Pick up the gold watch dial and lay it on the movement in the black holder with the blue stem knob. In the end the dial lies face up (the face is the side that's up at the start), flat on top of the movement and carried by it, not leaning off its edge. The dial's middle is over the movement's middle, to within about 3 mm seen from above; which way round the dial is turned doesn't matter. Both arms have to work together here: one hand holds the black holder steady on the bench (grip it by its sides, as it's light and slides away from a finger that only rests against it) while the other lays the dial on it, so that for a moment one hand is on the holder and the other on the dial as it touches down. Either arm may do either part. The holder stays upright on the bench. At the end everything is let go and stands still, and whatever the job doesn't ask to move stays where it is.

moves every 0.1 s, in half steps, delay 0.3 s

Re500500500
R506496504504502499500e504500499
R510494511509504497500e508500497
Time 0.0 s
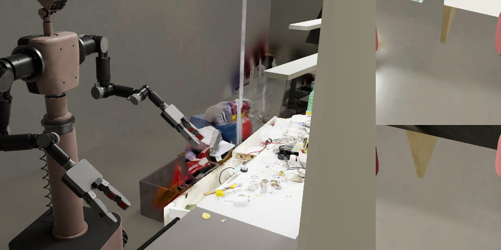C520 R434730616571567478469501405103e302668653 L519729804571566477471498404103e389666850 E500539

R514494516513506496500e511500496
R518494522516508497500e516500497
R521494527518510498500e522500497
R525492532522512497500e524500496
R527492537526512496500e523500494
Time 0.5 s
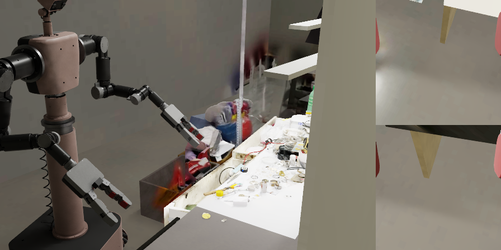C520 R436730619571568480464510407106e304668653 L519729804571566477471498404106e389666850 E500539

R528492541528514497500e527498493
R530490547531514498500e532498494
R534488552533514498500e534498495
R533486556535518499500e536496494
R533484563538518500500e538496494
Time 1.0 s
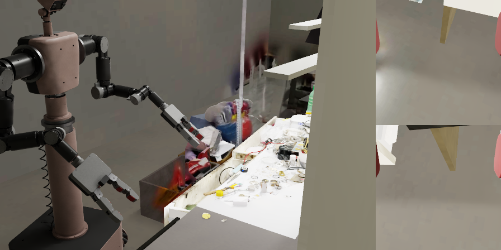C520 R442730629570571488453533418106e311668652 L519729804571566477471498404106e389666850 E500539

R535482566538518500500e540494493
R531480568539518502500e542492492
R528478573538518506500e546490493
R527474575539518508500e550488492
R525470576539518508500e548486492
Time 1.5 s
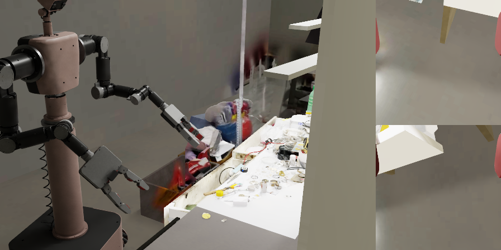C520 R449728646568573502440557444106e321667651 L519729804571566477471498404106e389666850 E500539

R519470578539520510500e546484493
R516468579538520513500e548482492
R511468577537520515500e550478492
R506466576535520518500e550476492
R499464574532518519500e551474494
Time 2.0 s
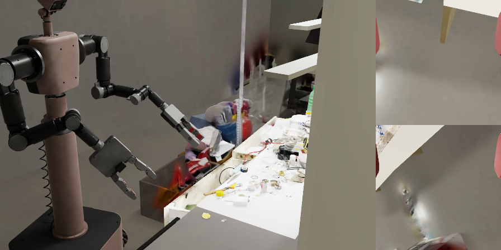C520 R454722666562577517426564480105e333663649 L519729804571566477471498404106e389666850 E500539

R495464573530518520500e549472494
R489464569528520522500e549470494
R485464562525520525500e549466494
R481464557521520527500e549464496
R475466551517520526500e545464496
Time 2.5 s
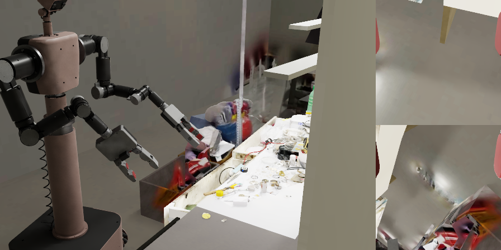C520 R453714686551581531414549514106e346656647 L519729804571566477471498404106e389666849 E500539

R471468546515522527500e540464495
R468468538513522525500e539462496
R466468530509522527500e537460496
R463472523505522528500e537458498
R461472517502522525500e534458499
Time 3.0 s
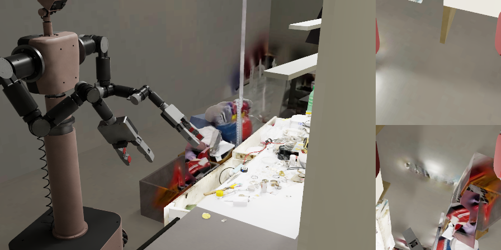C520 R445707699536586536410521539106e357647647 L519729804571566477471498404106e389666849 E500539

R461472509501524523500e528460497
R460474501499524523500e527460497
R461474496495524523500e528458501
R461476492492524520500e526458502
R464476487491524518500e521460499
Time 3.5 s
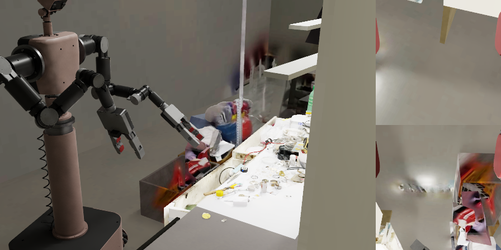C520 R434701703521592532420498559106e366636646 L519729804571566477471498404106e389666849 E500539

R465476482491524518500e519460500
R468476479490524516500e517462501
R469476477489524512500e515464501
R470478474487522511500e513466502
R474478473487522511500e513464502
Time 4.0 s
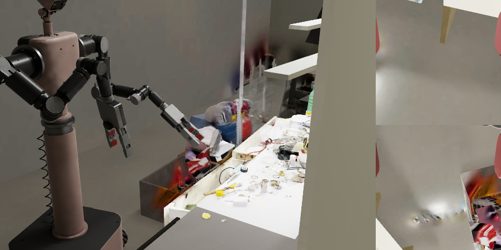C520 R423695699510597521437489577106e372626647 L519729804571566477471498404106e389666849 E500539

R477478474488520508500e511468503
R479480473489518506500e509472501
R481482475489518506500e507474502
R484482478489516506500e507476502
R485484482491512503500e505480503
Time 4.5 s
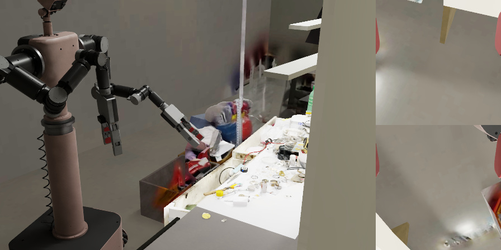C520 R416690693503600509455493589105e375618648 L519729804571566477471498404105e389666849 E500539

R488486483492510503500e504484499
R491490484494508502500e502488499
R494492489496506501500e501492497
R498494494e502494499
R501496497e499498498
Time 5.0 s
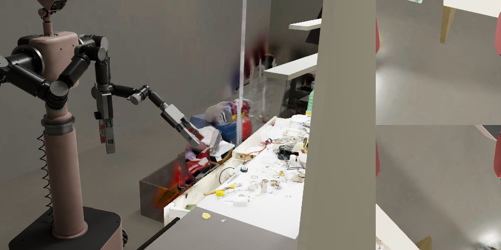C520 R412687688500600501466499594106e376613649 L519729804571566477471498404105e389666849 E500539

R500500500
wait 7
L492496490499502498500
L484496482497506499500
L487498487
R500498500500502500496e497520518 L490496489499504498500
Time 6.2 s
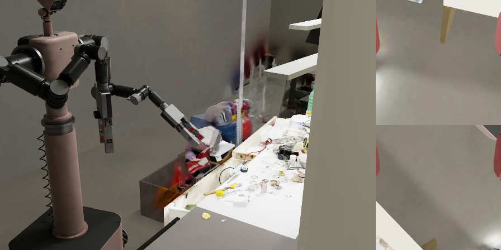C520 R412686687500600501467499594106e377613649 L519729803572566476471498404105e388666850 E500539

Re499524522 L485494480499504496500
R498500507 L480496479497506497500
R501500502500500500505 L479496480497506497500
L479496482497506499500
L484498482
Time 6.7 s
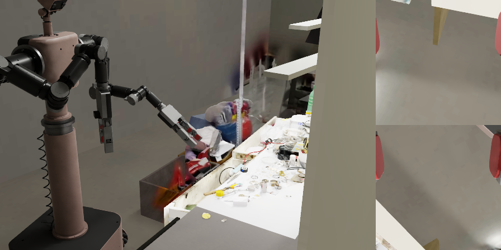C520 R412686687500600500468499595101e376615651 L515727798572564471466496406105e385667851 E500539

R500500500500498500496e497512511 L485496482499504498493
R500500500500498500494e498514513 L483496480499506496493
L480496479497506497500
L480496479497506497500
L480496479497506497500
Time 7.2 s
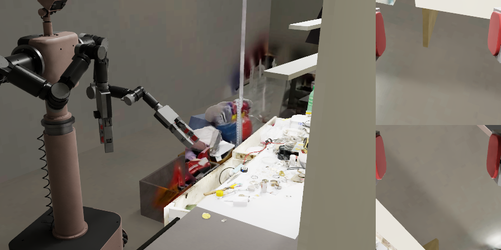C520 R412686687500600500467500595096e376616652 L510726793571562467461495408097e381668852 E500539

L481496481497506499500
L481496481499506498500
L484494482499506496500
R500500500500500500495 L484496482497506497495
L480496479497506499500
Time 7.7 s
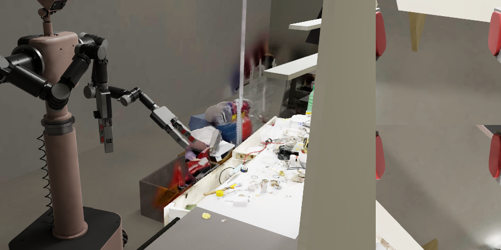C520 R412686687500600500467500594095e376616653 L505725788571559462456494410096e377668854 E500539

R500500500500500500507 L480496479497506499506
L482494478497506497500
L481496481499506496505
L480496479499506498500
Re499506509 L480496479497506499500
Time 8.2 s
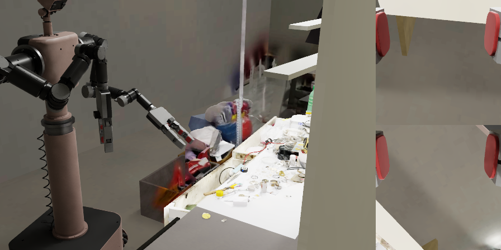C520 R412686687500600500467500594091e376617653 L501723783570556456451493413092e374668855 E500539

R502500499e499508509 L483496480497504497500
R501500502500500500496 L484496482497504497496
R501498502500500500494 L483494480497506499500
L481496481499506498505
L480494479499506496500
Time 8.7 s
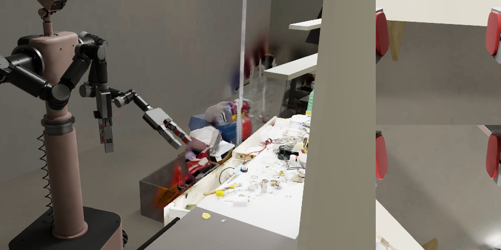C520 R412686687500600500467500594084e376617654 L496722777570553452447492415084e371668856 E500539

L480496479497506497500
L480496479497506497500
L482494478497506497500
L484496482
R500500500500500500495 L484496482499506498495
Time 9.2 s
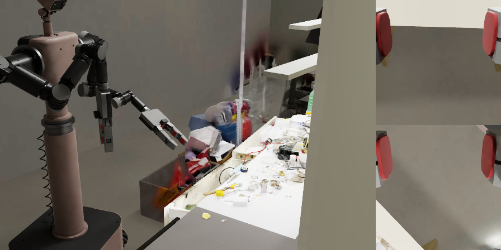C520 R412686687500600500467500594084e376617654 L491721772568550447442492419086e368668857 E500539

L481496481497506499500
L481496481497506497507
L480496479499506496500
L482496478499506498500
L482494478497506499500
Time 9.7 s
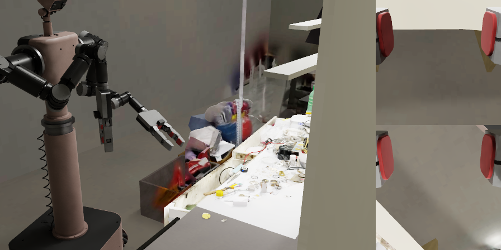C520 R412686687500600500467500594081e376617654 L487719767567547442438492422077e367668858 E500539

L480494479497506497500
L484496482497506497505
R502500499500502500496 L484496482497506499496
L481496481499506498500
L480496479499506496505
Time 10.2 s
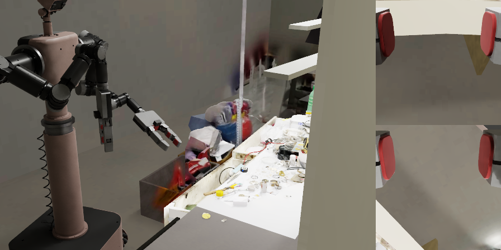C520 R412686687500600500467500594079e376617654 L482718761564544438434492426080e365668859 E500539

L482494478497506497500
L480496479497504497500
L480494479497506497500
L480496479497506499500
L484496482499504498500
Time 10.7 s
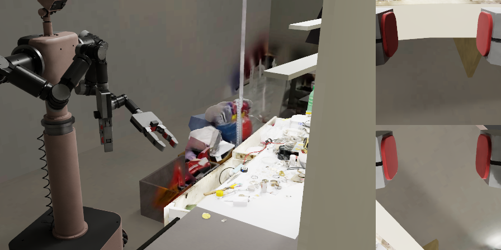C520 R412686687499600500468500595077e376617654 L477716756562541433430492429077e364668859 E500539

R500498500500500500496 L485494482497504497496
L483496480497506497495
L481496481499506498505
L480496479499506498500
L480496479497506497500
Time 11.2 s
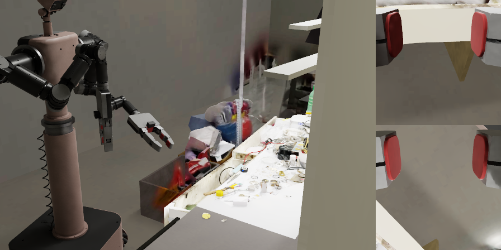C520 R412686687500600500468500595070e376617654 L473715751560538429426492433072e363668859 E500539

L482494478497506497505
L482496478497506499500
R502500499 L484496482497506499500
L484494482499506496500
L483494480499506496494
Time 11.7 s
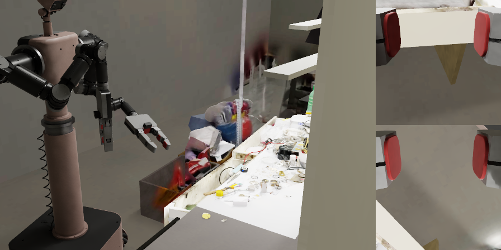C520 R412686687500600500468500595067e376617654 L468714745556536426422492437068e363668859 E500539

L482494478497506497500
L482496478497506497507
L481496481497506499500
L480494479497506499500
L480494479499506496505
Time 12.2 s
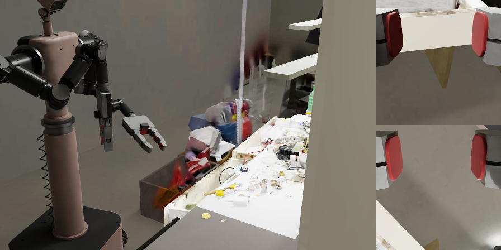C520 R412686687499600500468500595070e376617654 L463713740553532422419493442064e363668860 E500539

L484496482
R500500500499500498495 L485496482497504499496
R500500500499500498492 L483494480497506497500
L482494478497506497507
L482494478497506497500
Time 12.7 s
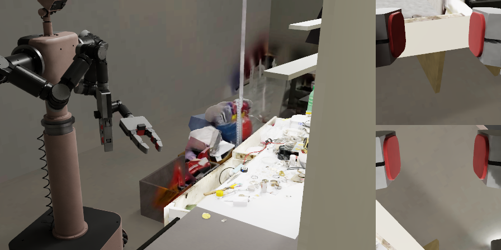C520 R412686687500600500468500595063e376617654 L459711735550530419416494446056e363668859 E500539

L482494478499506496500
L482494478497506497500
L480494479497506497500
L484496482499506498500
R502500499500500500496 L484494482497506499496
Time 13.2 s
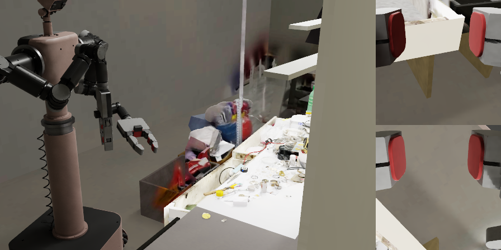C520 R412686687500600500468500595057e376617655 L454710729546526415413495451057e364668858 E500539

R501500502500500500494 L483494480497506497495
L482496478499506496505
L482496478499506498500
L482494478497506499500
R502498499 L482494478497506497500
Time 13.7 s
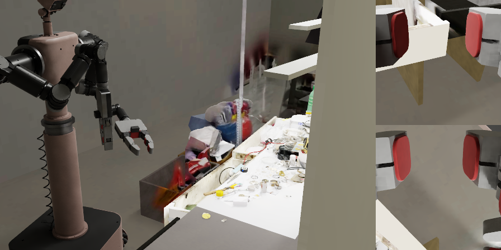C520 R412686687500600500468500595055e376617655 L449709724542524412410496456054e366668858 E500539

L482494478497506497500
L484494482
R500500500500500500496 L484494482497504497500
R500500500500500500494 L483494480497506497495
L482496478499506496495
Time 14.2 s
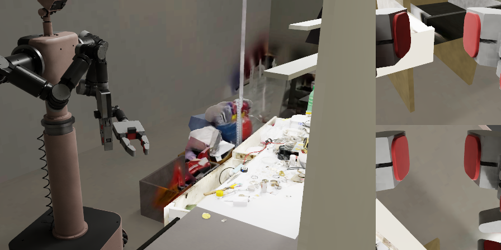C520 R412686687500600500468500595056e376617655 L445707719538521410408497461057e368669856 E500539

L482492478497506497505
L482494478497506499500
L482494478499506496500
L483494480497506497500
L484496482497506499500
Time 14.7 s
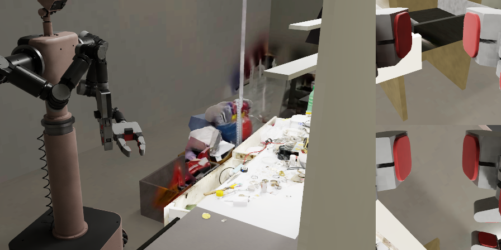C520 R412686687500600500468500595051e376617655 L440706713534518407406499466046e369669854 E500539

L486496484499504498500
L486494484499504496500
L487494485
L489496487497504499500
L489496487
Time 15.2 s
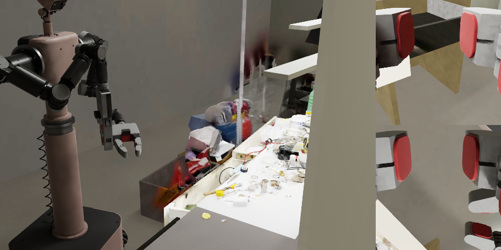C520 R412686687500600500468500595049e376617655 L435705709530515406405500470051e371669852 E500539

L492498490499504498500
L492496490
L493496492
L493498492497502499500
L494498494
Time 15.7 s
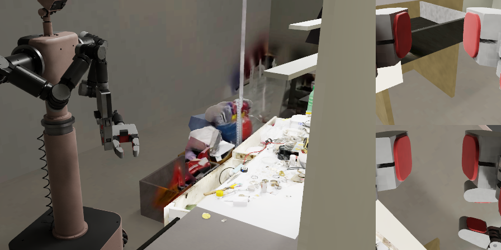C520 R412686687500600500468500595047e376617655 L433704706527514405404502473047e372669851 E500539

L494500496
L496498495
L498498494500502500500
L497498497499502498496
R500500500500500500496 L497498497499502498495
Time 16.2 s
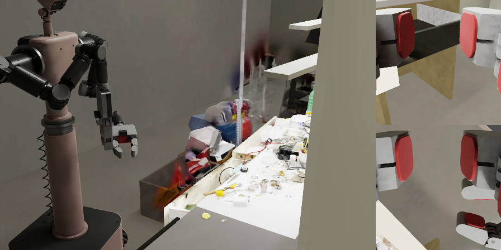C520 R412686687500600500468500595046e376617655 L432703704526512404404502474051e373669850 E500539

R500500500500500500494 L497500497500502500505
L496498495
R500500500500500500506 L496498495
L497498497
L497498497499502498506
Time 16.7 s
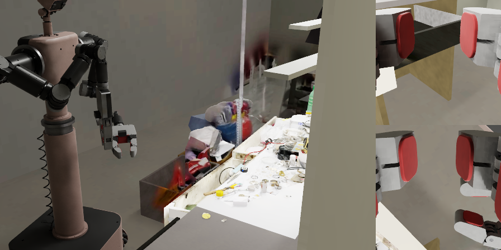C520 R412686687500600500468500595046e376617655 L430703703525512404403503476041e374669849 E500539

L497498497
R501498502500500500505 L497500497
L496498495500500500506
L496498495
L497498497
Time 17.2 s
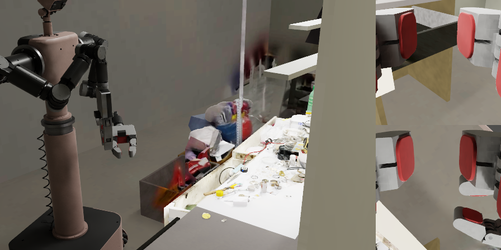C520 R412686687500600500468500595046e376617655 L430703702524512404403503476046e374669849 E500539

hold
L499500498498502501505
hold
hold
L500500500500500500506
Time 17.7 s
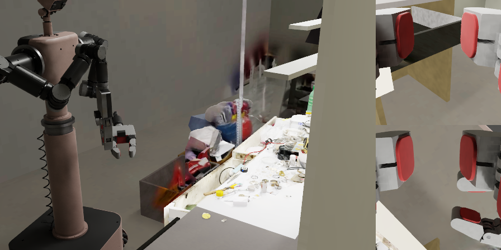C520 R412686687500600500468500595045e376617655 L429703701523511403403503477044e374669848 E500539

hold
hold
hold
L500500500500500500505
hold
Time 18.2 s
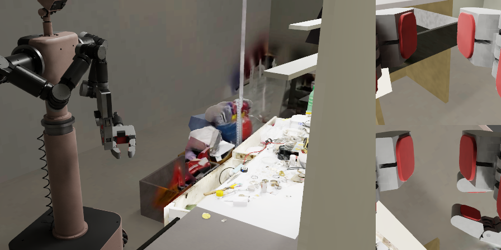C520 R412686687500600500468500595042e376617655 L429703701523511403403503477042e374669848 E500539

hold
L500498500500500500507
hold
R500500500500500500505
hold
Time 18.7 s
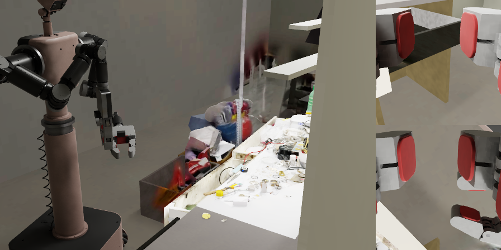C520 R412686687500600500468500595042e376617655 L429703701523511403403503477046e374669848 E500539

hold
hold
hold
L500500500500500500506
hold
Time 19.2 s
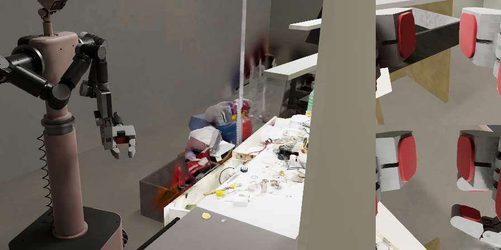C520 R412686687500600500468500595045e376617655 L429703701523511403403503477041e374669848 E500539

hold
hold
L500500500500500500505
hold
hold
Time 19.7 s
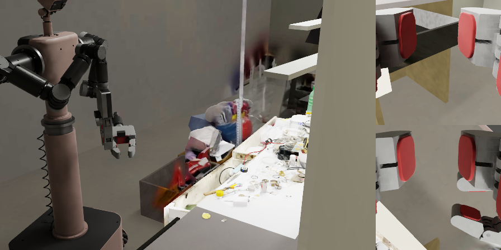C520 R412686687500600500468500595046e376617655 L429703701523511403403503477046e374669848 E500539

L500498500500500500507
hold
hold
hold
hold
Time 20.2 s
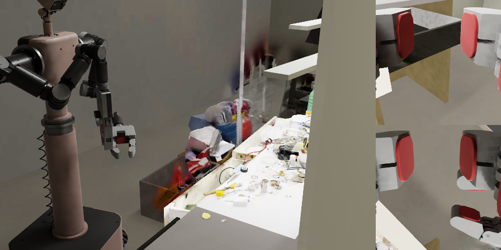C520 R412686687500600500468500595046e376617655 L429703701523511403403503477041e374669848 E500539

hold
hold
L500500500500500500506
hold
hold
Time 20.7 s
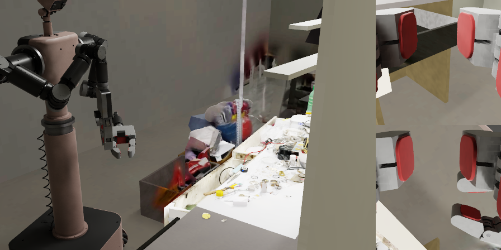C520 R412686687500600500468500595045e376617655 L429703701523511403403503477047e374669848 E500539

L500500500500500500505
hold
hold
hold
L502500499500500500506
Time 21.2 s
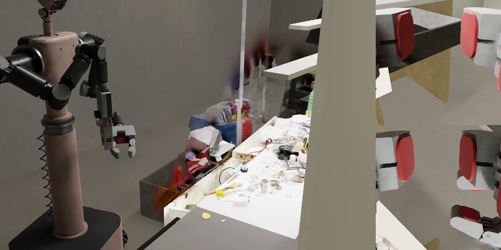C520 R412686687500600500468500595042e376617655 L429703701523511403403503477042e374669848 E500539

L500500500
hold
L500498500500500500505
hold
hold
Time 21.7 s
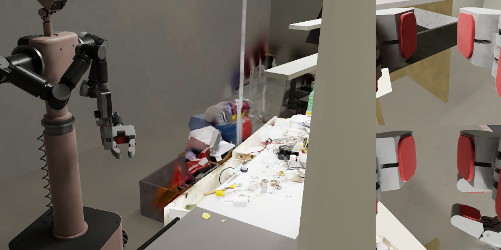C520 R412686687500600500468500595043e376617655 L429703701523511403403503477046e375669848 E500539

hold
L501500502500500500506
hold
hold
L500500500500500500506
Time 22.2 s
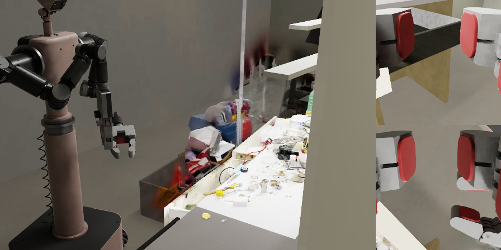C520 R412686687500600500468500595046e376617655 L429703701523511403403503477044e375669848 E500539

hold
R500500500500500500505
hold
L499500498500500500505
hold
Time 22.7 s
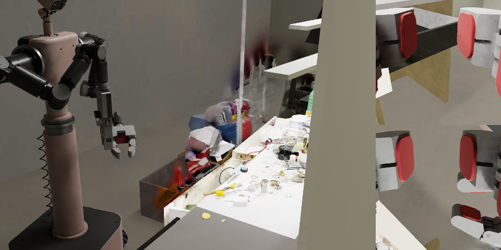C520 R412686687500600500468500595046e376617655 L429703701523511403403503477042e375669848 E500539

hold
L500498500500500500507
hold
hold
hold
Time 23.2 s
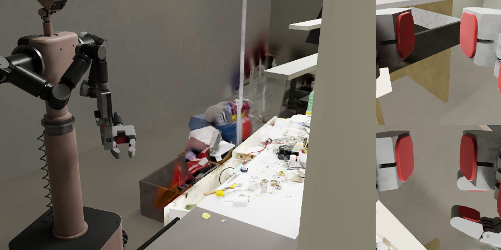C520 R412686687500600500468500595046e376617655 L429703701523511403403503477046e375669848 E500539

hold
hold
hold
L500500500500500500506
hold
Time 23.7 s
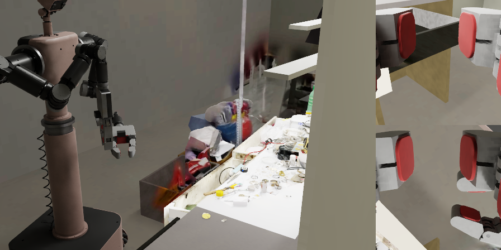C520 R412686687500600500468500595043e376617655 L429703701523511403403503477041e375669848 E500539

hold
L500500500500500500505
hold
hold
B504497501
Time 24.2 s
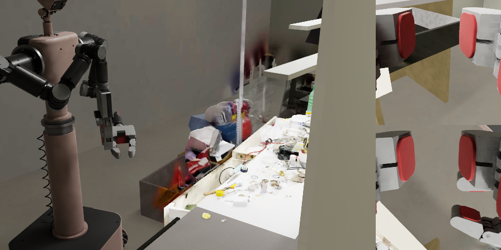C520 R412686687500600500468500595042e376617655 L429703701523511403403503477047e375669848 E500539

L501500502499500498506 B508494501
B512491502
B514489501
L502500499500500500505 B515489501
B515489501
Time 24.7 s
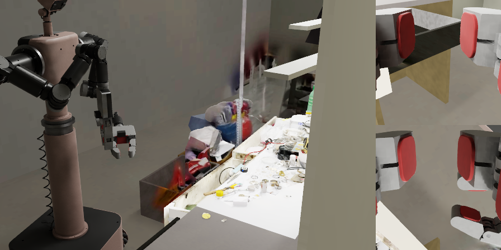C520 R413686686500600500468500595043e377617653 L430703700523511403403503477041e376669847 E500539

L500500500 B515489502
B515488502
L500498500500500500505 B515488502
B516488502
B516488501
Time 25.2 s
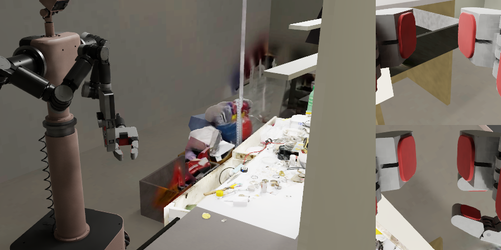C520 R417686681500600500468500595046e381617649 L433703695523511403403503477047e379669842 E500539

L500500500500500500506 B516489501
L500500500 B515489501
L500500500 B515489502
B515488502
L500500500500500500506 B515488502
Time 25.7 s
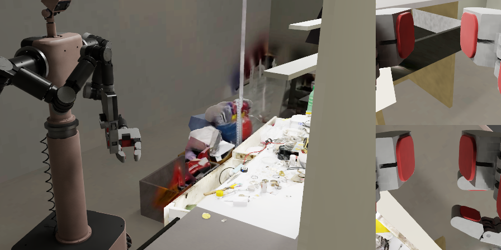C520 R421686676500600500468500595046e385617644 L437703690523511403403503477041e382669837 E500539

B515488501
B515488501
L498500501500500500506 B515489501
B515489502
B516489502
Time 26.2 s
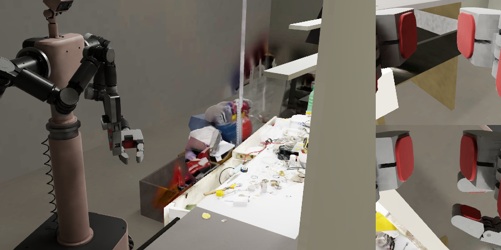C520 R424686671500600500467500595046e389617639 L441703686524511403403503477046e385669832 E500539

B516488502
L502500499500500500505 B516488501
B515488501
B515488501
L500500500500500500507 B515489502
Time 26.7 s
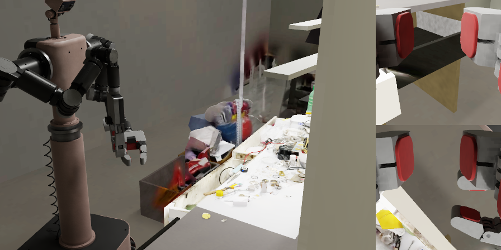C520 R428686666500600500467500594045e393617634 L445703681524511404403503476044e389669827 E500539

B515489502
B515489502
B515488502
B515488501
B515488501
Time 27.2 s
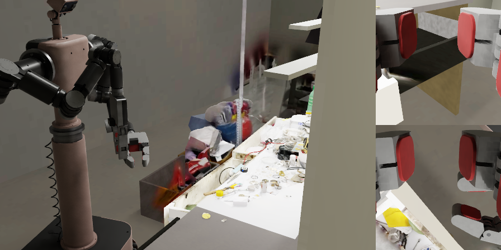C520 R432686662500600500467500594042e396617629 L448703676524511404403503476044e392669822 E500539

B515489501
L500498500500500500506 B515489502
B516489502
B516488501
B516488501
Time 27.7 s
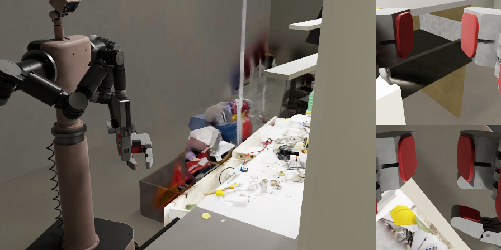C520 R436686657500600500466500594043e400617624 L452703671525511404403503476046e395669817 E500539

B515488502
B515488502
B515489502
L500500500500500500506 B515489501
B515489501
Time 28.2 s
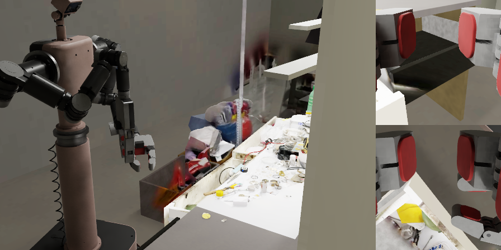C520 R440686652500600500466500594046e404617619 L456703667525511404403503475041e399669812 E500539

B515488501
L499500498500500500505 B515488502
B515488502
B516489502
B516489501
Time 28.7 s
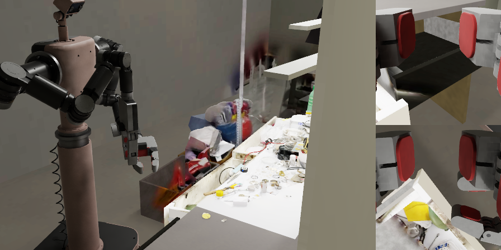C520 R444686647500600500466500594046e408617614 L460703662525511404403503475046e402669808 E500539

L500500500500500500505 B516489501
B515488501
B515488502
L500498500500500500506 B515488502
B515488502
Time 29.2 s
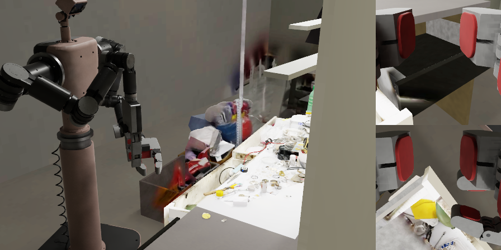C520 R448686642500600500466500594046e412617609 L464703657526511404403503475040e405669803 E500539

L498502501 B515489501
B515489501
B515489501
B515488502
B515488502
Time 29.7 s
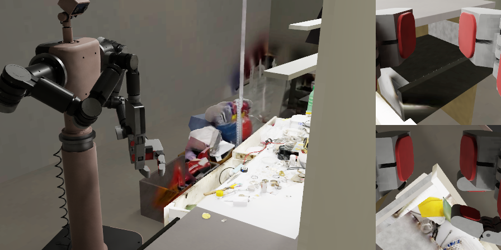C520 R452686638500600500465500594044e416617604 L468703652526511404403503474047e409669798 E500539

L502498499500500500506 B515488502
L500500500 B515489501
B516489501
B516489501
L500500500500500500505 B516488502
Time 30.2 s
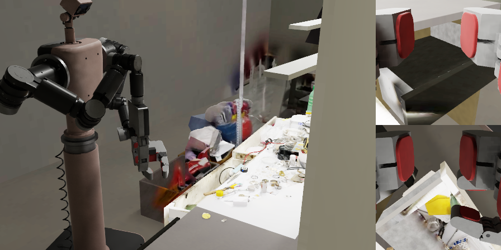C520 R456686633500600500465500594042e420617599 L472703648526511404404503474041e412669793 E500539

B515488502
B515488502
L500498500500500500506 B515488502
B515489501
B515489501
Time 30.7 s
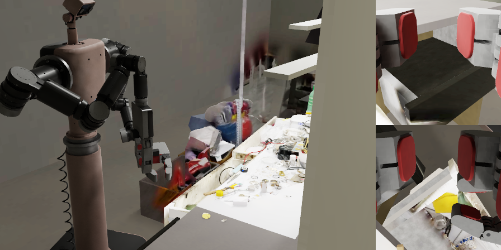C520 R460686628500600500465500594042e425617595 L476703643527511404404503474046e416669788 E500539

B515489501
L500500500500500500506 B515488502
B515488502
B515488502
L500500500500500500506 B515488502
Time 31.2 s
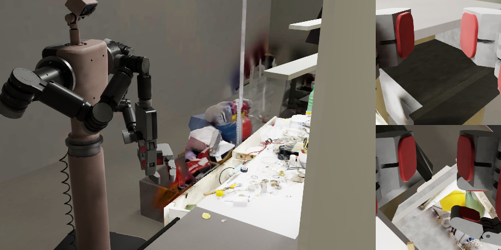C520 R464686624500600500464500593045e429617590 L480703638527511404404503473045e419669783 E500539

B515489501
B516489501
B516489501
L500500500500500500505 B516488502
B515488502
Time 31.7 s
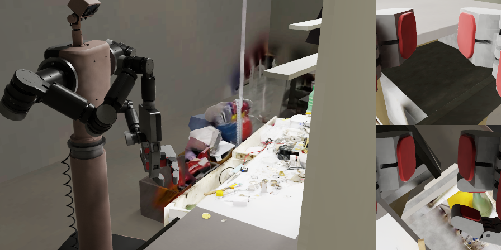C520 R467686619500600500464500593046e433617585 L483703634527511404404503473043e422669778 E500539

B515488502
R500500500500500500505 L500500500500500500506 B515489502
B515489501
B515489501
B515488501
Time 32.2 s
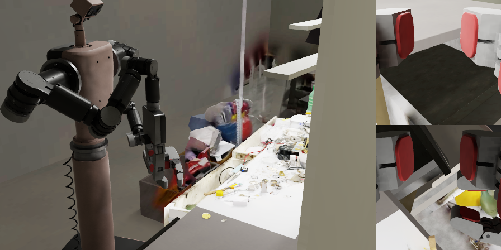C520 R472686614500600500464500593046e437617580 L487703629528511405404503472046e426669773 E500539

L501500502500500500505 B515488501
L501500502 B515488502
B515488502
L500500500500500500506 B515489502
B515489501
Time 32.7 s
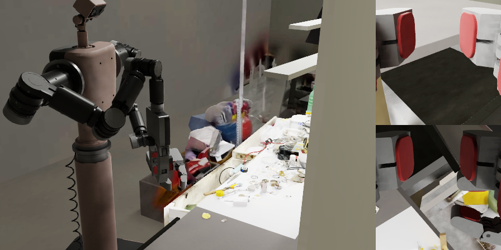C520 R476686609500600500463500593045e441617575 L491703624528511405404503472040e429669769 E500539

B515489501
B516488501
L502498499500500500505 B516488502
B516488502
B515488502
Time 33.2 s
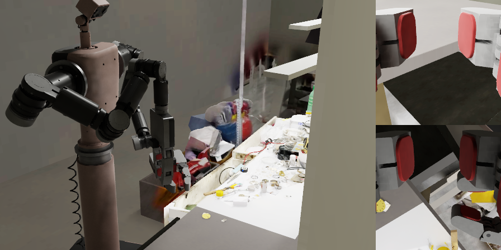C520 R480686605500600500463500593043e445617571 L495703620528511405404503472046e433669764 E500539

L498500501500500500506 B515489502
B515489501
B515489501
B515488502
L500500500500500500506 B515488502
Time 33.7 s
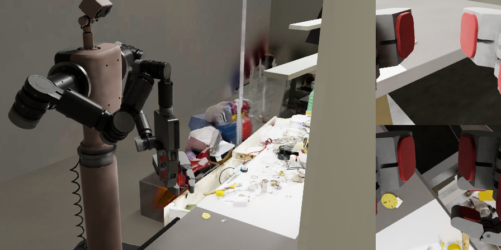C520 R484686600500600500463500593042e449617566 L499703615529511405404503472041e436669759 E500539

B515488501
B515488501
L499500498500500500506 B515489501
B515489502
B515489502
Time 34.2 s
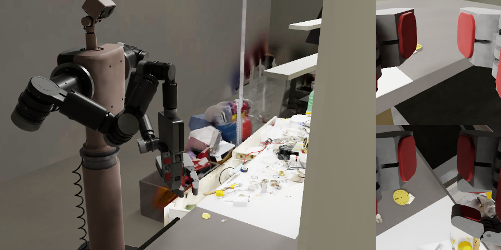C520 R488686595500600500462500593045e453617561 L503703611529511405404503471046e440669754 E500539

B515489502
L500498500500500500505 B516488501
B516488501
B516488501
L501500502500500500506 B515488502
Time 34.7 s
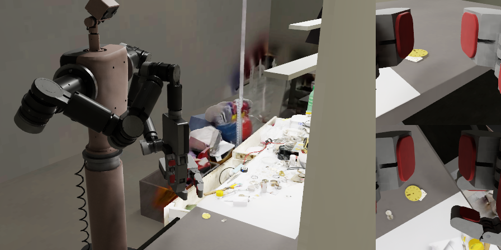C520 R492686591500600500462500593046e458617556 L507703606529511405404503471044e443669750 E500539

L500500500 B515488502
B515489502
B515489502
L500500500500500500505 B515489501
B515488501
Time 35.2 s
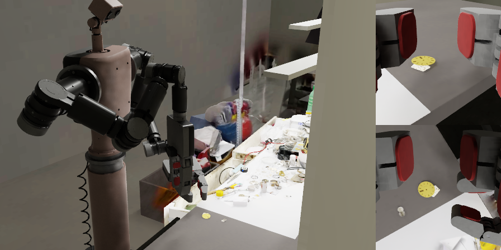C520 R496686586500600500462500592046e462617552 L512703602530511405404503471042e447669745 E500539

B515488501
L500500500500500502507 B515488502
B515488502
B511492501
B507495501
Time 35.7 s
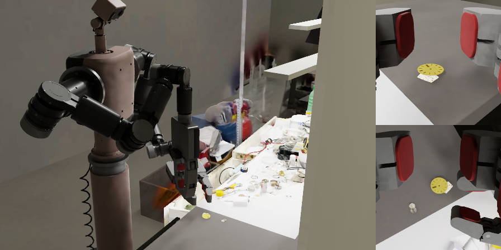C520 R500686582500600500462500592045e466617547 L515703597530511405405503470046e451669740 E500539

hold
hold
hold
L500500500500500498506
hold
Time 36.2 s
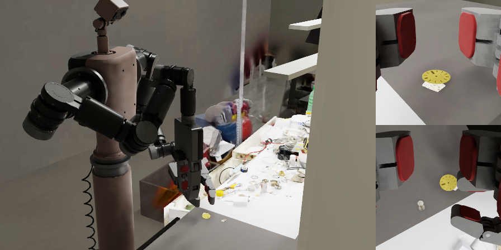C520 R502686579500600500461500592042e468617545 L518703595530511405405503470041e453669738 E500539

hold
hold
hold
hold
hold
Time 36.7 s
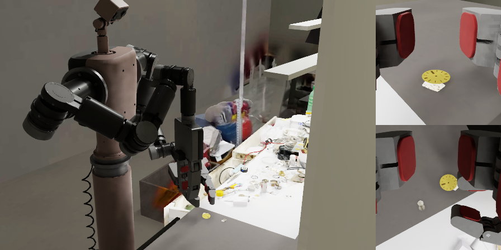C520 R502686579500600500461500592042e468617545 L517703595530511405405503470046e453669738 E500539

L500498500500500500507
hold
hold
hold
hold
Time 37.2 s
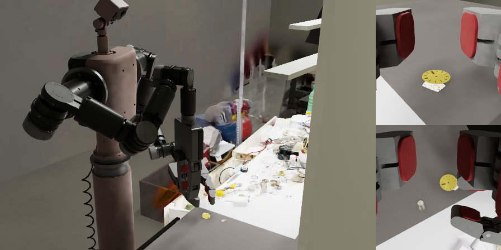C520 R502686579500600500461500592045e468617545 L518703595530511405405503470041e453669738 E500539

hold
hold
L500500500500500500506
hold
hold
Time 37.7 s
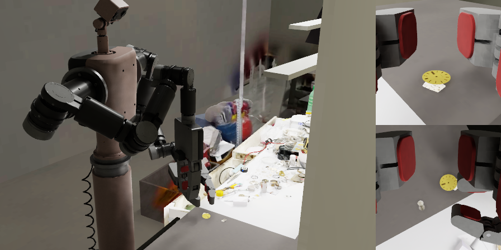C520 R502686579500600500461500592046e468617545 L518703595530511405405503470046e453669738 E500539

L500500500500500502505
hold
hold
hold
L500500500500500500506
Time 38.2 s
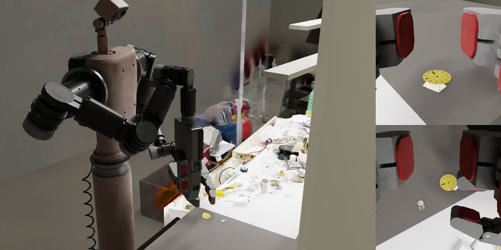C520 R502686579500600500461500592046e468617545 L518703595530511405405503470042e453669738 E500539

hold
hold
L500500500500500500505
hold
hold
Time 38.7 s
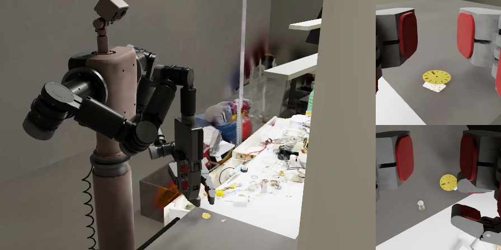C520 R502686579500600500461500592046e468617545 L518703595530511405405503470044e453669738 E500539

hold
L500498500500500500506
hold
hold
L500500500500500500505
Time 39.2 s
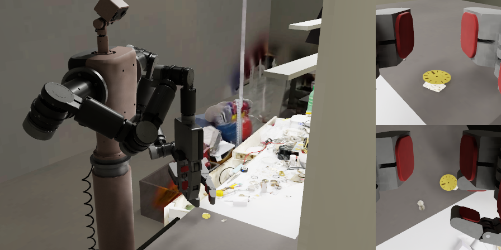C520 R502686579500600500461500592043e468617545 L518703595530511405405503470045e453669738 E500539

hold
hold
hold
L500500500500500500505
hold
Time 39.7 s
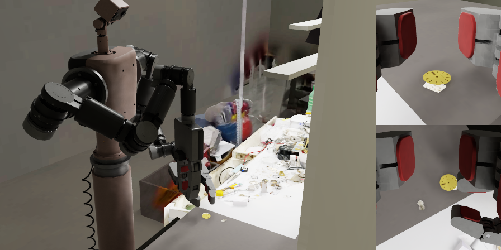C520 R502686579500600500461500592042e468617545 L518703595530511405405503470042e453669738 E500539

hold
L500500500500500500506
hold
hold
hold
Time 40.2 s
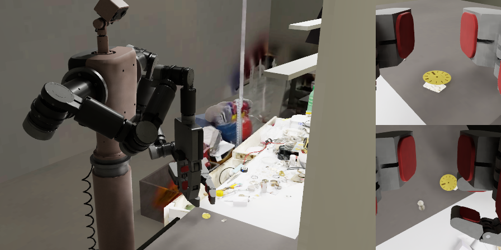C520 R502686579500600500461500592043e468617545 L518703595530511405405503470046e453669738 E500539

L500500500500500500505
hold
hold
L502498500500500500506
hold
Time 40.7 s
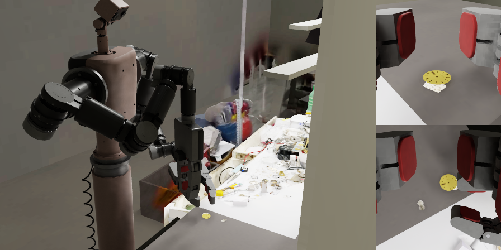C520 R502686579500600500461500592046e468617545 L518703595530511405405503470040e453669738 E500539

hold
hold
L498500500500500500506
hold
hold
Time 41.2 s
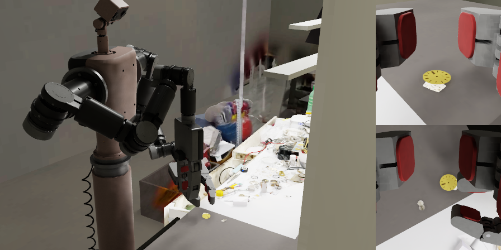C520 R502686579500600500461500592047e468617545 L518703595530511405405503470046e453669738 E500539

L500500500500500500506
hold
hold
hold
L500500500500500498505
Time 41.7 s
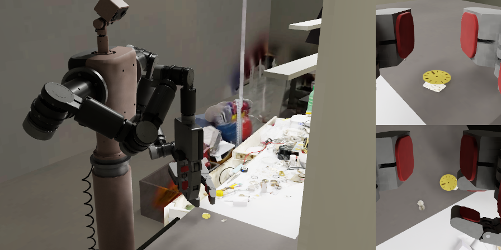C520 R502686579500600500461500592046e468617545 L518703595530511405405503470042e453669738 E500539

hold
hold
L502498501500500500507
hold
hold
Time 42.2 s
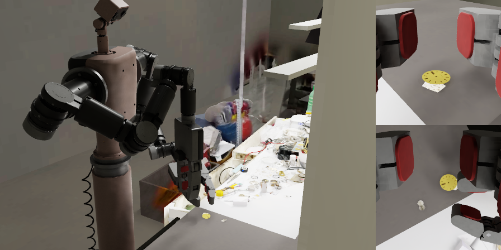C520 R502686579500600500461500592045e468617545 L517703595530511405405503470046e453669738 E500539

hold
hold
hold
hold
L500500498500500500506
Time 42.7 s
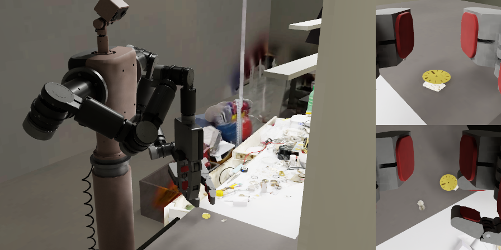C520 R502686579500600500461500592042e468617545 L518703595530511405405503470044e453669738 E500539

hold
hold
hold
L500500502500500500505
hold
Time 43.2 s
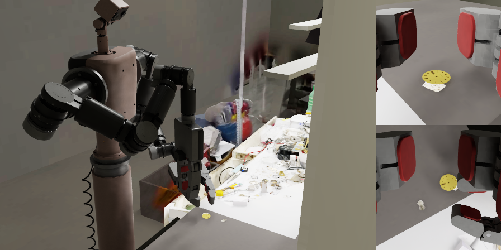C520 R502686579500600500461500592042e468617545 L518703595530511405405503470042e453669738 E500539

hold
L500500500500500500507
hold
hold
hold
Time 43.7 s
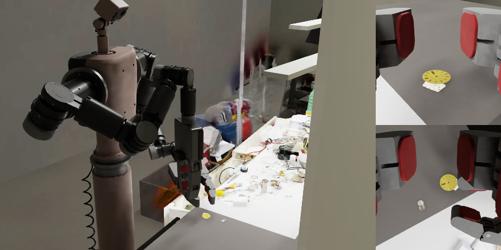C520 R502686579500600500461500592045e468617545 L518703595530511405405503470046e453669738 E500539

hold
hold
hold
L500500500500500500506
hold
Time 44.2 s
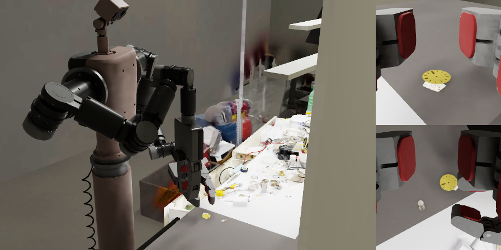C520 R502686579500600500461500592047e468617545 L518703595530511405405503470041e453669738 E500539

hold
L500500500500500500505
hold
hold
hold
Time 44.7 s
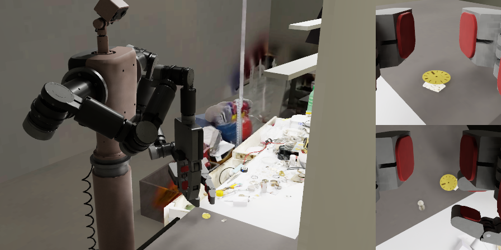C520 R502686579500600500461500592046e468617545 L517703595530511405405503470047e453669738 E500539

L500500500500500500506
hold
hold
hold
hold
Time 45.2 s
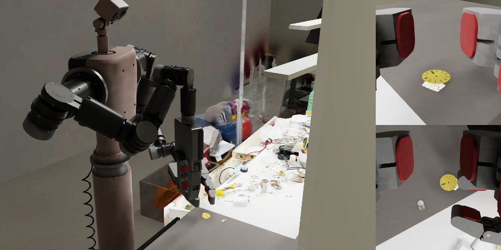C520 R502686579500600500461500592046e468617545 L517703595530511405405503470041e453669738 E500539

hold
hold
L500500500500500500506
hold
hold
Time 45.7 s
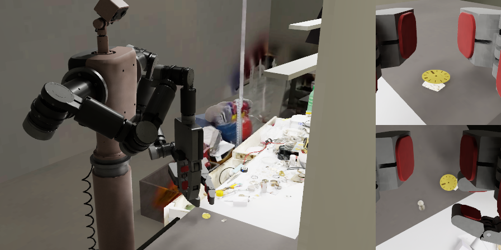C520 R502686579500600500461500592043e468617545 L517703595530511405405503470047e453669738 E500539

L500498500500500500505
hold
hold
hold
L500500500500500500505
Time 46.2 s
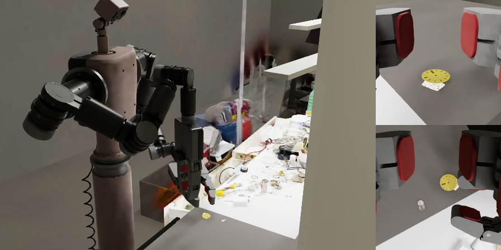C520 R502686579500600500461500592042e468617545 L517703595530511405405503470042e453669738 E500539

hold
hold
L500500500500500500506
hold
hold
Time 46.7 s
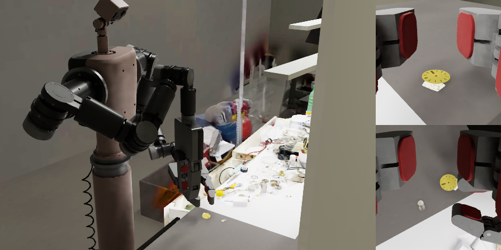C520 R502686579500600500461500592044e468617545 L517703595530511405405503470046e453669738 E500539

hold
L500500500500500500505
hold
hold
L500500500500500500506
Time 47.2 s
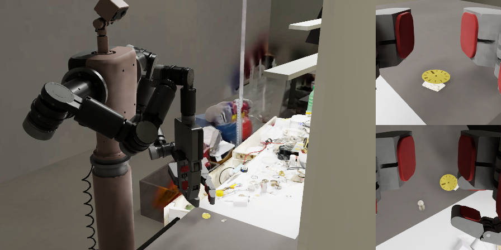C520 R502686579500600500461500592047e468617545 L517703595530511405405503470044e453669738 E500539

hold
hold
hold
L500500500500500500506
hold
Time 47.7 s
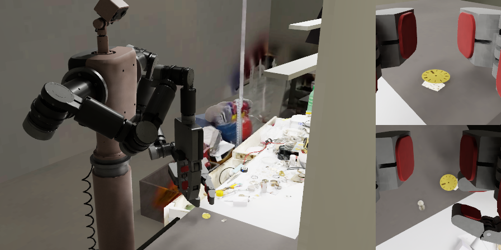C520 R502686579500600500461500592046e468617545 L517703595530511405405503470044e453669738 E500539

hold
L500498500500500500506
hold
hold
hold
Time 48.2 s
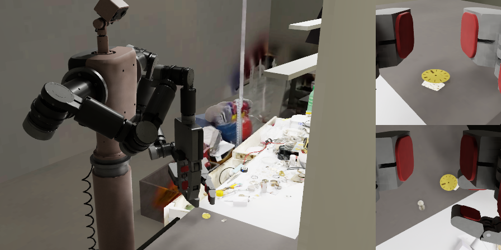C520 R502686579500600500461500592046e468617545 L517703595530511405405503470046e453669738 E500539

L500500500500500500505
hold
hold
L500500500500500500507
hold
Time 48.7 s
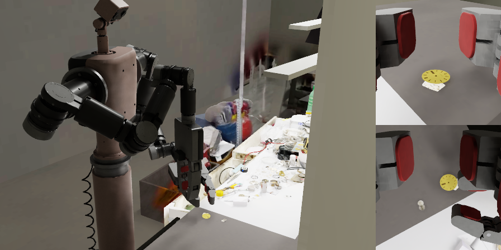C520 R502686579500600500461500592043e468617545 L517703595530511405405503470040e453669738 E500539

hold
hold
L500500500500500500505
hold
hold
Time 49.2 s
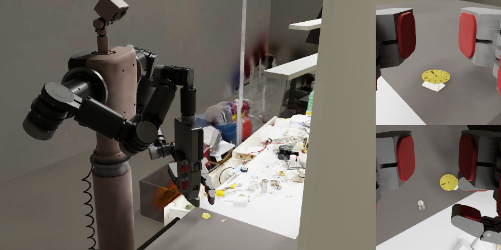C520 R502686579500600500461500592042e468617545 L517703595530511405405503470047e453669738 E500539

L501504496500500500507
L502510493
L504510493
L504512493500500500505
L504512493500500500505
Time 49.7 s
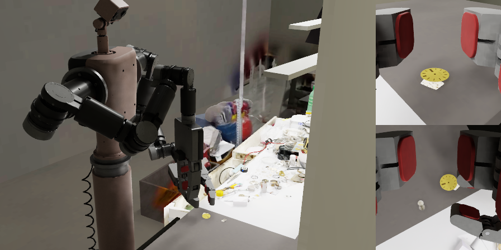C520 R502686579500600500461500592044e468617545 L517704594530511405404503471042e453669737 E500539

L505510495
L503506497
L501506498500500500506
L501506498
L501508498
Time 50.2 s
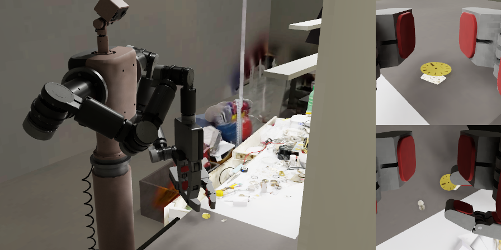C520 R502686579500600500461500592046e468617545 L518707593530511405404503471049e454669734 E500539

L501508498500498500507
L501506498
L501504498
L501504498
L501504498
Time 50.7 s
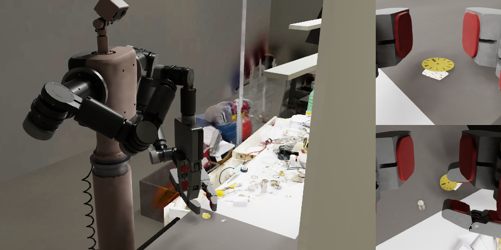C520 R502686579500600500461500592046e468617545 L519708592530511405405503470044e455669732 E500539

hold
L502504500
L502504500500500500506
L500504500
L500504500
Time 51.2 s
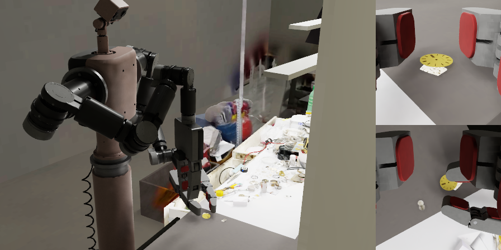C520 R502686579500600500461500592046e468617545 L519710592530511405405503470050e455669731 E500539

L500506500
L502504500
L500504500
L500504500
L500504500500500500506
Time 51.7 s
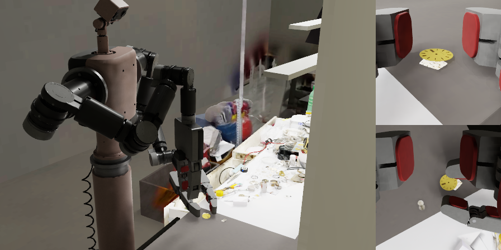C520 R502686579500600500461500592043e468617545 L519711592530511405405503470045e456669730 E500539

hold
hold
L500500500500500498505
hold
hold
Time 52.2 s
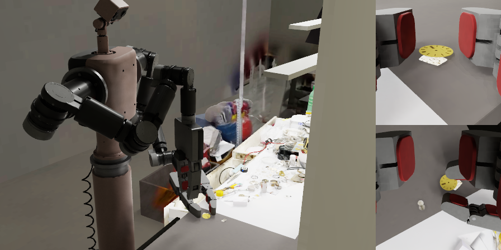C520 R502686579500600500461500592042e468617545 L519712592530511405405503470049e456669730 E500539

hold
L502500500500500500505
hold
hold
L500500500500500500507
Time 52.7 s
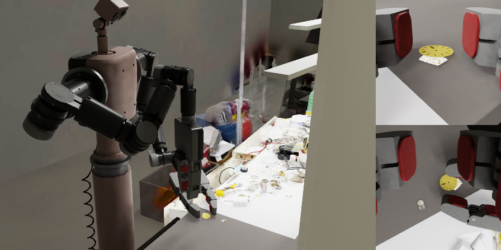C520 R502686579500600500461500592043e468617545 L519712592530511405405503470047e456668730 E500539

L498500500
hold
hold
hold
hold
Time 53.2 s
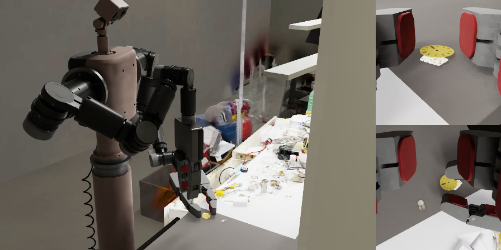C520 R502686579500600500461500592046e468617545 L519712591530511405405504470047e456668729 E500539

hold
L502498500500500500506
hold
hold
L500500500500500502505
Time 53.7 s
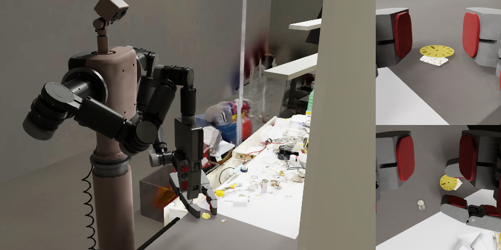C520 R502686579500600500461500592047e468617545 L519712591530511405405504470048e456668729 E500539

hold
hold
hold
L498500500500500500505
hold
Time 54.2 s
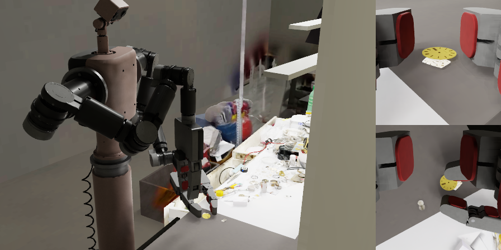C520 R502686579500600500461500592046e468617545 L519712591530511405405503470045e456668730 E500539

hold
L500500500500500500506
hold
hold
hold
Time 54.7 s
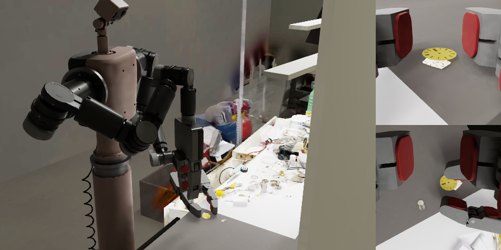C520 R502686579500600500461500592045e468617545 L519712591530511405405503470049e456668730 E500539

L500500500500500500505
L500500500
hold
L500498500500500500506
hold
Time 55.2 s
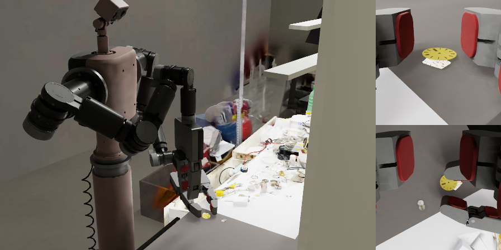C520 R502686579500600500461500592042e468617545 L519712591530511405405503470044e456668730 E500539

hold
hold
hold
hold
hold
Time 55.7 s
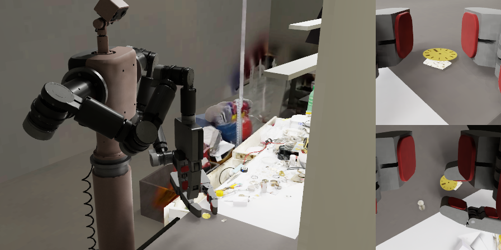C520 R502686579500600500461500592042e468617545 L519712592530511405405503470049e456668730 E500539

L500500500500500500506
hold
hold
L500500500500500500506
hold
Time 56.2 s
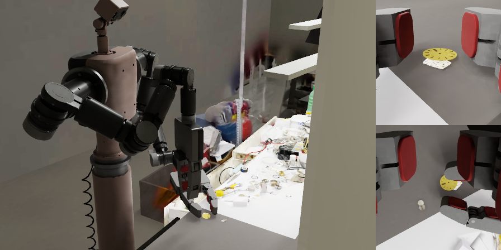C520 R502686579500600500461500592045e468617545 L519712592530511405405503470043e456668730 E500539

hold
hold
L500500500500500500505
hold
hold
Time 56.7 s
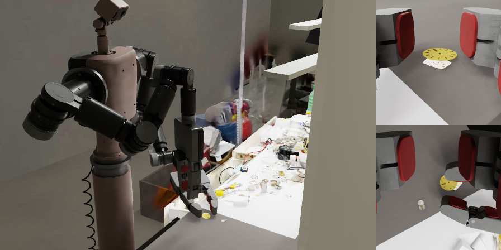C520 R502686579500600500461500592047e468617545 L519712592530511405405503470050e456668730 E500539

L502500500500500500507
hold
hold
hold
hold
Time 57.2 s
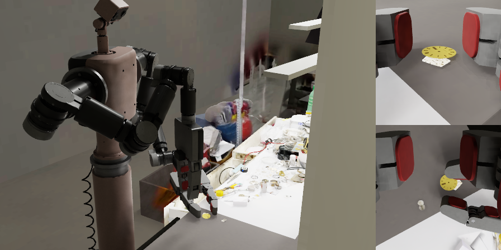C520 R502686579500600500461500592046e468617545 L519712592530511405405503470045e456668730 E500539

hold
hold
L498500500500500500506
hold
hold
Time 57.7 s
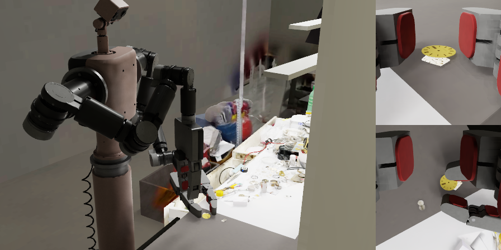C520 R502686579500600500461500592046e468617545 L519712592530511405405503470050e456668730 E500539

L500498500500500500505
hold
hold
hold
L500502500500500500505
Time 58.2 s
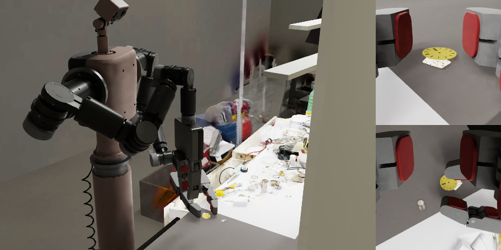C520 R502686579500600500461500592042e468617545 L519712592530511405405503470045e456668730 E500539

hold
hold
L500498500500500500507
hold
hold
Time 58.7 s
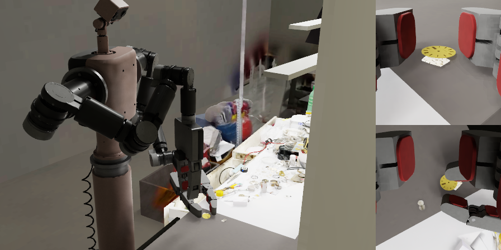C520 R502686579500600500461500592042e468617545 L519712592530511405405503470049e456668730 E500539

hold
hold
hold
hold
L500500500500500500506
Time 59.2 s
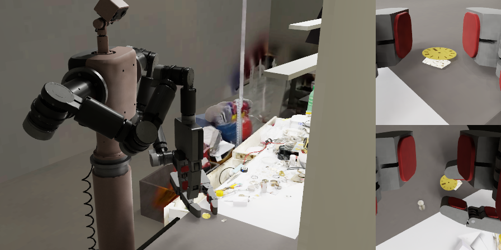C520 R502686579500600500461500592043e468617545 L519712592530511405405503470046e456668730 E500539

hold
hold
hold
hold
hold
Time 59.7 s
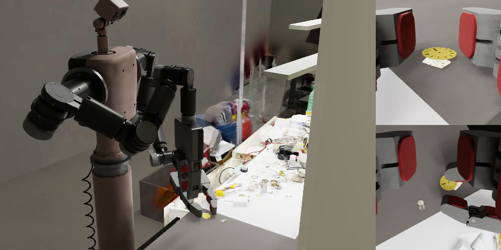C520 R502686579500600500461500592046e468617545 L519712592530511405405503470048e456668730 E500539

hold
L498502500500500500506
L498504500
L498504500
L498502500500500500506
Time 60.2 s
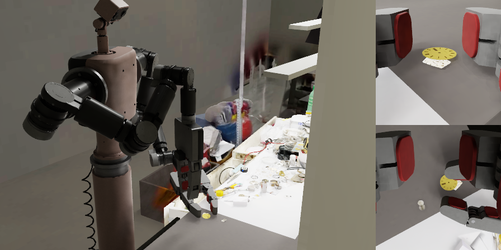C520 R502686579500600500461500592047e468617545 L519712592530511405405503470048e456668730 E500539

L498502500
L500504500
L500504500
L500502500
hold
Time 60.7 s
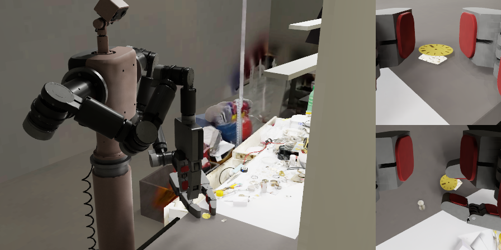C520 R502686579500600500461500592046e468617545 L518713592530511405405503470047e456668729 E500539

hold
hold
hold
hold
hold
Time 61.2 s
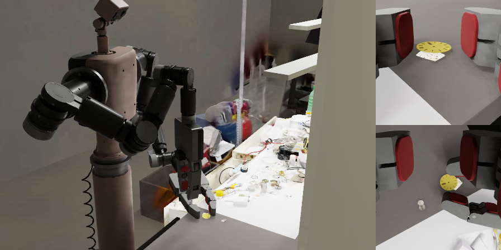C520 R502686579500600500461500592045e468617545 L518713592530511405405503470048e456668729 E500539

hold
hold
hold
hold
hold
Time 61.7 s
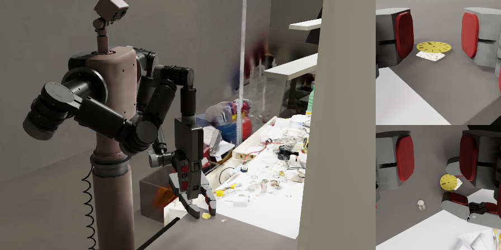C520 R502686579500600500461500592042e468617545 L518713592530511405405503470047e456668729 E500539

hold
hold
hold
hold
hold
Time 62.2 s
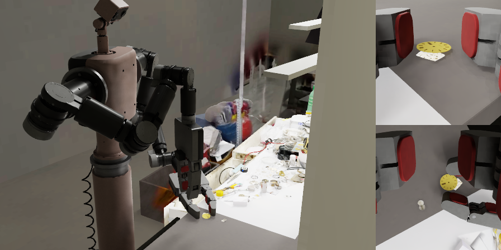C520 R502686579500600500461500592042e468617545 L518713592530511405405503470047e456668729 E500539

hold
hold
hold
hold
hold
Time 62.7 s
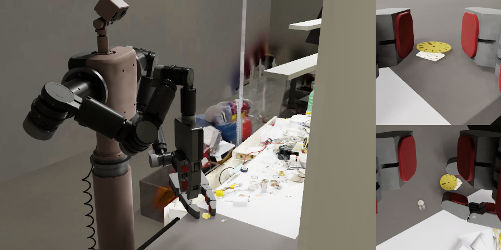C520 R502686579500600500461500592045e468617545 L518713592530511405405503470047e456668729 E500539

hold
hold
hold
hold
hold
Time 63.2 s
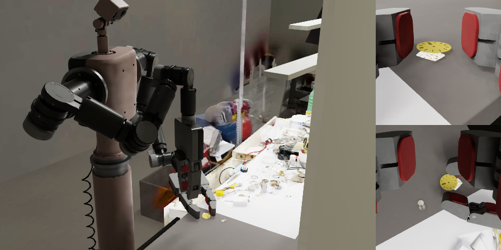C520 R502686579500600500461500592047e468617545 L518713592530511405405503470047e456668729 E500539

hold
hold
hold
hold
hold
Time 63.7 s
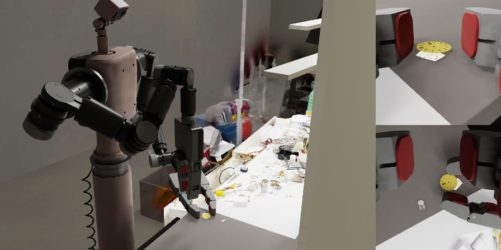C520 R502686579500600500461500592047e468617545 L518713592530511405405503470047e456668729 E500539

hold
hold
hold
hold
hold
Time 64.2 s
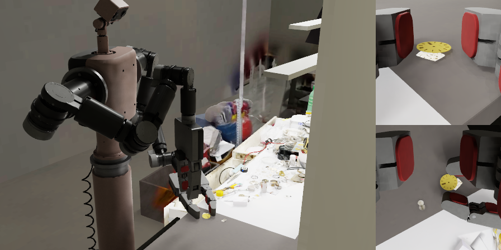C520 R502686579500600500461500592045e468617545 L518713592530511405405503470047e456668729 E500539

hold
hold
hold
hold
hold
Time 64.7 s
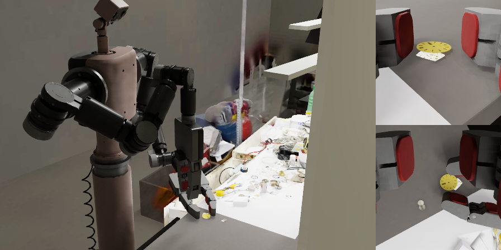C520 R502686579500600500461500592042e468617545 L518713592530511405405503470047e456668729 E500539

hold
hold
hold
hold
hold
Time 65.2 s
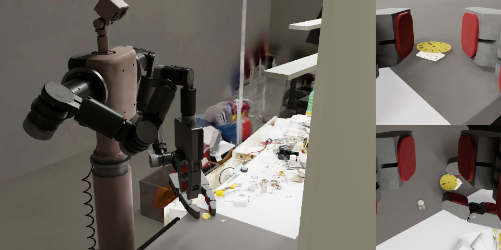C520 R502686579500600500461500592042e468617545 L518713592530511405405503470047e456668729 E500539

hold
hold
hold
hold
L502500500
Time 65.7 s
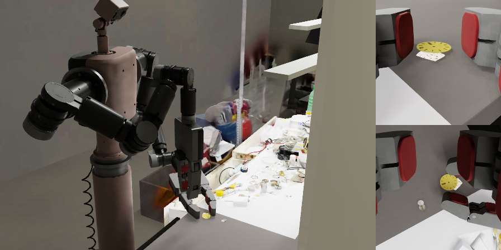C520 R502686579500600500461500592045e468617545 L518713592530511405405503470047e456668729 E500539

L506500499
hold
hold
hold
hold
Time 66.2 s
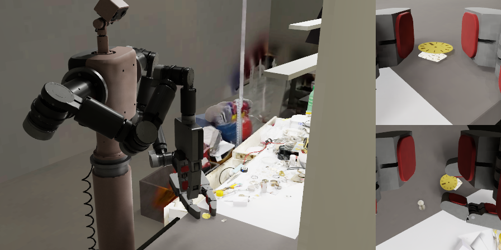C520 R502686579500600500461500592047e468617545 L519713591530510405405503470047e457668729 E500539

hold
hold
hold
hold
hold
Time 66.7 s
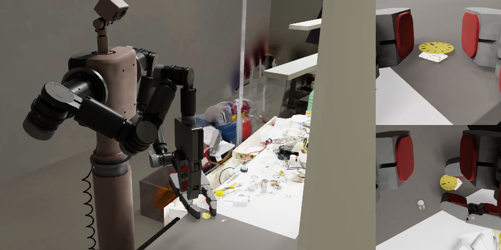C520 R502686579500600500461500592046e468617545 L519713591530510405405503470047e457668729 E500539

hold
hold
hold
hold
hold
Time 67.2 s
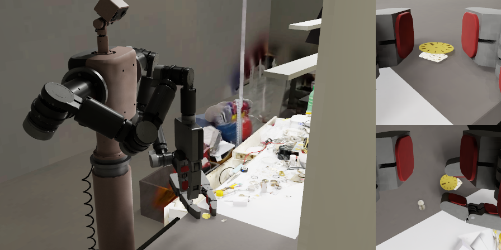C520 R502686579500600500461500592046e468617545 L519713591530510405405503470047e457668729 E500539

hold
hold
hold
hold
hold
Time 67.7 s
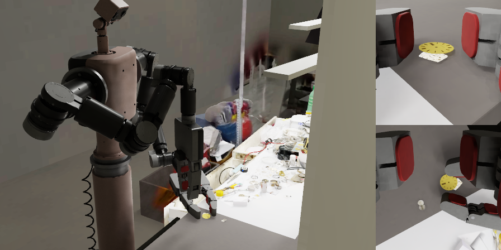C520 R502686579500600500461500592043e468617545 L519713591530510405405503470047e457668729 E500539

hold
hold
hold
hold
hold
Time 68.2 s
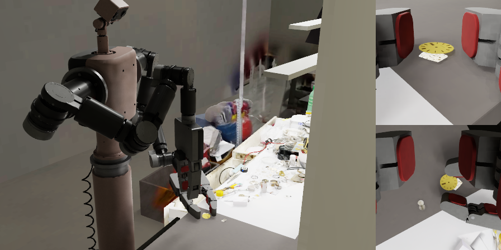C520 R502686579500600500461500592042e468617545 L519713591530510405405503470047e457668729 E500539

hold
hold
hold
hold
hold
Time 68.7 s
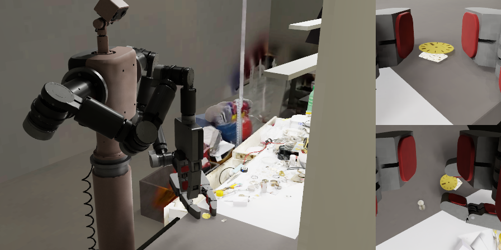C520 R502686579500600500461500592045e468617545 L519713591530510405405503470047e457668729 E500539

hold
hold
hold
hold
hold
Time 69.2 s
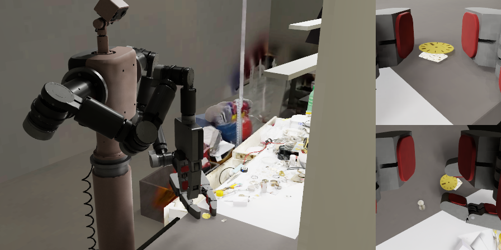C520 R502686579500600500461500592046e468617545 L519713591530510405405503470047e457668729 E500539

hold
R500500500500500500505
hold
hold
hold
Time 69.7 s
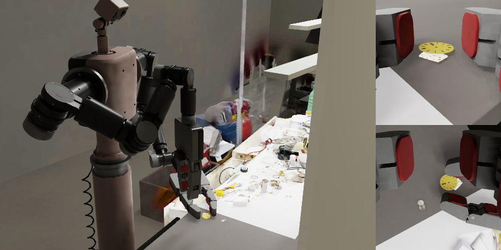C520 R502686579500600500461500592046e468617545 L519713591530510405405503470047e457668729 E500539

hold
hold
hold
hold
hold
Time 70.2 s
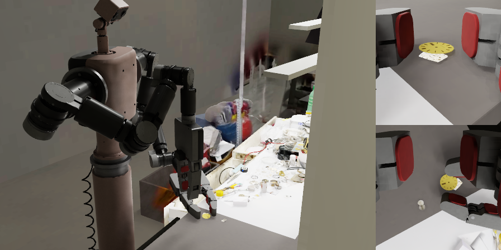C520 R502686579500600500461500592046e468617545 L519713591530510405405503470047e457668729 E500539

hold
hold
hold
hold
hold
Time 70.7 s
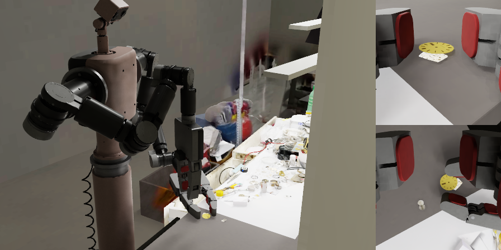C520 R502686579500600500461500592043e468617545 L519713591530510405405503470047e457668729 E500539

hold
hold
hold
R500500500500500500505
hold
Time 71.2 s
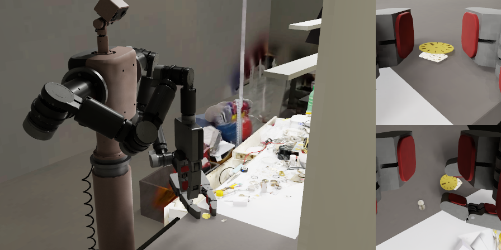C520 R502686579500600500461500592042e468617545 L519713591530510405405503470047e457668729 E500539

hold
hold
L500500500500500500483
L500500500500500500483
hold
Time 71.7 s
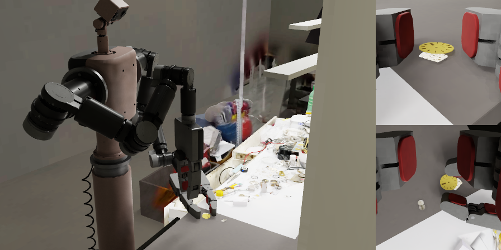C520 R502686579500600500461500592045e468617545 L519713591530510405405503470047e457668729 E500539

hold
L498500500500500498507
hold
hold
hold
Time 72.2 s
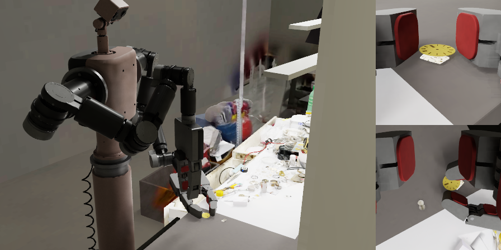C520 R502686579500600500461500592046e468617545 L519713591530510405405503470028e457668729 E500539

hold
hold
hold
hold
hold
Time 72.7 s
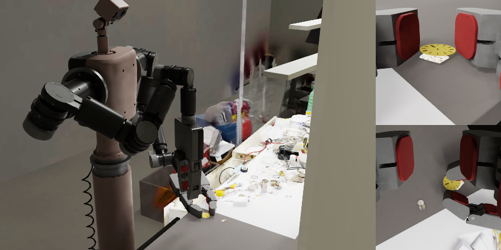C520 R502686579500600500461500592046e468617545 L519713591530510405405503470028e457668728 E500539

hold
hold
hold
hold
hold
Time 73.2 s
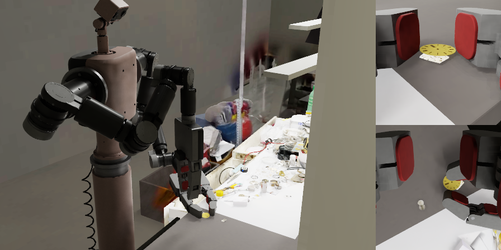C520 R502686579500600500461500592045e468617545 L519713591530510405405503470028e457668728 E500539

hold
hold
hold
hold
hold
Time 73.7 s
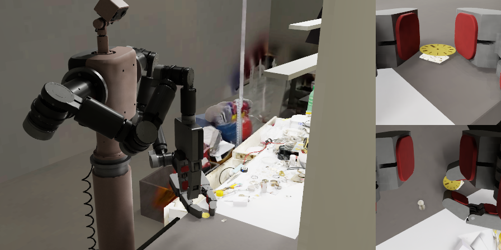C520 R502686579500600500461500592042e468617545 L519713591530510405405503470028e457668728 E500539

hold
hold
hold
hold
hold
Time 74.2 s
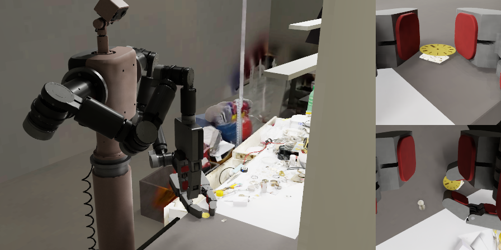C520 R502686579500600500461500592042e468617545 L519713591530510405405503470028e457668728 E500539

hold
hold
hold
hold
hold
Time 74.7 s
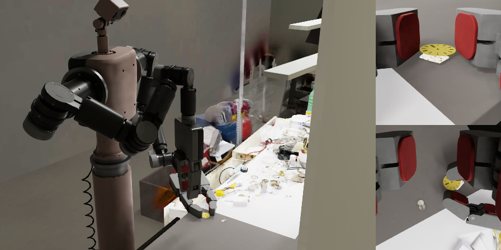C520 R502686579500600500461500592045e468617545 L519713591530510405405503470028e457668728 E500539

hold
hold
hold
hold
hold
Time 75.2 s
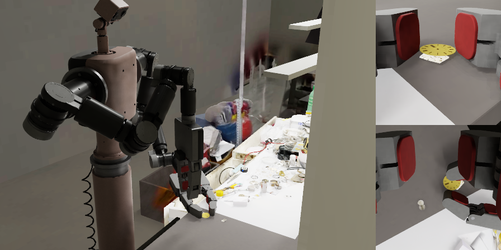C520 R502686579500600500461500592047e468617545 L519713591530510405405503470028e457668728 E500539

hold
hold
hold
hold
hold
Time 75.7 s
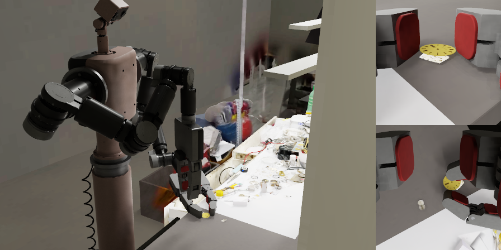C520 R502686579500600500461500592047e468617545 L519713591530510405405503470028e457668728 E500539

hold
hold
hold
hold
hold
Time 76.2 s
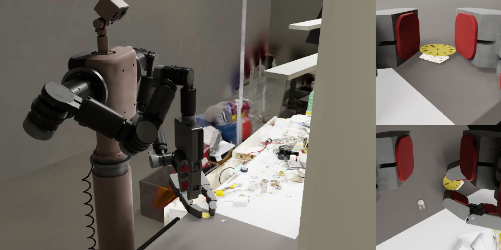C520 R502686579500600500461500592046e468617545 L519713591530510405405503470028e457668728 E500539

hold
hold
hold
hold
hold
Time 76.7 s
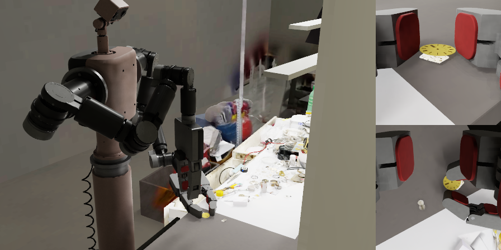C520 R502686579500600500461500592042e468617545 L519713591530510405405503470028e457668728 E500539

hold
hold
hold
hold
hold
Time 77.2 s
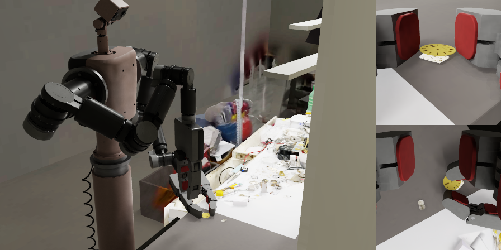C520 R502686579500600500461500592042e468617545 L519713591530510405405503470028e457668728 E500539

hold
hold
hold
hold
hold
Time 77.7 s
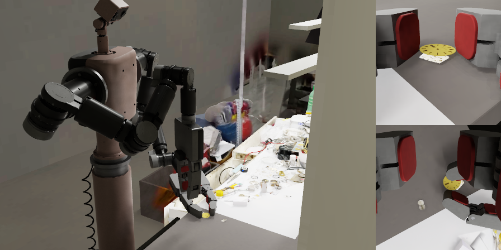C520 R502686579500600500461500592043e468617545 L519713591530510405405503470028e457668728 E500539

hold
hold
hold
hold
hold
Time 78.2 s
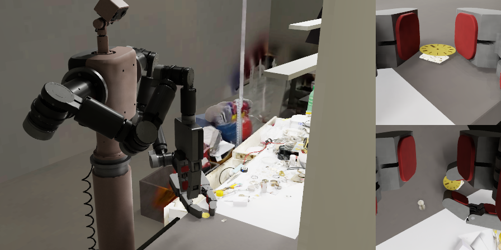C520 R502686579500600500461500592046e468617545 L519713591530510405405503470028e457668728 E500539

hold
hold
hold
hold
hold
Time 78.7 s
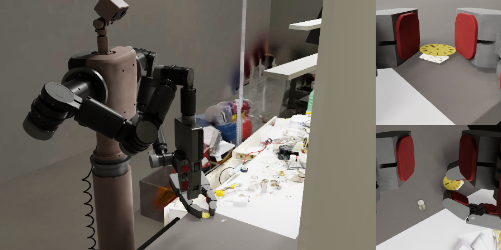C520 R502686579500600500461500592047e468617545 L519713591530510405405503470028e457668728 E500539

hold
hold
hold
hold
hold
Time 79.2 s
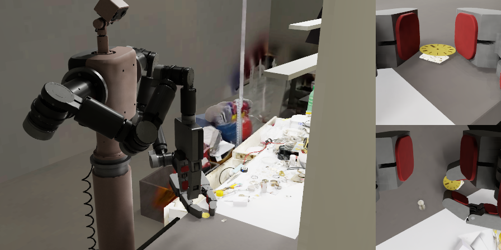C520 R502686579500600500461500592046e468617545 L519713591530510405405503470028e457668728 E500539

hold
hold
hold
hold
hold
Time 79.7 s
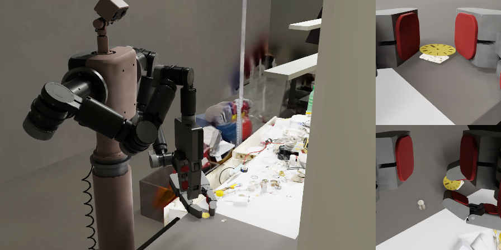C520 R502686579500600500461500592045e468617545 L519713591530510405405503470028e457668728 E500539

hold
hold
hold
hold
hold
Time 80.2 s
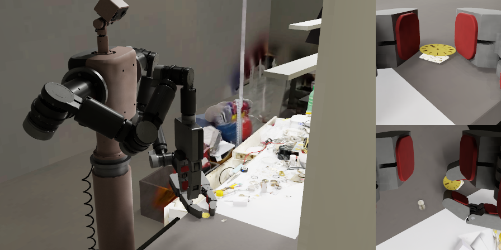C520 R502686579500600500461500592042e468617545 L519713591530510405405503470028e457668728 E500539

hold
hold
hold
hold
hold
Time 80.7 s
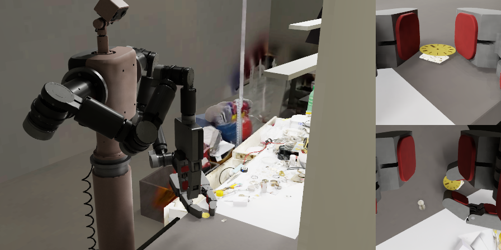C520 R502686579500600500461500592042e468617545 L519713591530510405405503470028e457668728 E500539

hold
hold
hold
hold
hold
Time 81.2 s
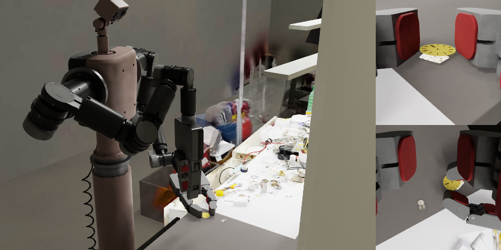C520 R502686579500600500461500592045e468617545 L519713591530510405405503470028e457668728 E500539

hold
hold
hold
hold
hold
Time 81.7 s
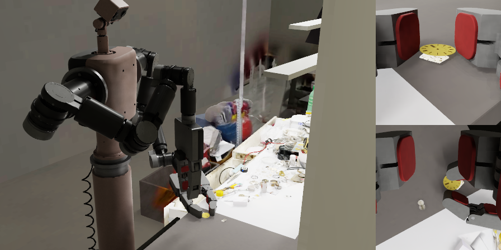C520 R502686579500600500461500592047e468617545 L519713591530510405405503470028e457668728 E500539

hold
hold
hold
hold
hold
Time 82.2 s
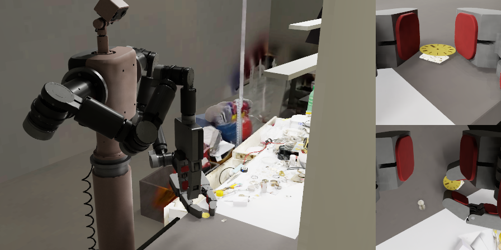C520 R502686579500600500461500592046e468617545 L519713591530510405405503470028e457668728 E500539

hold
hold
hold
hold
hold
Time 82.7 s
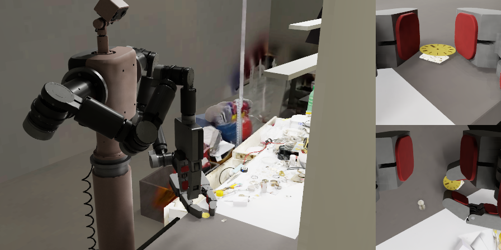C520 R502686579500600500461500592046e468617545 L519713591530510405405503470028e457668728 E500539

hold
hold
hold
hold
hold
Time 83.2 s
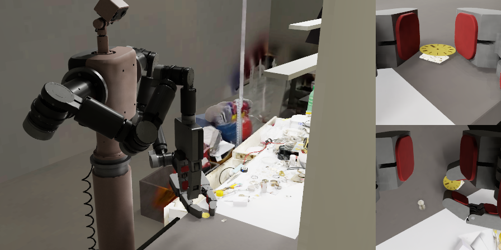C520 R502686579500600500461500592043e468617545 L519713591530510405405503470028e457668728 E500539

hold
hold
hold
hold
hold
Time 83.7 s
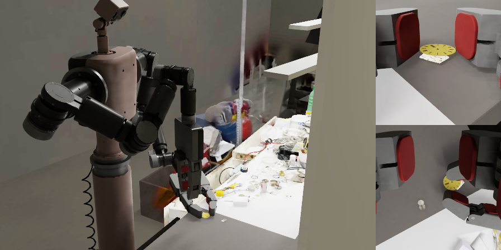C520 R502686579500600500461500592042e468617545 L519713591530510405405503470028e457668728 E500539

hold
hold
hold
hold
hold
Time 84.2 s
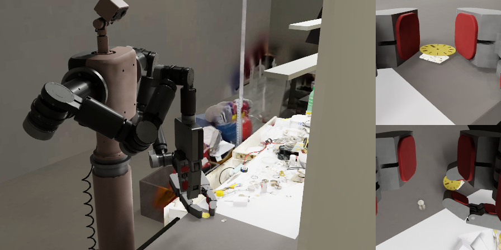C520 R502686579500600500461500592043e468617545 L519713591530510405405503470028e457668728 E500539

hold
L500496500
L500492500
L500490500
L500490500
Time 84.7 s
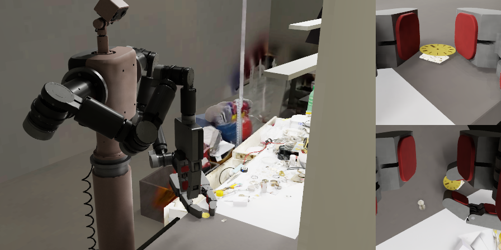C520 R502686579500600500461500592046e468617545 L519713591530510405405504470028e457668729 E500539

L500490500
L500492500
L498496500
hold
hold
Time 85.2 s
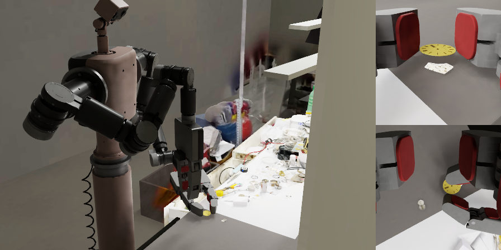C520 R502686579501600500461500592047e468617545 L520711592531510405405504470028e456668730 E500539

hold
hold
hold
hold
hold
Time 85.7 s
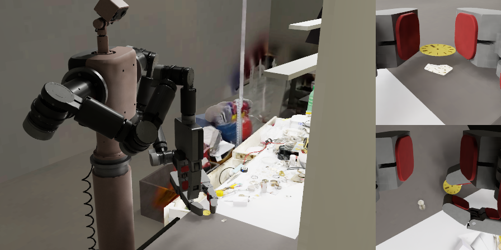C520 R502686579501600500461500592046e468617545 L519711592531510405405504470028e456669730 E500539

hold
hold
hold
hold
hold
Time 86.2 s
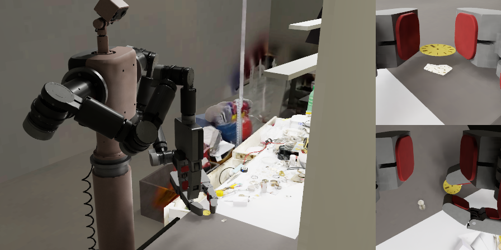C520 R502686579501600500461500592045e468617545 L519711592531510405405504470028e456669730 E500539

hold
hold
hold
hold
hold
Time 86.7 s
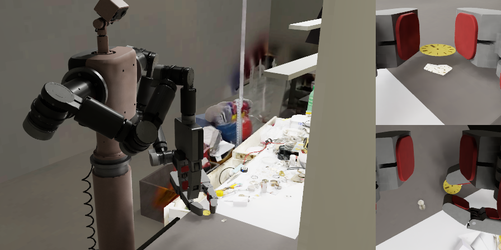C520 R502686579501600500461500592043e468617545 L519711592531510405405504470028e456669730 E500539

hold
hold
hold
hold
hold
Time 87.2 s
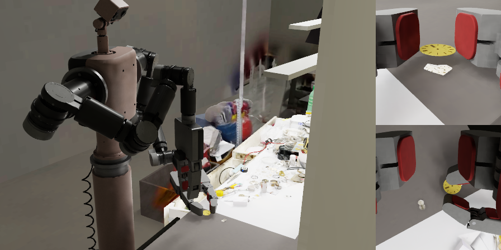C520 R502686579501600500461500592044e468617545 L519711592531510405405504470028e456669730 E500539

hold
hold
hold
hold
hold
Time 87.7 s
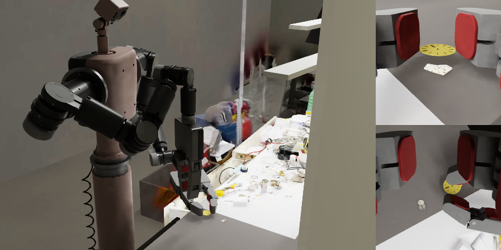C520 R502686579501600500461500592045e468617545 L519711592531510405405504470028e456669730 E500539

hold
hold
hold
hold
hold
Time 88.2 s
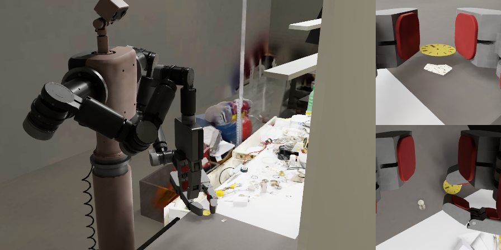C520 R502686579501600500461500592047e468617545 L519711592531510405405504470028e456669730 E500539

hold
hold
hold
hold
hold
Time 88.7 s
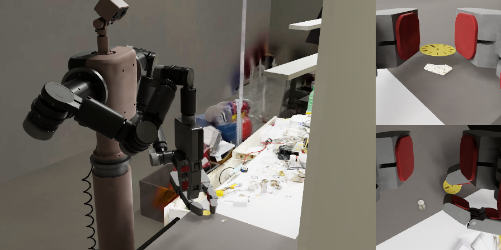C520 R502686579501600500461500592046e468617545 L519711592531510405405504470028e456669730 E500539

hold
hold
hold
hold
hold
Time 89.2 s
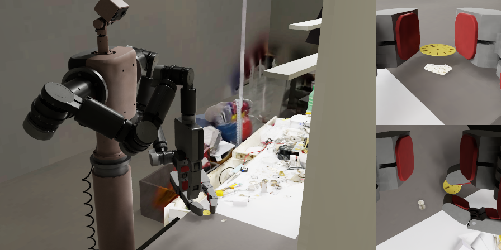C520 R502686579501600500461500592045e468617545 L519711592531510405405504470028e456669730 E500539

hold
hold
hold
hold
hold
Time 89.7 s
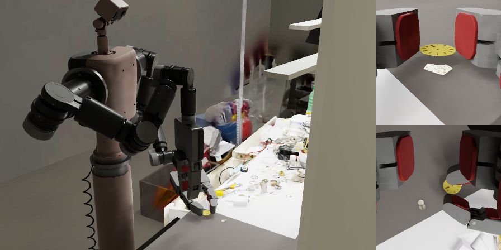C520 R502686579501600500461500592042e468617545 L519711592531510405405504470028e456669730 E500539

hold
hold
hold
hold
hold
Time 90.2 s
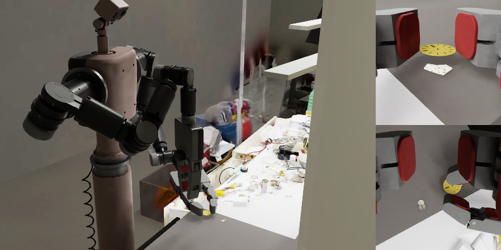C520 R502686579501600500461500592044e468617545 L519711592531510405405504470028e456669730 E500539

hold
hold
hold
hold
hold
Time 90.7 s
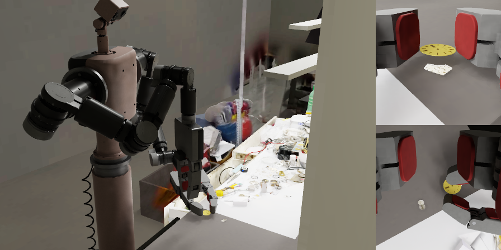C520 R502686579501600500461500592045e468617545 L519711592531510405405504470028e456669730 E500539

hold
hold
hold
hold
L500494498
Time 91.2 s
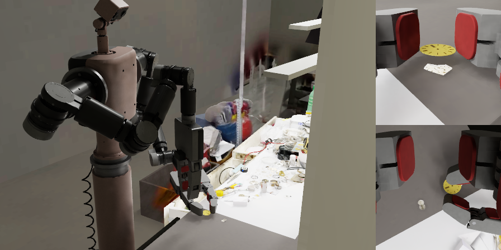C520 R502686579501600500461500592047e468617545 L519711592531510405405504470028e456669730 E500539

L500488500
L500486500
L500486500
L500486500
L500486500
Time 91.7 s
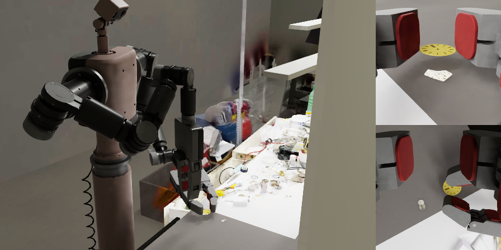C520 R502686579501600500461500592046e468617545 L520709592531510405405504469028e455669731 E500539

L500486500
L500486500
L500486500
L498486500
L498494500
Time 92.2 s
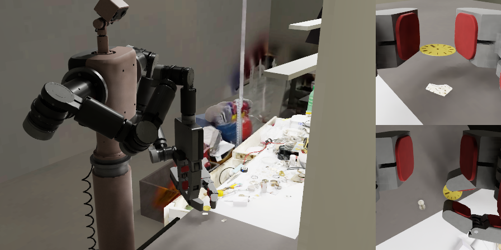C520 R502686579501600500461500592045e468617545 L520705592531510405405504469028e454669733 E500539

hold
hold
hold
hold
hold
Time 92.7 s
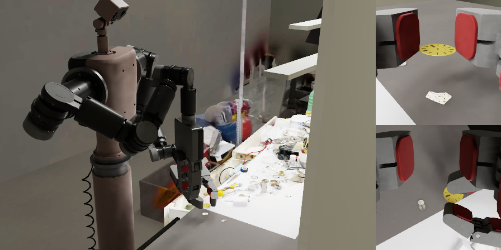C520 R502686579501600500461500592042e468617545 L520703592531510405405504469028e454669734 E500539

hold
hold
hold
B502504500
B503508500
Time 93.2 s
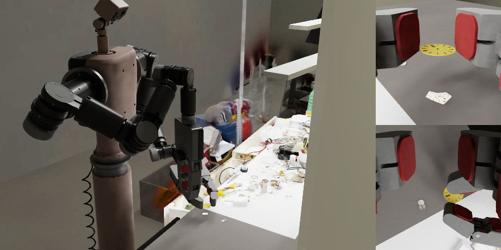C520 R502686579501600500461500592042e468617545 L520703592531510405405504469028e454669734 E500539

B505513500
B505517500
B506518500
B505519500
B505519500
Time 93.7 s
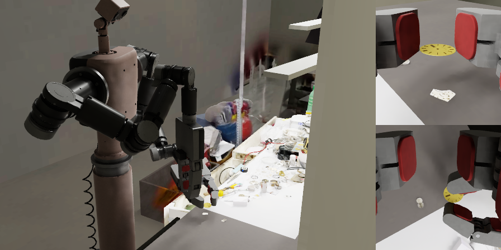C520 R504686581501600500461500592045e470617547 L521703594531510405405504469028e455669736 E500539

B505519500
B505518500
B506518500
B506518500
B506518500
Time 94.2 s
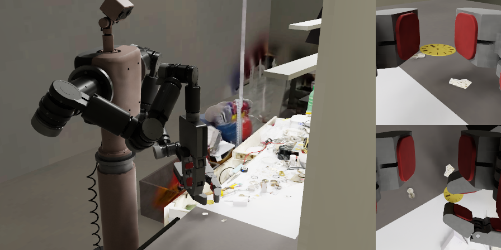C520 R507686587501600500461500592047e473617552 L524703599531510405405504469028e458669741 E500539

B505519500
B505519500
B505519500
B505519500
B506518500
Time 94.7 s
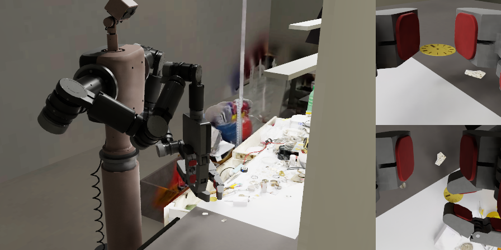C520 R510686593501600500461500592047e476617558 L527703605531510405405504469028e461669747 E500539

B506518500
B506518500
B505518500
B505519500
B505519500
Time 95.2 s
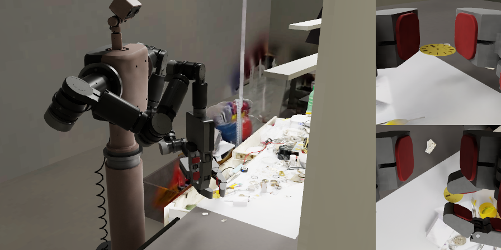C520 R513686598501600500461500592046e479617564 L530703610531510405405504469028e464669752 E500539

B505519500
B505519500
B505518500
B505518500
B506518500
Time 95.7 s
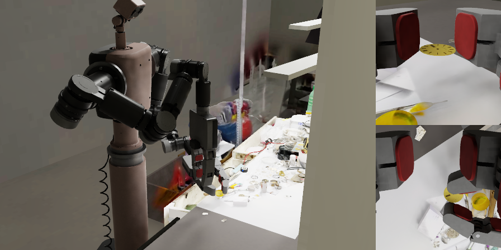C520 R516686604501600500461500592043e482617569 L533703616531510405405504469028e467669758 E500539

B506518500
B506519500
B505519500
B505519500
B505519500
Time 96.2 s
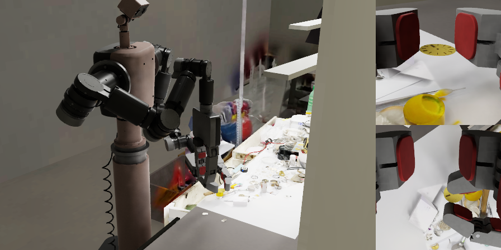C520 R519686609501600500461500592042e485617575 L536703622531510405405504469028e470669764 E500539

B505518500
B506518500
B506518500
B506518500
B505519500
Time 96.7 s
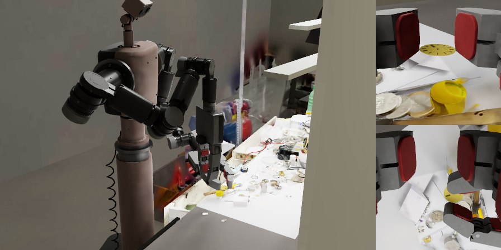C520 R522686616501600500461500592045e488617581 L539703628531510405405504469028e474669770 E500539

B505519500
B505519500
B505519500
B505518500
B505518500
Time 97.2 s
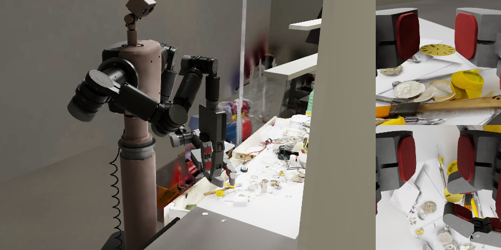C520 R525686621501600500461500592046e491617586 L542703633531510405405504469028e476669775 E500539

B506518500
B506518500
B506519500
B505519500
B505519500
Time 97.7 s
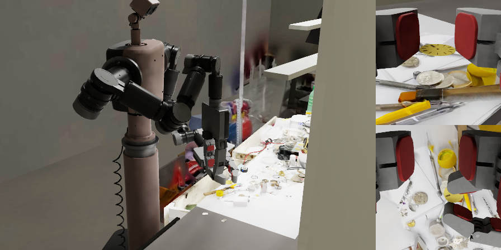C520 R528686626501600500461500592047e494617592 L545703639531510405405504469028e479669781 E500539

B505519500
B505518500
B506518500
B506518500
B506518500
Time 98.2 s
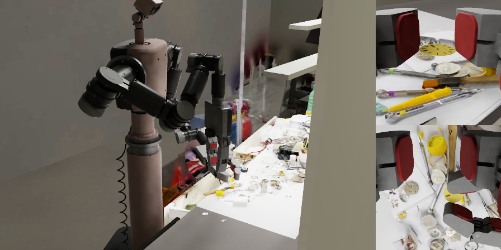C520 R531686632501600500461500592046e497617597 L548703644531510405405504469028e483669786 E500539

B505519500
B505519500
B505519500
B505519500
B505518500
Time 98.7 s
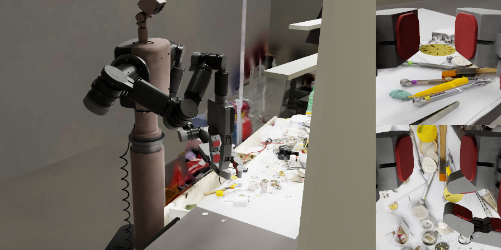C520 R534686638501600500461500592045e500617603 L551703650531510405405504469028e486669792 E500539

B505518500
B506518500
B506518500
B506519500
B505519500
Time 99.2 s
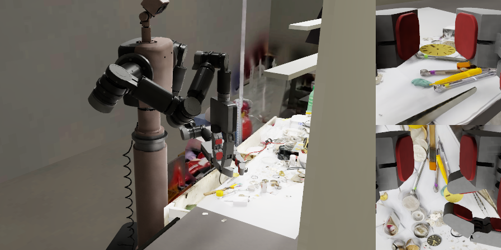C520 R537686643501600500461500592042e503617608 L554703655531510405405504469028e489669797 E500539

B505519500
B505519500
B505518500
B505518500
B505518500
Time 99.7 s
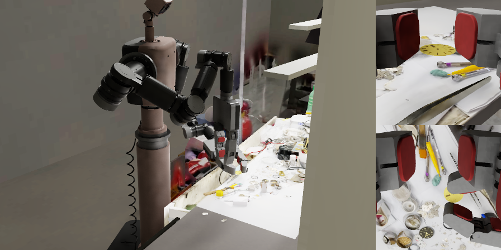C520 R540686649501600500461500592042e506617614 L557703661531510405405504469028e492669803 E500539

B506518500
B506519500
B506519500
B505519500
B505519500
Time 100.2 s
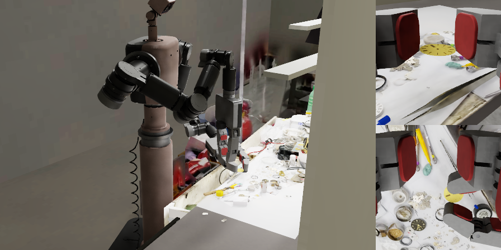C520 R543686654501600500461500592045e509617620 L561703667531510405405504469028e495669809 E500539

B505518500
B505518500
B505518500
B505519500
B506519500
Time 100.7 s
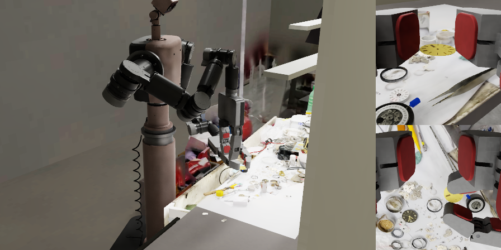C520 R546686660501600500461500592047e512617625 L564703672531510405405504469028e498669814 E500539

B506519500
B506519500
B505518500
B505518500
B505518500
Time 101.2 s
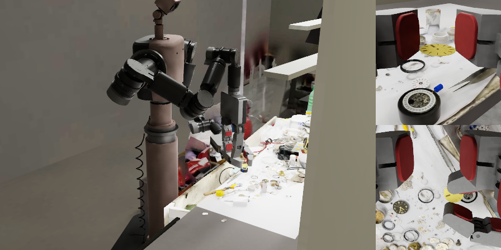C520 R550686666501600500461500592047e515617631 L567703678531510405405504469028e501669820 E500539

B505518500
B506519500
B506519500
B506519500
B505519500
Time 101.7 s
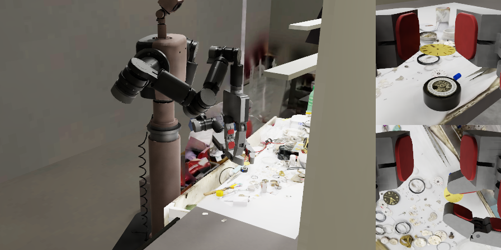C520 R553686671501600500461500592046e518617637 L570703683531510405405504469028e504669825 E500539

B505518500
B505518500
B505518500
B505518500
B505519500
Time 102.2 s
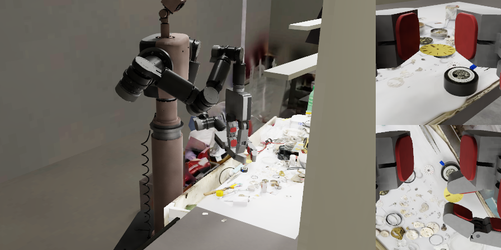C520 R556686677501600500461500592043e522617642 L573703689531510405405504469028e507669831 E500539

B506519500
B506519500
B506519500
B504514500
B503509500
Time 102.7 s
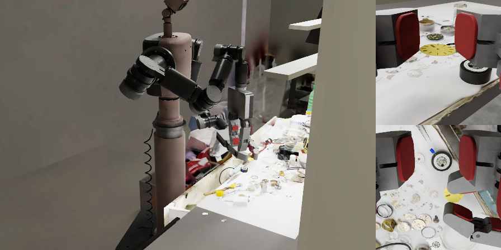C520 R559686682501600500461500592042e524617647 L576703695531510405405504469028e510669836 E500539

hold
hold
hold
hold
hold
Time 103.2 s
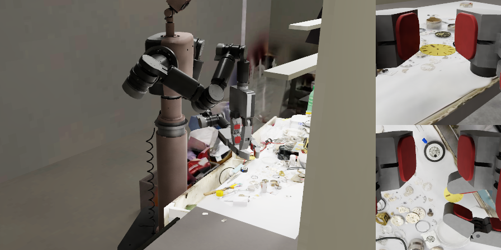C520 R560686686501600500461500592043e526617651 L578703698531510405405504469028e512669840 E500539

hold
hold
hold
hold
hold
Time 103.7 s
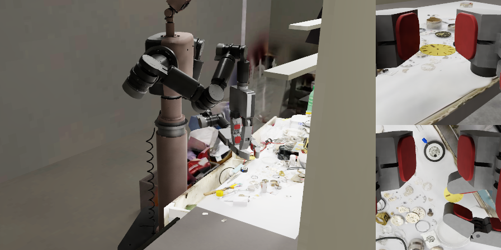C520 R560686686501600500461500592046e526617651 L578703698531510405405504469028e512669840 E500539

hold
hold
hold
hold
hold
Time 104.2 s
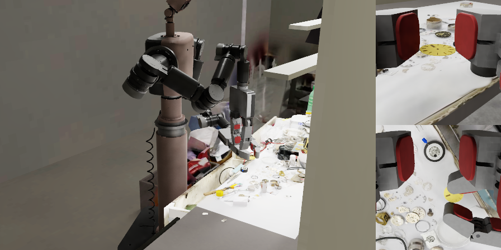C520 R560686686501600500461500592047e526617651 L578703698531510405405504469028e512669840 E500539

hold
hold
hold
hold
hold
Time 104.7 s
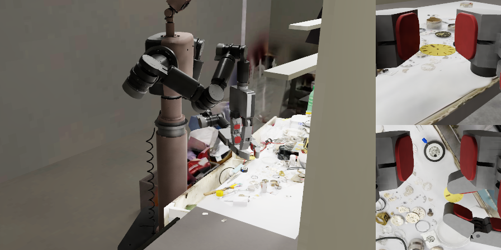C520 R560686686501600500461500592046e526617651 L578703698531510405405504469028e512669840 E500539

hold
hold
hold
hold
hold
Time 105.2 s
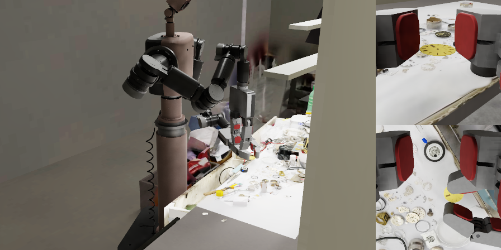C520 R560686686501600500461500592045e526617651 L578703698531510405405504469028e512669840 E500539

hold
hold
hold
hold
hold
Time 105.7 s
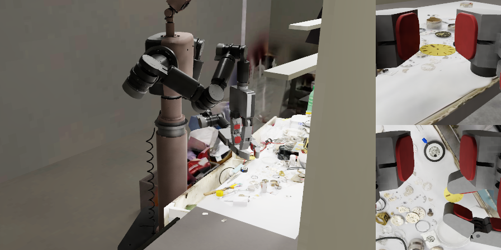C520 R560686686501600500461500592042e526617651 L578703698531510405405504469028e512669840 E500539

hold
hold
hold
hold
hold
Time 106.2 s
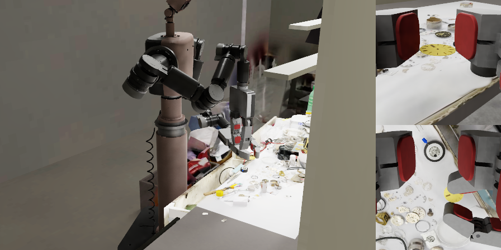C520 R560686686501600500461500592042e526617651 L578703698531510405405504469028e512669840 E500539

hold
hold
hold
hold
hold
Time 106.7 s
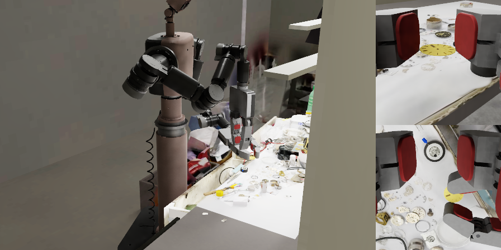C520 R560686686501600500461500592045e526617651 L578703698531510405405504469028e512669840 E500539

hold
hold
hold
hold
hold
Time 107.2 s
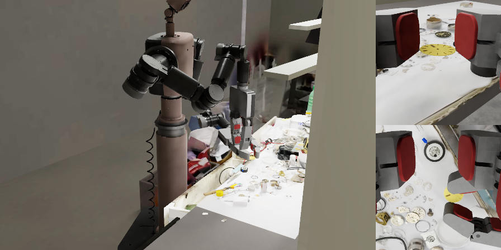C520 R560686686501600500461500592046e526617651 L578703698531510405405504469028e512669840 E500539

hold
hold
hold
hold
hold
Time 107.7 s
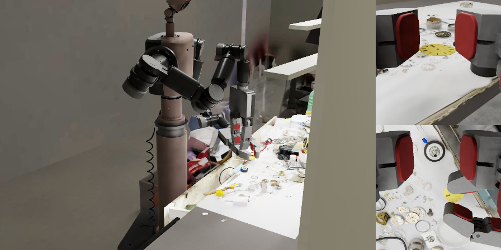C520 R560686686501600500461500592046e526617651 L578703698531510405405504469028e512669840 E500539

hold
hold
hold
hold
hold
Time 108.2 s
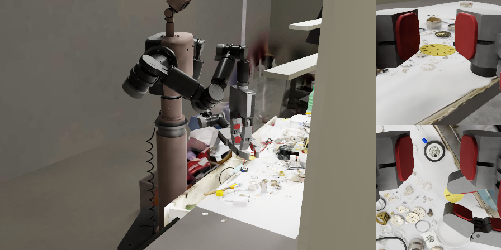C520 R560686686501600500461500592046e526617651 L578703698531510405405504469028e512669840 E500539

hold
hold
hold
hold
hold
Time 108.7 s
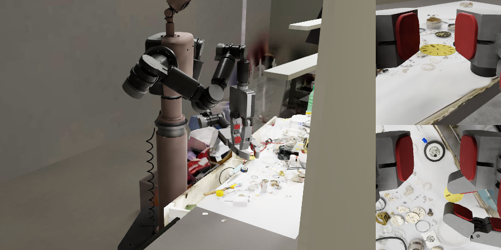C520 R560686686501600500461500592043e526617651 L578703698531510405405504469028e512669840 E500539

hold
hold
hold
hold
L500500498
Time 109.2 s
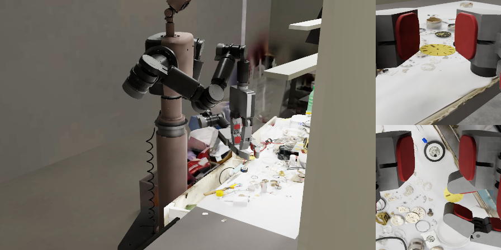C520 R560686686501600500461500592042e526617651 L578703698531510405405504469028e512669840 E500539

R502502500 L497498497
R504506501 L494500493
R504508501 L494502491
R504510501500498500505 L491500488
R506512500 L488502485
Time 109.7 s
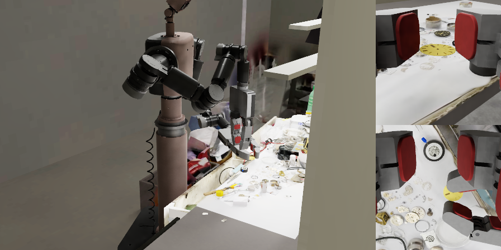C520 R561686686501600500461500592043e526617651 L577703697531510405405503469028e511669839 E500539

R506514500 L487504483
R506514500 L485504483
R504508501500500502505 L491500490
R504508499 L493502489
R506510500 L491504488
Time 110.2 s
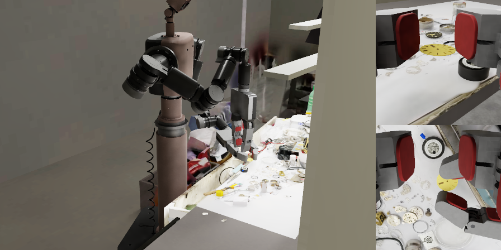C520 R562689686501600500460500592048e526618651 L574704693531510405405504470028e509669836 E500539

R504510501 L491502490
R504510501500500500506 L491502490
R504510501 L493504489
R504508499 L494504491
R504506499 L494502493
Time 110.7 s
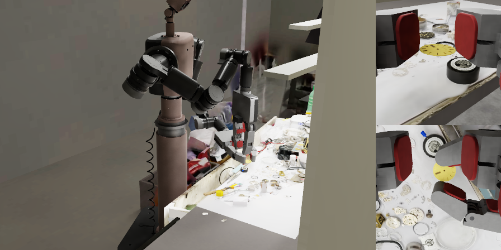C520 R564692687500600501460499592050e526618651 L572705690531510405405504470028e508669833 E500539

R504506501 L497502495
R502506501 L494502493
R502506500 L494504493
R504506501e498510509 L497504495
R502506500e496508509 L497502495
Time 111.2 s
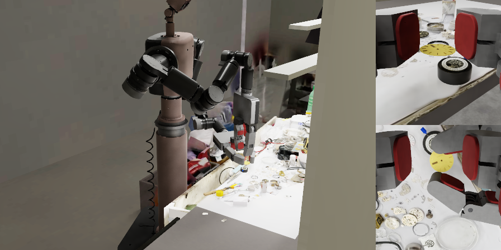C520 R565694687500600500461500592047e526619651 L570706688531510405405504470028e507668831 E500539

R500506502 L497502495
R502504501 L497502497
R502504501 L497502497
R502504500500500500506 L497500497
R502504500 L497502497
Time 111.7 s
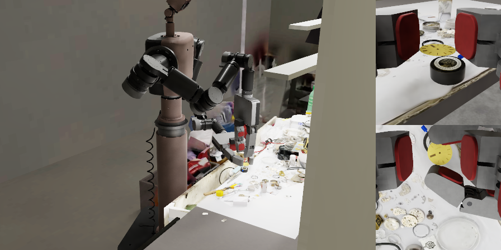C520 R565695687500600500461500592047e526620652 L569707687530510405405504470028e507668829 E500539

L497502497
R502502500
R502502500500500500505 L499500496
R502504500 L497502497
R502504501 L497502497
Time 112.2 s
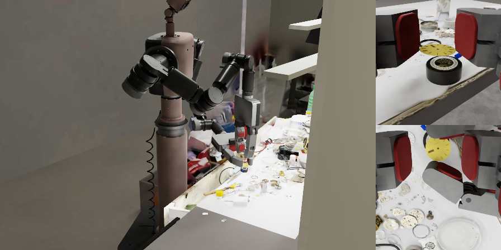C520 R566696687500600501461499592053e525620652 L568707686530510405405504470028e506668828 E500539

L497502497
R500502500
R502502500 L500500498
R502504500 L497500497
L500500498e508502506
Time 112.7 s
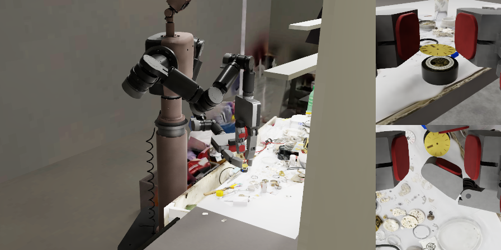C520 R566697687500600500461499592054e525620652 L568707685530510405405504470028e506667827 E500539

Le508502506
hold
hold
hold
hold
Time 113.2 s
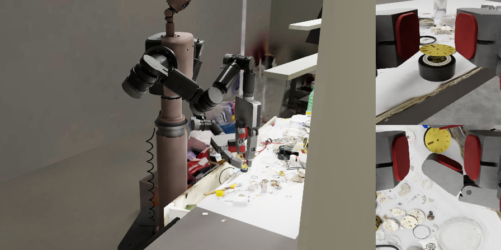C520 R567697687500600500461499592051e525620652 L567708685530511405405503470028e507668828 E500539

hold
hold
hold
hold
hold
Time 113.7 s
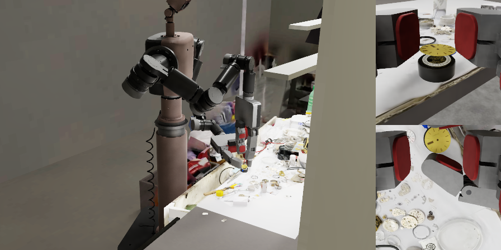C520 R567697687500600500461499592050e525620652 L567708685530511405405503470028e507668827 E500539

hold
hold
hold
hold
hold
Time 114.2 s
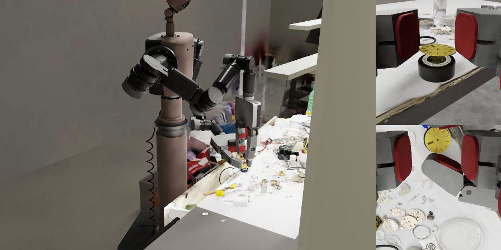C520 R567697687500600500461499592053e525620652 L567708685530511405405503470028e507668827 E500539

hold
hold
hold
hold
hold
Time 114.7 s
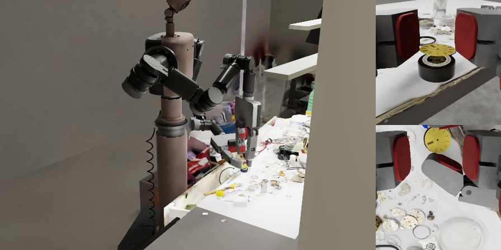C520 R567697687500600500461499592054e525620652 L567708685530511405405503470028e507668827 E500539

hold
hold
hold
hold
hold
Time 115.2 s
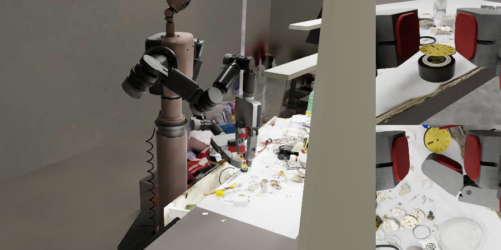C520 R567697687500600500461499592054e525620652 L567708685530511405405503470028e507668827 E500539

hold
hold
hold
hold
hold
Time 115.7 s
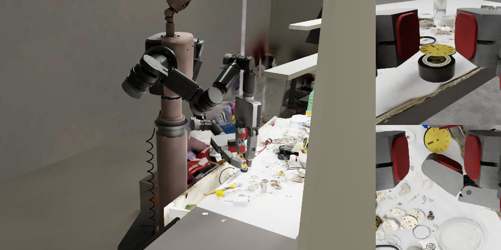C520 R567697687500600500461499592052e525620652 L567708685530511405405503470028e507668827 E500539

hold
hold
hold
hold
hold
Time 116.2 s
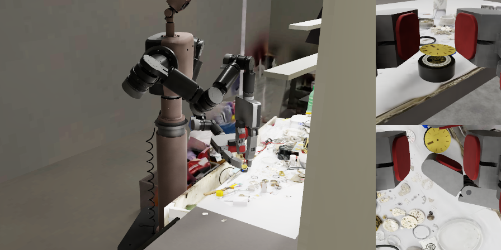C520 R567697687500600500461499592050e525620652 L567708685530511405405503470028e507668827 E500539

hold
hold
hold
hold
hold
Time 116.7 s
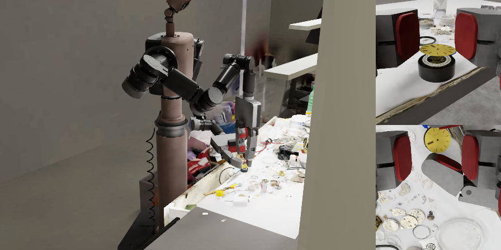C520 R567697687500600500461499592052e525620652 L567708685530511405405503470028e507668827 E500539

hold
hold
hold
hold
hold
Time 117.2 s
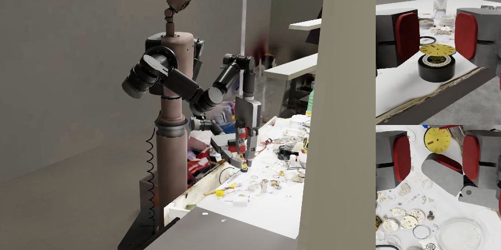C520 R567697687500600500461499592054e525620652 L567708685530511405405503470028e507668827 E500539

hold
hold
hold
hold
hold
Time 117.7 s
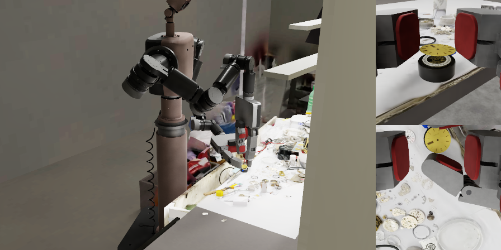C520 R567697687500600500461500592054e525620652 L567708685530511405405503470028e507668827 E500539

hold
hold
hold
hold
hold
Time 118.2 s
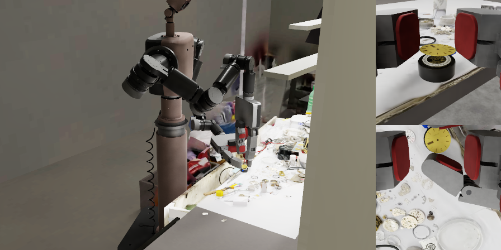C520 R567697687500600500461500592052e525620652 L567708685530511405405503470028e507668827 E500539

hold
R500504502 L500502500
R500508502
R500518502 L502502501
R500526502 L502502501
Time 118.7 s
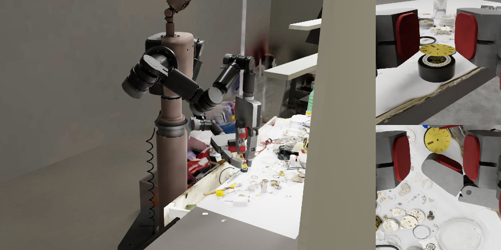C520 R567698687500600500461500592050e525621652 L567708685530510405405503470028e507668827 E500539

R500516500
R500516500
R500522502 L502502500
R498522500
R500516500
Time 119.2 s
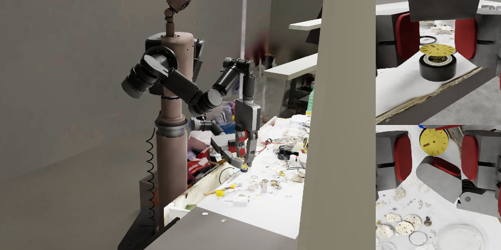C520 R567702688500600501460499592053e525623653 L567708685530510405405504470028e507667827 E500539

R500516500e492516510
R500516500e492518510
R497516503
R500514500
R500512500
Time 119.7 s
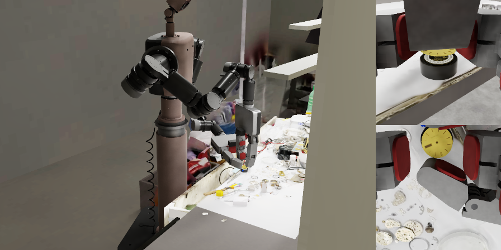C520 R567707688500600500460500592054e523626653 L567709685530511405405503470028e508667827 E500539

R500508500
R500506500
R500508500 Le508502508
R498508500 Le508502508
R500508498
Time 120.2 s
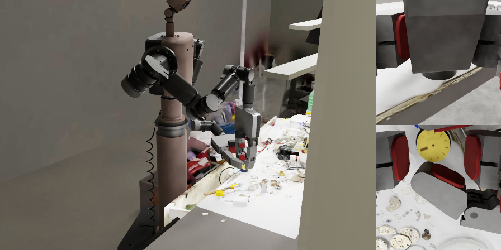C520 R567710688500600501461499592054e523628654 L567709685530510405405504470028e508667827 E500539

R500508500e494510510
R500506500e494510510
R499506502
R500506500
hold
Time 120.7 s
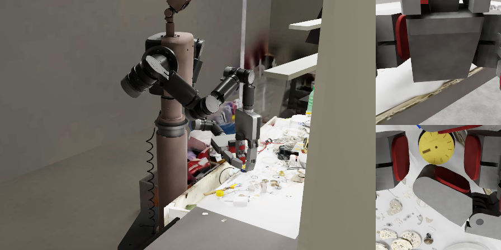C520 R567712688500600500461500592051e522629654 L568709685531510405405503470028e509668828 E500539

R500502500
R500502500
R500504500
R500506500
R500506500
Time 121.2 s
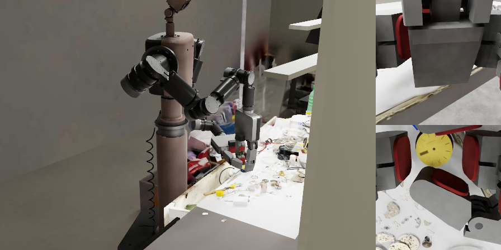C520 R567713688500600500461499592050e521630654 L568709685531510405405503470028e509668828 E500539

R500504498
hold
R500504500
R500504500
R498502500
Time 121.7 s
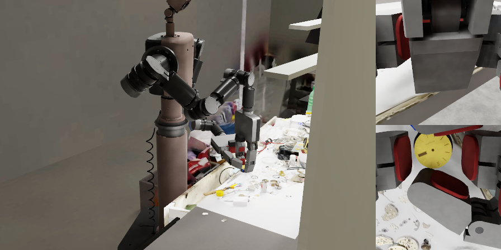C520 R567714688500600500461499592054e521631654 L568709685531510405405503470028e509668828 E500539

hold
hold
hold
hold
hold
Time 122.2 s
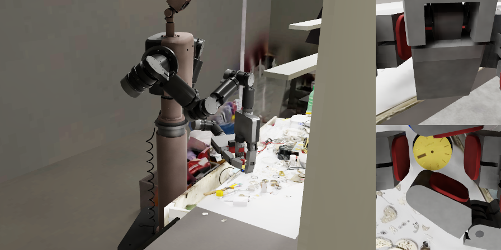C520 R567715688500600501460499592054e521631654 L568709685531510405405503470028e509668828 E500539

hold
hold
hold
hold
hold
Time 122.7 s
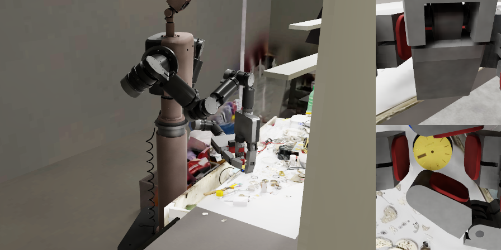C520 R567715688500600500460499592053e521631654 L568709685531510405405503470028e509668828 E500539

hold
hold
hold
hold
hold
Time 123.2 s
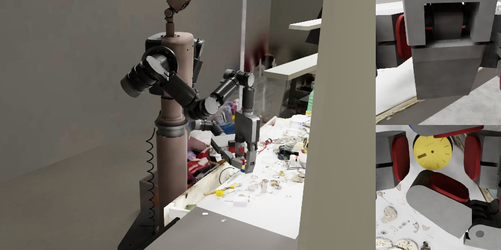C520 R567715688500600500460499592051e521631654 L568709685531510405405503470028e509668828 E500539

hold
hold
hold
hold
hold
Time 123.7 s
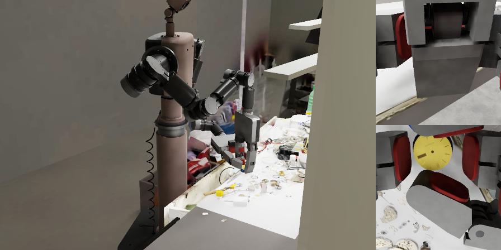C520 R567715688500600500460499592052e521631654 L568709685531510405405503470028e509668828 E500539

hold
hold
hold
hold
hold
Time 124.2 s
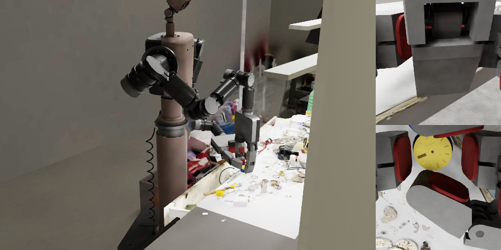C520 R567715688500600500460499592053e521631654 L568709685531510405405503470028e509668828 E500539

hold
hold
hold
hold
hold
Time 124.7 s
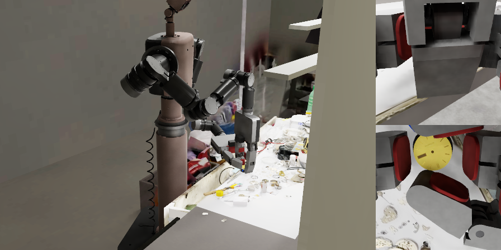C520 R567715688500600500460499592054e521631654 L568709685531510405405503470028e509668828 E500539

hold
hold
hold
hold
hold
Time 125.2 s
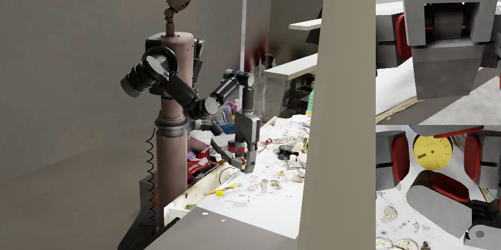C520 R567715688500600500460499592054e521631654 L568709685531510405405503470028e509668828 E500539

hold
hold
hold
hold
hold
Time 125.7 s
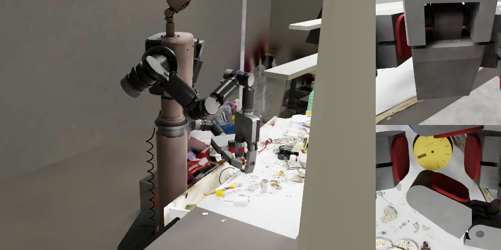C520 R567715688500600500460499592053e521631654 L568709685531510405405503470028e509668828 E500539

hold
hold
hold
hold
hold
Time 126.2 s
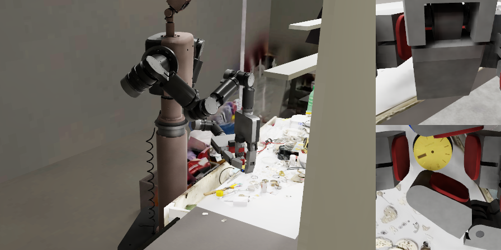C520 R567715688500600500460499592051e521631654 L568709685531510405405503470028e509668828 E500539

R501502498
R499502496
hold
R500500498
R499502496
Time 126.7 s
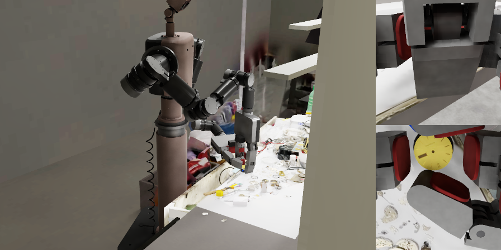C520 R567715688500600500461499592050e521631654 L568709685531510405405503470028e509668828 E500539

R499502496
hold
hold
hold
hold
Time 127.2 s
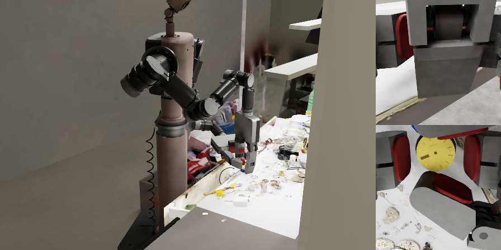C520 R567715687500600501460499592052e521632654 L568709685531510405405503470028e509668828 E500539

hold
R501500498
R501500498500500500490
R500498500500500500490
hold
R500500500500500500505
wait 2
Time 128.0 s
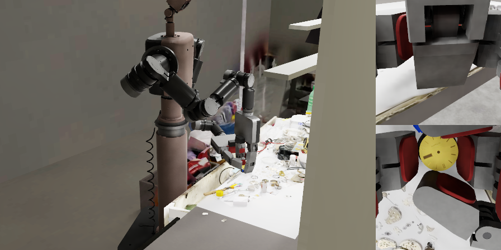C520 R567715687500600500461500592043e521632653 L567709685530510405405503470028e509668828 E500539

hold
hold
hold
hold
hold
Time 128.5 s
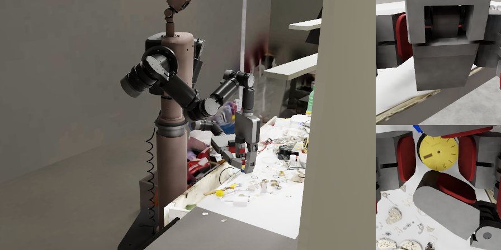C520 R567715687500600500460500592043e521632653 L567709685530510405405503470028e509668828 E500539

hold
hold
hold
hold
hold
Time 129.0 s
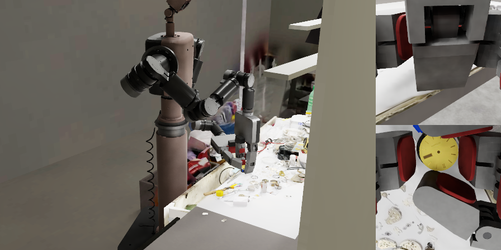C520 R567715687500600501460500592042e521632653 L567709685530510405405503470028e509668828 E500539

hold
hold
hold
hold
hold
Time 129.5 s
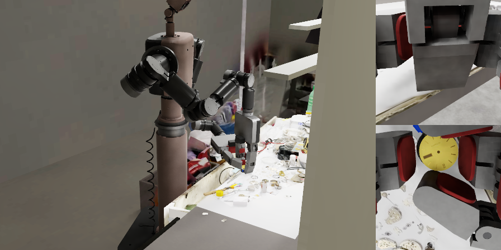C520 R567715687500600501460500592041e521632653 L567709685530510405405503470028e509668828 E500539

hold
hold
hold
hold
hold
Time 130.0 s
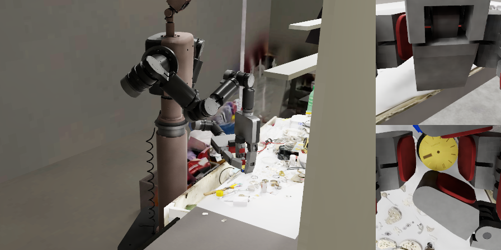C520 R567715687500600501460500592039e521632653 L567709685530510405405503470028e509668828 E500539

hold
hold
hold
R500500500500500500505
hold
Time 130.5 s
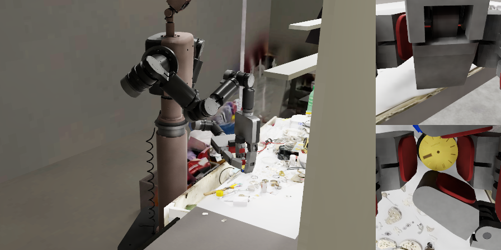C520 R567715687500600501460500592038e521632653 L567709685530510405405503470028e509668828 E500539

hold
hold
hold
hold
hold
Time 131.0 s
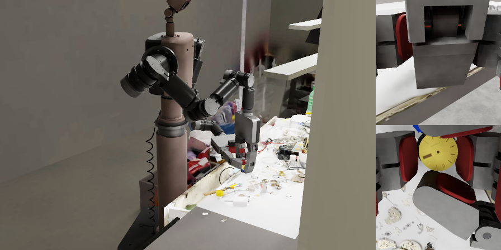C520 R567715687500600501460500592041e521632653 L567709685530510405405503470028e509668828 E500539

hold
hold
hold
hold
hold
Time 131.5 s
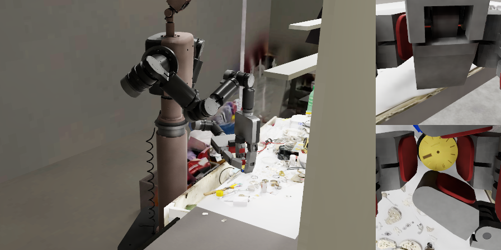C520 R567715687500600501460500592043e521632653 L567709685530510405405503470028e509668828 E500539

hold
R500498500500500500495
R500498500500500500491
R500500500500500500507
hold
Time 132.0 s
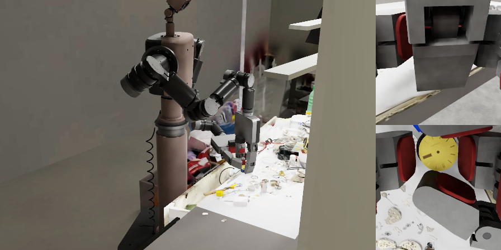C520 R567715687500600501460500592034e521632653 L567709685530510405405503470028e509668828 E500539

R500500500500500500505
R502500500500500500506
hold
hold
hold
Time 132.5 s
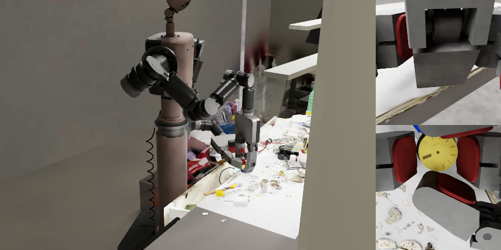C520 R567715687500600500460500592031e521631653 L567708685530510405405503470028e509668828 E500539

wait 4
L502502500
L502504500
hold
L500502500
L500504500
L500506500
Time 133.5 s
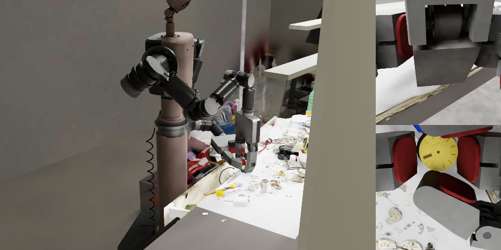C520 R567715687500600501460500592031e521631653 L567709685530510405405503470028e509668828 E500539

L500504500
hold
hold
hold
hold
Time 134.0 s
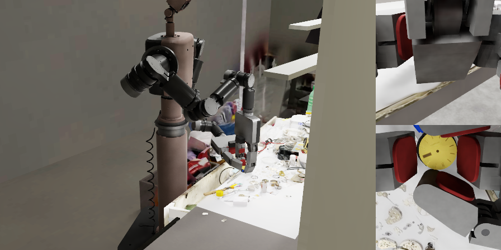C520 R567715687500600501460500592031e521631653 L567710685530510405405503470028e510667827 E500539

L502502500
L501504498
L500504500
L500504500
L500504500
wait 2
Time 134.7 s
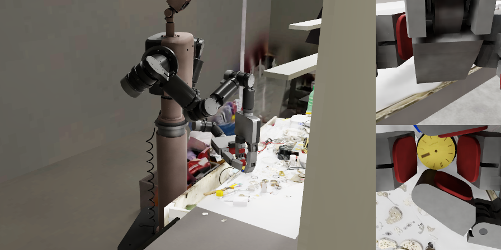C520 R567715687500600501460500592031e521631653 L568710685530510405405503470028e510667827 E500539

hold
hold
hold
L500502502
L499502502
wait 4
L500500502
L499500502
hold
hold
hold
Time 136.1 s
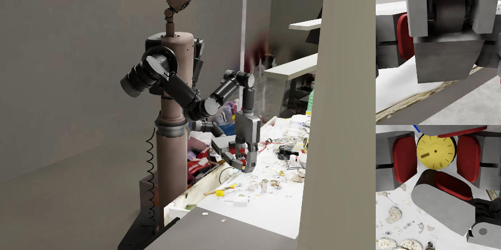C520 R568715687500600501461499592031e521631653 L568710685530509405405504470028e511667827 E500539

hold
L500502500
L500504500
L500504500
L500504502
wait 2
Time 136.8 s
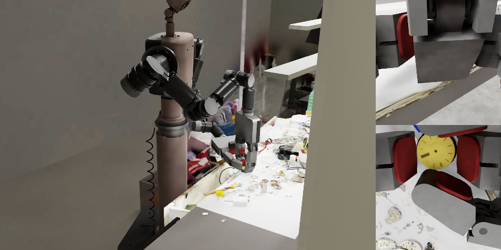C520 R567715687500600501460499592031e521631653 L568710685530509405405504470028e511667827 E500539

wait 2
L502498500
L500498500
L500496500
L500496500
hold
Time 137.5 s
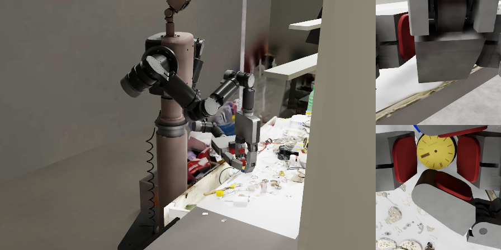C520 R567715687500600501460499592031e521631653 L568710685530509405405504470028e511667827 E500539

hold
L500498500500500502522
L500498500500500502522
L500500500500500500507
hold
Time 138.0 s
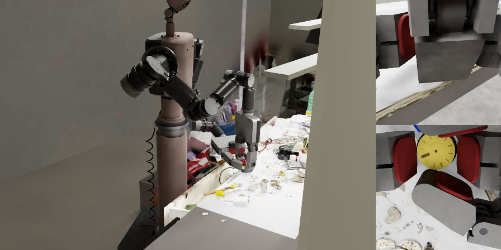C520 R567715687500600501460499592031e521631653 L568710685531510405405504470041e510667827 E500539

hold
L500498500500500500506
hold
hold
L500498500500500500505
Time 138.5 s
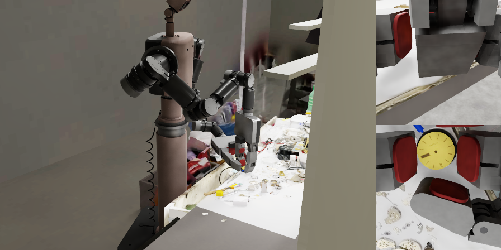C520 R567715687500600501460499592031e521631653 L568711685530511405405503470048e510667827 E500539

hold
hold
hold
L500500500500500500507
hold
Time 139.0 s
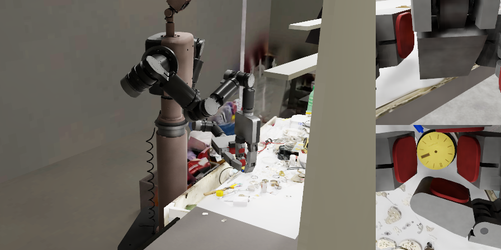C520 R567715687500600501460499592031e521631653 L568710685530511405405503470044e510667827 E500539

hold
hold
hold
hold
hold
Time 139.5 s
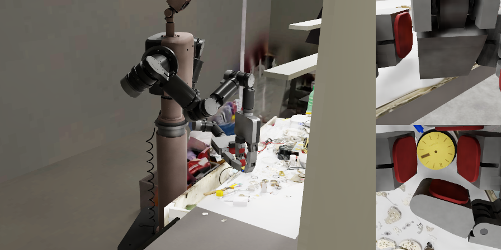C520 R567715687500600501460499592031e521631653 L568710685530511405405503470047e510667827 E500539

L500500500500500500505
hold
hold
L500500500500500500506
hold
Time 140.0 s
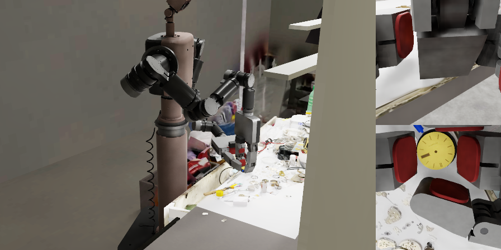C520 R567715687500600501460499592031e521631653 L568710685530511405405503470044e510667827 E500539

hold
hold
L500498500500500500505
hold
hold
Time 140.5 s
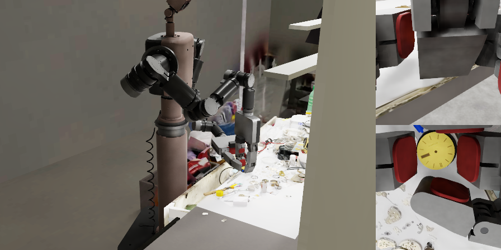C520 R567715687500600501460499592031e521631653 L568710685530511405405503470050e510667827 E500539

L500500500500500500506
hold
hold
hold
L500500500500500500505
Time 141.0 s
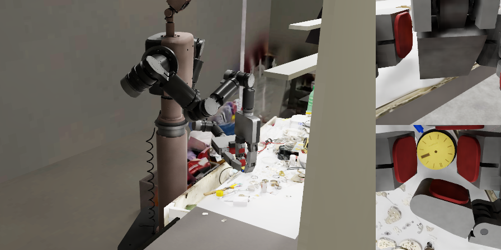C520 R567715687500600501460499592031e521631653 L568710686530511405405503470045e510667827 E500539

hold
hold
L500500500500500500506
hold
hold
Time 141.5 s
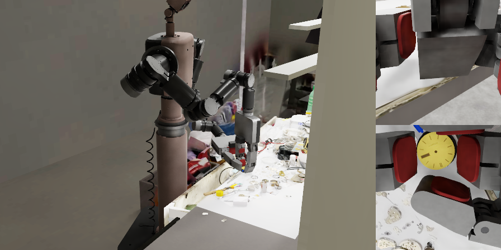C520 R567715687500600501460499592031e521631653 L568710686530511405405503470049e510667827 E500539

hold
L500500500500500500506
hold
hold
L500500500500500500506
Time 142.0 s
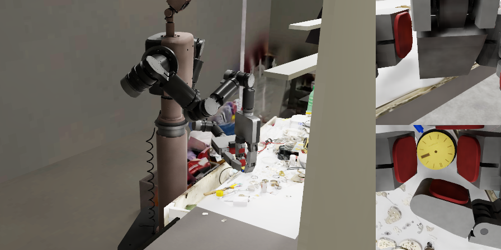C520 R567715687500600501460499592031e521631653 L568711686530511405405503470047e510667827 E500539

hold
hold
L500498500500500500506
hold
hold
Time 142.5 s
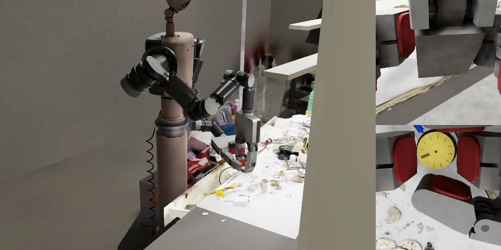C520 R567715687500600501460499592031e521631653 L568711685530511405405503470049e510667827 E500539

hold
L500500500500500500506
hold
hold
L500500500500500500506
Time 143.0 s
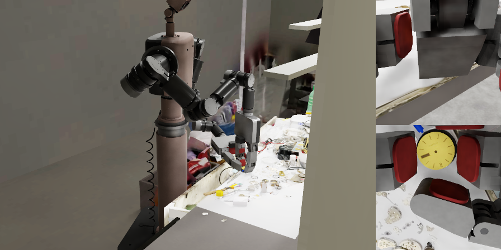C520 R567715687500600501460499592031e521631653 L568710685530511405405503470048e510668828 E500539

hold
hold
hold
L500500500500500500505
hold
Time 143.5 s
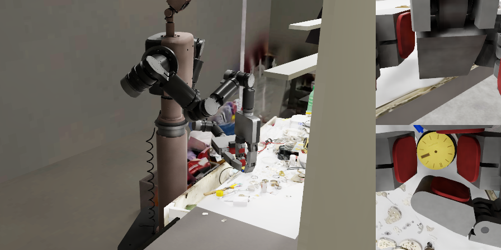C520 R567715687500600501460499592031e521631653 L568710685530511405405503470046e510668828 E500539

hold
L500498498500500500506
hold
hold
hold
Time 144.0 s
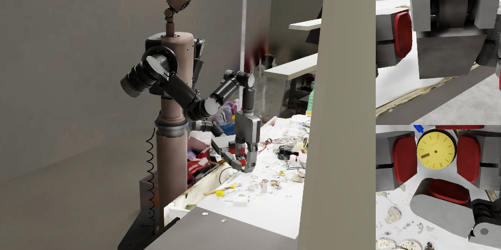C520 R567715687500600501460499592031e521631653 L568711685530511405405503470049e510668828 E500539

L500500500500500500505
hold
hold
hold
L500500500500500500505
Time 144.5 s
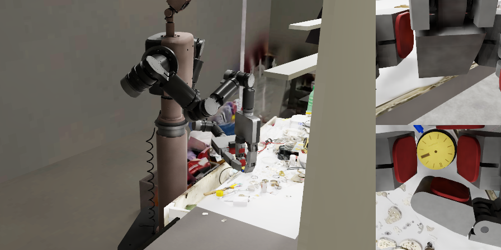C520 R567715687500600501460499592031e521631653 L568711685530511405405503470044e510668828 E500539

hold
hold
L500498500500500500505
hold
hold
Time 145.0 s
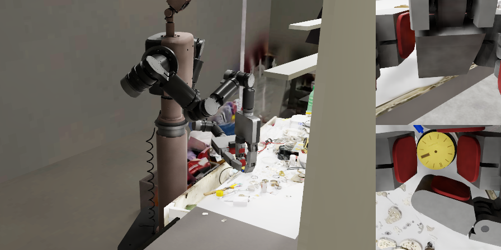C520 R567715687500600501460499592031e521631653 L568711685530511405405503470049e510668827 E500539

hold
L500500500500500500507
hold
hold
hold
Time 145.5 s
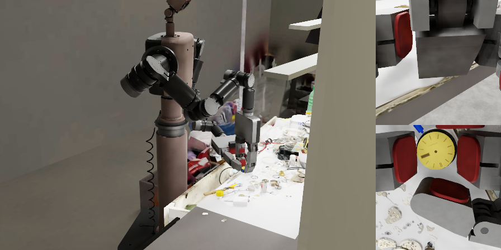C520 R567715687500600501460499592031e521631653 L568711685530511405405503470049e510668828 E500539

hold
hold
hold
L500500500500500500505
hold
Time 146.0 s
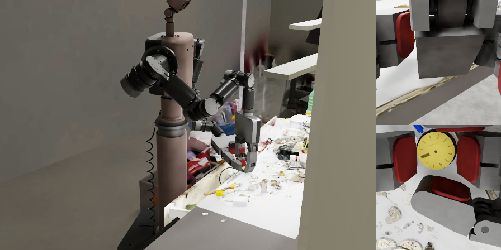C520 R567715687500600501460499592031e521631653 L568711685530511405405503470045e510668828 E500539

hold
L500500500500500500507
hold
hold
hold
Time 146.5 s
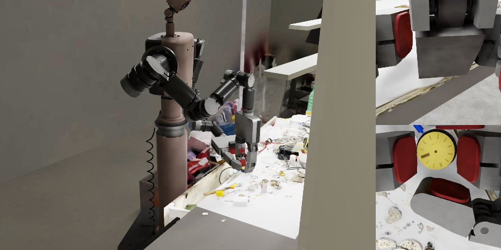C520 R567715687500600501460499592031e521631653 L568710685530511405405503470049e510668828 E500539

hold
hold
hold
L500500502500500500506
hold
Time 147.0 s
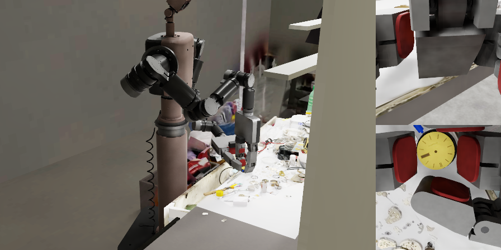C520 R567715687500600501460500592031e521631653 L568711685530511405405503470045e510668828 E500539

hold
R500500500500500500526 L500500500500500500511
R500498500500500500526 L500500500500500500509
R500500500500500500507
R500500500 L500500500500500500505
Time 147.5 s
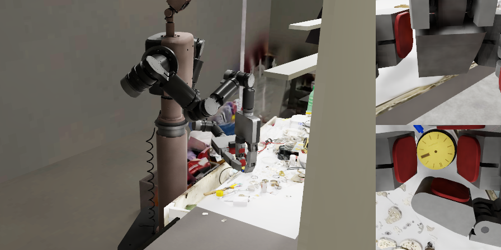C520 R567715687500600501460500592047e521631653 L568711686530511405405503470054e510668828 E500539

hold
hold
L500500500500500500507
hold
hold
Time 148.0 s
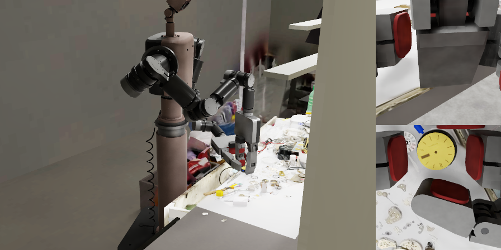C520 R567715687500600501460500592053e521631653 L568711686530511405405503470056e510668828 E500539

hold
hold
hold
hold
hold
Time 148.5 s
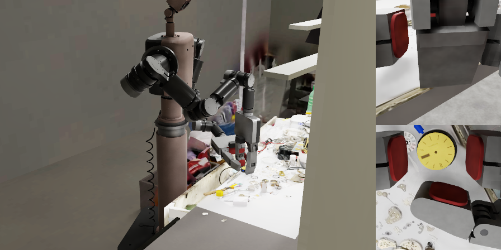C520 R567715687500600501460500592054e521631653 L568711686530511405405503470052e510668828 E500539

hold
hold
L500498500500500500505
hold
hold
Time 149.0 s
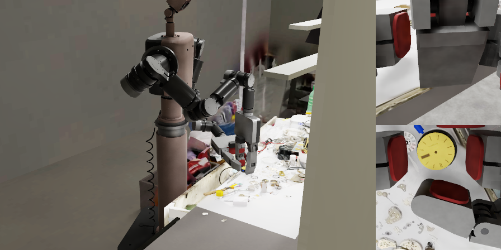C520 R567715687500600501460500592054e521631653 L568711686530511405405503470057e510668828 E500539

L500502500500500500507
hold
hold
hold
hold
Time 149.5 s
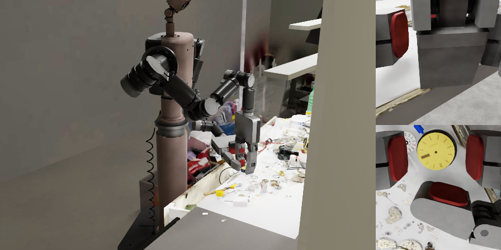C520 R567715687500600501460500592054e521631653 L568711686530511405405503470051e510668828 E500539

hold
hold
hold
hold
hold
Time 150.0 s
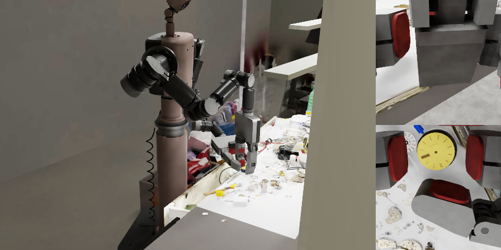C520 R567715687500600501460500592054e521631653 L568711686530511405405503470057e510668828 E500539

L500498500500500500506
hold
hold
hold
hold
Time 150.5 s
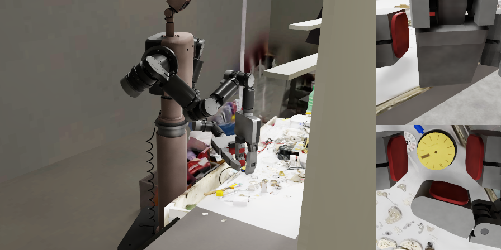C520 R567715687500600501460500592054e521631653 L568710686530511405405503470051e510668828 E500539

hold
hold
L500500500500500500505
hold
hold
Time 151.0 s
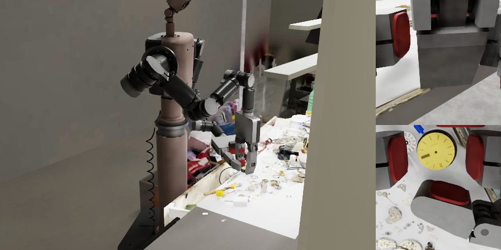C520 R567715687500600501460500592054e521631653 L568711686530511405405503470056e510668828 E500539

L500500500500500500506
hold
hold
R500496500 L500498500500500500505
R500490500 L500494500
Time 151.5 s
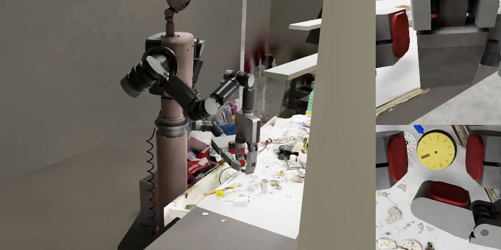C520 R567715687500600501460500592054e521631653 L568711686530511405405503470051e510668828 E500539

R500482500 L500488500
R500474500 L500486500
R500480502 L500490500500500500505
R502480501 L500490500
R500476500 L500486500
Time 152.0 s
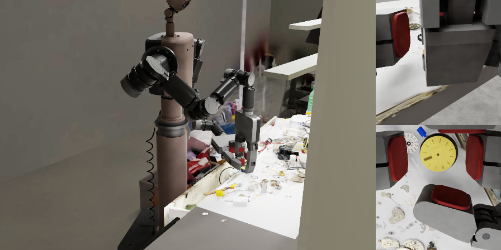C520 R567712686499600500461500592054e521630653 L568709686531511405405504470056e509668828 E500539

R500472500 L498484499498500500505
R502470500 L498486500
R502480500 L500492500
R500480502 L500492502
R500474500 L499490502500500500505
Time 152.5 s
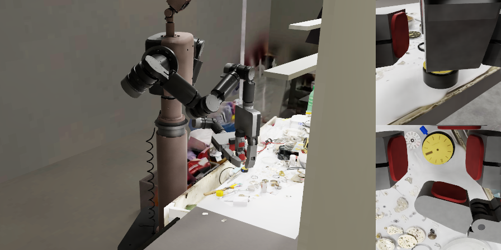C520 R567706686499600500461500592054e523627654 L568705686531510405405503470052e508668830 E500539

R500470500 L499488502
R500472500 L499488504
R500472500 L499488504500500500506
R500478500 L499492502
R498482500 L497494505
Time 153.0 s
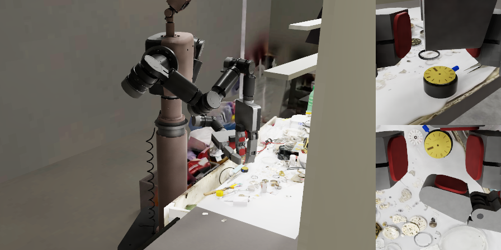C520 R567700686499600500461500592054e524624654 L568702686531510405405503469055e506668831 E500539

R496480499e505484488 L496494507
R496480499e507484486 L498494507
R497482495 L498494507
R495484497 L498496507
R495486497 L497496505500500500507
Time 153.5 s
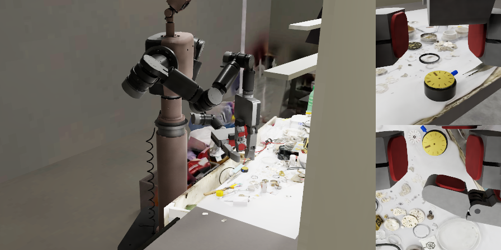C520 R566694686500600501461499592054e525621654 L567700687530510405405503470053e505669833 E500539

R498488499 L500496506
R498492500 L499496504
R498492499 L497498505500500500506
R495492497 L498498507
R495494497e503492487 L498498507
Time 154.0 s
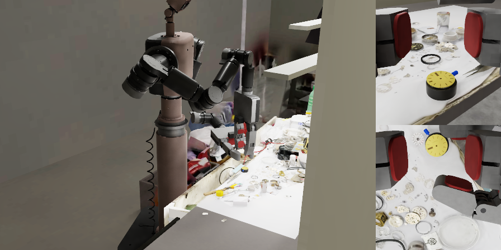C520 R565691685500600500461499592055e526619653 L567699689531510405405503469056e504669835 E500539

R495494497e503492487 L497498505
R497494495 L497500505
R498494499 L499498504
R498494499 L499498502
R498496499 L499498502500500500506
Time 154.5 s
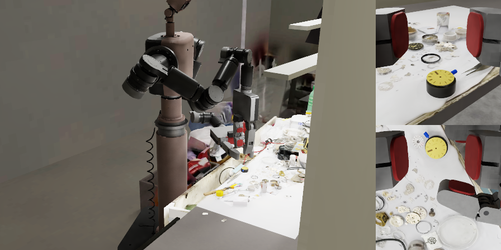C520 R563689685500600501460499592054e526618651 L567699691531510405405503469052e503669837 E500539

R498496500 L499500504
R498496499 L499500504
R498496499 L499498502500500500506
hold
R498498499 L499500502
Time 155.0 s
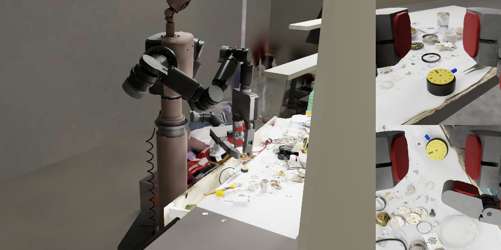C520 R563688685500600501460499592053e526618651 L567699692531510405405503469057e503669837 E500539

R496496499 L499500504500502500505
R496496499 L499498504
R498496499 L499498502
R498498499 L499498502
R498498499
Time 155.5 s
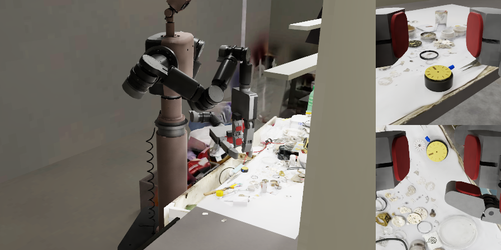C520 R562687684500600500460499592051e526618651 L566699693530511405405504470052e503669839 E500539

hold
hold
L498500500500500500506
hold
hold
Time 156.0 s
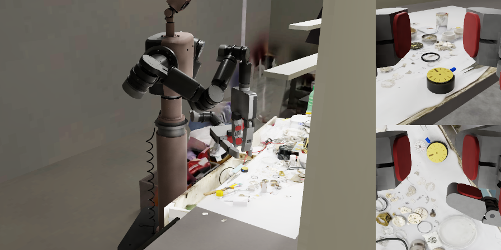C520 R562687684500600500460500592052e526618651 L566698693530510405405504470057e503669839 E500539

L500500500500500500505
hold
hold
hold
hold
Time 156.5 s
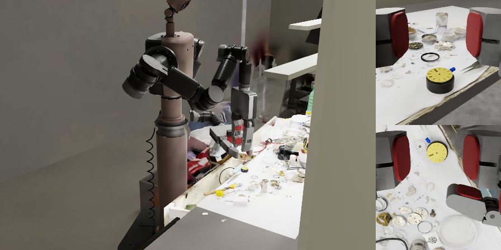C520 R562687684500600501460499592055e526618651 L566698693530510405405504470051e503669839 E500539

hold
hold
L500500502500500500505
hold
hold
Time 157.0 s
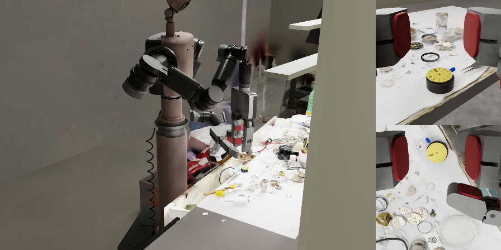C520 R562687684500600501460499592055e526618651 L566698693530510405405504470056e503669839 E500539

L500500500500500500507
hold
hold
hold
hold
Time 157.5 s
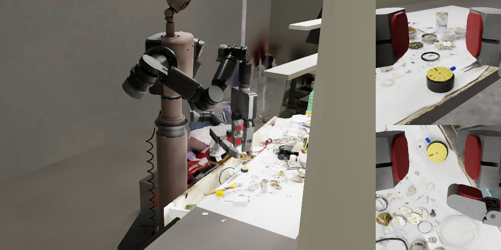C520 R562687684500600501460499592053e526618651 L566698693530510405405504470051e503669839 E500539

hold
hold
L500500500500500502505
hold
hold
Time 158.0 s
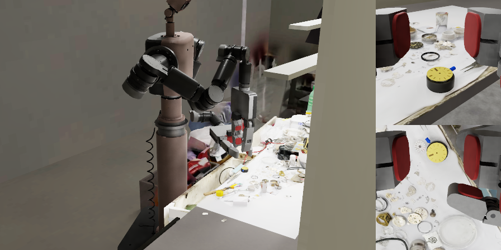C520 R562687684500600501460499592051e526618651 L566698693530510405405504470057e503669839 E500539

L500500500500500500506
hold
hold
L500500500500500500505
hold
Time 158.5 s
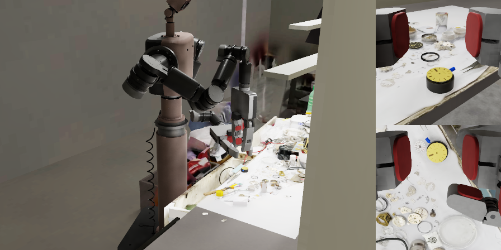C520 R562687684500600501460499592054e526618651 L566698693530511405405503470050e503669840 E500539

hold
hold
hold
hold
hold
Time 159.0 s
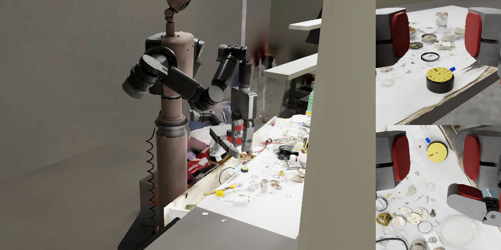C520 R562687684500600501460499592055e526618651 L566698693530511405405503470056e503669840 E500539

L500500500500500500506
hold
hold
L500500500500500500506
hold
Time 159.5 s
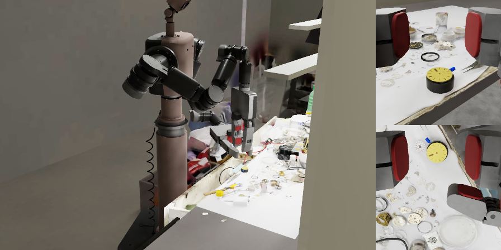C520 R562687684500600501460499592054e526618651 L566698693530511405405503470051e503669840 E500539

hold
hold
hold
hold
hold
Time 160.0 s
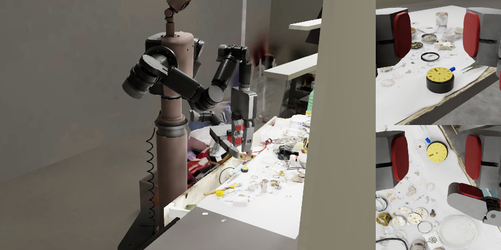C520 R562687684500600501460499592055e526618651 L566698693530511405405503470051e503669840 E500539

done
